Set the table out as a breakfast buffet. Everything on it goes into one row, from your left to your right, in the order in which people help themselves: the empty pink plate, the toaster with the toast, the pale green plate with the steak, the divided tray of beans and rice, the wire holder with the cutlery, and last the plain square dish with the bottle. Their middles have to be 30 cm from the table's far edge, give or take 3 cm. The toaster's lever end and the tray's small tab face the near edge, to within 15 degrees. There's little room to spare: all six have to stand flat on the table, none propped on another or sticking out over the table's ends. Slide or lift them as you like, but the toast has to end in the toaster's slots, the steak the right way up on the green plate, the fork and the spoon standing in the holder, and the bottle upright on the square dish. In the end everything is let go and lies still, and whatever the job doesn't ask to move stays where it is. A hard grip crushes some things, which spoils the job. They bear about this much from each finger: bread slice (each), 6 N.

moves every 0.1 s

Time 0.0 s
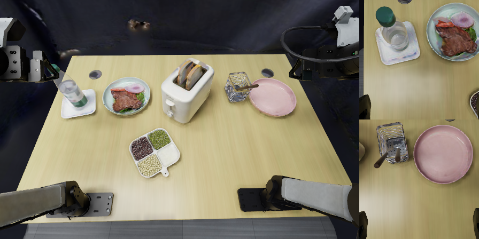C561 R586579329499587550600499503098 L410580324501587549600498503098

R503508501498502502500
R506516502495505504500
R514527504493511507489
R520534507492516509489
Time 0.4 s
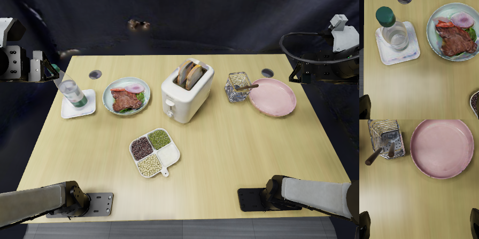C561 R590585329500590544600502497091 L410580324501587549600498503098

R527545508491522514482
R530552509490527518487
R533557510490530521483
R533558510491531523489
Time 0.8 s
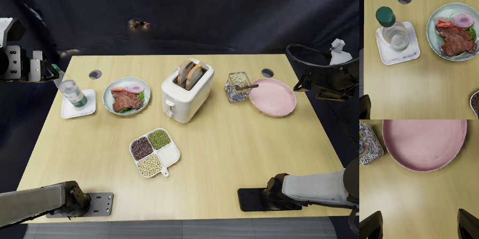C561 R602604332497594533594514469068 L410580324501587549600498503098

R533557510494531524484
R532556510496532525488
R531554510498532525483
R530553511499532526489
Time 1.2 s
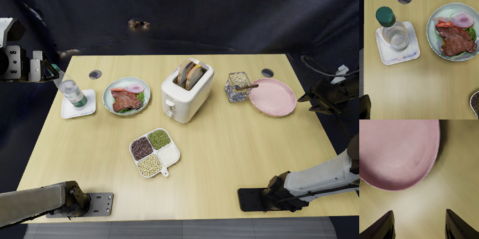C561 R616624335487595530573529438046 L410580324501587549600498503098

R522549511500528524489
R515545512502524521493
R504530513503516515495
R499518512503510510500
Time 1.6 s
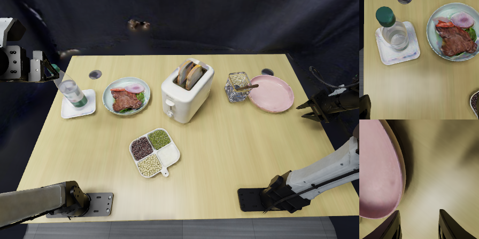C561 R622639338479592533552540424036 L410580324501587549600498503098

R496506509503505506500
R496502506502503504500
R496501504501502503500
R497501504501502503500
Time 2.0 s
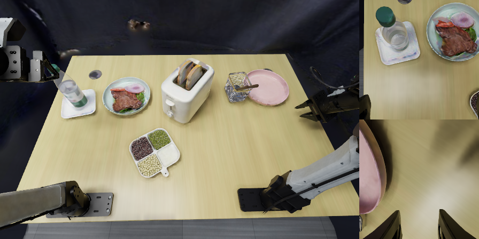C561 R622640339478591535549541423036 L410580324501587549600498503098

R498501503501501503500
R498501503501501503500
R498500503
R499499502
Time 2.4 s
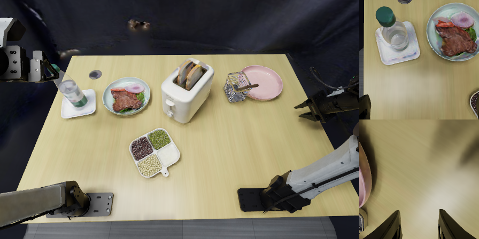C561 R621640339476591535548542423036 L410580324501587549600498503098

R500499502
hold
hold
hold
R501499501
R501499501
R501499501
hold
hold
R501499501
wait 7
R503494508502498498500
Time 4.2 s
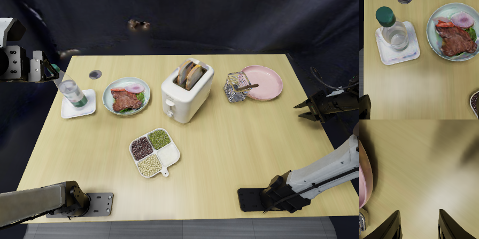C561 R621640339476590536547543423036 L410580324501587549600498503098

R505490516503496497500
R501490528502493498500
R493493535500489500500
R488494540499488500500
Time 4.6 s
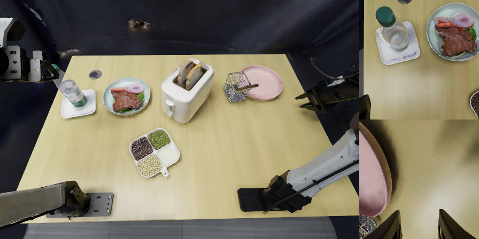C561 R623637350476590537552544427036 L410580324501587549600498503098

R488492544499487499500
R489496538499490499500
R490503532499493499500
R489513515497496501500
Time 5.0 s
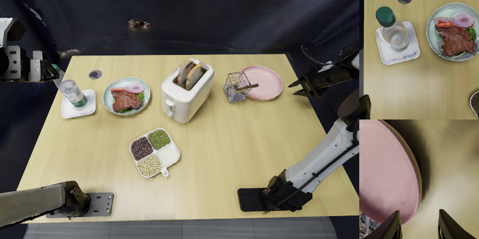C561 R620635363473590535559544433036 L410580324501587549600498503098

R488519504496498502500
R491515498496499502500
R494510497497500502500
R494509495497500502500
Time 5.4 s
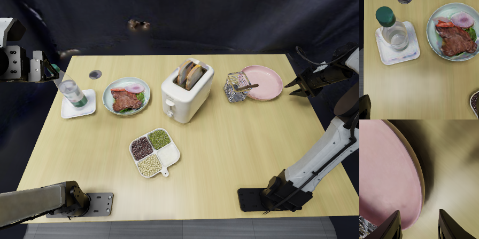C561 R618638365471590533560544433036 L410580324501587549600498503098

R495508495497500501500
R494508495
R494508495497500501500
R495507495
R497505496
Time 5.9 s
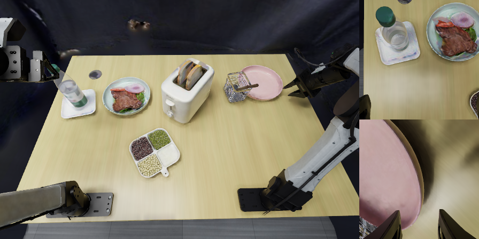C561 R617639364471590532560544433036 L410580324501587549600498503098

R499503498
R500502498
hold
hold
R499504500
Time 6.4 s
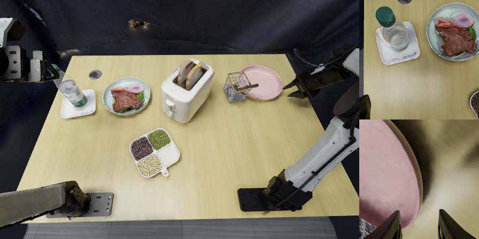C561 R617640364471590532559543432036 L410580324501587549600498503098

R498507501
R495514504
R493520506
R491526507
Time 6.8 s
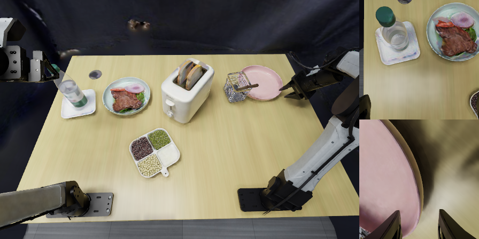C561 R615644365471590532560543433036 L410580324501587549600498503098

R491527508
R494523507
R497519506
R500513504
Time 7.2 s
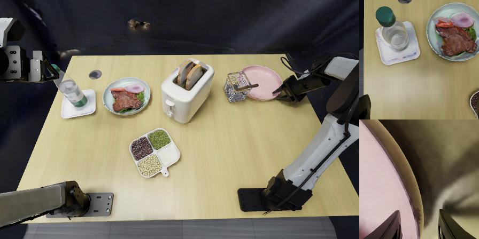C561 R613652368470590531560543432036 L410580324501587549600498503098

R501509503
R501505502
R501505501
R500505500
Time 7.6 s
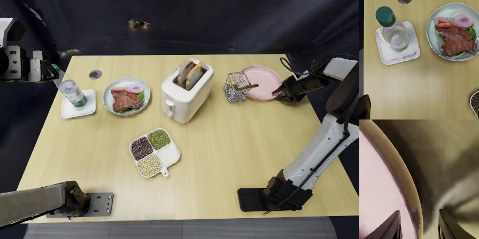C561 R613653368471590532560543432036 L410580324501587549600498503098

R500505500
R500505500
R500505500
R500505500
R500505500
R500505499
R500501499499499500464
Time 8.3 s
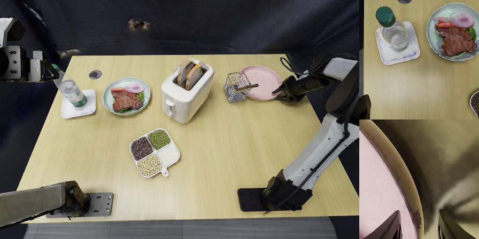C561 R613653368471590532560543432024 L410580324501587549600498503098

R500498499499499500464
R500496500500499500489
R500495501500500500493
R504494501500500500493
R506494501500500500493
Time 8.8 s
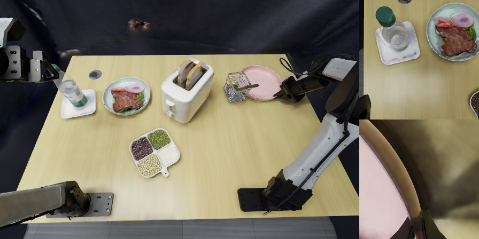C561 R613653368471590531559543432007 L410580324501587549600498503098

R514489502
R521485503
R523479504
R526474505503499499493
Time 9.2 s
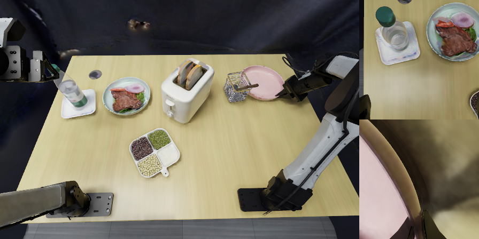C561 R615652368469591528559541431007 L410580324501587549600498503098

R522473506505499498493
R516473509506499498493
R510477508506498498493
R508481507506498498493
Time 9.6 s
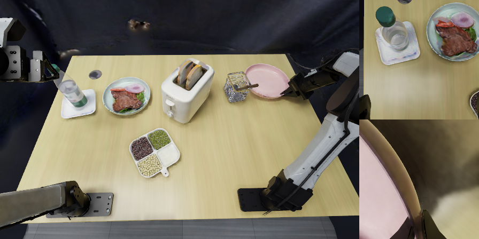C561 R619649368470591527559541430007 L410580324501587549600498503098

R507483506505499499493
R507484505505499499493
R507484506505499499493
R507484505505499499493
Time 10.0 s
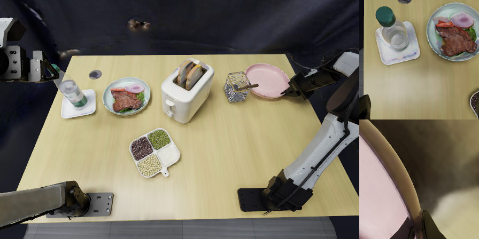C561 R619648368470591528560541431007 L410580324501587549600498503098

R506485506505499499493
R503488504504500500493
R500490503
R498492503
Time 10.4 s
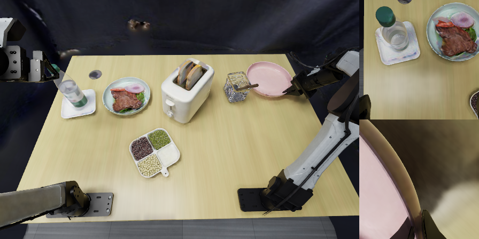C561 R621647369471591530560542432007 L410580324501587549600498503098

R499492502
R499492502
R500493502
R500494501
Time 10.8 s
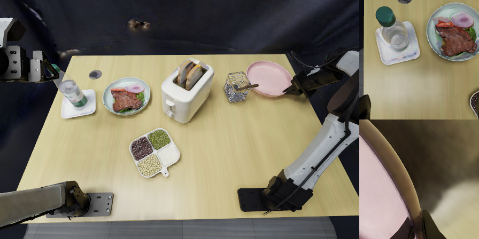C561 R620647369470590530560543432007 L410580324501587549600498503098

R501494501
R500495500
R500496500
R500498500
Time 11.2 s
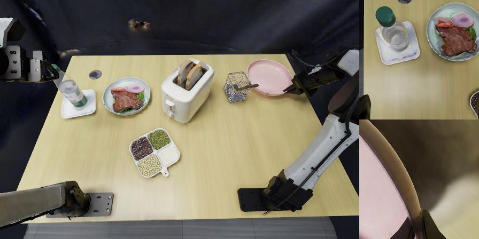C561 R620645369470590531560543433007 L410580324501587549600498503098

hold
R500502499
R500502499
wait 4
R500501492499499500493
R500499484498499501493
R504499469498496501493
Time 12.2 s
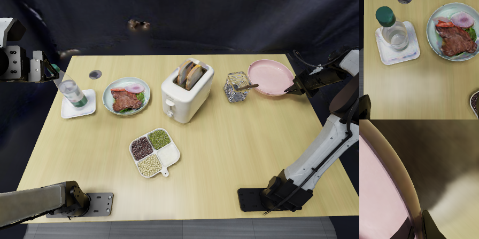C561 R621644367470590531560543432007 L410580324501587549600498503098

R508499459499494501493
R510501444500490500493
R510503434500487500493
R501504427500485500493
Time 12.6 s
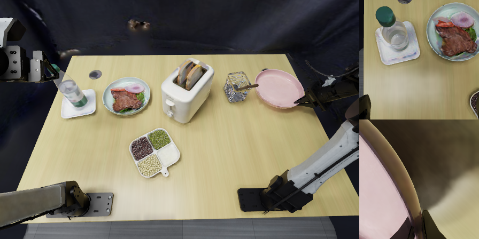C561 R625643351468590529562543434007 L410580324501587549600498503098

R493504426501483499493
R477504430501481499493
R466504434501480499493
R452505441500480499493
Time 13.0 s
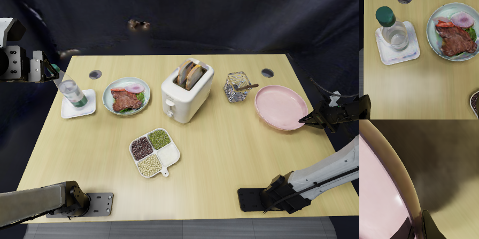C561 R622642328465590526570543443007 L410580324501587549600498503098

R444506446500480499493
R439507451499482500493
R438507454498483500493
R434508457498484500493
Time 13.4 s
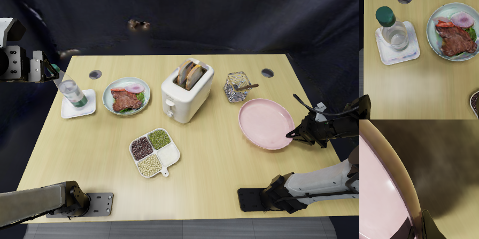C561 R600641310462590522579544458007 L410580324501587549600498503098

R433508457497486501493
R435509458497488502493
R438510460496490503493
R450517468495493503493
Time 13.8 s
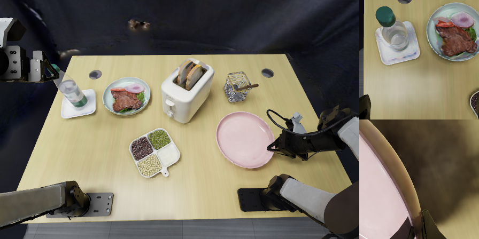C561 R580642298461590518586543472007 L410580324501587549600498503098

R461522474494496504493
R475527481493500505493
R485528487493501505493
R491524491493502504493
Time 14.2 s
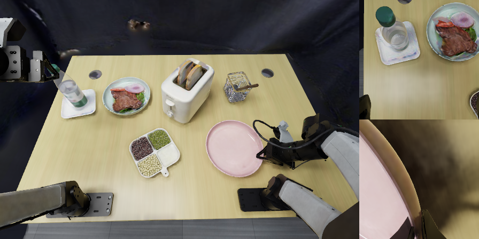C561 R574648294460590516586543473007 L410580324501587549600498503098

R492520491493501504493
R493516492494500504493
R493513492494500503493
R493510492495499503493
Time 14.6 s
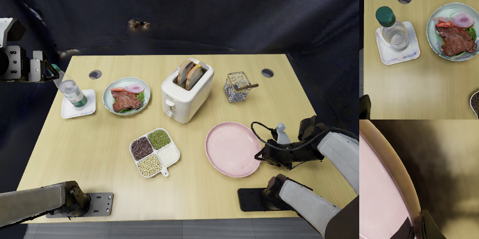C561 R573651294460590516586543472007 L410580324501587549600498503098

R493509492495500503493
R494508492495500503509
R494508493495500503500
R495507494496499502514
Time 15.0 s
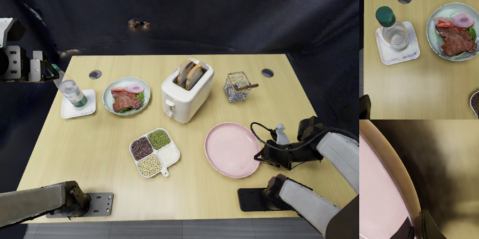C561 R573651293459590515586543472010 L410580324501587549600498503098

R497505497
R499503498499500501496
R500503498499500500489
R501502498499500500494
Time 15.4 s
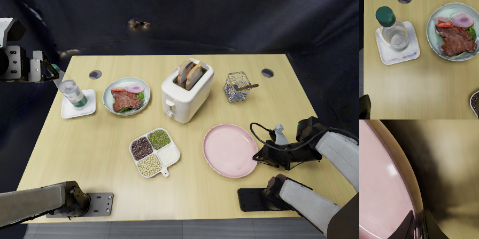C561 R572652293458590514585544472010 L410580324501587549600498503098

R501503497
R500503497
R500503497
R500502498
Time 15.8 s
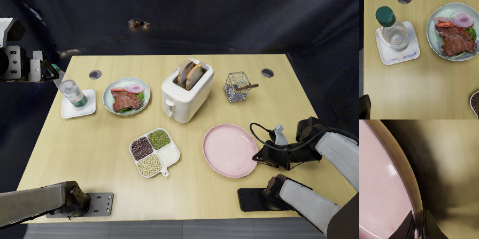C561 R572652293458590514585544472009 L410580324501587549600498503098

R501502498
R501502499
R501501499
hold
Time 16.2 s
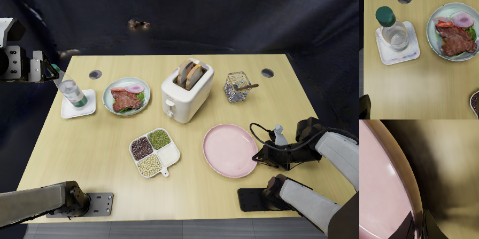C561 R572652293457589513585545472009 L410580324501587549600498503098

hold
hold
R504495504502500498537
R506489509504500497537
R505490508503500497517
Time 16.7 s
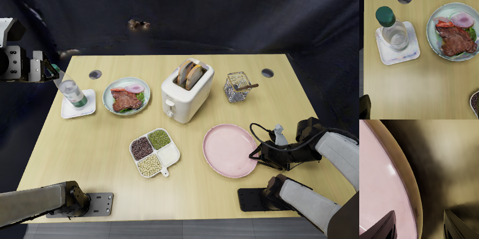C561 R572652293458590514585545472045 L410580324501587549600498503098

R505491508503500497500
R506489506502500497500
R507486505502500497500
R510480505503500497500
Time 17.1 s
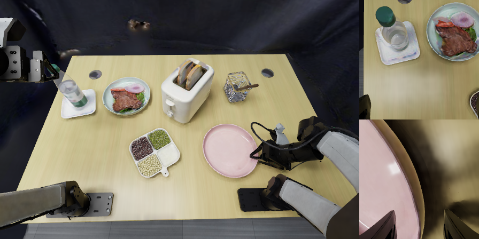C561 R572650293458590514585545472045 L410580324501587549600498503098

R512476504503500496500
R516468503503499496500
R519463503503498495500
R517458517504494493505
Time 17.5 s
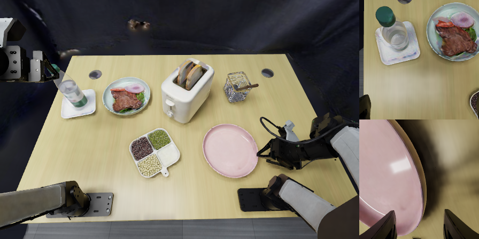C561 R576641292458590513585544470046 L410580324501587549600498503098

R512457530505491491505
R507452548505489489511
R503449559505489489509
R501448567506490488512
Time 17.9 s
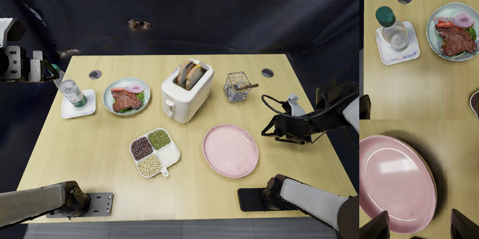C561 R577628306464592513591538486058 L410580324501587549600498503098

R500450569506491488508
R498454570506490487512
R496458572507489487509
R491469575506490486514
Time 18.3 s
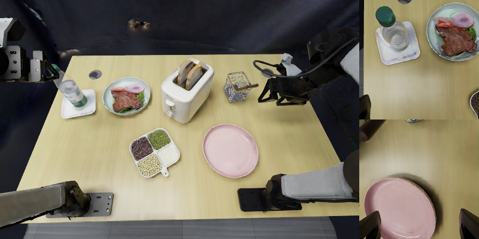C561 R575612334473595517596527505076 L410580324501587549600498503098

R487478577506490484510
R482496577504491482514
R480509575503493481510
R483522561502496483509
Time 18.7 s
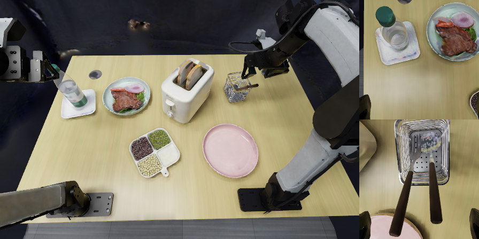C561 R567613359485597517597512520093 L410580324501587549600498503098

R487528548502498485505
R494523530503500489500
R498515519503501493500
R500505509503502496500
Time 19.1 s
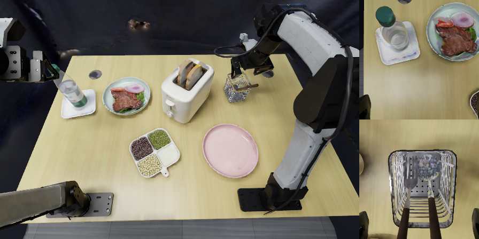C561 R564621369493598518597503524096 L410580324501587549600498503098

R500502504501502497500
R500503501500502498500
R499502501500502498500
R499503500499502498500
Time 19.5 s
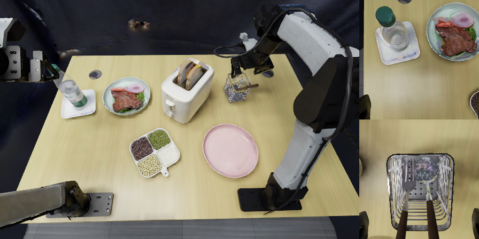C561 R565621369493598519597502523096 L410580324501587549600498503098

R499502500499502498500
R499502501
R499502501
hold
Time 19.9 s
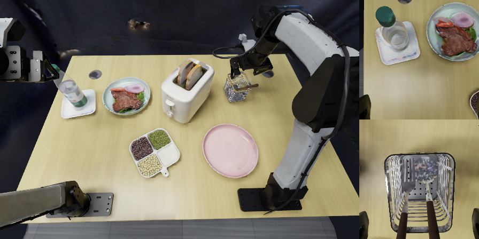C561 R565622369495598518598501522096 L410580324501587549600498503098

R500498501
R499497501
R499497501
R499497501
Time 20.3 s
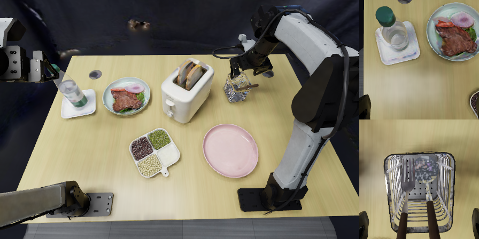C561 R565622369496598518598501522096 L410580324501587549600498503098

R500497501
R500498501
hold
hold
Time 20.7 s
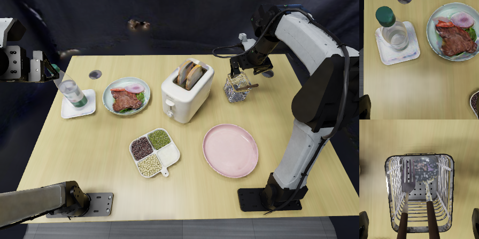C561 R564622369495598519598500522096 L410580324501587549600498503098

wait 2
R500502500
R501504500501500500500
R501515501
R502525501500499500500
R501534498
R500536500
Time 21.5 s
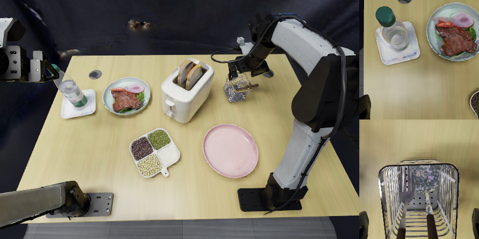C561 R564628372495598521598500522096 L410580324501587549600498503098

R500534500
R500532499497499500500
R500524498497499500500
R500518498
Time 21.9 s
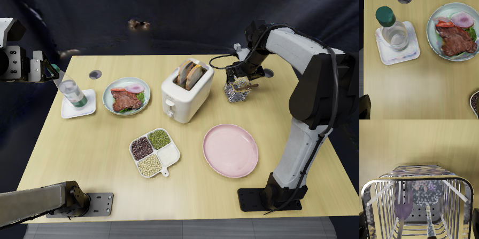C561 R564635373495598520598500522096 L410580324501587549600498503098

R500513497
R500511496
R501510496
R501509495
R501509495
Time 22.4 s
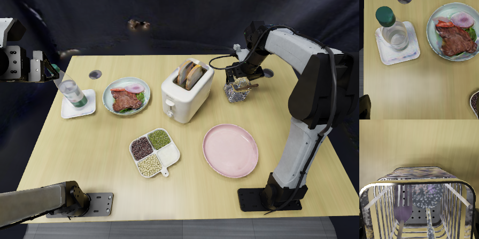C561 R564636373495598520598500522096 L410580324501587549600498503098

R501509495
R501507496499500500460
R501504498499500500460
R501501499500500499460
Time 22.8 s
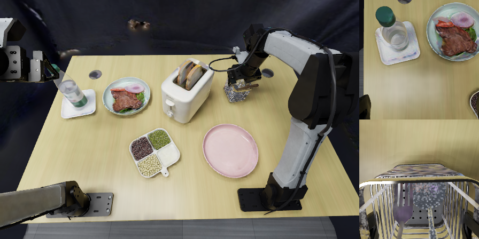C561 R564638372495598519598501522077 L410580324501587549600498503098

R501501499500500500460
R500497499500500500460
R500494499
R500486499
R501477500
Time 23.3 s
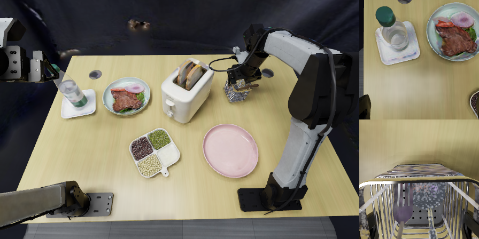C561 R564637371495598517598501522077 L410580324501587549600498503098

R500474502
R499473508504500500490
R499476511505500500490
R499481509504500500490
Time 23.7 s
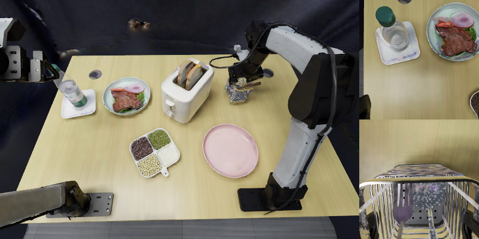C561 R564634370496599515598501522077 L410580324501587549600498503098

R499484508504500500490
R499485508504500500490
R500484508504500500490
R499484508505500500490
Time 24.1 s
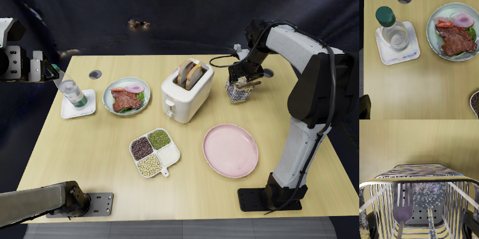C561 R564634371496599515598501522077 L410580324501587549600498503098

R500487507504500500490
R500491503
R500492503
R500495500
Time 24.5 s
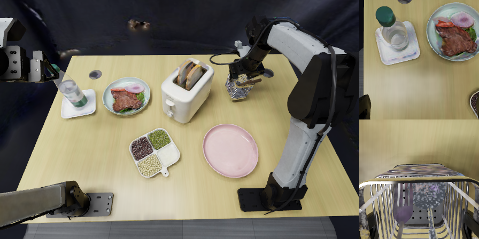C561 R564631372496598518598500522077 L410580324501587549600498503098

R500497499
R500497499
R500497499
R500497499
R500497500
R500497500
R500497500
R500497500
R500497500
R500498500
R500497500
R500498500
R500498500
R500498500
R500498500
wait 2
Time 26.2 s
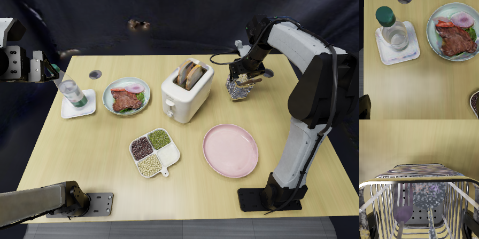C561 R564631372496598518598500522077 L410580324501587549600498503098

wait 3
R504497500
R508494500501501500490
R517497496499503501490
R524501493498504501490
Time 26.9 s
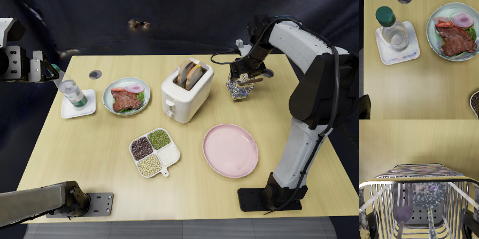C561 R566629372496598519598500521077 L410580324501587549600498503098

R538503493498507501490
R546506492497508501490
R551506495498509501490
R553504498499509502490
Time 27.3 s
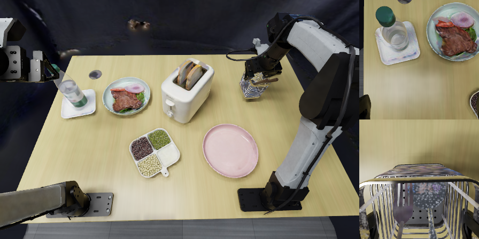C561 R582628372499598520599499511077 L410580324501587549600498503098

R546505498499508502490
R538505498499506502490
R523517496497503503490
R513528494496501503490
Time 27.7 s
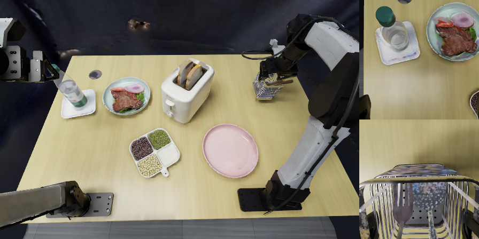C561 R594628371501598520600499504077 L410580324501587549600498503098

R505533495496500503490
R501536493495500504490
R499531494496501504490
R500527496496501503490
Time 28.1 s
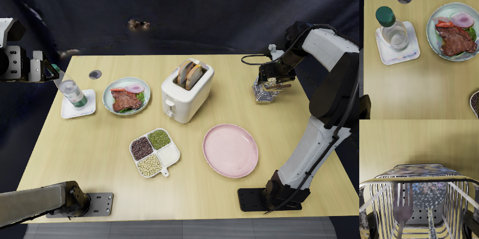C561 R595634370501598520600498504077 L410580324501587549600498503098

R500523495496501503490
R500521496496501503490
R500520496496501503490
R500518496496501503490
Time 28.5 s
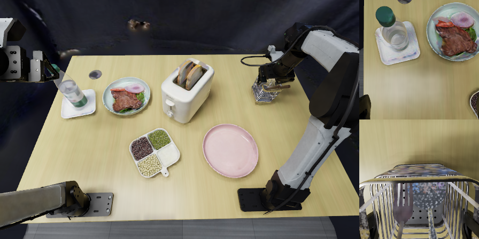C561 R595635370501598520600498504077 L410580324501587549600498503098

R500518496496501503509
R500518496497501503500
R500515498498501503514
R500511500498501502500
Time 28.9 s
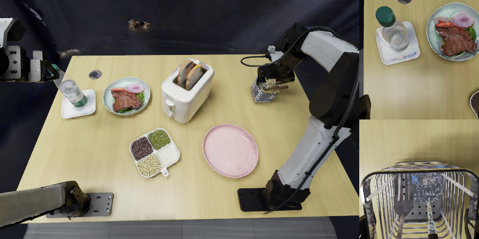C561 R595635371501598521600498504086 L410580324501587549600498503098

R499509499498501502496
R499509499498500502489
R499510499498500502494
R499510499498500502500
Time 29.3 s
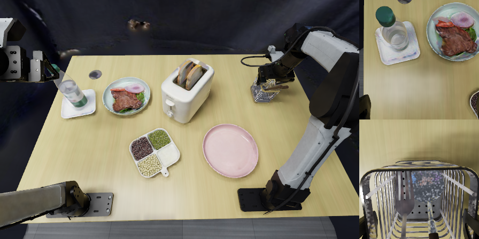C561 R595635371501598521600498504079 L410580324501587549600498503098

R499510499498501502500
R499510499498500502500
R499509499498500502500
R499509499
R499509499
R499509499
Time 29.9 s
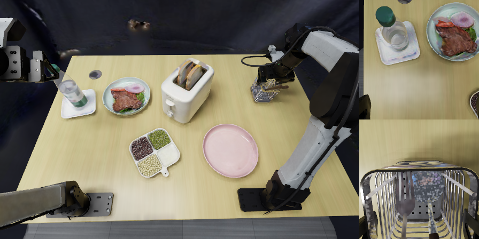C561 R595636371500598521600499504079 L410580324501587549600498503098

R499509499
R500508498
R500505498
R500503498
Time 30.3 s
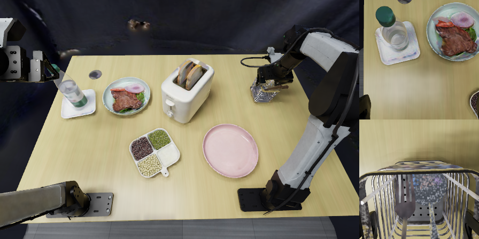C561 R595637371499598520600500504079 L410580324501587549600498503098

R501502498
R501501499
hold
hold
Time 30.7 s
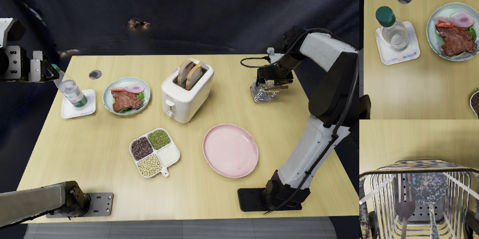C561 R595638371499598519600500504079 L410580324501587549600498503098

R501499500500500500519
R501499500500500500519
R501499500500500500509
hold
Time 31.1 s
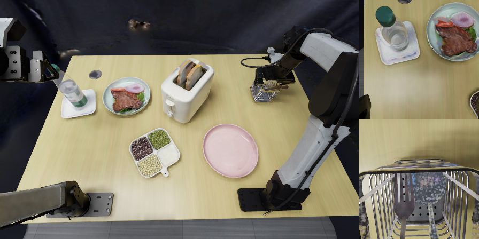C561 R595638371499598519600500504097 L410580324501587549600498503098

R500490504502500499500
R501481507504500499500
R501474506504500499500
R501468505505500499500
R501461502504500499500
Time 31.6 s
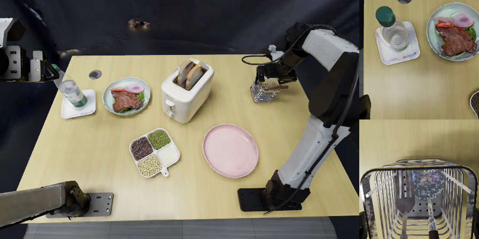C561 R595634370499598518600501504097 L410580324501587549600498503098

R501453500504500499500
R498445502505500499500
R496444502504499499500
R485451493503498498500
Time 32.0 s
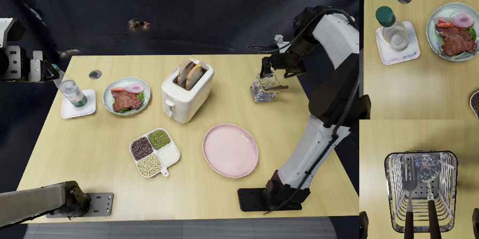C561 R595623369498599516600501504097 L410580324501587549600498503098

R475463484502497498500
R458477470500495498492
R445478460500494498492
R438483452500494498491
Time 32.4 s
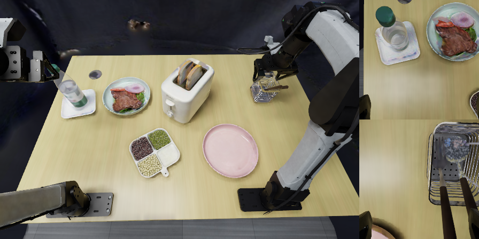C561 R583619361496599512599502511090 L410580324501587549600498503098

R437489451500494498494
R438496450501495498492
R440499451501495498494
R441499449501496498492
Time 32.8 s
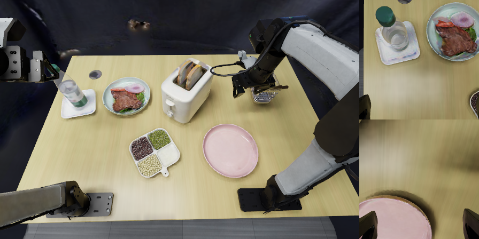C561 R558620341496600505597503525078 L410580324501587549600498503098

R442500450502497498495
R443501449502498499493
R445502449502498499495
R445503449502499499492
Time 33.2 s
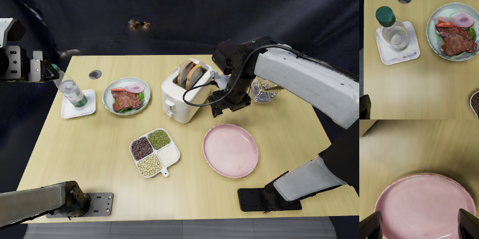C561 R537624323497600501593502536069 L410580324501587549600498503098

R445503449503499499494
R443502450503500500492
R440500453504500501494
R441502451503500501492
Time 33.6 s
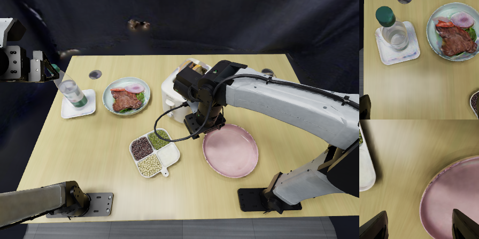C561 R517627304498600500589502545059 L410580324501587549600498503098

R441507450501500499494
R440509451501499500492
R439509451501499501494
R447512458501500501494
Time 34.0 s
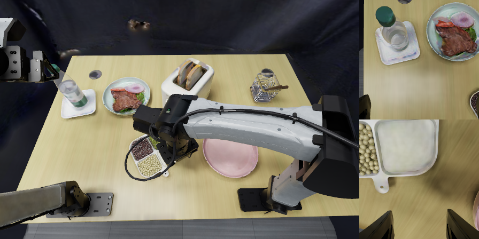C561 R498633286502600498585499553049 L410580324501587549600498503098

R455514465501501502500
R473513480501503502500
R486511490502503501500
R492503497502503502500
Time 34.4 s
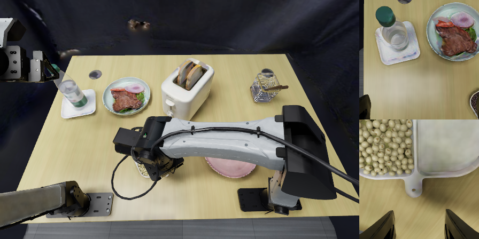C561 R490639279503600498585499553047 L410580324501587549600498503098

R495500498502502501500
R497499498
R497498498
R497498498
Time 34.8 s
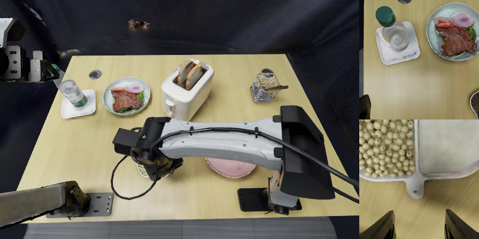C561 R490639279503600498585499553047 L410580324501587549600498503098

R497498498
R497498499
R498498500
R498498501
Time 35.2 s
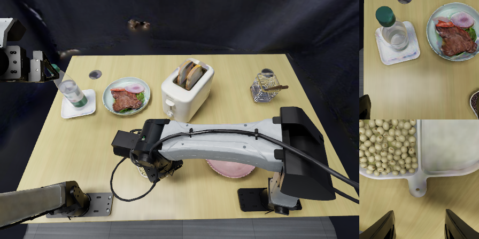C561 R490639278503600498585499552047 L410580324501587549600498503098

R498498502
R499498502
R499498502
R499498502
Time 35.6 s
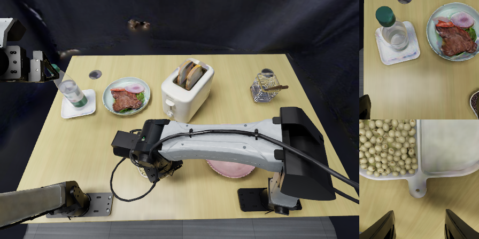C561 R490639278503600499585498552047 L410580324501587549600498503098

R499498501
R499498501
R499498500
R499498500
R499498500
R499498500
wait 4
R500502500
R501504500500498501500
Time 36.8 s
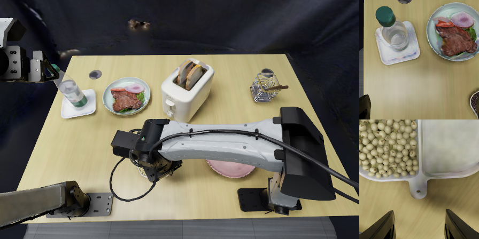C561 R489639278502600499585499552047 L410580324501587549600498503098

R502512499
R506520498500497499500
R511529497499497496500
R512533497499498495500
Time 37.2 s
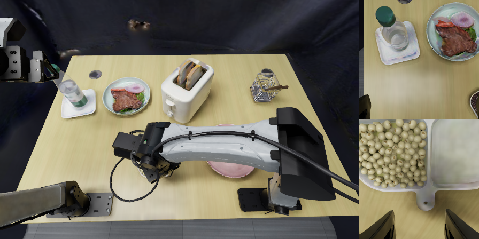C561 R487643279497600501585503553047 L410580324501587549600498503098

R511532497499498495500
R511532497498498494500
R512528497498498493500
R512524497498499493500
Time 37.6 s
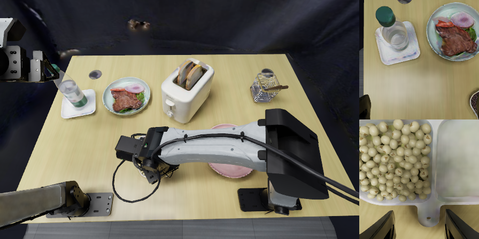C561 R486648279496600501585503553047 L410580324501587549600498503098

R512519497498499494500
R512517497499499494500
R513516497499499494500
R513515497498500494500
R513515497498500494500
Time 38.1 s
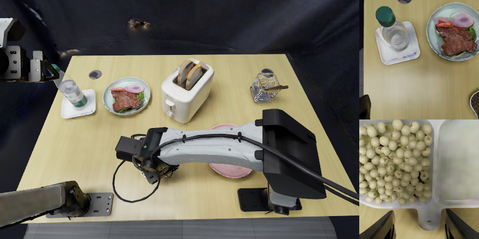C561 R486649279497600501585503553047 L410580324501587549600498503098

R513515497498500494500
R510513497499499495460
R509511497499500496460
R507511496497500497476
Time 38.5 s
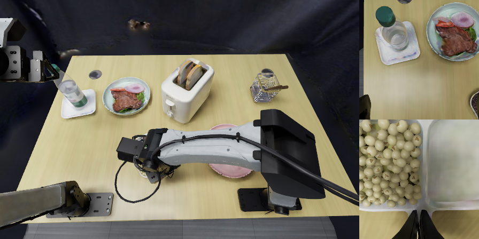C561 R488650280499600502585500553003 L410580324501587549600498503098

R507511495497500497495
R507507495497499497500
R507504495497500497500
R507496495497500497500
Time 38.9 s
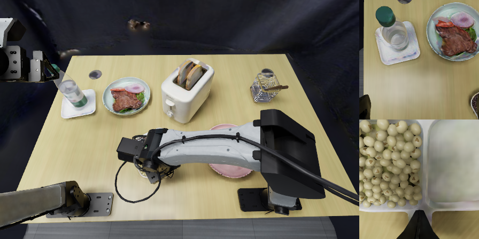C561 R488650280499600502585500553000 L410580324501587549600498503098

R506488495497500497500
R505486496497500498500
R500484497
R494485499499500503500
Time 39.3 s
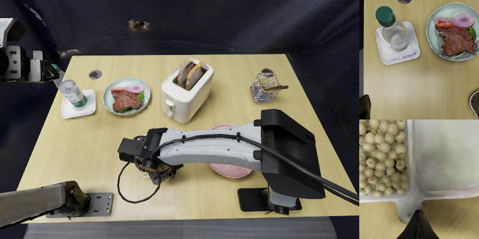C561 R491649279504600501585496553000 L410580324501587549600498503098

R492485499499500504500
R492486499499500504500
R492486499499500504500
R492486499499500504500
R493487499499500504500
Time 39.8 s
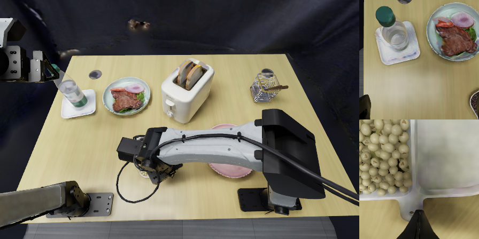C561 R490648279504600500585497553000 L410580324501587549600498503098

R494489500500500503500
R496491500
R497492500
R498494500
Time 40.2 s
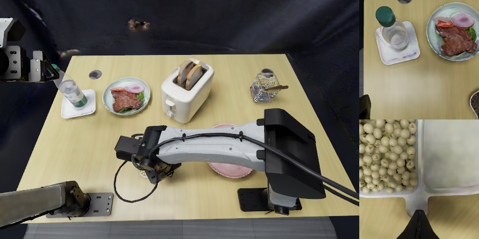C561 R489647279503600500585498553000 L410580324501587549600498503098

R499496500
R499497500
hold
hold
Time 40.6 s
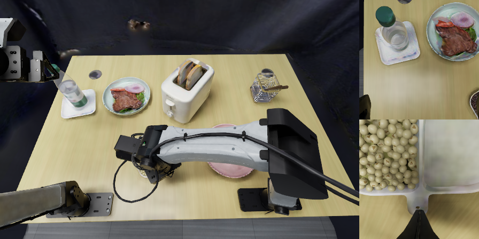C561 R489646279502600500585499553000 L410580324501587549600498503098

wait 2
R500494501501501500525
R500488502501502501525
R499478502501501501530
R499470501501500501515
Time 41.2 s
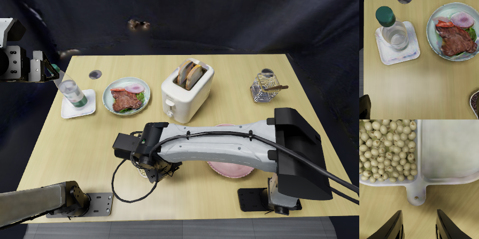C561 R489641278502600500585498553035 L410580324501587549600498503098

R497478501500500501513
R497489501500500502507
R499504500
R502513500
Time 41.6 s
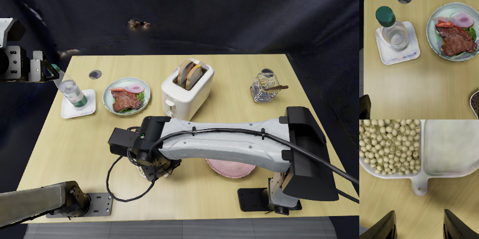C561 R488636279500600500585500553045 L410580324501587549600498503098

R503513500
R505513500
R506511499499500497500
R506511499499500497500
R505511499499500497500
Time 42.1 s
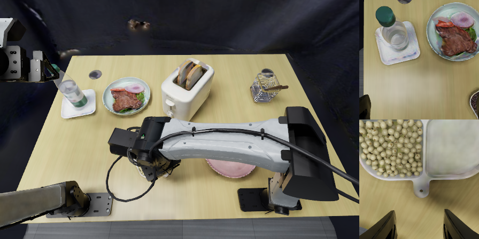C561 R488636279499600501585500553045 L410580324501587549600498503098

R506511499499500497500
R504510500
R503507500
R501505500
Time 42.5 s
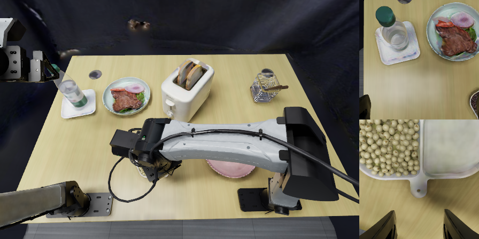C561 R489638278500600500585500553045 L410580324501587549600498503098

R501505501
R501504501
R501504501
R501504500
R501504500
R500503500
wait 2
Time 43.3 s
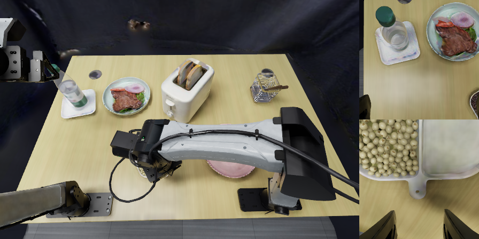C561 R489639278502600500585499553045 L410580324501587549600498503098

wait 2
R500501499
R500503499500502501500
R502512498
R504519497500502499500
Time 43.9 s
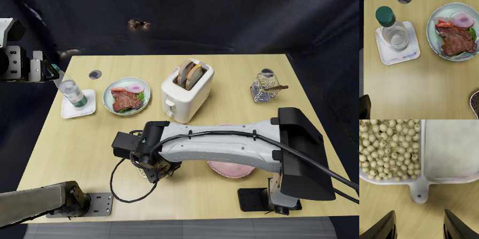C561 R489641278500600500585500553045 L410580324501587549600498503098

R504524498
R503527498
R502524498
R502519498
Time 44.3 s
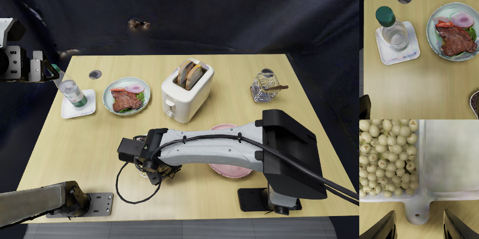C561 R489650278501600500585499553045 L410580324501587549600498503098

R500512499
R500508499
R500505499
R500503499
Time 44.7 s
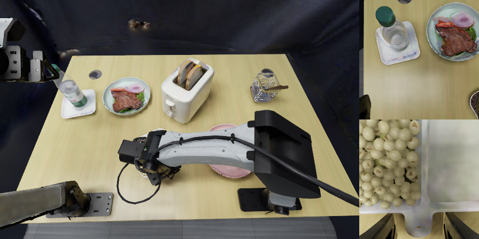C561 R489652278502600500585499553045 L410580324501587549600498503098

R501501499
hold
hold
hold
R500500499500501500460
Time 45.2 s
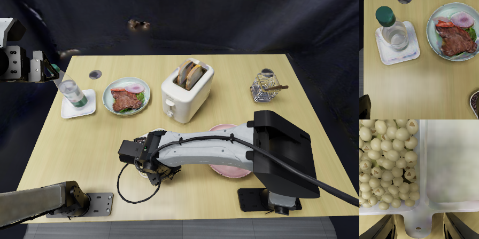C561 R489653278502600500585499552045 L410580324501587549600498503098

R500500499500500500460
R500500500500500500478
R500499500500500500479
R500496500500500500479
R500493500
R500485500
R498478500
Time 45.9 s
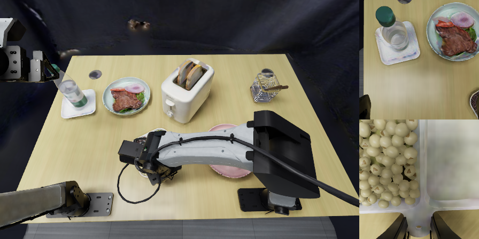C561 R490652278503600499585498552022 L410580324501587549600498503098

R497475501
R493475502501500504490
R490477503502499506490
R489478503502499506490
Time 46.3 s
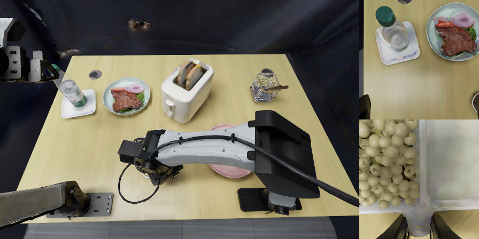C561 R491651277507600498585496552022 L410580324501587549600498503098

R489478503502499506490
R488479503502499506490
R488479504502499507490
R488479504502500507490
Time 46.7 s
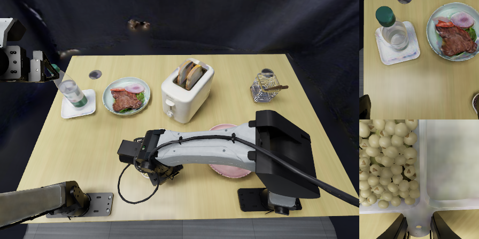C561 R491650277506600497585496552022 L410580324501587549600498503098

R489481504502500506490
R491483504502500505490
R494489503502500504490
R498495502
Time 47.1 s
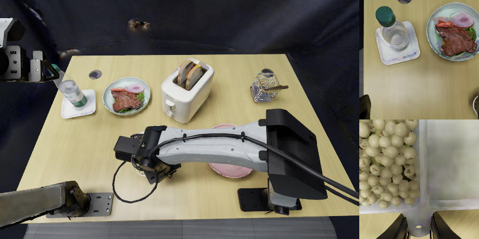C561 R488646278501600498585500552022 L410580324501587549600498503098

hold
R502501501
R502502501
R502502501
R502501501
R502501501
R502501501
R501502501
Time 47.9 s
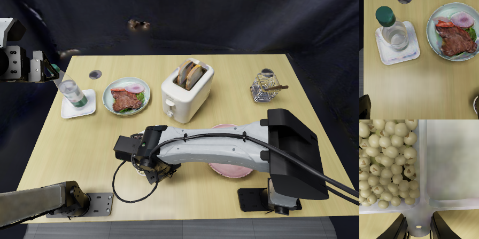C561 R488646278501600499585500552022 L410580324501587549600498503098

R501501500
R502501500
R501501500
R501501500
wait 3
R509502498499500498490
R516502496499501497490
R525496494499504497490
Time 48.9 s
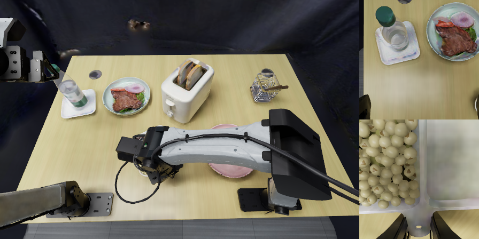C561 R491646277503600499586498552022 L410580324501587549600498503098

R530489493500506499490
R540483494500511500490
R548482496500514501490
R556486499500517500490
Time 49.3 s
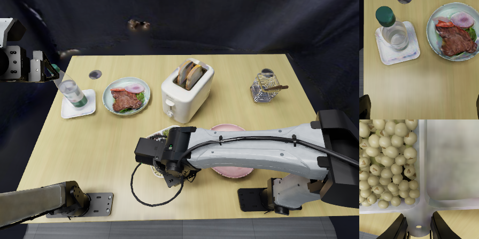C561 R503641275503600499589498546022 L410580324501587549600498503098

R559490502500519500490
R560497510500520499490
R559501516499519499490
R556504525499518498490
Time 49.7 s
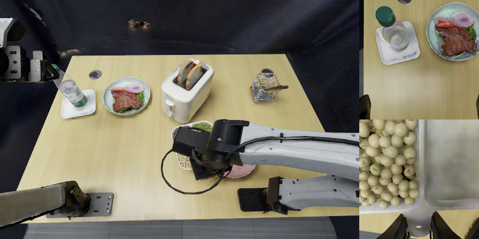C561 R525637279500600499597500525022 L410580324501587549600498503098

R555506531499516498490
R551505537499512498490
R550504541498508498490
R545502551499504499490
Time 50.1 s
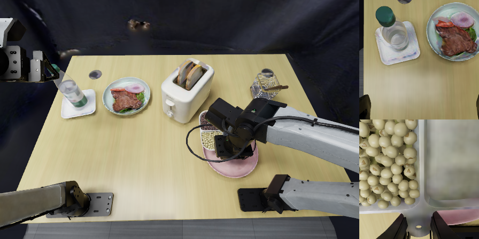C561 R540636291500600500600500504022 L410580324501587549600498503098

R541500558499501499490
R536501562499497499490
R530501569499495500490
R524505573500493501490
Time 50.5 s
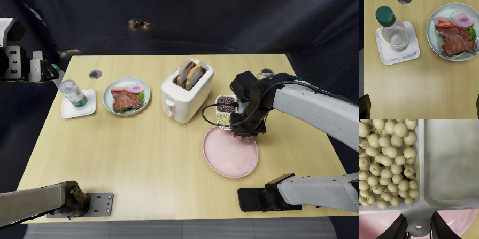C561 R556637312501600498600499495022 L410580324501587549600498503098

R519509577500492501490
R512515575500491501490
R507519573500492501490
R503524559500493502490
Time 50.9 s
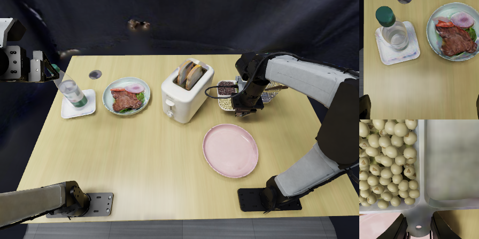C561 R560641335502600499600498499022 L410580324501587549600498503098

R502528547500494502490
R501531523498496502490
R501533508496497502490
R500528502496498502490
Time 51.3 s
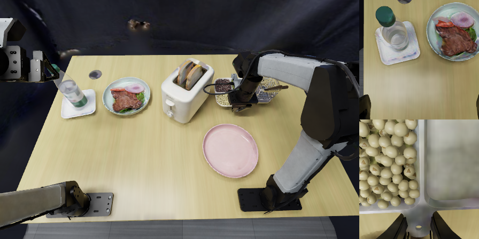C561 R560648343502600499600498503022 L410580324501587549600498503098

R501526499496499501490
R501523497496500501490
R501520497496500502490
R500517498496500502509
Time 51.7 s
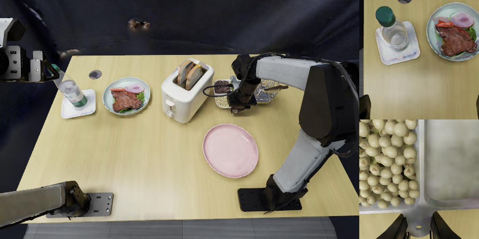C561 R561650343502600499600498504022 L410580324501587549600498503098

R500515498496500502500
R499512501497500502514
R498509503498500502500
R498510503498500502496
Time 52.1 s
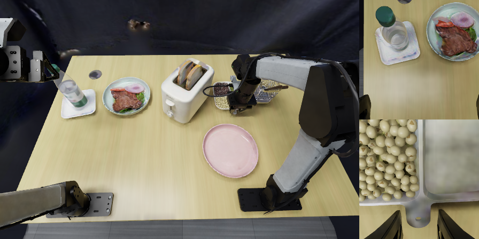C561 R561650344502600500600498504032 L410580324501587549600498503098

R498510503498500502489
R498510503498500502494
R498510503498500502500
R498510503498500503500
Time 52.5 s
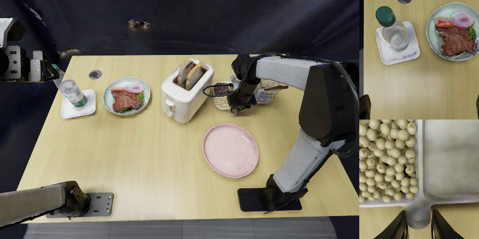C561 R561650344502600500600498503024 L410580324501587549600498503098

R498510501498500502500
R499508500497500502500
R499508499497500502500
R499507499
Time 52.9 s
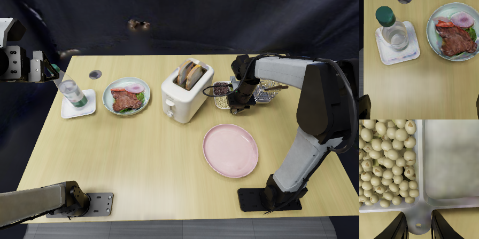C561 R561652344502600499600498503024 L410580324501587549600498503098

R499503499
hold
hold
hold
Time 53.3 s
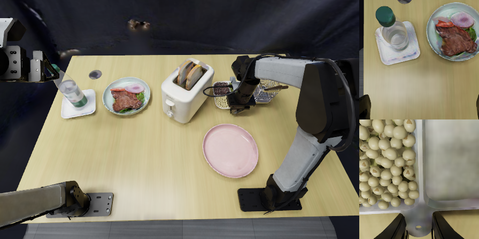C561 R561653344501600498600499503024 L410580324501587549600498503098

hold
R499499500501499500521 L497503501502498500500
R499499501501500500521 L493507503504496501500
R500499499500500500511 L487513510510492502492
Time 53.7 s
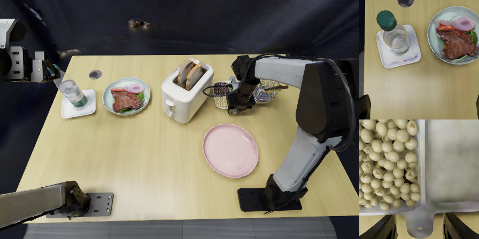C561 R560653345500600499600500504044 L409581326500586551600498503098

R500499498 L482516514515488503492
R499491503502500500500 L477520516520484503489
R498481508505500500500 L474524516523481503493
R497475505504500500500 L476530518518483502494
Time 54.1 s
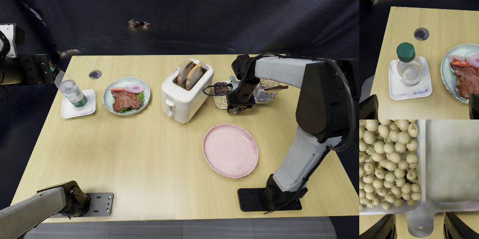C561 R560652345500600499600500504045 L402587336487566574599501516083

R498471502504500500500 L479535521511486501500
R498463494504500500500 L484531518504490500500
R497457489504500500500 L489526513500493499500
R490458476503500505500 L493516507499496499500
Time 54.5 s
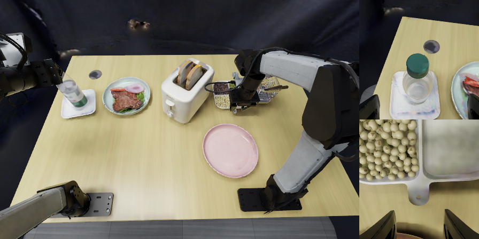C561 R561645343500600498600500504045 L398594342481559578597500524082

R483464466503500511500 L495509503499497499500
R471467451503501520491 L497506500
R462470438501501527491 L497505500
R454467436501501531489 L497505500
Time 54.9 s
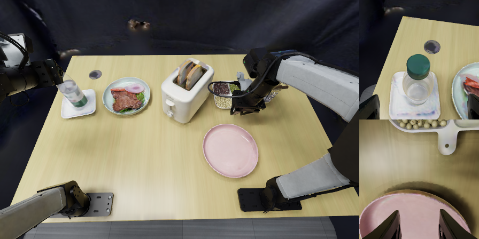C561 R553632328481598504598519505035 L398595343480560578597500525082

R451465436501501534493 L498504500
R454469444500501531492 L498504500
R459473451499501529494 L498503500
R470481465498502521495 L498500500500499500500
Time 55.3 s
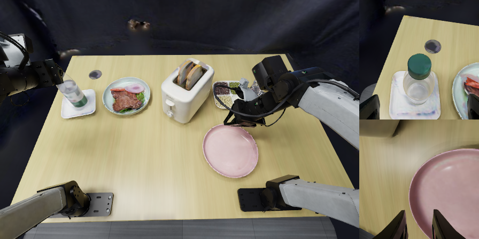C561 R541621313453588509588546508025 L397595343480560577597500526082

R479488474497502516500 L498497499501499501500
R488495484497502509500 L499497500
R493500489496501505500 L499497500
R496502492497501503500 L499498499
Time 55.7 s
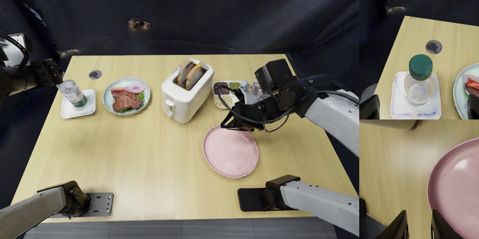C561 R537618309445583509584555507024 L397595343479560577596500526082

R497503493497500502500 L499498499
R498503493 L500498499
R498503493
R498502494
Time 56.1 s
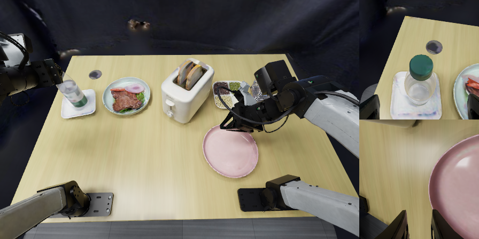C561 R537619309444583508583556506024 L397595343479560577596500526082

R499501496
hold
hold
hold
L500498499
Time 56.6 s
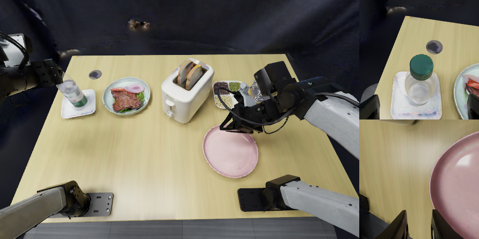C561 R536619308444582507583556505024 L397595343479560577596500526082

hold
hold
hold
hold
L499502503
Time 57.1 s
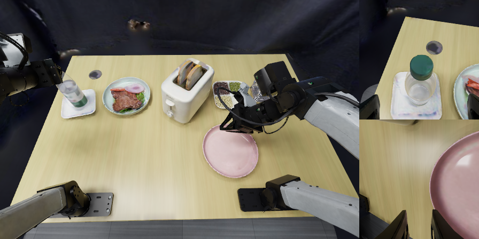C561 R536619308444582507583556505024 L397594343478559578596500527082

L498504505
L496510512
L494517518
L492525524497500499487
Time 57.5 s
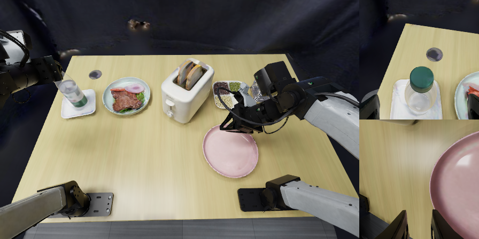C561 R536619308444582507583556505024 L396595347478556580596500527078

L491530526496500498487
L492524523497500499488
L493518520498500499494
L495510515499500499495
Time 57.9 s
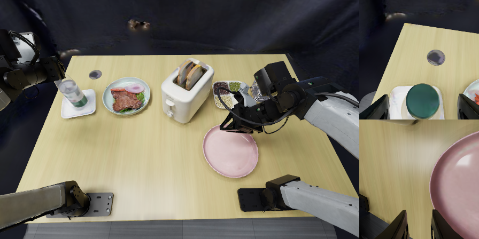C561 R536619308444582507583556505024 L394600354478557579596500527063

L495507512
L496504509499500499493
L497501507500500500494
L498503505499500499484
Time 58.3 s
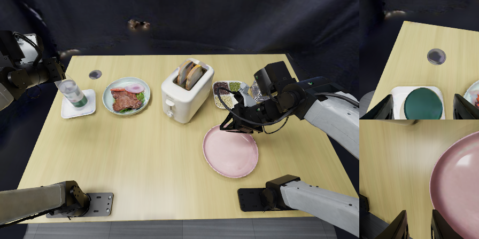C561 R536619308444582507583556505024 L393602356478558579596500527052

L499507503498500499487
L499508503498500499482
L499508503498500499488
L499508503498500499464
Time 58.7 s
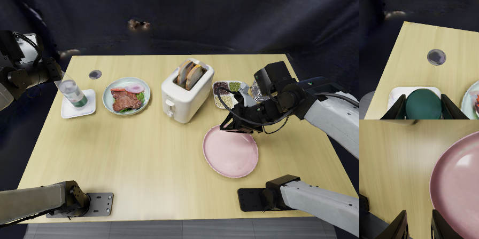C561 R536619308444582507583556505024 L393602356478557579596500527030

L499508503498500499469
L499508503498500499472
L499508502498500499473
L499505501498500499473
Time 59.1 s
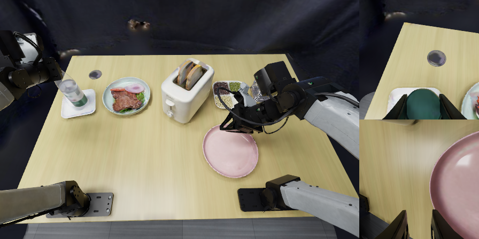C561 R536619308444582507583556505024 L393602356478557579596500527029

L500501501
L500494501
L500487500
L500485500
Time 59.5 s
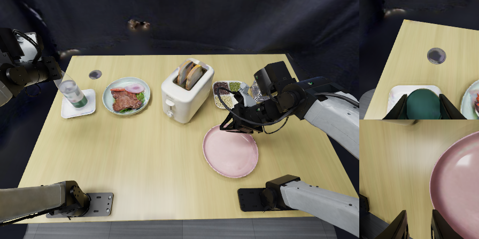C561 R536619308444582507583556505024 L393602356478559578596500527029

L499482501
L499482503
L499482503503501501490
L499482503503500501490
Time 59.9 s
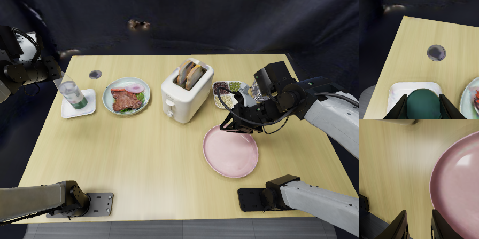C561 R536619308444582507583556505024 L394602355479562576596500527029

L499483503504500501490
L499482504504500501490
L499483504504500501490
L499485503504500501490
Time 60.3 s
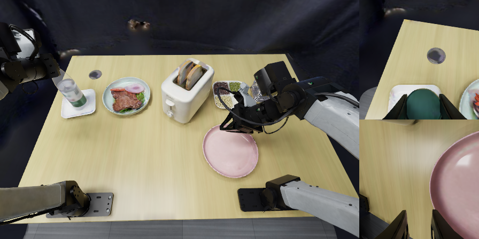C561 R536619308444582507583556505024 L393600356479560577596500527029

L499491501
L500494500
L500495500
L500495500
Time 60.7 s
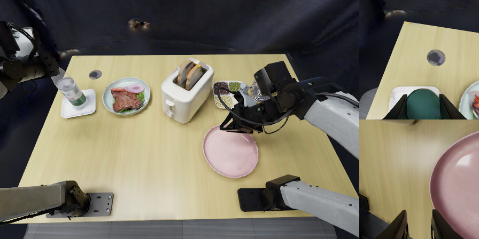C561 R536619308444582507583556505024 L393599356479560577596500527029

L500496499
L500496499
L500497500
L500497500
L500497499
L500497499
L500497500
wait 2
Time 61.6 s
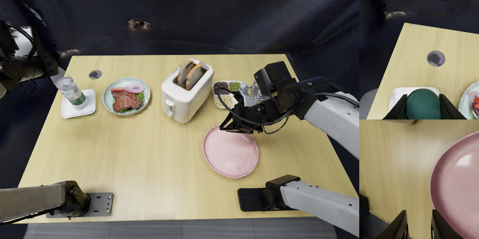C561 R536619308444582507583556505024 L393598356478559578596500527029

hold
L502494500500501500490
L505488499500502500490
L517483493500506500490
L528482488500510500490
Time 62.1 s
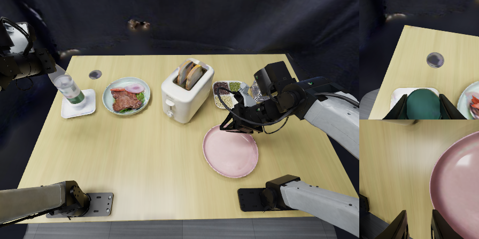C561 R536619308444582507583556505024 L394594355479559578597500526029

L545489479499515500490
L559496474497520500490
L568501470496524500490
L571507468495525501490
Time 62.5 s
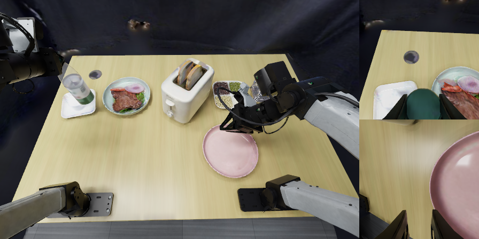C561 R536619308444582507583556505024 L412586347494556582600499507029

L572513468495526501490
L572514469495526501490
L570519470494525501490
L569522472494524502490
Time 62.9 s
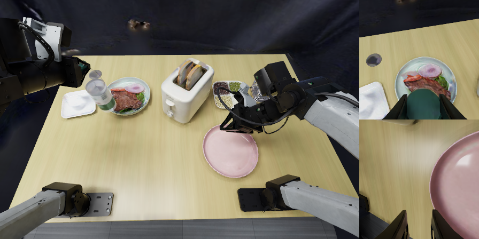C561 R536619308444582507583556505024 L436583338518555582598499479029

L569528472494523503490
L568530472494523503490
L564535474493521504490
L561537477494519504490
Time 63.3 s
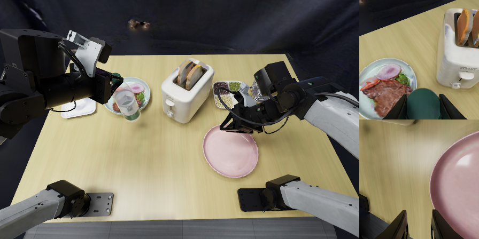C561 R536619308444582507583556505024 L460586329540555573588500452029

L548543482494514504490
L537550486493510505490
L519550490494505505490
L509547492495502504490
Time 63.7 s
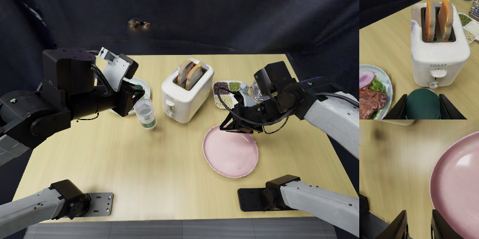C561 R536619308444582507583556505024 L473594325549555567581500441029

L501542495495500504490
L499536494496500504490
L499529495496500504490
L499526495496500504490
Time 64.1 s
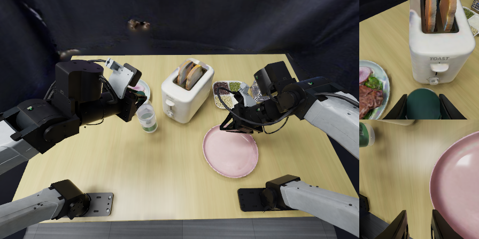C561 R536619308444582507583556505024 L473599325549556567581499441029

L500524495496500503490
L500524495496500503490
L499523495496501504509
L499521495496501504500
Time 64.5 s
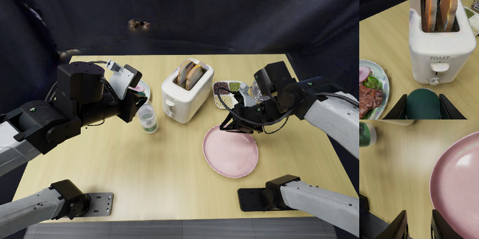C561 R536619308444582507583556505024 L473600325549556567581499441029

L499520495496501504514
L500520495496501504500
L500518496497501503507
L501515497497501503500
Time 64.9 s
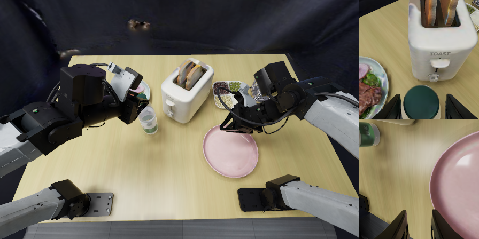C561 R536619308444582507583556505024 L473602325548557566581499441042

L501509498
L501507499
L501507499
L501507499
L501507499
L501507499
L501507499
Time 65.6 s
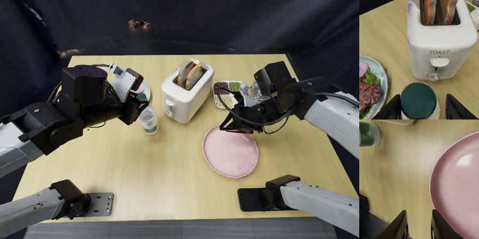C561 R536619308444582507583556505024 L473603324548558566581499441042

L500505499
L499504499
L499503499
L499503500
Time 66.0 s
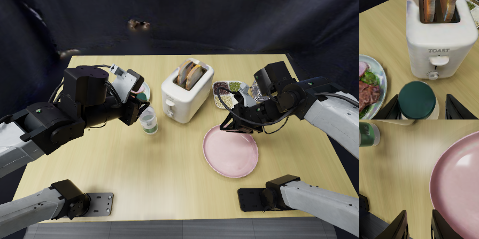C561 R536619308444582507583556505024 L473604324548559565581499441042

L499502500
hold
hold
hold
hold
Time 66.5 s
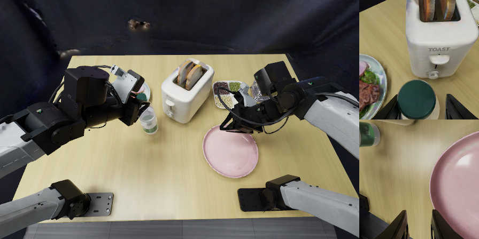C561 R536619308444582507583556505024 L473604324548559565580500441042

L500499500501499500539
L500498501501499500539
L500499500500500499518
hold
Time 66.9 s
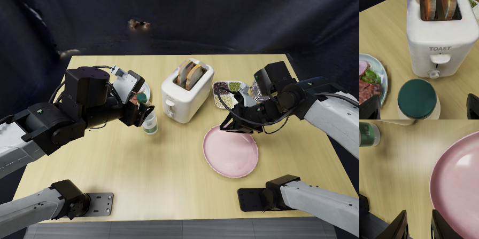C561 R536619308444582507583556505024 L473605324547559565581500441080

L500490500501500498500
L501482499503500497500
L497477495503500497500
L494471492503500497500
L490461486504500496500
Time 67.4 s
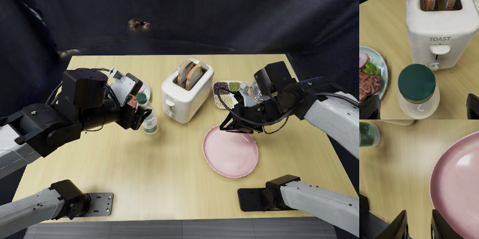C561 R536619308444582507583556505024 L470605321546563563581500441080

L488453483506500495500
L484457486506501497500
L481465490505502500500
L472494498501504509491
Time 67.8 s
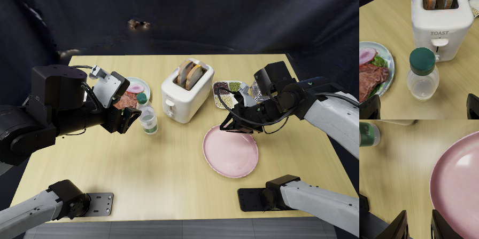C561 R536619308444582507583556505024 L464599316543565563581503441078

L464517504498506516491
L457528509500508522486
L452536511501511526490
L446543510501512530487
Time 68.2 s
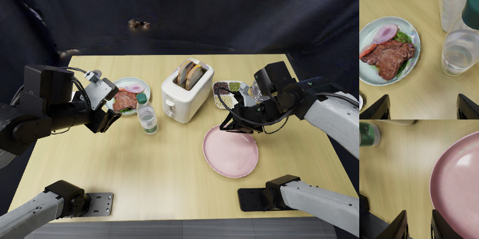C561 R536619308444582507583556505024 L447609319528575560578519440060

L443544511502513533491
L443542510504514534487
L441539511505515534491
L437538509505515535486
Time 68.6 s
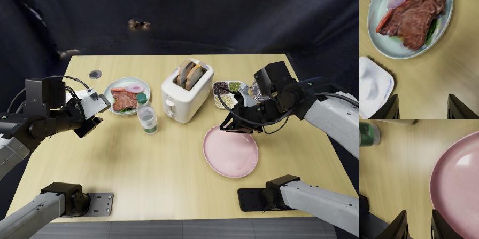C561 R536619308444582507583556505024 L427624322508579560562543435043

L436537508504515535490
L438536506504516534486
L440536505503517533491
L450533506501516528490
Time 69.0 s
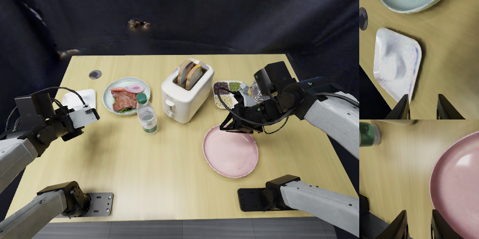C561 R536619308444582507583556505024 L405636326487574566538565434026

L461531507500515523494
L478521510500512515500
L489513510500508508500
L497504508500506503500
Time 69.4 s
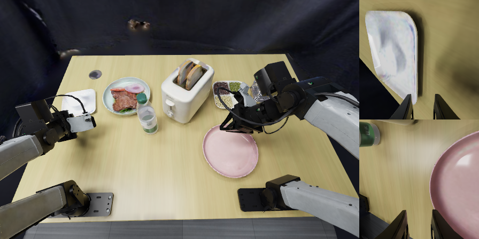C561 R536619308444582507583556505024 L397644328481572567519570431021

L499500504501503501500
L500497504
L500496504
L500496503
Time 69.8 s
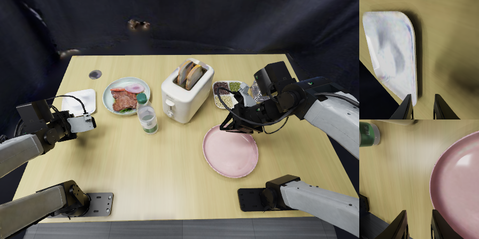C561 R536619308444582507583556505024 L397644328481572567517569430021

L500496503
L500497503
L500497503
L500498502
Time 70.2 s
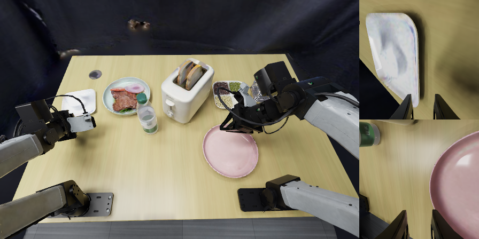C561 R536619308444582507583556505024 L397644329482571568518570431021

L499498501
hold
hold
L500499501
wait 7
L497496507501499501500
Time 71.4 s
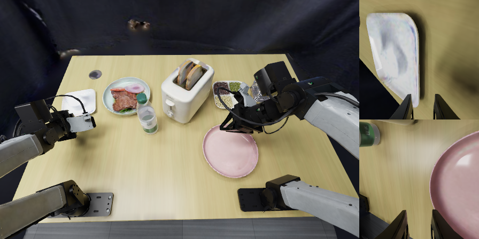C561 R536619308444582507583556505024 L397644329482571568518570431021

L494494513503498501500
L492500519502497501500
L492506522502497501500
L493514521
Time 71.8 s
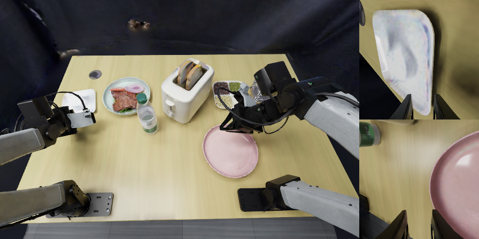C561 R536619308444582507583556505024 L394645335481569570517573434021

L495518520
L496517516
L497514513499499499500
L498513505498499499500
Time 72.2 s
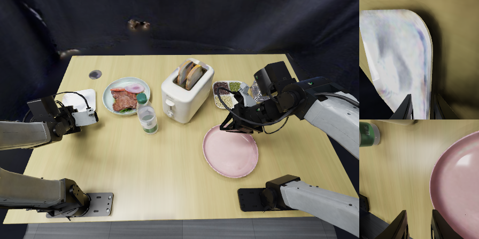C561 R536619308444582507583556505024 L393651339481569569518572433021

L499513499498499498500
L500508498
L501508496
L503508496497500498500
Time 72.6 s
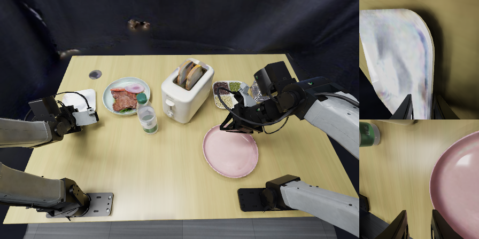C561 R536619308444582507583556505024 L393652340481569570517572433021

L503508496497500498500
L502508496497500498500
L502508496497500498500
L502508496
L502507496
L502507496
L502507496
L502505496498499499480
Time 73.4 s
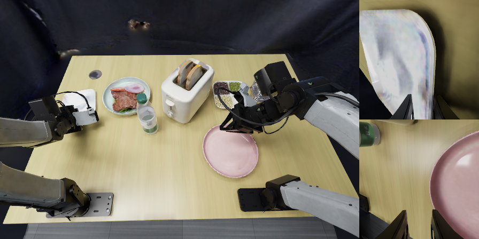C561 R536619308444582507583556505024 L393653340481570569518572433013

L502503495498499499480
L501499497499499499495
L500498497
L500494498
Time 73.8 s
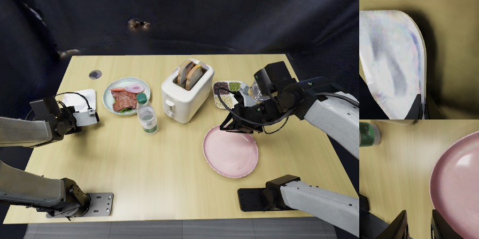C561 R536619308444582507583556505024 L393653340481570568518571432004

L500491499
L500484499
L500478499
L499477501
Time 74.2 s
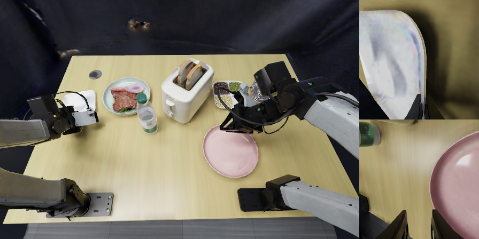C561 R536619308444582507583556505024 L394652338483574565519568429004

L498477504504499501497
L497479507505499502497
L497480508506499502497
L496481508506499502497
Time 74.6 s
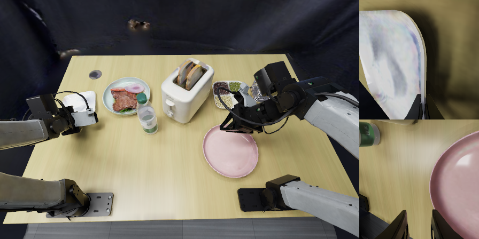C561 R536619308444582507583556505024 L394651337483575564520566428004

L496481508506499502497
L496481508506499502497
L496481509506499502497
L496483508505499502497
L497489505503499501497
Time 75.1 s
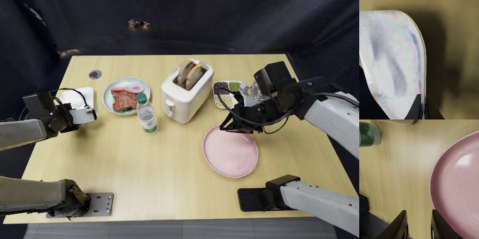C561 R536619308444582507583556505024 L393647339482572567519570431004

L498495502
hold
hold
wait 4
L504503492499499500497
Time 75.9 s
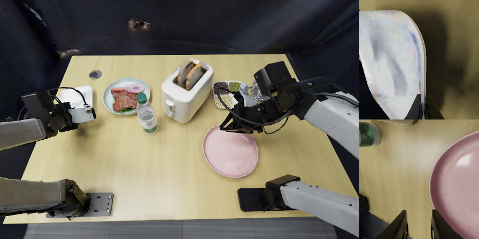C561 R536619308444582507583556505024 L393646339481571568519570431004

L507505485498498499497
L514503475499493500497
L522505465498489500497
L530504453498483500497
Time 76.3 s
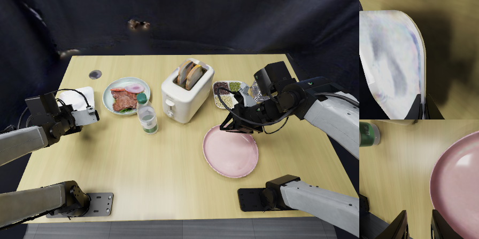C561 R536619308444582507583556505024 L399644333478570567522571433004

L531502446499478501497
L531501442501478501497
L529500443503478502497
L529494450505482501497
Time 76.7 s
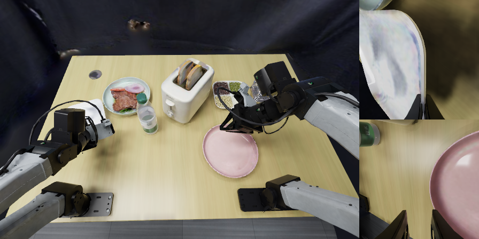C561 R536619308444582507583556505024 L416642315471573562526568432004

L529489458508485500497
L527489464509489500497
L529488470511492499497
L531489472512496497497
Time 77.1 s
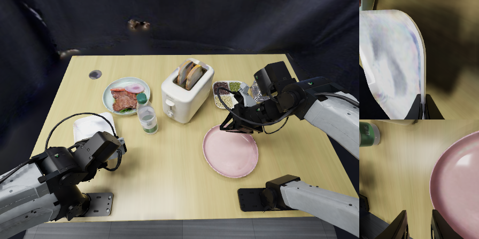C561 R536619308444582507583556505024 L429641300469573561520568430004

L532492472512498496497
L535496469510502493497
L538500466509505491497
L540504463507509491497
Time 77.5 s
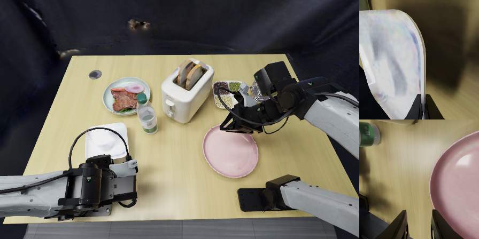C561 R536619308444582507583556505024 L442640287478570568509571430004

L542507461505512491497
L546506466504513493497
L549504473503515496497
L549504485503512498497
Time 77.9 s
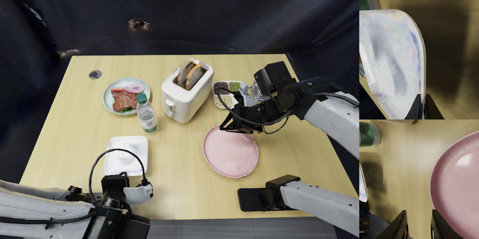C561 R536619308444582507583556505024 L456642277494569572502572431004

L547503495503510501497
L532510502505509505497
L519517506505508507497
L502521509506506510497
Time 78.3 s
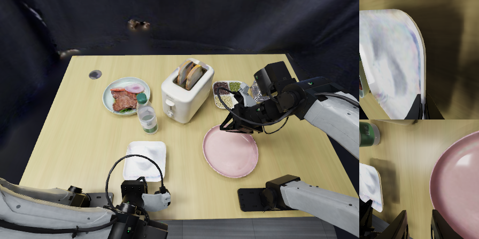C561 R536619308444582507583556505024 L472645273504570571501571430004

L492522510506504511497
L487520509506503510497
L485517509506502509497
L487512509505502507497
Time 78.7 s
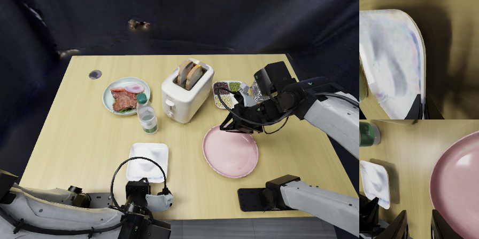C561 R536619308444582507583556505024 L473650274504570571499571430004

L488510508505502507497
L488508508505502507497
L488507508505502507497
L488506508505502507509
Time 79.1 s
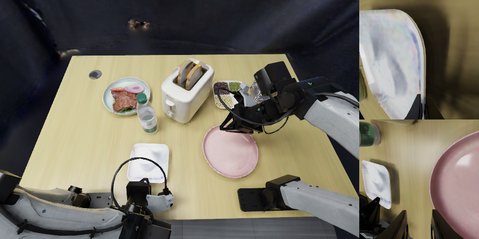C561 R536619308444582507583556505024 L473651273504570571499571430004

L488505508505502507500
L491504507505502505514
L494503505505502504500
L493503505505502504496
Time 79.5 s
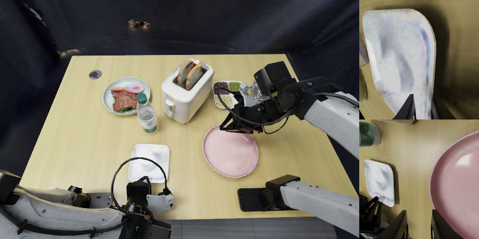C561 R536619308444582507583556505024 L473651274505570571499572430014

L493503506504502505491
L493504506504501505500
L493504506504502505500
L493504505504502504500
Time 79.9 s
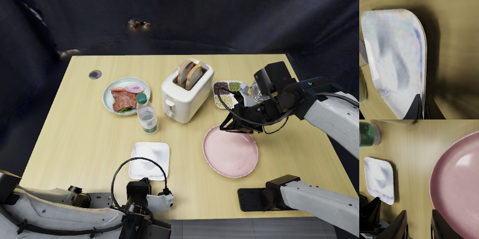C561 R536619308444582507583556505024 L473650274505570572499572430006

L493504505504502505500
L492504505504501505500
L492504504503501504500
L495502503502501503500
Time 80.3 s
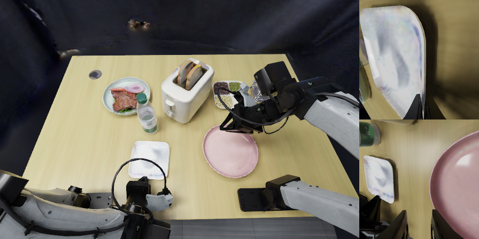C561 R536619308444582507583556505024 L472651275503568574496574432006

L497501501
hold
hold
hold
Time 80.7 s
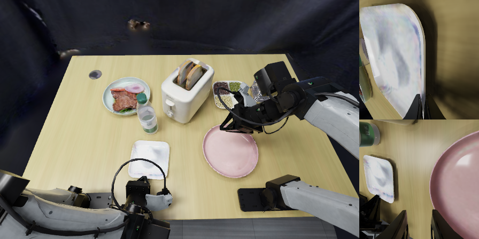C561 R536619308444582507583556505024 L472651275503567574495574433006

R495503498500501501500 L504496499499500498517
R491506496500501502500 L509491497498500495517
R479515490498502504500 L509492497498500495508
R470522486497504506500 L509493497498500495500
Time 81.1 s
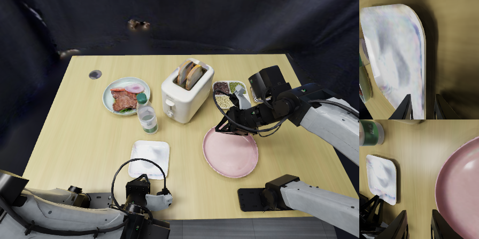C561 R533621307442581508581558508024 L472651275503567574495574433022

R458532478494506508500 L509492493498500495500
R452538472490508508500 L509490489497500495500
R449542467487508506500 L508485485497499495500
R450543466485509505500 L509482482496498494500
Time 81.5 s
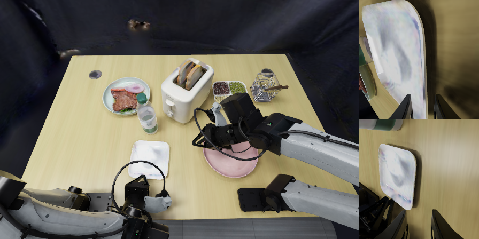C561 R515630299431572507573568510024 L471650274502566575491575434022

R458543473486509502500 L509478479495497492500
R467542480487509499500 L507475478494496491500
R479533491491509497500 L498478491491492491500
R488526497494507496500 L489483505488487492500
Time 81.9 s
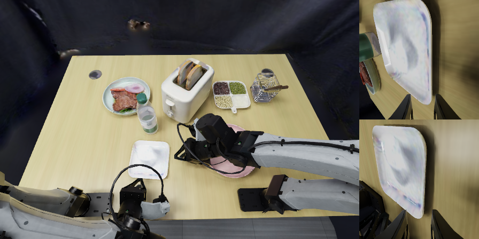C561 R499642290428570501570572501024 L469643271501568574494573432022

R496516501497506497500 L481484520482482491500
R500510502498504497500 L476485530479480490500
R502507501499503498500 L470485534477480489500
R501506501 L468486533476481488500
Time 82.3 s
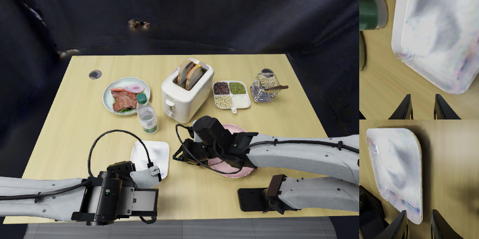C561 R498644290429570502570571498024 L462637281494579562521561424022

R502506501 L469481530478482485500
R502505501 L473476527481484481500
R501504500 L475474523484485479500
R501503500 L476471522486486477500
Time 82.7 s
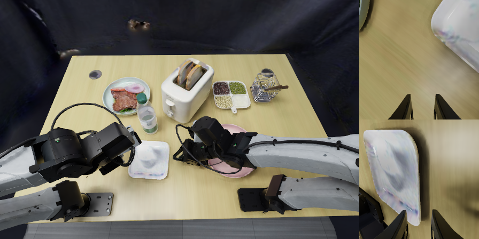C561 R499644290430571502571570496024 L446631295492590543558539428022

L475471520489486476500
L476471518492487474500
L478470517495487473500
L479470518497487472500
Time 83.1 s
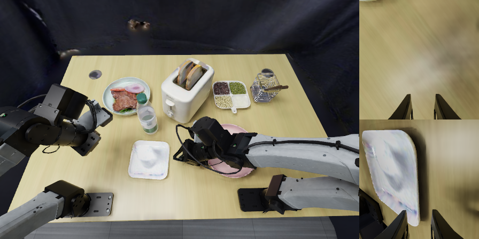C561 R499645290430571503571570496024 L431625302500594533583519447022

R500500500 L484470517500490473500
L488472517503492475500
R499498499500499501500 L497477512505497480500
R499498499 L502480508506499485500
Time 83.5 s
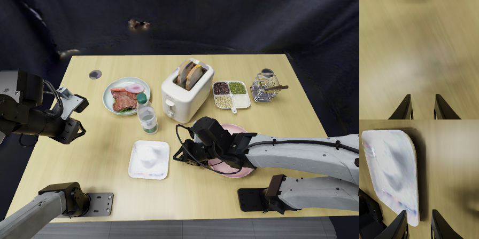C561 R499645290430571503571570496024 L422621305512594532592501462022

R499498499 L508484505505502489500
R499498499 L509484506505503492500
R499498500 L509485506505503494500
R499498500 L508485505505503495500
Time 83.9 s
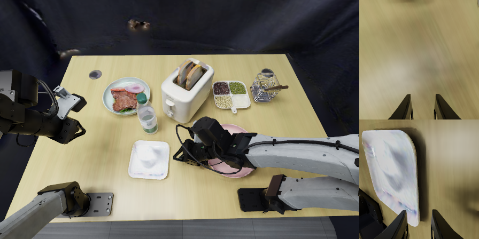C561 R499645290430571503571570496024 L423620305516593532592498461022

R499498500 L507486505505502495500
R499498500 L506486505505502495500
R499498500 L505488504504501496500
R499498500 L504492502503501498500
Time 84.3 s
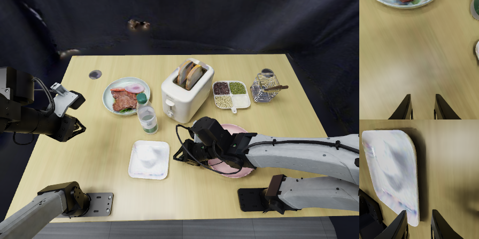C561 R499645290430571503571570496024 L424618306519592535592496460022

R499498500 L503496501
R499498500 L501498500
R499498500
hold
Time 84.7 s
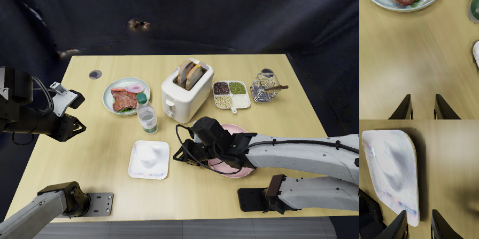C561 R499645290430571503571570496024 L424617307520591536591495460022

R499498500
R499498500
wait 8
R496499501
R492500501501500502500
R483503503501499502500
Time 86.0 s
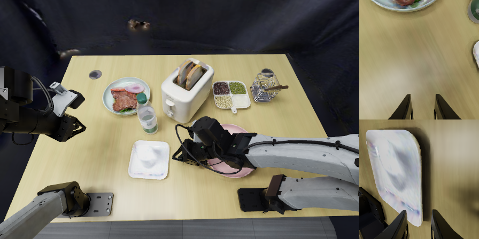C561 R497644291428570503569572498024 L424617307520591536591496460022

R477509503501499502500
R477518502
R479522501
R484522501498502497500
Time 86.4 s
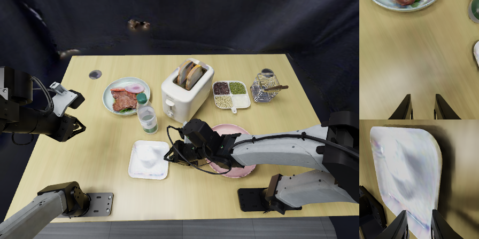C561 R490648290426567501567574501024 L424617307520591536592496460022

R488521502498503497500
R496520502499504497500
R504524499498504494500
R507520498498504494500
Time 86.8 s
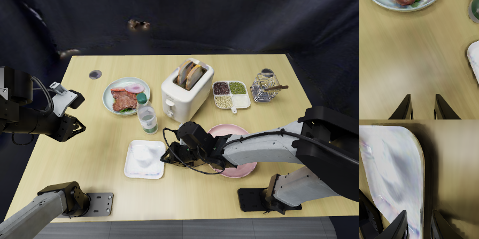C561 R487651291427568500568573501024 L424617307520591536592496460022

R507516499498503495500
R506514499498503496500
R506514499498503496500
R506513499498503496500
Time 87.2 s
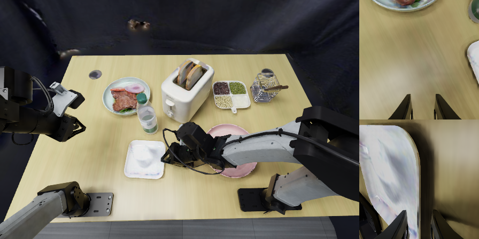C561 R487652290427568500568573500024 L424617307520591536592496460022

R506513499499503496500
R506511499499503497500
R507511499499502497500
R507511498499501496500
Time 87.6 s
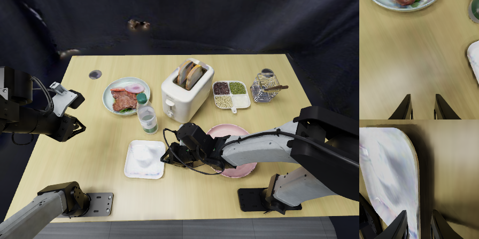C561 R487652291427568501568573499024 L424617307520591536592496460022

R507510498499501496500
R507506499499501496476
R507502499499501496476
R504499499500501498494
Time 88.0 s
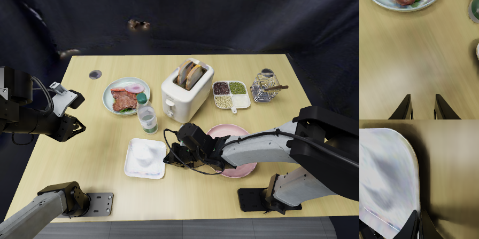C561 R488653290428569501569572497004 L424617307520591536592496460022

R503498500
R503495500
R503492500
R502485500
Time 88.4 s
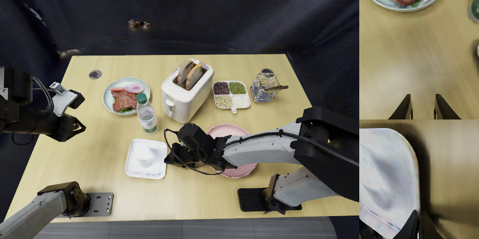C561 R489653290429571501571571496004 L424617307520591536592496460022

R500478501
R497476502
R493475503502499504497
R489475504503499505497
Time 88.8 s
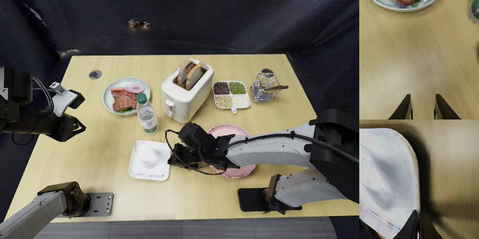C561 R492653289433574500574567495004 L424617307520591536592496460022

R488475505503498506497
R487476505503498507497
R487476505503498507497
R487476506503499507497
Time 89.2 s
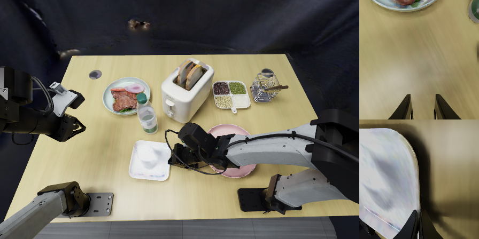C561 R492652289434575500575566494004 L424617307520591536592496460022

R487476506504499507497
R489479505503499507497
R493486503502499505497
R496493501
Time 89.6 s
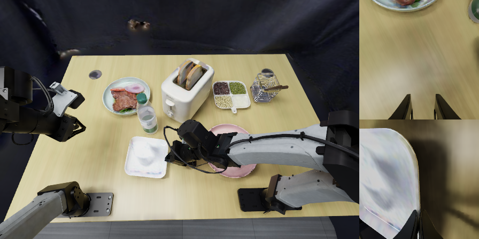C561 R490648290430572502572570496004 L424617307520591536592496460022

R497496500
R498497500
R498497500
R499498499
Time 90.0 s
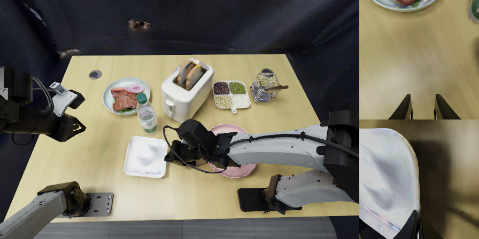C561 R489647290430571502571570497004 L424617307520591536592496460022

hold
hold
hold
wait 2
R505497502501500498497
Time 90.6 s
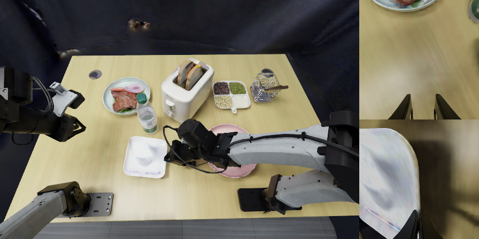C561 R489647290429571501571571497004 L424617307520591536592496460022

R509494504501500496497
R527495500499501493497
R541496499498502491497
R557494499498504491497
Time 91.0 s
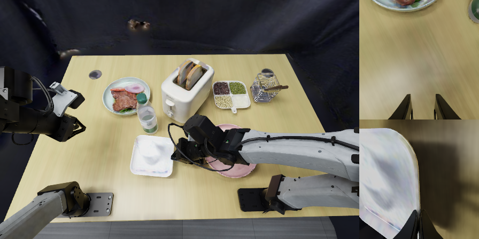C561 R497642291434575502575566495004 L424617307520591536592496460022

R568497498498504491497
R575500500498506491497
R575500501499507493497
R573502501499507496497
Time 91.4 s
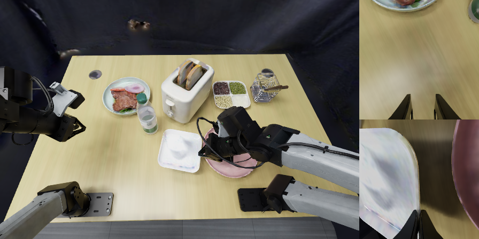C561 R519638293440580507579560486004 L424617307520591536592496460022

R571503501499508498497
R566501504501508499497
R561497506503507501497
R557501505502506501497
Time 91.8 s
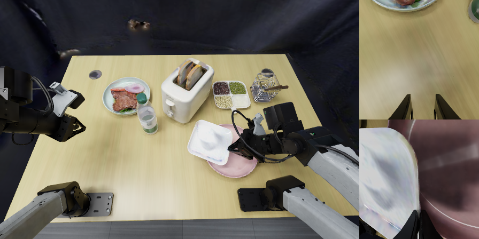C561 R547636297445581520575558468004 L424617307520591536592496460022

R555502505501506502497
R554500508503506502497
R556500511504507502497
R557501511504509501497
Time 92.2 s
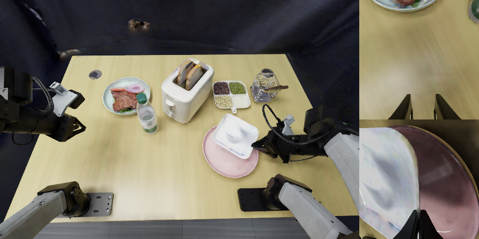C561 R569637301450581531567558453004 L424617307520591536592496460022

R559502511504511500497
R558502510503513501497
R558503511501515501497
R557503513500518503497
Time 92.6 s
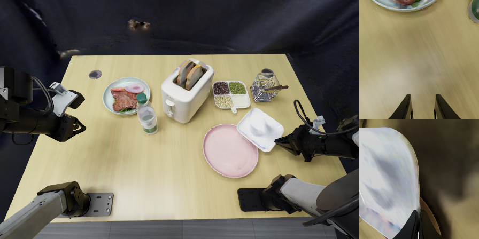C561 R588637305457581540558559444004 L424617307520591536592496460022

R557503515500521504497
R556504516499523505497
R555504517499524506497
R554505519498526507497
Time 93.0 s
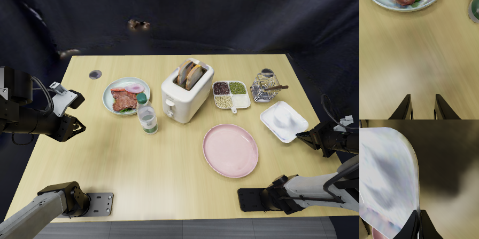C561 R612637312473581552546559433004 L424617307520591536592496460022

R553506520497528508497
R546507529497529509497
R541508536497529510497
R527512546496528511497
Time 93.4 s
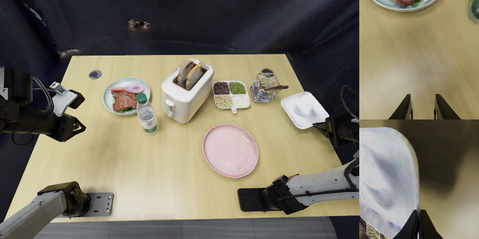C561 R631636324488579561529561426004 L424617307520591536592496460022

R515515555495527511497
R499520559494524512497
R491524558493522512497
R489532545493519511497
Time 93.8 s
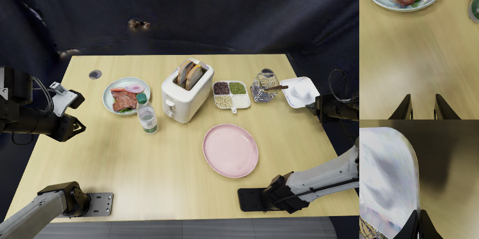C561 R630638346494577563516563424004 L424617307520591536592496460022

R491536532493517509497
R494543510491514508497
R493547496490510507497
R494542490491507506497
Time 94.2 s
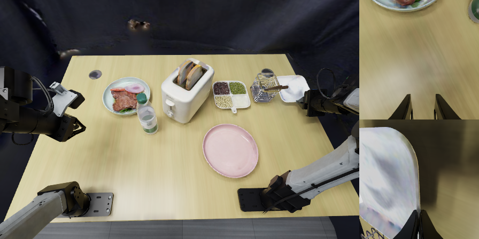C561 R629645354498578563506563423004 L424617307520591536592496460022

R493540487491505506497
R493533488492504505497
R493529490493503505497
R493527489493503504497
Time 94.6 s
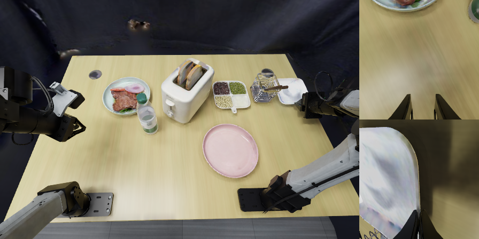C561 R629648354498578562505562422004 L424617307520591536592496460022

R493526489493503504497
R493525489492503505509
R493524489492503505500
R496517493495502503514
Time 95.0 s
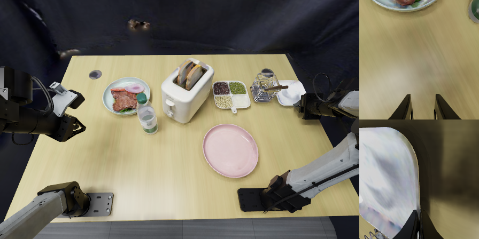C561 R629650353498579561503561421007 L424617307520591536592496460022

R498510496497502502500
R498509496497502502496
R498510496497502502491
R498510496497501502500
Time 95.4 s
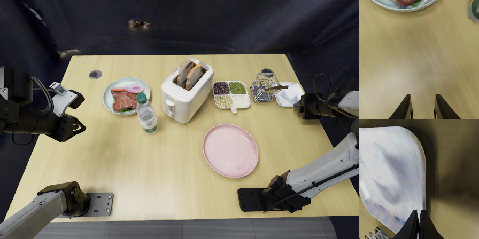C561 R629650353498579561503561421005 L424617307520591536592496460022

R498510496497501502500
R498509496497501502500
R498510496497501502500
R498509496497501502500
R498508496497501501500
R499506497
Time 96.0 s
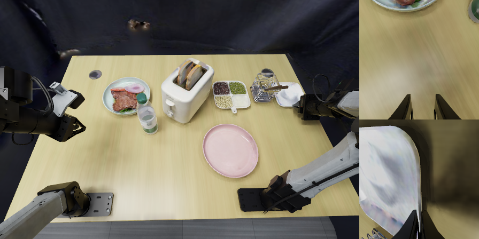C561 R629651353498580560502560420006 L424617307520591536592496460022

R499504497
R498504498
R498503498
R498502498
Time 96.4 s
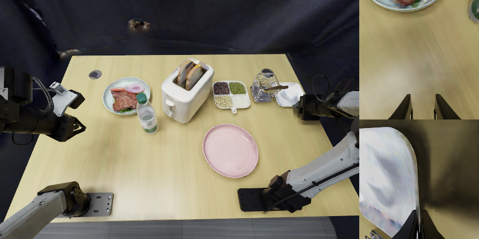C561 R629652353498580559502559420006 L424617307520591536592496460022

R498502498
R499501499
hold
hold
R502492503502500499516
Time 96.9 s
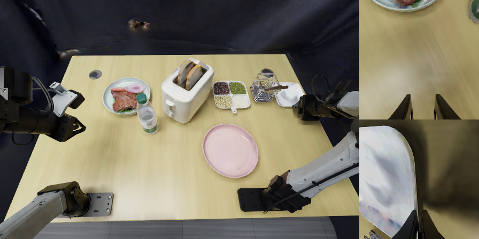C561 R629652352498581559502559419010 L424617307520591536592496460022

R505484507503500498516
R505485506503500498508
R505485507503500497500
R507483504504500497500
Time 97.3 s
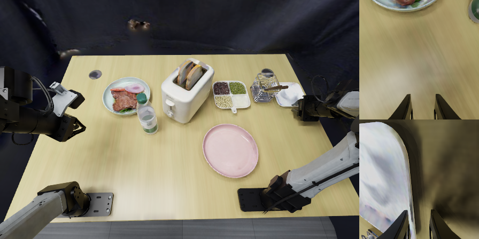C561 R629652352497581558501558419021 L424617307520591536592496460022

R507482500504500498500
R506477496504500498500
R504471494504499498500
R502462489505498497500
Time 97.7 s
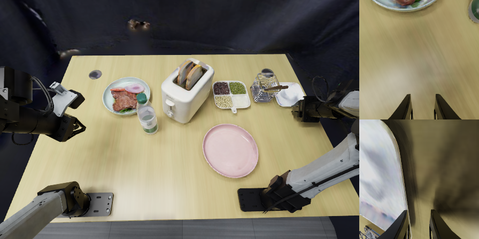C561 R627651349495583555499555417021 L424617307520591536592496460022

R500458485505496496500
R484457482504488492505
R470459480502481488505
R455461478502473484508
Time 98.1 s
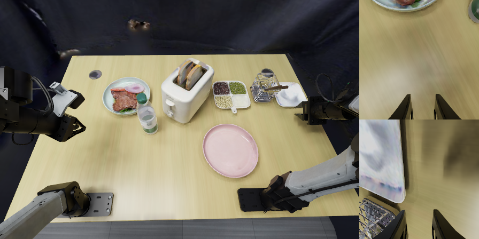C561 R620642340493585552509553416027 L424617307520591536592496460022

R447462478502467481506
R444464478503465480508
R445466479504464479505
R444468481506464479507
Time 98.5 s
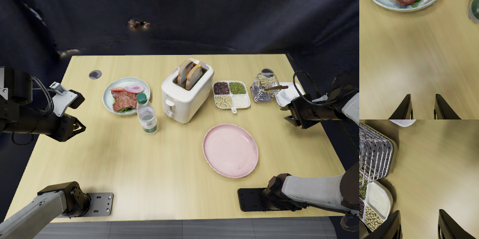C561 R601633333487587548541549423036 L424617307520591536592496460022

R442470482507465479505
R441470484508466480508
R442470485509467481506
R442465490512469482507
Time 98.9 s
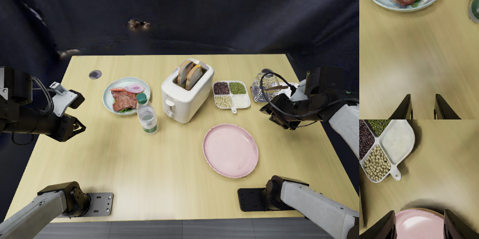C561 R575624325482587547579541454046 L424617307520591536592496460022

R442461494514471484500
R441460496515472485507
R442458499517473487505
R441460500518474488507
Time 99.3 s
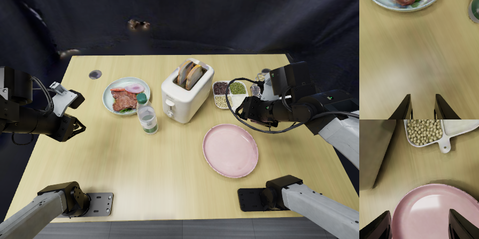C561 R555618321477585547594532488054 L424617307520591536592496460022

R440463500518474489505
R439462502519473491507
R438461503520473493505
R436459503522472496507
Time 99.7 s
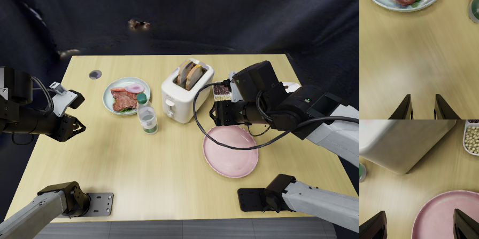C561 R530610318467581549594520529064 L424617307520591536592496460022

R434458503522471498505
R433459501522470500507
R431459500521468501505
R429462500521468503507
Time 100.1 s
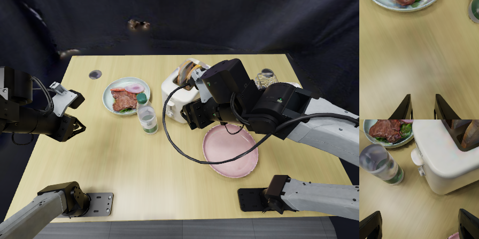C561 R507603317451572550579511561072 L424617307520591536592496460022

R427463500521467504506
R434471501517471505506
R440477502514474505500
R458483503510482505500
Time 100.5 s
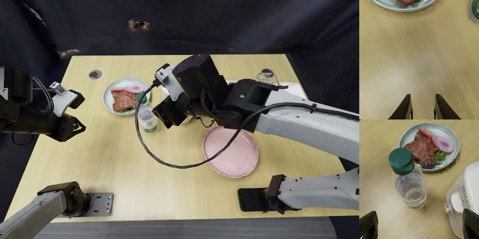C561 R488600318439564546562503579079 L424617307520591536592496460022

R471487503508488504500
R484484502506493504500
R489481501505495505500
R491479501504496505500
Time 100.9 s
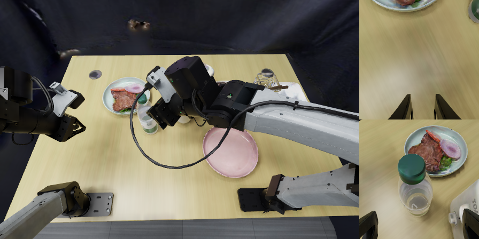C561 R483602319436563543556500583079 L424617307520591536592496460022

R491479501503497505500
R492479500503497505500
R492479500503497505500
R494483500503497505500
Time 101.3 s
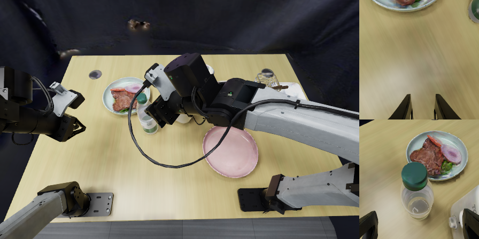C561 R482599319434561543554499584079 L424617307520591536592496460022

R496488500502498503500
R498492500
R500494500
hold
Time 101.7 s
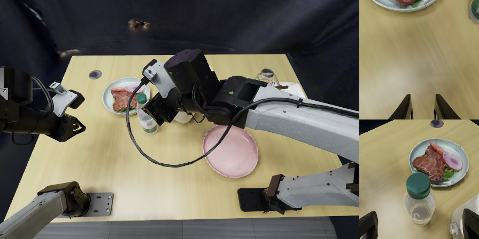C561 R481596319432559543553499585079 L424617307520591536592496460022

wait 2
R499502501
R497504502
R490509506
R484514510
R478520514499500500489
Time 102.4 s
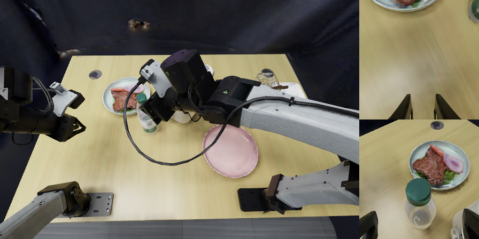C561 R478598321431558543553499585077 L424617307520591536592496460022

R476524515499500499489
R479521514499500499488
R482517512499500500493
R487511509500500500494
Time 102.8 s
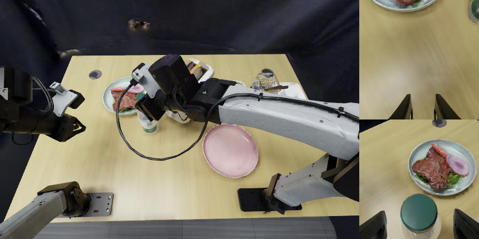C561 R472604324432559543553500585062 L424617307520591536592496460022

R490508507
R494507505500501500494
R495505504500501500495
R497505503
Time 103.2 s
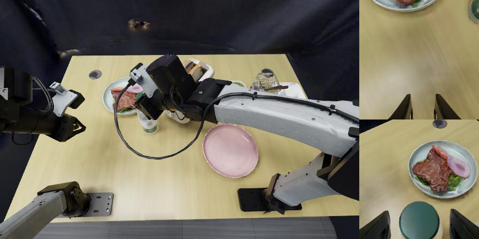C561 R470605325431559543553500585056 L424617307520591536592496460022

R497505503
R497505503
R497505503
R498505503500501500486
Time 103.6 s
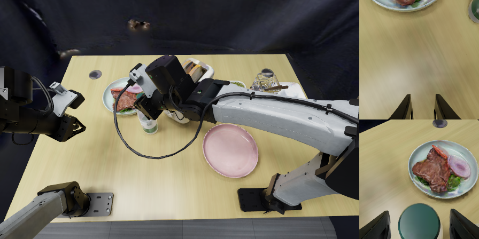C561 R470605326431559543553500585052 L424617307520591536592496460022

R499503502500501500486
R500502501500501500493
R500502501
hold
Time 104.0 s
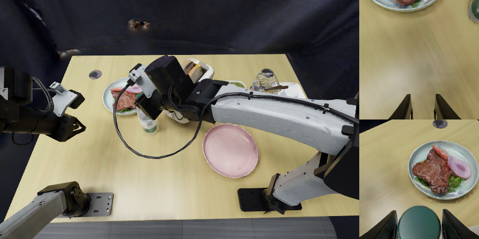C561 R469606326431559543553500585042 L424617307520591536592496460022

hold
R501500500500500500488
R501500500500500500488
R501500500500500500464
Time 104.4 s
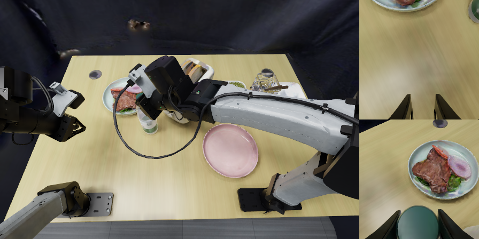C561 R469606326431559543553500585033 L424617307520591536592496460022

R501500500500500500466
R501501500500500500468
R501501500500500500468
R501498500500500500468
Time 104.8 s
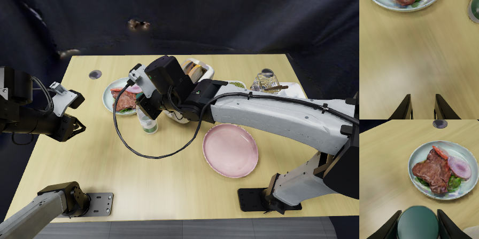C561 R469606326431559543553500585032 L424617307520591536592496460022

R501495500
R501488500
R501481500
R499478501
R499480501
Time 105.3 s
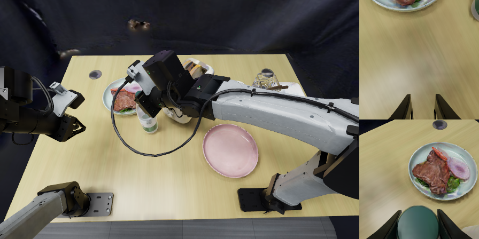C561 R469603326432559543553500585032 L424617307520591536592496460022

R500486500
R501491500
R501492500
R501493499
R501493500
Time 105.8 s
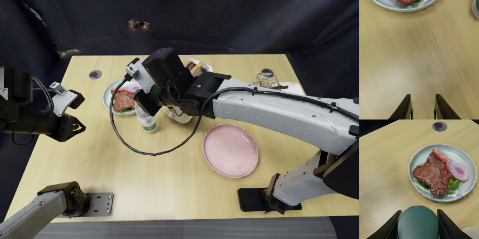C561 R469601326432559543553500585032 L424617307520591536592496460022

R501493500
R501493500
R501494500
R501496499
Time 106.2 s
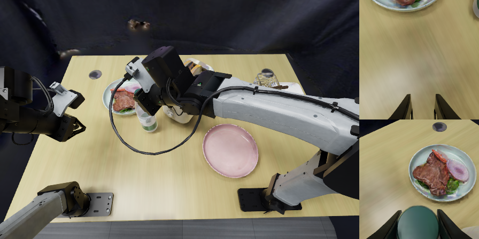C561 R469601326432559543553500585032 L424617307520591536592496460022

R501496500
R501496500
R501496500
R501496500
R501497500
R501497499
R501497500
R501498500
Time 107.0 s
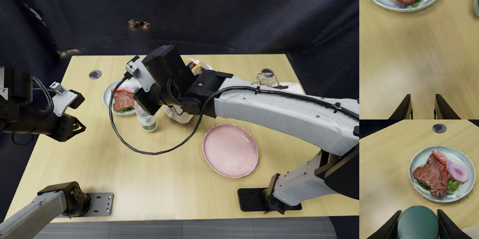C561 R469600326431559543553500585032 L424617307520591536592496460022

hold
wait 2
R503497499500502500490
R507493498500503500490
R521494491499506499490
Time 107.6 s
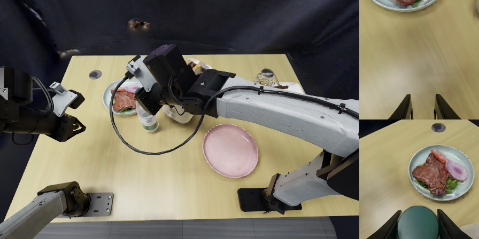C561 R470599326432559543553500585032 L424617307520591536592496460022

R533497485498508498490
R551498480498511498490
R562501478498514497490
R571502482499518497490
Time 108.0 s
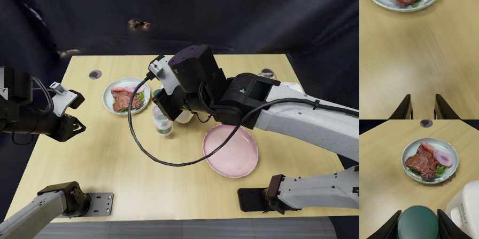C561 R488592318437559550562500579032 L424617307520591536592496460022

R575501487500521498490
R577504492499522498490
R578506496499523498490
R578507502499523498490
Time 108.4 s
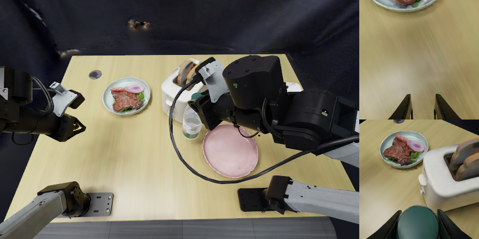C561 R513587313447558562576500565032 L424617307520591536592496460022

R578508505499523498490
R576509508498522497490
R573510508497520497490
R570508510497518497490
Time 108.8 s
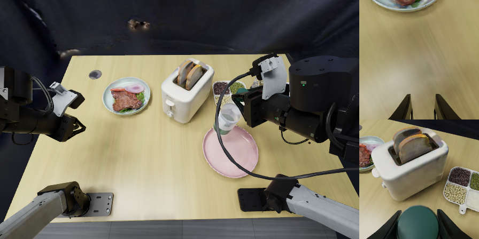C561 R538584315463556574590501545032 L424617307520591536592496460022

R566506509497516497490
R561505510498513497490
R557501510499510498490
R555504513497508499490
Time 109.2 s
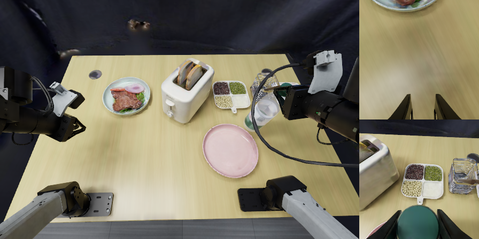C561 R566582318486555583599500516032 L424617307520591536592496460022

R553506515496506499490
R553506519496505500490
R556507522496506501490
R559506526498507501490
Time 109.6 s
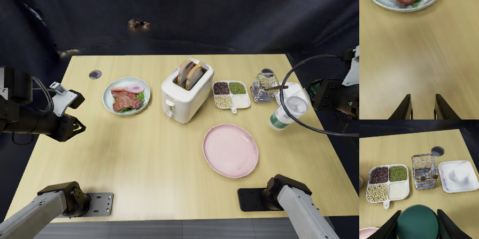C561 R592583323506558581600499493032 L424617307520591536592496460022

R562504530500509501490
R562507537500511501490
R563510542499514501490
R555517552498515502490
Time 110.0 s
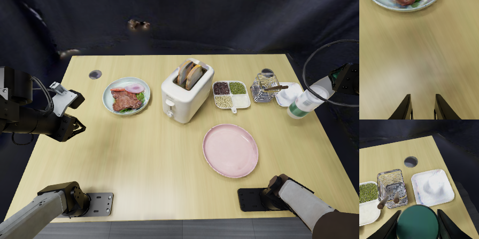C561 R611584334516557581598499481032 L424617307520591536592496460022

R549518558498516502490
R541523564497517503490
R533528568497516503490
R525532563497514503490
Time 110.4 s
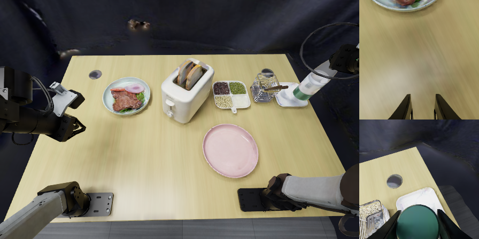C561 R625588358527557578595499467032 L424617307520591536592496460022

R520534556497513503490
R514542536496510503490
R509548520495508503490
R506544508495506502490
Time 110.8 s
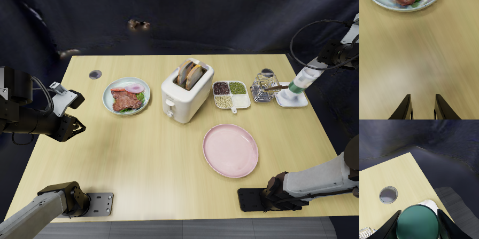C561 R628595369533557576592500460032 L424617307520591536592496460022

R502545502494504503490
R501543501494502503490
R500539501495501503490
R500535501495501503490
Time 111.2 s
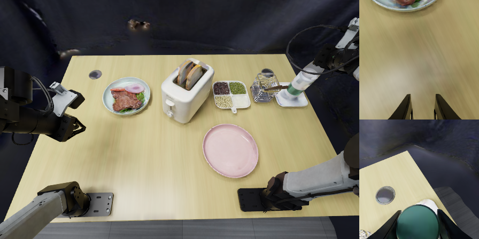C561 R629599370535556575591500458032 L424617307520591536592496460022

R499533501494501503490
R500530501494501503508
R500529501495501503500
R500529501495501502514
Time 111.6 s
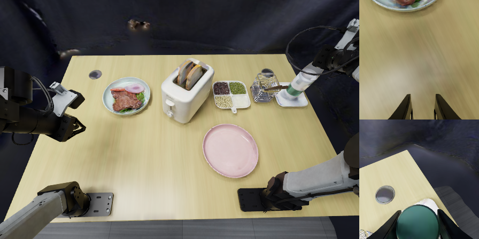C561 R629600370535556575591500458035 L424617307520591536592496460022

R500528501495501502500
R500521501496500502507
R500507501
R500498501
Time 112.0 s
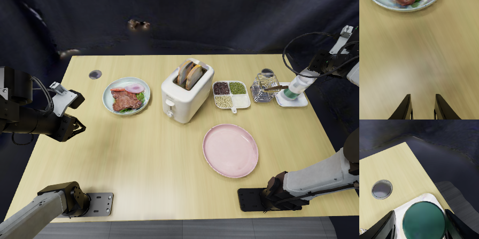C561 R629606370534560573591500458045 L424617307520591536592496460022

R500496501
R500496501
R500496501
R500496501
R500496501
R500496501
R500496501
R500495502
R501495502
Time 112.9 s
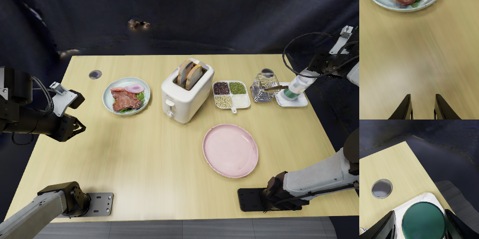C561 R629606370534560572591500458045 L424617307520591536592496460022

R501496502
R501498501
hold
hold
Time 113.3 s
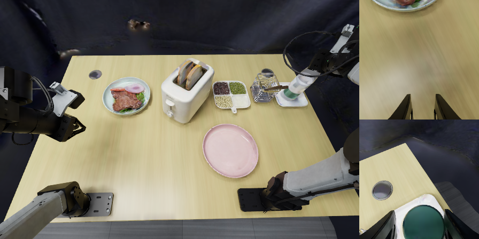C561 R629605370534559573591500458045 L424617307520591536592496460022

R500499500501500499535
R501498501501500499535
R500499500501500500516
hold
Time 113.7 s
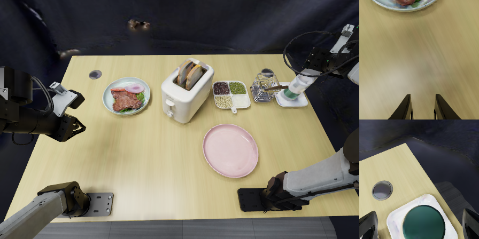C561 R629605370534559573591500458079 L424617307520591536592496460022

R499494497
R498489495502500499500
R495484490
R493481486
R490472478
R487468473
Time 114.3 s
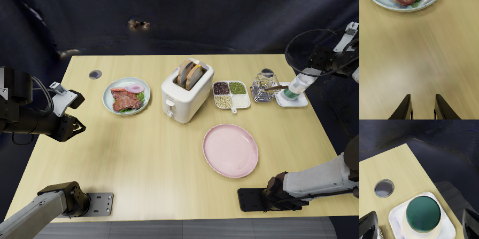C561 R628600366534559573591500458079 L424617307520591536592496460022

R479472473501496499500
R472478476501492499500
R454493481500484500500
R438508484498476501500
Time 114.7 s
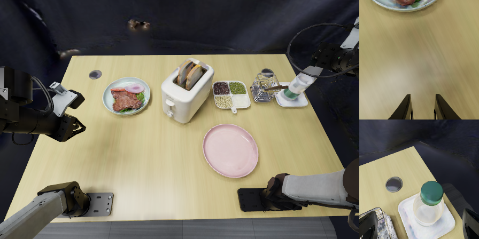C561 R619592360529557577593500464079 L424617307520591536592496460022

R424522485496469501500
R418528485496466500500
R414531485498464498500 L499502505498498499500
R415531485501464497500 L497504509496495498500
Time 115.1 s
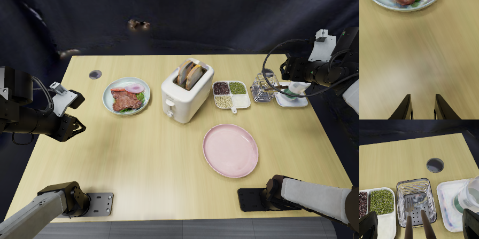C561 R594600356503560580600500496079 L424617307520591535592495461022

R417533484503464497500 L494510521492490496500
R419535482503464497500 L492513533490486494500
R421542481502463499500 L489516548487480491500
R423547481501462500500 L486518557486476488500
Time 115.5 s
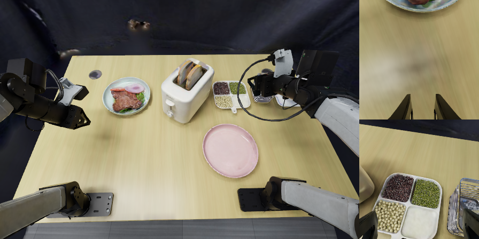C561 R572609354479556580596497528079 L423623315522594526595486471022

R425551480501461502500 L484520563485473485500
R426555480500460503500 L484520564485471482500
R430561479498461504500 L485517565487471480500
R432563478497462504500 L485516566488471479500
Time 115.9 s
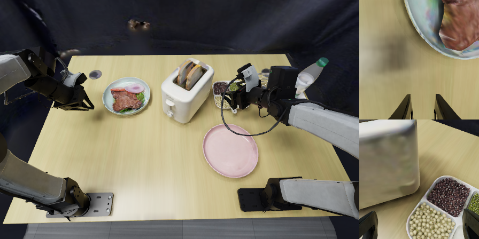C561 R546626352446552566576497565079 L416633338532594515594467506022

R445561480497469503500 L491517557490475480500
R456556482497476503500 L497519548492479482500
R473541485497485502500 L503516530495486487500
R483530487497491501500 L506513520497491491500
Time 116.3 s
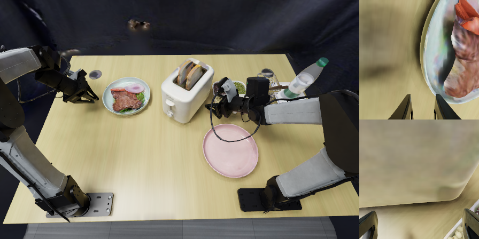C561 R534641352432551553561499579079 L414641350543589513585455528022

R491517488498494501500 L504505513500495494500
R494512487498496500500 L502501510501497496500
R496510487498496500500 L501499508
R496509487498496500500 L500500507
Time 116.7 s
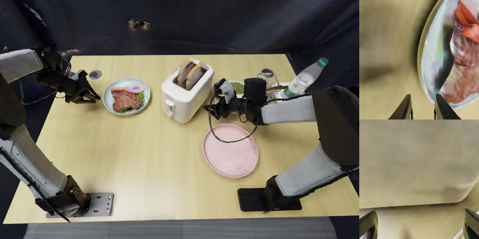C561 R533642352431550552560499580079 L415642351545588514583453530022

R497509487498497500500 L500500507
R497509487498497500500 L499500507
R497507490498497500500 L499500506
R498503494 L499500504
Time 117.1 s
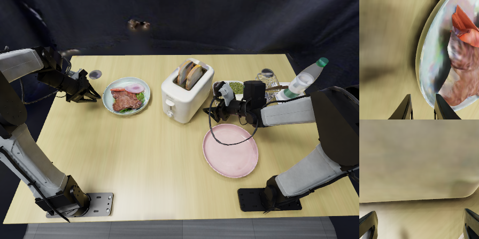C561 R532644349430551550558500581079 L415642352546587515582451530022

R499502497 L499500502
R500502498
hold
hold
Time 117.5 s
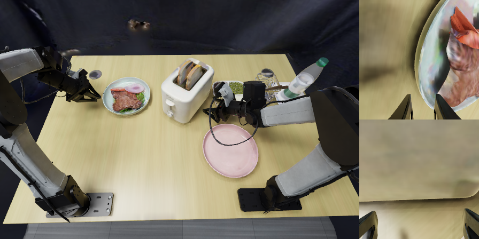C561 R532644349429551549557501582079 L415642353547587515582451530022

hold
L500503501500500501505
L501506502500500501505
L504514503
L508521503
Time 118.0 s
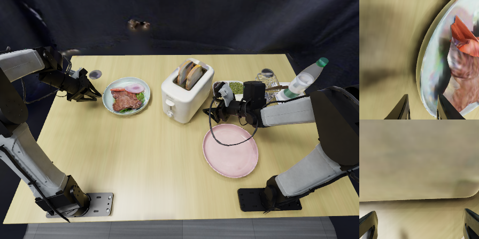C561 R532644349429551549557501582079 L414643356546587518582451529027

L512526500497500500500
L517529496495501500500
L517529492494501500500
L514526492494501500500
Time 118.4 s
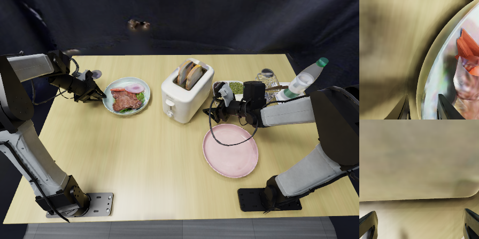C561 R532644349429551549557501582079 L417649359546587519582451529027

L510521490495500500500
L508517490495500500500
L507514489495501500500
L507512489495501500500
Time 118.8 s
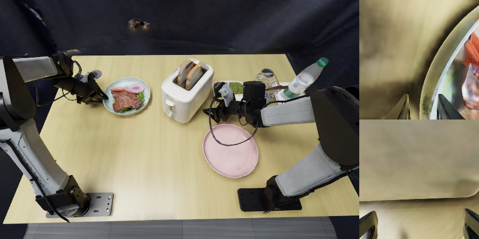C561 R532644348429551549557501582079 L418652359546587519582451530027

L507510490496502500500
L507508490497501500500
L507508490497502500500
L507508489496502500500
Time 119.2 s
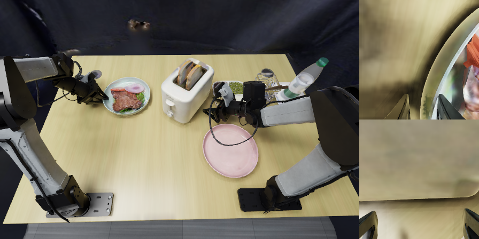C561 R532644348429551549557501582079 L418653359546587519581450530027

L507508489496502500500
L506508489496501500500
L505508489496501501500
L505508490496501501500
L505506490496501501473
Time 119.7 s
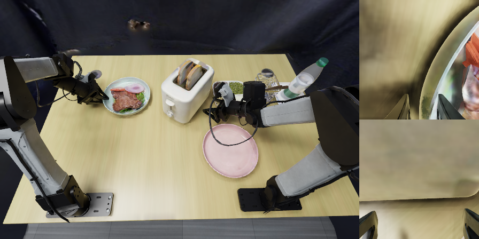C561 R532644348429551549557501582079 L418653359547587518581450530018

L505503490496501501473
L503501493497501501492
L500501494498501502492
L500498494498501502492
L500494494
L500484494
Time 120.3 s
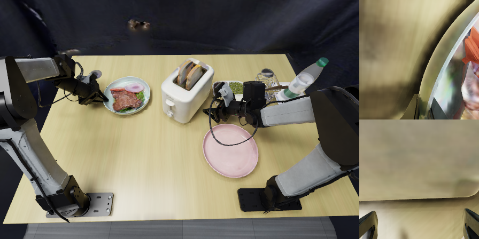C561 R532644348429551549557501582079 L419653358547587517581450530009

L500475494
L500473497
L499472502503500502492
L498474505504500502492
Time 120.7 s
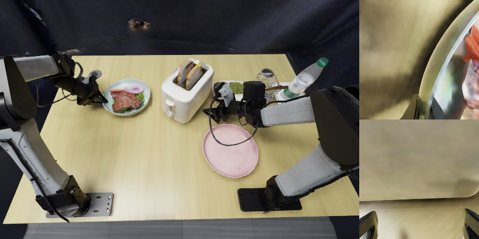C561 R532644348429551549557501582079 L420651355547587512581452533009

L499475506505500502493
L499475507506500502492
L499476508506500502493
L499476508506500502493
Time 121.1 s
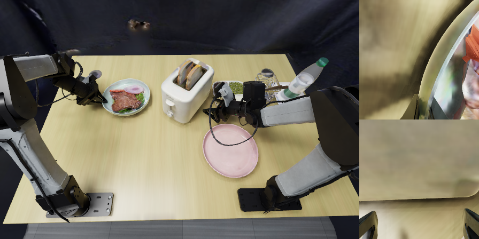C561 R532644348429551549557501582079 L419651355547588511581452533009

L499476508506500502493
L500478508506500501493
L501481508506500499493
L503487506504500498493
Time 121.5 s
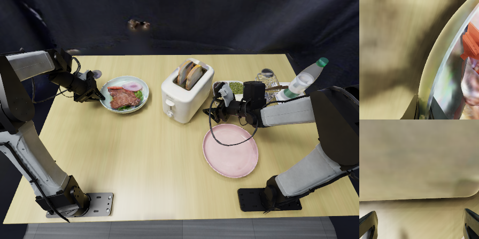C561 R532644348429551549557501582079 L418646356543589514583454531009

L504493503502500497493
L504497501501500497493
L504498500
L503499500
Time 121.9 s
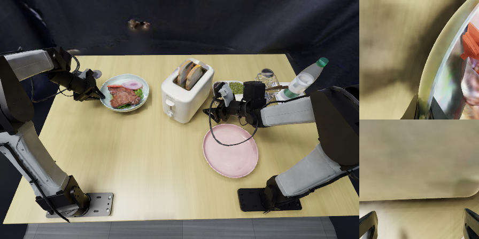C561 R532644348429551549557501582079 L419645357545588515583453531009

hold
hold
hold
hold
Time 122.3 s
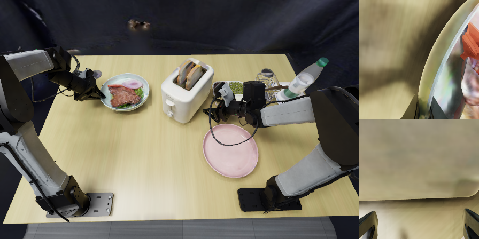C561 R532644348429551549557501582079 L419645357546588516582452531009

hold
L500502499
L500502499
L501505490498500499493
L503508482496499498493
L504508472497498498493
L503506468498497499493
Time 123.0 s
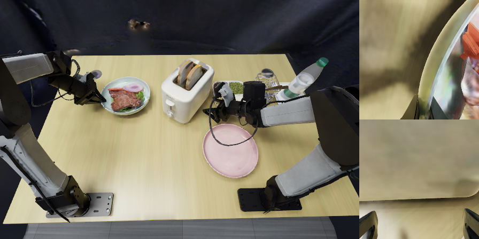C561 R532644348429551549557501582079 L421646351547587514581452532009

L506503457499496499493
L509502449500495499493
L515503439499495499493
L519504435498494499493
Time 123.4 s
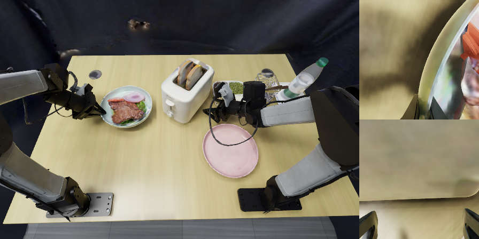C561 R532644348429551549557501582079 L424645337546587517580451533009

L521506434497494500493
L522507434497494500493
L526508436497494501493
L528509438497494501493
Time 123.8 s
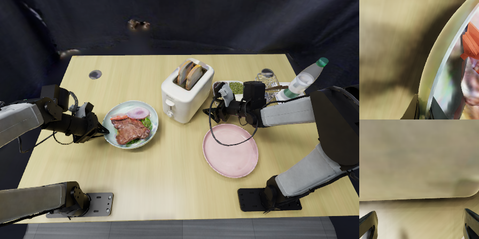C561 R532644348429551549557501582079 L435643311546586521579450536009

L532509443496494501493
L534510446495493501493
L534511452494492502493
L531512458493491502493
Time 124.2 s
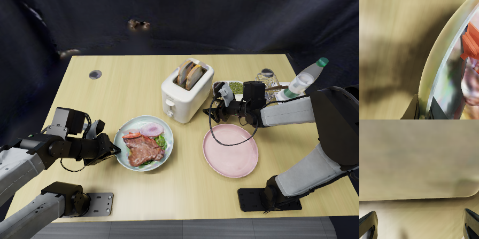C561 R532644348429551549557501582079 L450642294548585523579447530009

L523512471492489503493
L515512481493487504493
L507510493495486505493
L503507500497487505493
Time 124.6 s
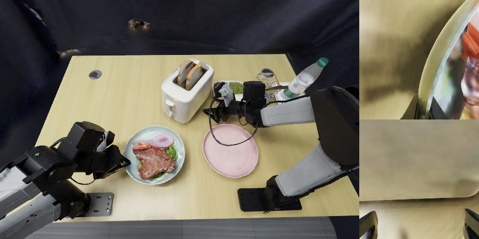C561 R532644348429551549557501582079 L458643285549585519578448534009

L498507506499489505493
L495507508500491505493
L493507510501493505493
L493507509501495505493
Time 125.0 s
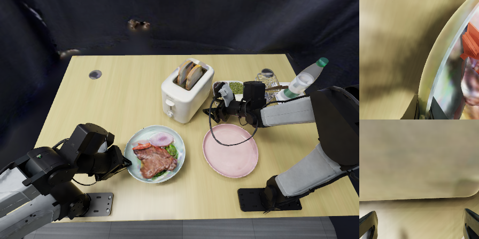C561 R532644348429551549557501582079 L459643284548586520576449540009

L494507508501497505493
L494507508502497505493
L494507506501497505493
L494506504500498504493
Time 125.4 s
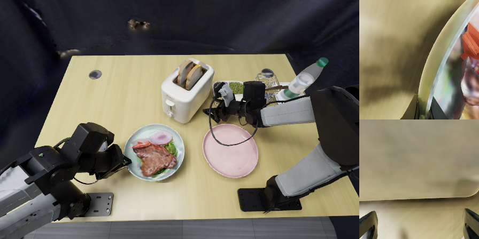C561 R532644348429551549557501582079 L458643286545586522577450540009

L496504502
L498502500
hold
hold
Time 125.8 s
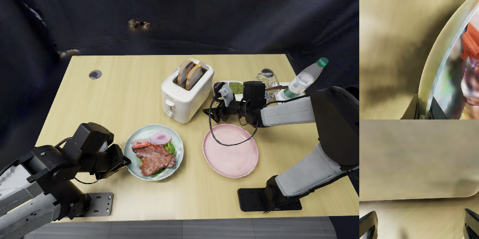C561 R532644348429551549557501582079 L457644286543588522577452541009

hold
hold
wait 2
R494502504
R486504509
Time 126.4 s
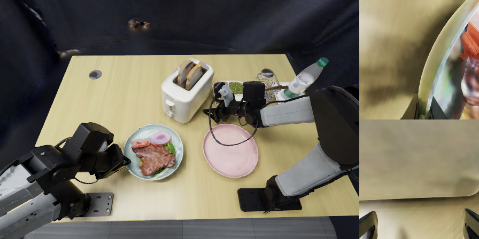C561 R531645348429552548557501582079 L457644286543588522577452541009

R482502513
R480495518
R483489518503501502500
R483488516504500502500
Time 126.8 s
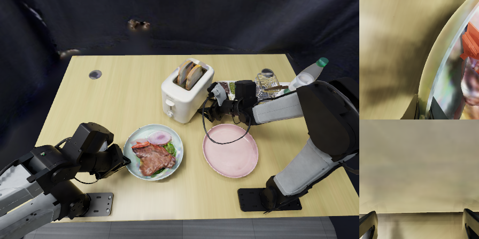C561 R526647351429553547556501583079 L457644286543588522577452541009

R483488514504499503500
R482487513504497503500
R477483514505494504500
R474479514506492505500
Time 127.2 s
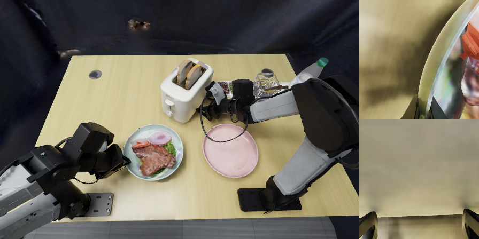C561 R525648352429554547556502583079 L457644286543588522577452541009

R472478515507489505500
R471479515507487505500
R470480516507485505500
R470480514507483506500
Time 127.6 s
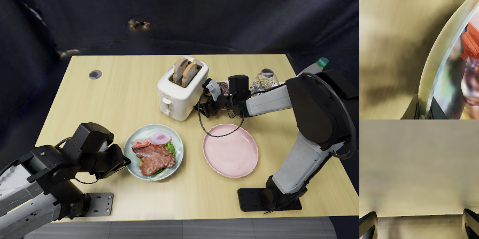C561 R522648356427554542551503586079 L457644286543588522577452541009

R469480513507482506500
R470481511507482506500
R469481511507481507500
R470482508506481507500
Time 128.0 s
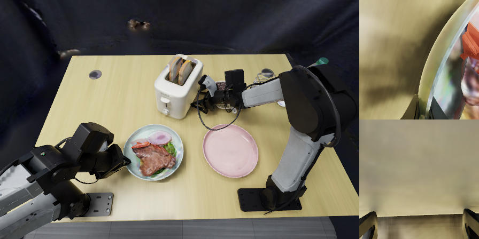C561 R518649360422553534542504591079 L457644286543588522577452541009

R469482507506481507500
R470482505506481507500
R468482505506481507500
R468483504506481508500
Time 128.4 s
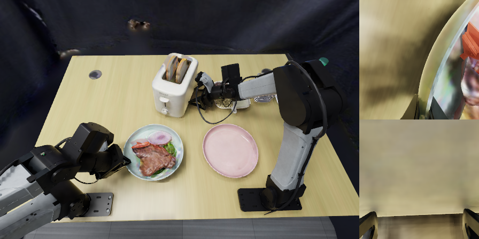C561 R515649364419553525533505594079 L457644286543588522577452541009

R467483503506481508500
R466483502506481508500
R465484501506481508500
R463484500506481508500
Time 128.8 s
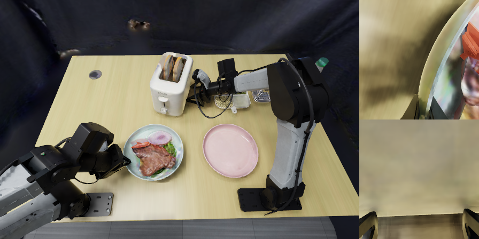C561 R512649367416552518524505597079 L457644286543588522577452541009

R462484498505481508500
R462485497505481509500
R461485497505480509500
R460486496504480509500
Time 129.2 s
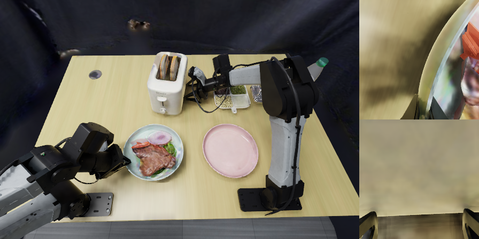C561 R508650370414551510515506599079 L457644286543588522577452541009

R458486495504481509500
R457485494505482509500
R457486492504483509500
R458486490503483509500
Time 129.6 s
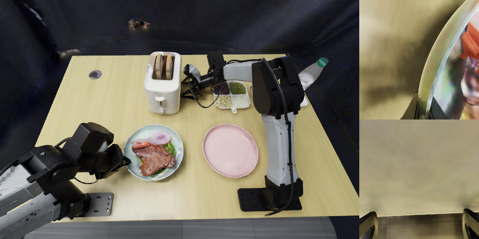C561 R503650372413550502505505600079 L457644286543588522577452541009

R459487488502484508500
R458488488502485509500
R456488488502486509500
R455489487502487508500
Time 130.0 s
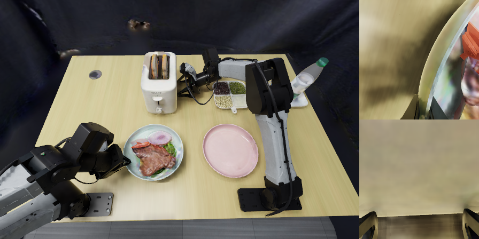C561 R499650374412548496498505600079 L457644286543588522577452541009

R460489485501489507500
R462490483501490507500
R463491483500491507500
R462491484500491507500
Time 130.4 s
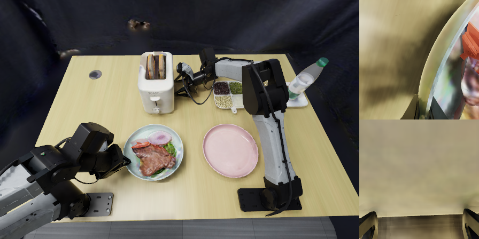C561 R495649375412547495496503600079 L457644286543588522577452541009

R460491484499492506500
R459492483499492506500
R460492483499492505500
R464492484498492505500
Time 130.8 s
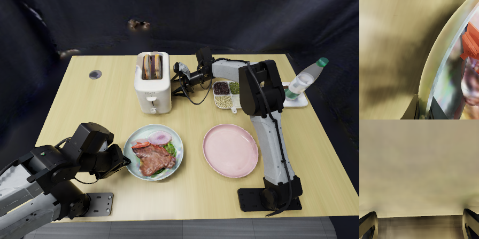C561 R491649375412546494495502600079 L457644286543588522577452541009

R468492484498493505500
R470493484498493505500
R470493484498493504500
R500500500500500500500
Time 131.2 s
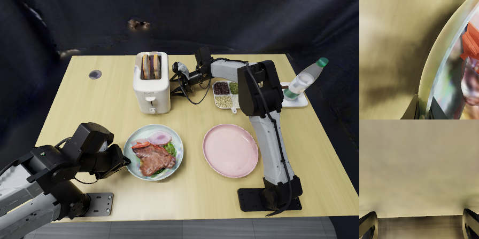C561 R490649375411546494494502600079 L457644286543588522577452541009

hold
R498500498
R498500498
R498500498
R498499498
R498499498
R498500498
R498500498
R498499498
R498499499
R498499499
R498498499
R498498499
R498498499
R498499499
R498498499
R499499499
R495497496500498501500
R490496493500497502500
R485495491500496502500
R480494488500495503500
R476493485500494504500
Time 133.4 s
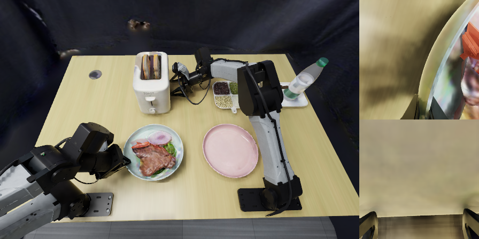C561 R490649375412546494494502600079 L457644286543588522577452541009

R472492483500493504500
R470492480499492504500
R468491478498491504500
R466490479498490505500
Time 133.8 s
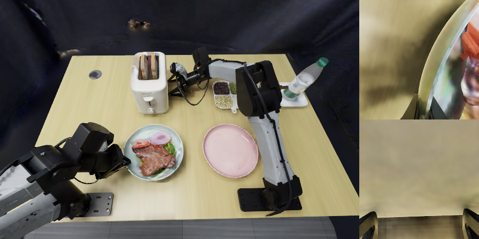C561 R488649374411546494493501600079 L457644286543588522577452541009

R463490480498489506500
R461491480498488506500
R464492481497488506500
R465493482498488506500
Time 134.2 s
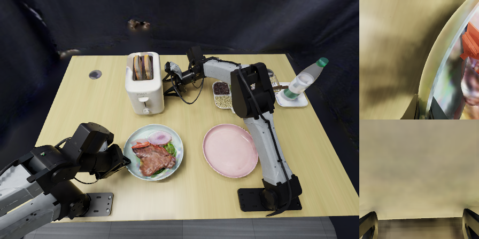C561 R482648373411545489489501599079 L457644286543588522577452541009

R465493482498488506500
R466493482499489506500
R465493481499489506500
R464494480499490506500
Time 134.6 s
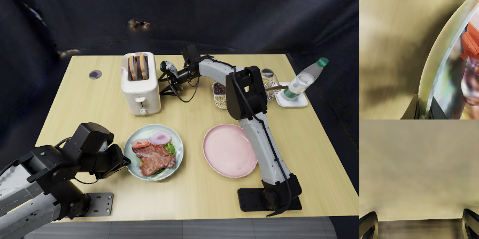C561 R477647373411544485484502599079 L457644286543588522577452541009

R463494479499491506500
R464495478498492506500
R464495478497492505500
R463496478497493504500
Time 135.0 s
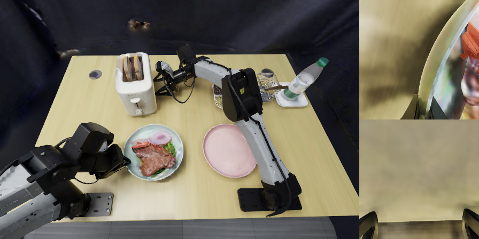C561 R472646372410541483482500598079 L457644286543588522577452541009

R464497478497494504500
R465498478497495504500
R466500478496496503500
R468502477495497502500
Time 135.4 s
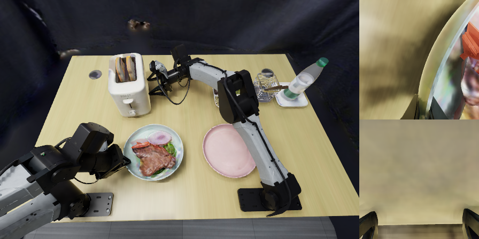C561 R466644371409539484481497598079 L457644286543588522577452541009

R471505477495498501500
R473507477494499501500
R471505476494500500500
R474503477495499499500
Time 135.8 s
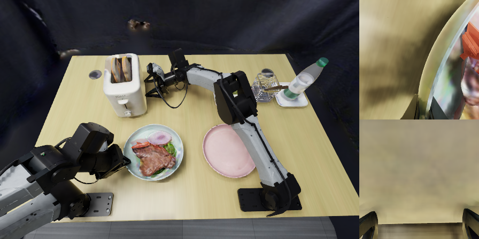C561 R462646370408535485484499599079 L457644286543588522577452541009

R472499478496499498500
R473496479498499499500
R473495480499500500500
R475496481
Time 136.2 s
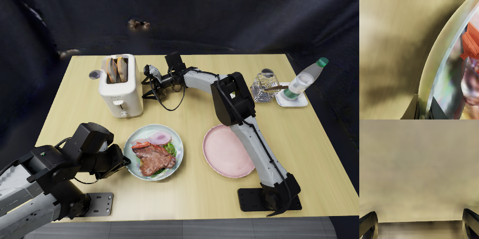C561 R459647369407535486485500599079 L457644286543588522577452541009

R474494481
R474491482500499500500
R473491483
R476491483
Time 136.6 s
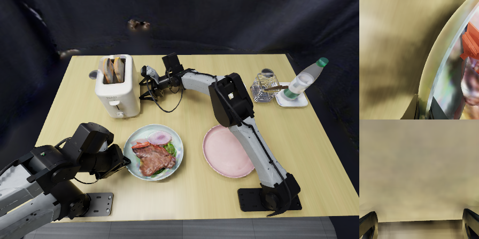C561 R456648368407535487487501599079 L457644286543588522577452541009

R480492484
R481492485
R481492485
R500500500500500500500
hold
R499500499
R498500498
R498500498
R498500498
R499500499
R499500499
R498500498
R498500498
R499500499
R499499499
R505499499
R512499500
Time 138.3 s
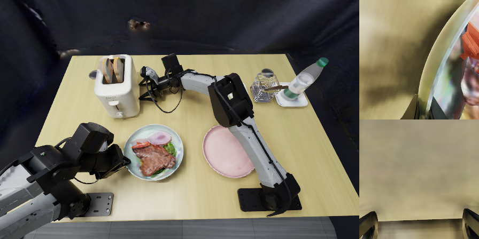C561 R456649366408536487487503599079 L457644286543588522577452541009

R518496501
R523485507
R533470514503502503500
R542464516503502502500
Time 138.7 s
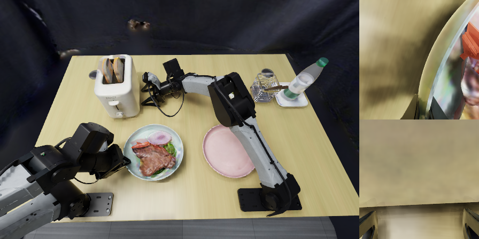C561 R459652363409538483485508599079 L457644286543588522577452541009

R559455516503509499500
R569450514504515496500
R576447507504521493500
R579449505504525490500
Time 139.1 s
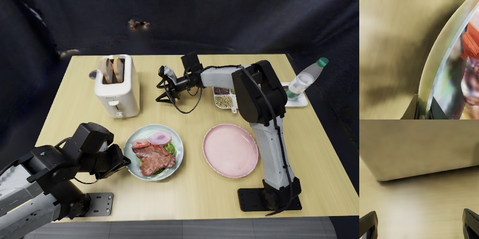C561 R479641360410543494498510599079 L457644286543588522577452541009

R583456502502529488493 L504495505501499500493
R585463501500532487493 L507489510502498499493
R587468499497534487493 L512490518501495499493
R588470498496536487500 L518489526502492499493
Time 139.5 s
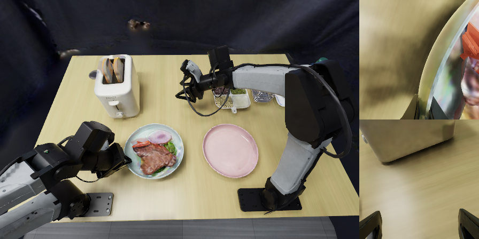C561 R503629355417554517526511596071 L459644288542588522576452543009

R589472496495537488495 L526489536503487499493
R589473494495538489500 L529492541502484499493
R589474492495539489495 L533494548502479500493
R589476490494539490500 L535495553502476500493
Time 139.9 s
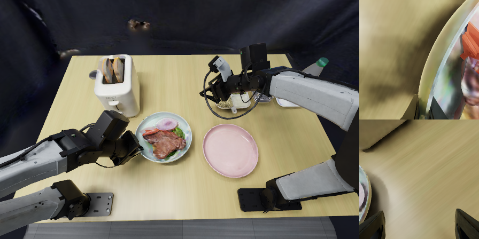C561 R528620349433564538558512581065 L468645300540588527570452553009

R590476488494540490495 L538495556502474500493
R591477487494540490500 L539495558502473500493
R591472487496541491495 L539496560503472500493
R591467488498541491500 L540496561504472500493
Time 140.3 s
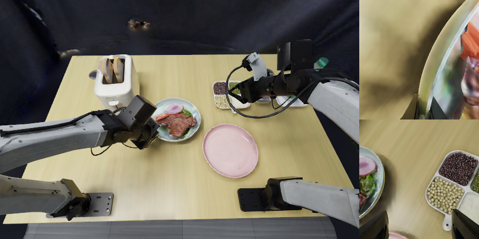C561 R550613343454572552582512557059 L480646314532589532559454567009

R590467485497541492495 L535495565504474500493
R590466483497540492500 L530493569505476500493
R591465481496540492494 L521492564505482501493
R590467479495539492495 L514493558505487501493
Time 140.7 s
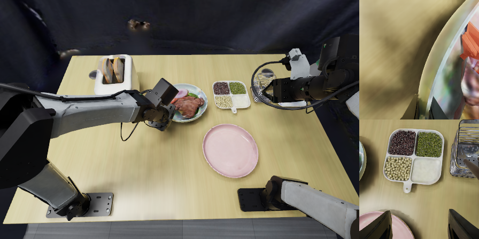C561 R579605335484580557598509515052 L492646334525589538543454578009

R589469478494539492494 L505501546504491501493
R589472476492538493500 L503508537504494502493
R580476477492534494500 L498519520502496503493
R571480478493530495500 L496525510502497504493
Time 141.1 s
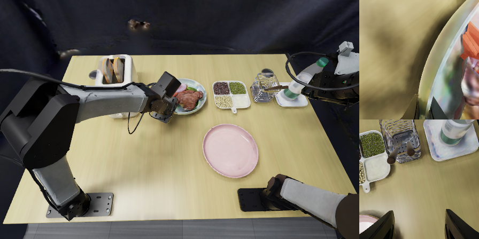C561 R603598328507586551597505478047 L494650343524589540539454580009

R552484482495522495500 L495520505502498504493
R540486485496517495500 L493521502501498504493
R526490489497511496500 L491520499500498505493
R519492492498508497500 L491520498499498506493
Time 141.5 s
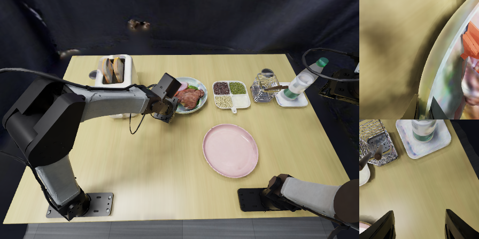C561 R612596326514587547594502466047 L495651345525587542538451579009

R515493493499507497500 L490519498499498506493
R514493493499506497500 L491518498499498506493
R514493493500506497500 L491518498499498506508
R513493493500505498500 L491517497498498506500
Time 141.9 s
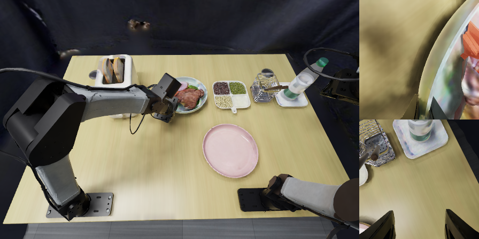C561 R613595325516587546593502464047 L495651345525587543538451578009

R509494494500504498500 L493514499499498505514
R504497496 L495509500500498504500
R502499497 L496507500501498503496
R501500498 L496507500501498503489
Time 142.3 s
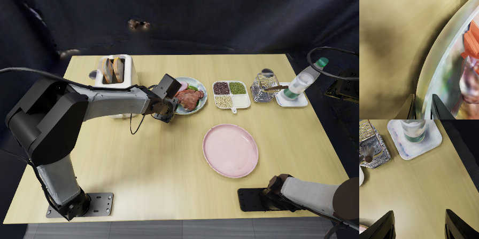C561 R615594324518587546592501462047 L495652345524587543538451578014

R501500498 L495507499500498504494
R500499498 L494508499500498504500
L494508499500498504500
L495508499500498504500
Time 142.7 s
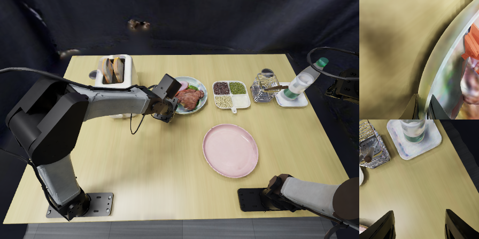C561 R615594324518587545592501462047 L494652346523587544537450578011

L495507498499498503500
L497506498
L498506498
L498505497
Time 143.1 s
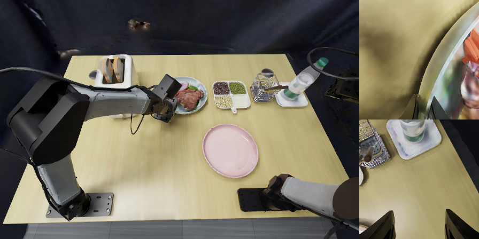C561 R615594324518587545592501462047 L493653346521587545537450579011

L498505497
L498505498
L499504498
L499504498
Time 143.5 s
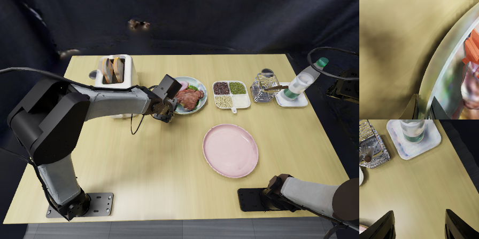C561 R615594324519587546592500461047 L493653346521587545537450579011

L500503499
L500503499
L503491503501501499517
L507479507503501497517
L507478507503501497509
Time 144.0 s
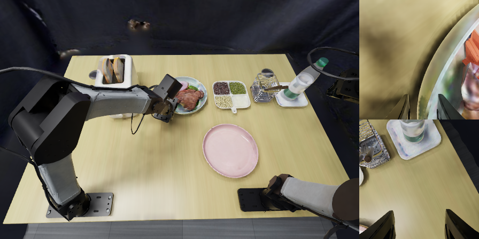C561 R615594324519587546592500461047 L493653346520587544537451579027

L506482505503501497500
L507479506503501496500
L507476506503501496500
L506469505503501496500
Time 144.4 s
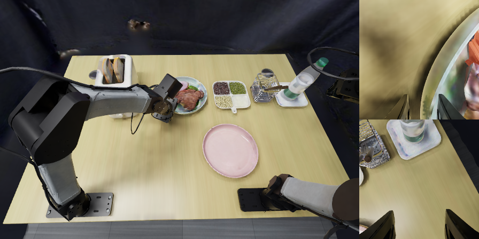C561 R615594324519587546592500461047 L493653345519588543537453580028

L507461505504501496500
L508450500505502495500
L511439496507503493500
L516443484507509493500
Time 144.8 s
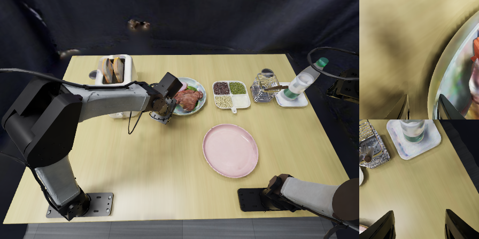C561 R615594324519587546592500461047 L491649341515591538540459582028

L521453474506515494500
L530467457503525495500
L536479444501534497500
L543479435501541496505
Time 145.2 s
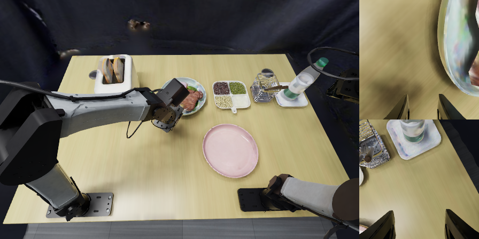C561 R615594324519587546592500461047 L499646327523592533558460571029

L545474431501544495505
L547464432502545493505
L549456435503545491500
L544466444502539492500
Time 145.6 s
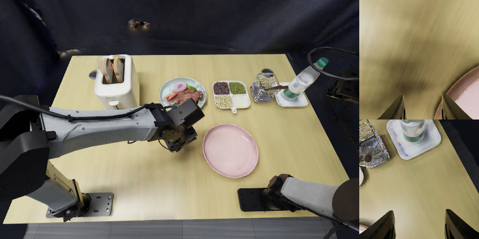C561 R615594324519587546592500461047 L510644304532593516583464542035

L542474454502534492500
L533481474502523492500
L523490487502515493500
L516491496502509494500
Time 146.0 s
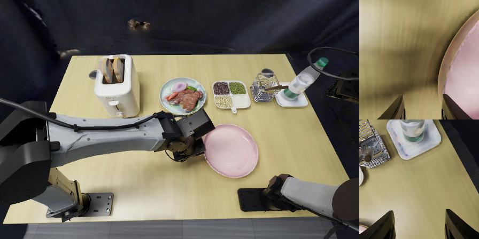C561 R615594324519587546592500461047 L516645295535593509590464525035

L514486498502507493500
L513484498502506493500
L513484498501505493500
L512484499501505493500
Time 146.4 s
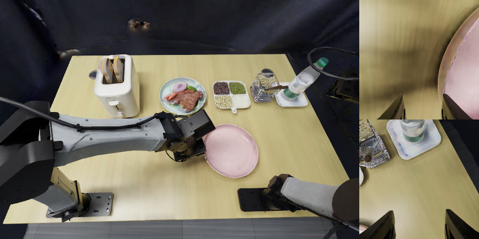C561 R615594324519587546592500461047 L517645295536593508590463523035

L512484499501504493500
L511485499502504494500
L508486500502502495500
L507486501502501496500
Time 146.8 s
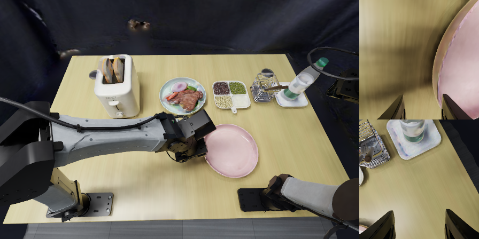C561 R615594324519587546592500461047 L519644295539592507590461520035

L505487502501500497500
L504488502501500497500
L502492501
L499496500
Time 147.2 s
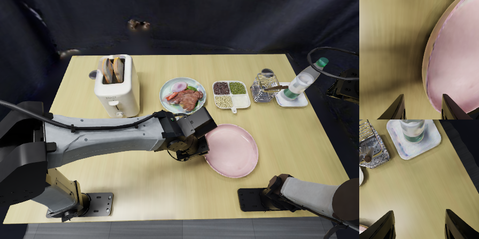C561 R615594324519587546592500461047 L520641295541591508589458519035

hold
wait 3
L502503501
L504505502
L508513503500499500500
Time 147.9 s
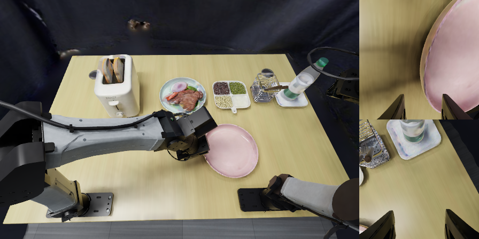C561 R615594324519587546592500461047 L520641295542590508588457519035

L511522503
L512532503
L511541502498498505500
L509539501498498505500
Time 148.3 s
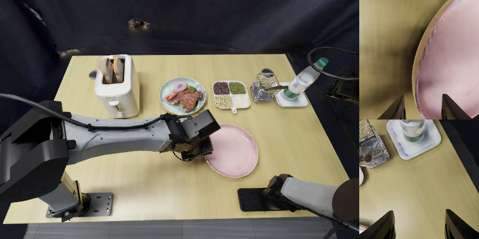C561 R615594324519587546592500461047 L524645296544589509588455518035

L508533502499498504500
L505526501499499503500
L503523500
L501520500499499503500
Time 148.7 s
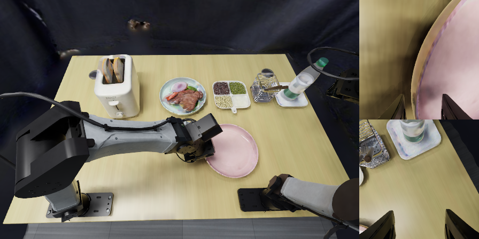C561 R615594324519587546592500461047 L527650297544590509588456518035

L499519499499499503500
L498518500499499503500
L498518500498499503500
L497518499498499504500
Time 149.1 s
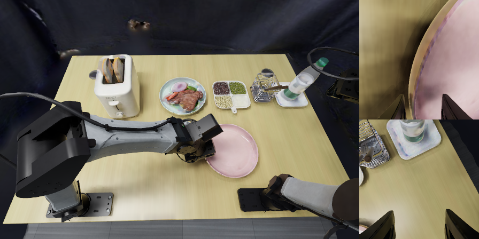C561 R615594324519587546592500461047 L527650297544589509588455517035

L497518499498499504500
L498514499499499503500
L499508500
L499506500
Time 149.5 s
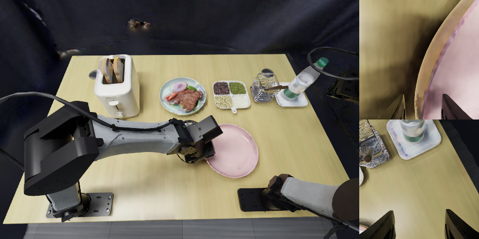C561 R615594324519587546592500461047 L527653297543590508588457518035

L498506499
L497506499
L497502499499499502466
L497498499499499502466
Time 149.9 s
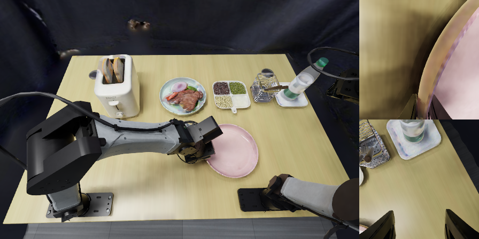C561 R615594324519587546592500461047 L527654297542590508588457519010

L499494500500500501488
L499494500500500500494
L499492500501500500494
L498488500500500500494
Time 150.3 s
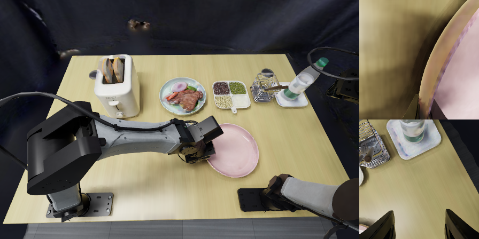C561 R615594324519587546592500461047 L527653297542591508589458519007

L499480500
L499473501
L500472501
L500471501502500497494
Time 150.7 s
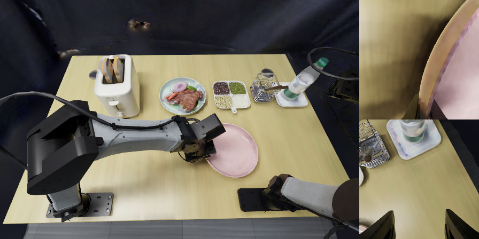C561 R615594324519587546592500461047 L527652296539592506590461519007

L501473501502500496494
L502474502502500496494
L503475502502500495494
L503475503503500495494
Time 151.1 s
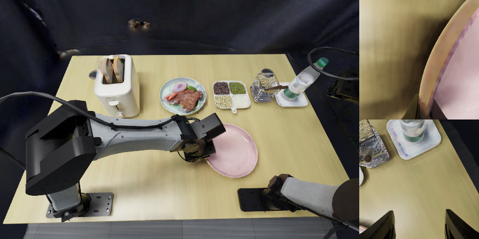C561 R615594324519587546592500461047 L526651296538592506590462519007

L502476502502500496494
L502476502502500495494
L505478503503499495494
L505482503503499495494
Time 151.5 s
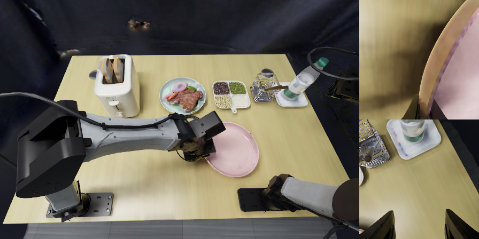C561 R615594324519587546592500461047 L526647296539592507590460519007

L504490503502500497494
L503496501
L502499501
L502499501
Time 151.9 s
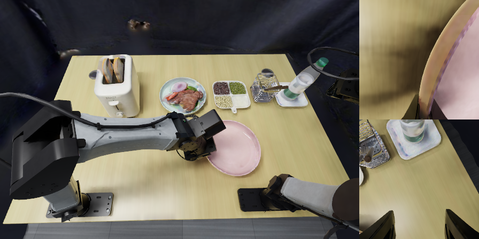C561 R615594324519587546592500461047 L526645296541591508589459519007

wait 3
L491503499499501501494
L481506498498502502494
L466505497498504502494
L452506496497506503494
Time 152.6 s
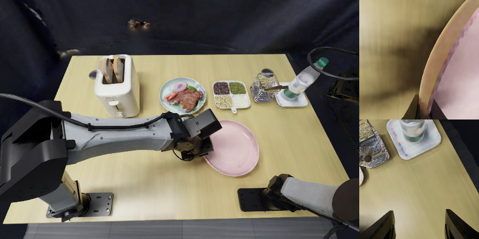C561 R615594324519587546592500461047 L522644296541591508589458518007

L435506497497508503494
L426506495498510502494
L418508492498512501494
L417509490498513501494
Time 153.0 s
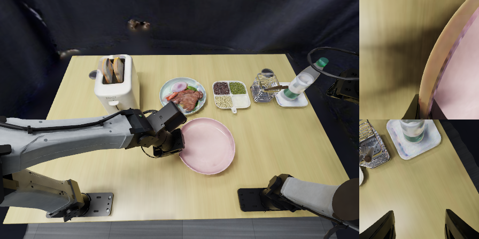C561 R615594324519587546592500461047 L502642298542591507589458515007

L417510487497513501494
L418511484496514501494
L420511482496513500494
L422511482497513499494
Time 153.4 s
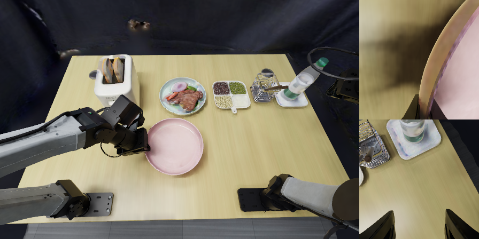C561 R615594324519587546592500461047 L474642298541591505590459512007

L426510481497512498494
L430509481498512497494
L434506486499511496494
L437503490501511495494
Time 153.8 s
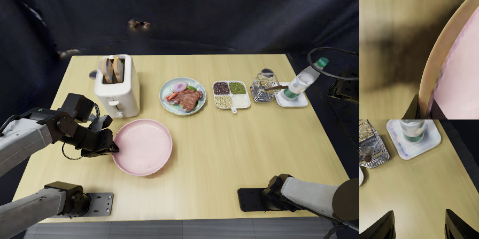C561 R615594324519587546592500461047 L446642296539592504591460515007

L436503491501511495494
L435503492502511496494
L433502497503509496494
L431502498503508496494
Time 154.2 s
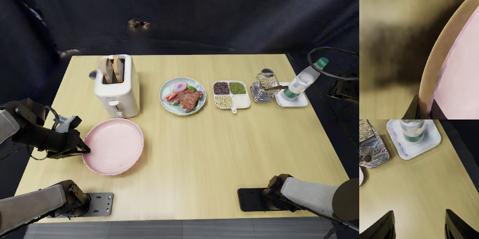C561 R615594324519587546592500461047 L418641295540592506590460519007

L431502501502505496494
L432503504502503496494
L436502512501500495494
L440503518500497494494
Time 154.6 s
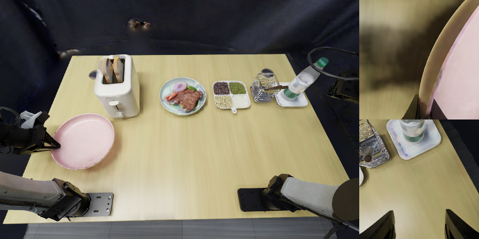C561 R615594324519587546592500461047 L391640300538592510590461521007

L449503529500492493494
L455503537500489492494
L468504548500487491494
L478506556499485491494
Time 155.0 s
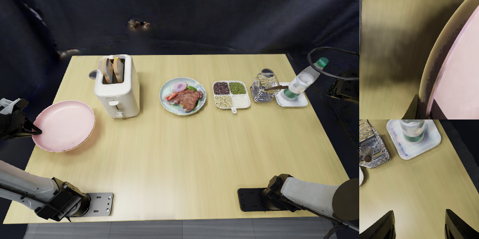C561 R615594324519587546592500461047 L372639314534593515589463528007

L491508562499484490494
L501510567498484489494
L508514566498484488494
L511518563497484488494
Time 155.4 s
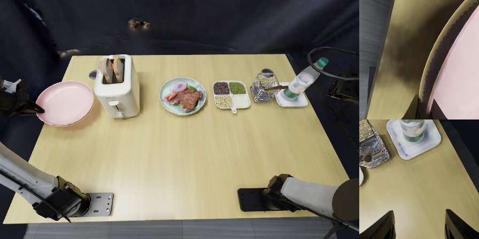C561 R615594324519587546592500461047 L367639336532592521585462537007

L512524549496486488494
L512529538496488489494
L513536517495491489494
L515540503494494489494
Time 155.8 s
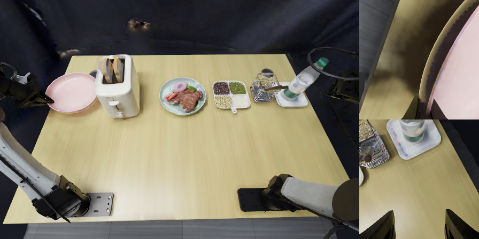C561 R615594324519587546592500461047 L368644349532592523580461545007

L515536496494496489494
L516534492494498489494
L517531492495498489494
L516528492495499489494
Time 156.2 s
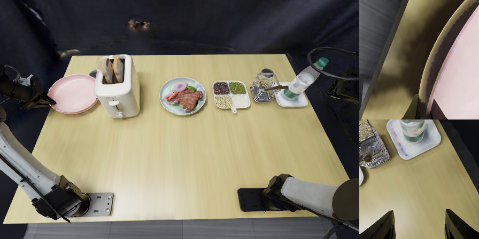C561 R615594324519587546592500461047 L367647350532592524579461546007

L517525492495499489494
L516523492495499490494
L515522492496499490509
L515522492496499490500
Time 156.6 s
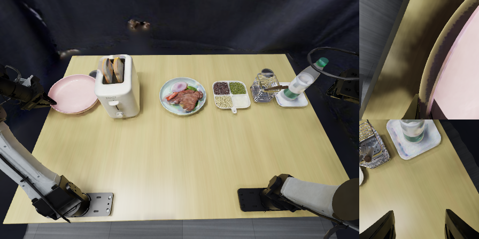C561 R615594324519587546592500461047 L368648349532592524579460547008

L513520493496500491514
L508514496497500493500
L506511497498499495496
L505510497498499495489
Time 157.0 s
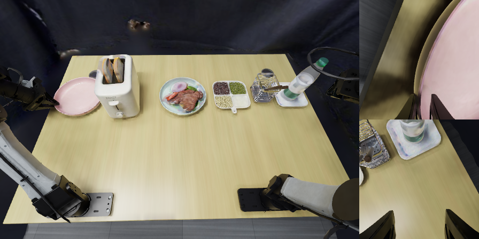C561 R615594324519587546592500461047 L369649349535591524578458547012

L506511496497499495495
L505511496498500495500
L505511496498500496500
L505511496497499496500
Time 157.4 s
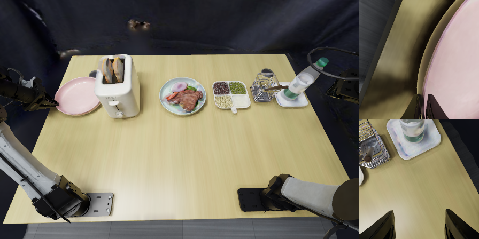C561 R615594324519587546592500461047 L369649349535590524577457547009

L505511496497499496500
L504509496498499497500
L502505497
L502502497
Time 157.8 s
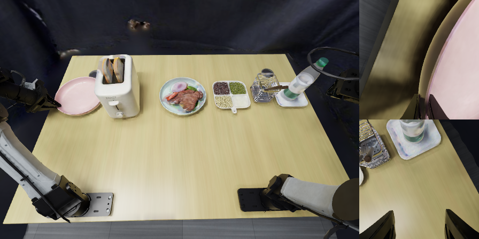C561 R615594324519587546592500461047 L370652349538590523576456548009

L501501498
L501501498
hold
hold
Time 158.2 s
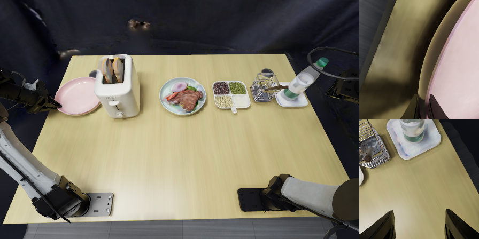C561 R615594324519587546592500461047 L370652349538590522576456548009

hold
hold
L496492504501501502537
L494485507503501503537
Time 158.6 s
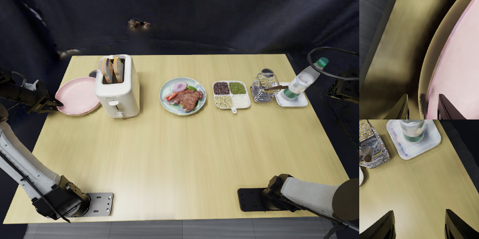C561 R615594324519587546592500461047 L371652349539589522575455548037

L493486508503500503518
L493489506503500503500
L492486505503500504500
L492482504503501504500
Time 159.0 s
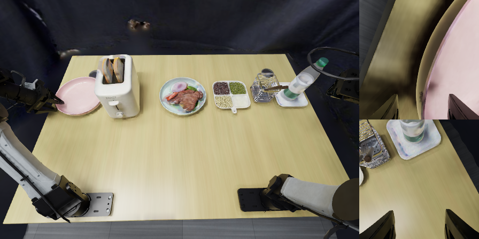C561 R615594324519587546592500461047 L371651349539589522575455548046

L490477503503501504500
L486471502504501504500
L481463500504501505500
L478457498505501506500
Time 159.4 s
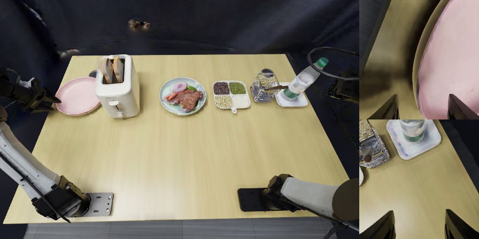C561 R615594324519587546592500461047 L370646347541589520574455550046

L482456490506503509500
L489456482506506512500
L498447473511511519500
L505440467516514524500
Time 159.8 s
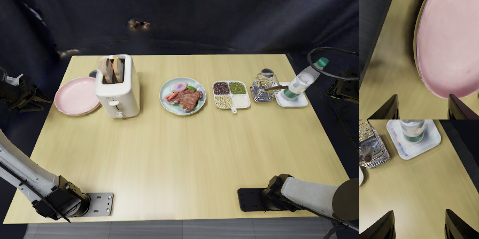C561 R615594324519587546592500461047 L369636340534591523580459544046

L506435464520515527500
L507434462521516527500
L506444466519514524500
L507453472518513520500
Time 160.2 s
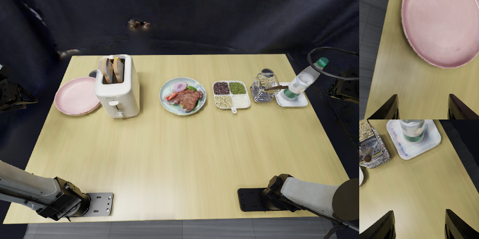C561 R615594324519587546592500461047 L373617329515590540593473526046

L505467482513510515500
L503476490510508511500
L501484497507506507500
L500489498505504505500
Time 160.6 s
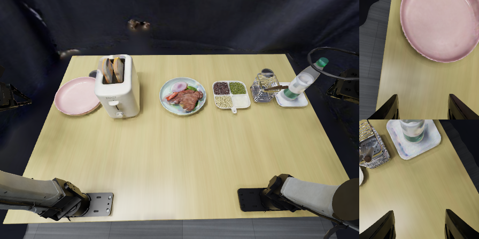C561 R615594324519587546592500461047 L374612326510588546596479519046

L499490499504503504500
L499490499504502503500
L498489500504502504500
L499489500504501503500
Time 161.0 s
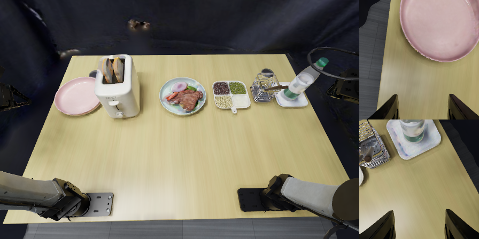C561 R615594324519587546592500461047 L374612325510588546596480518046

L499490500503501503500
L499493500
L499497501
L499498501
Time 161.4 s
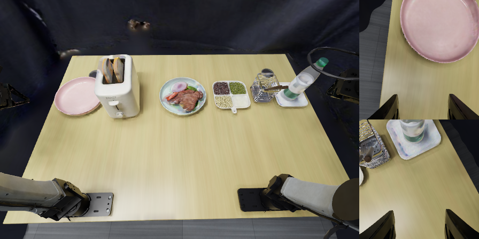C561 R615594324519587546592500461047 L374610325509587548597481516046

L499498501
L499498501
L499498501
L499498501
L499498501
L499498501
L499498501
L499498501
L499498501
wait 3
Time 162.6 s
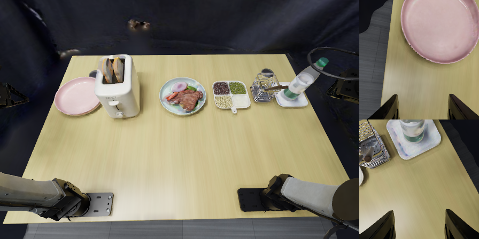C561 R615594324519587545592500461047 L374609325508587548597482516046

hold
hold
hold
hold
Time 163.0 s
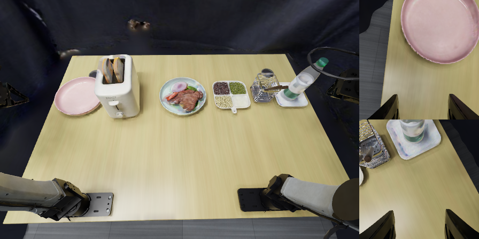C561 R615594324519587545592500461047 L374609326508587548597482516046

hold
hold
hold
hold
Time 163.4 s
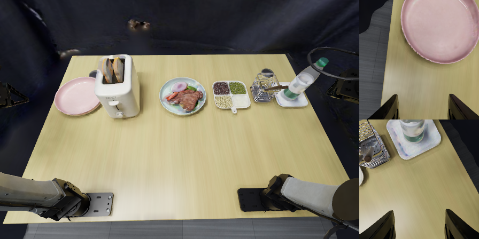C561 R615594324519587545592500461047 L374609326508587548597482516046

hold
hold
hold
hold
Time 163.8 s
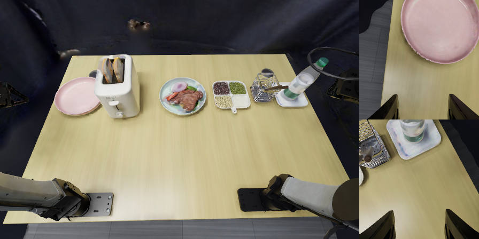C561 R615594324519587545592500461047 L374609326508587548597482516046

done
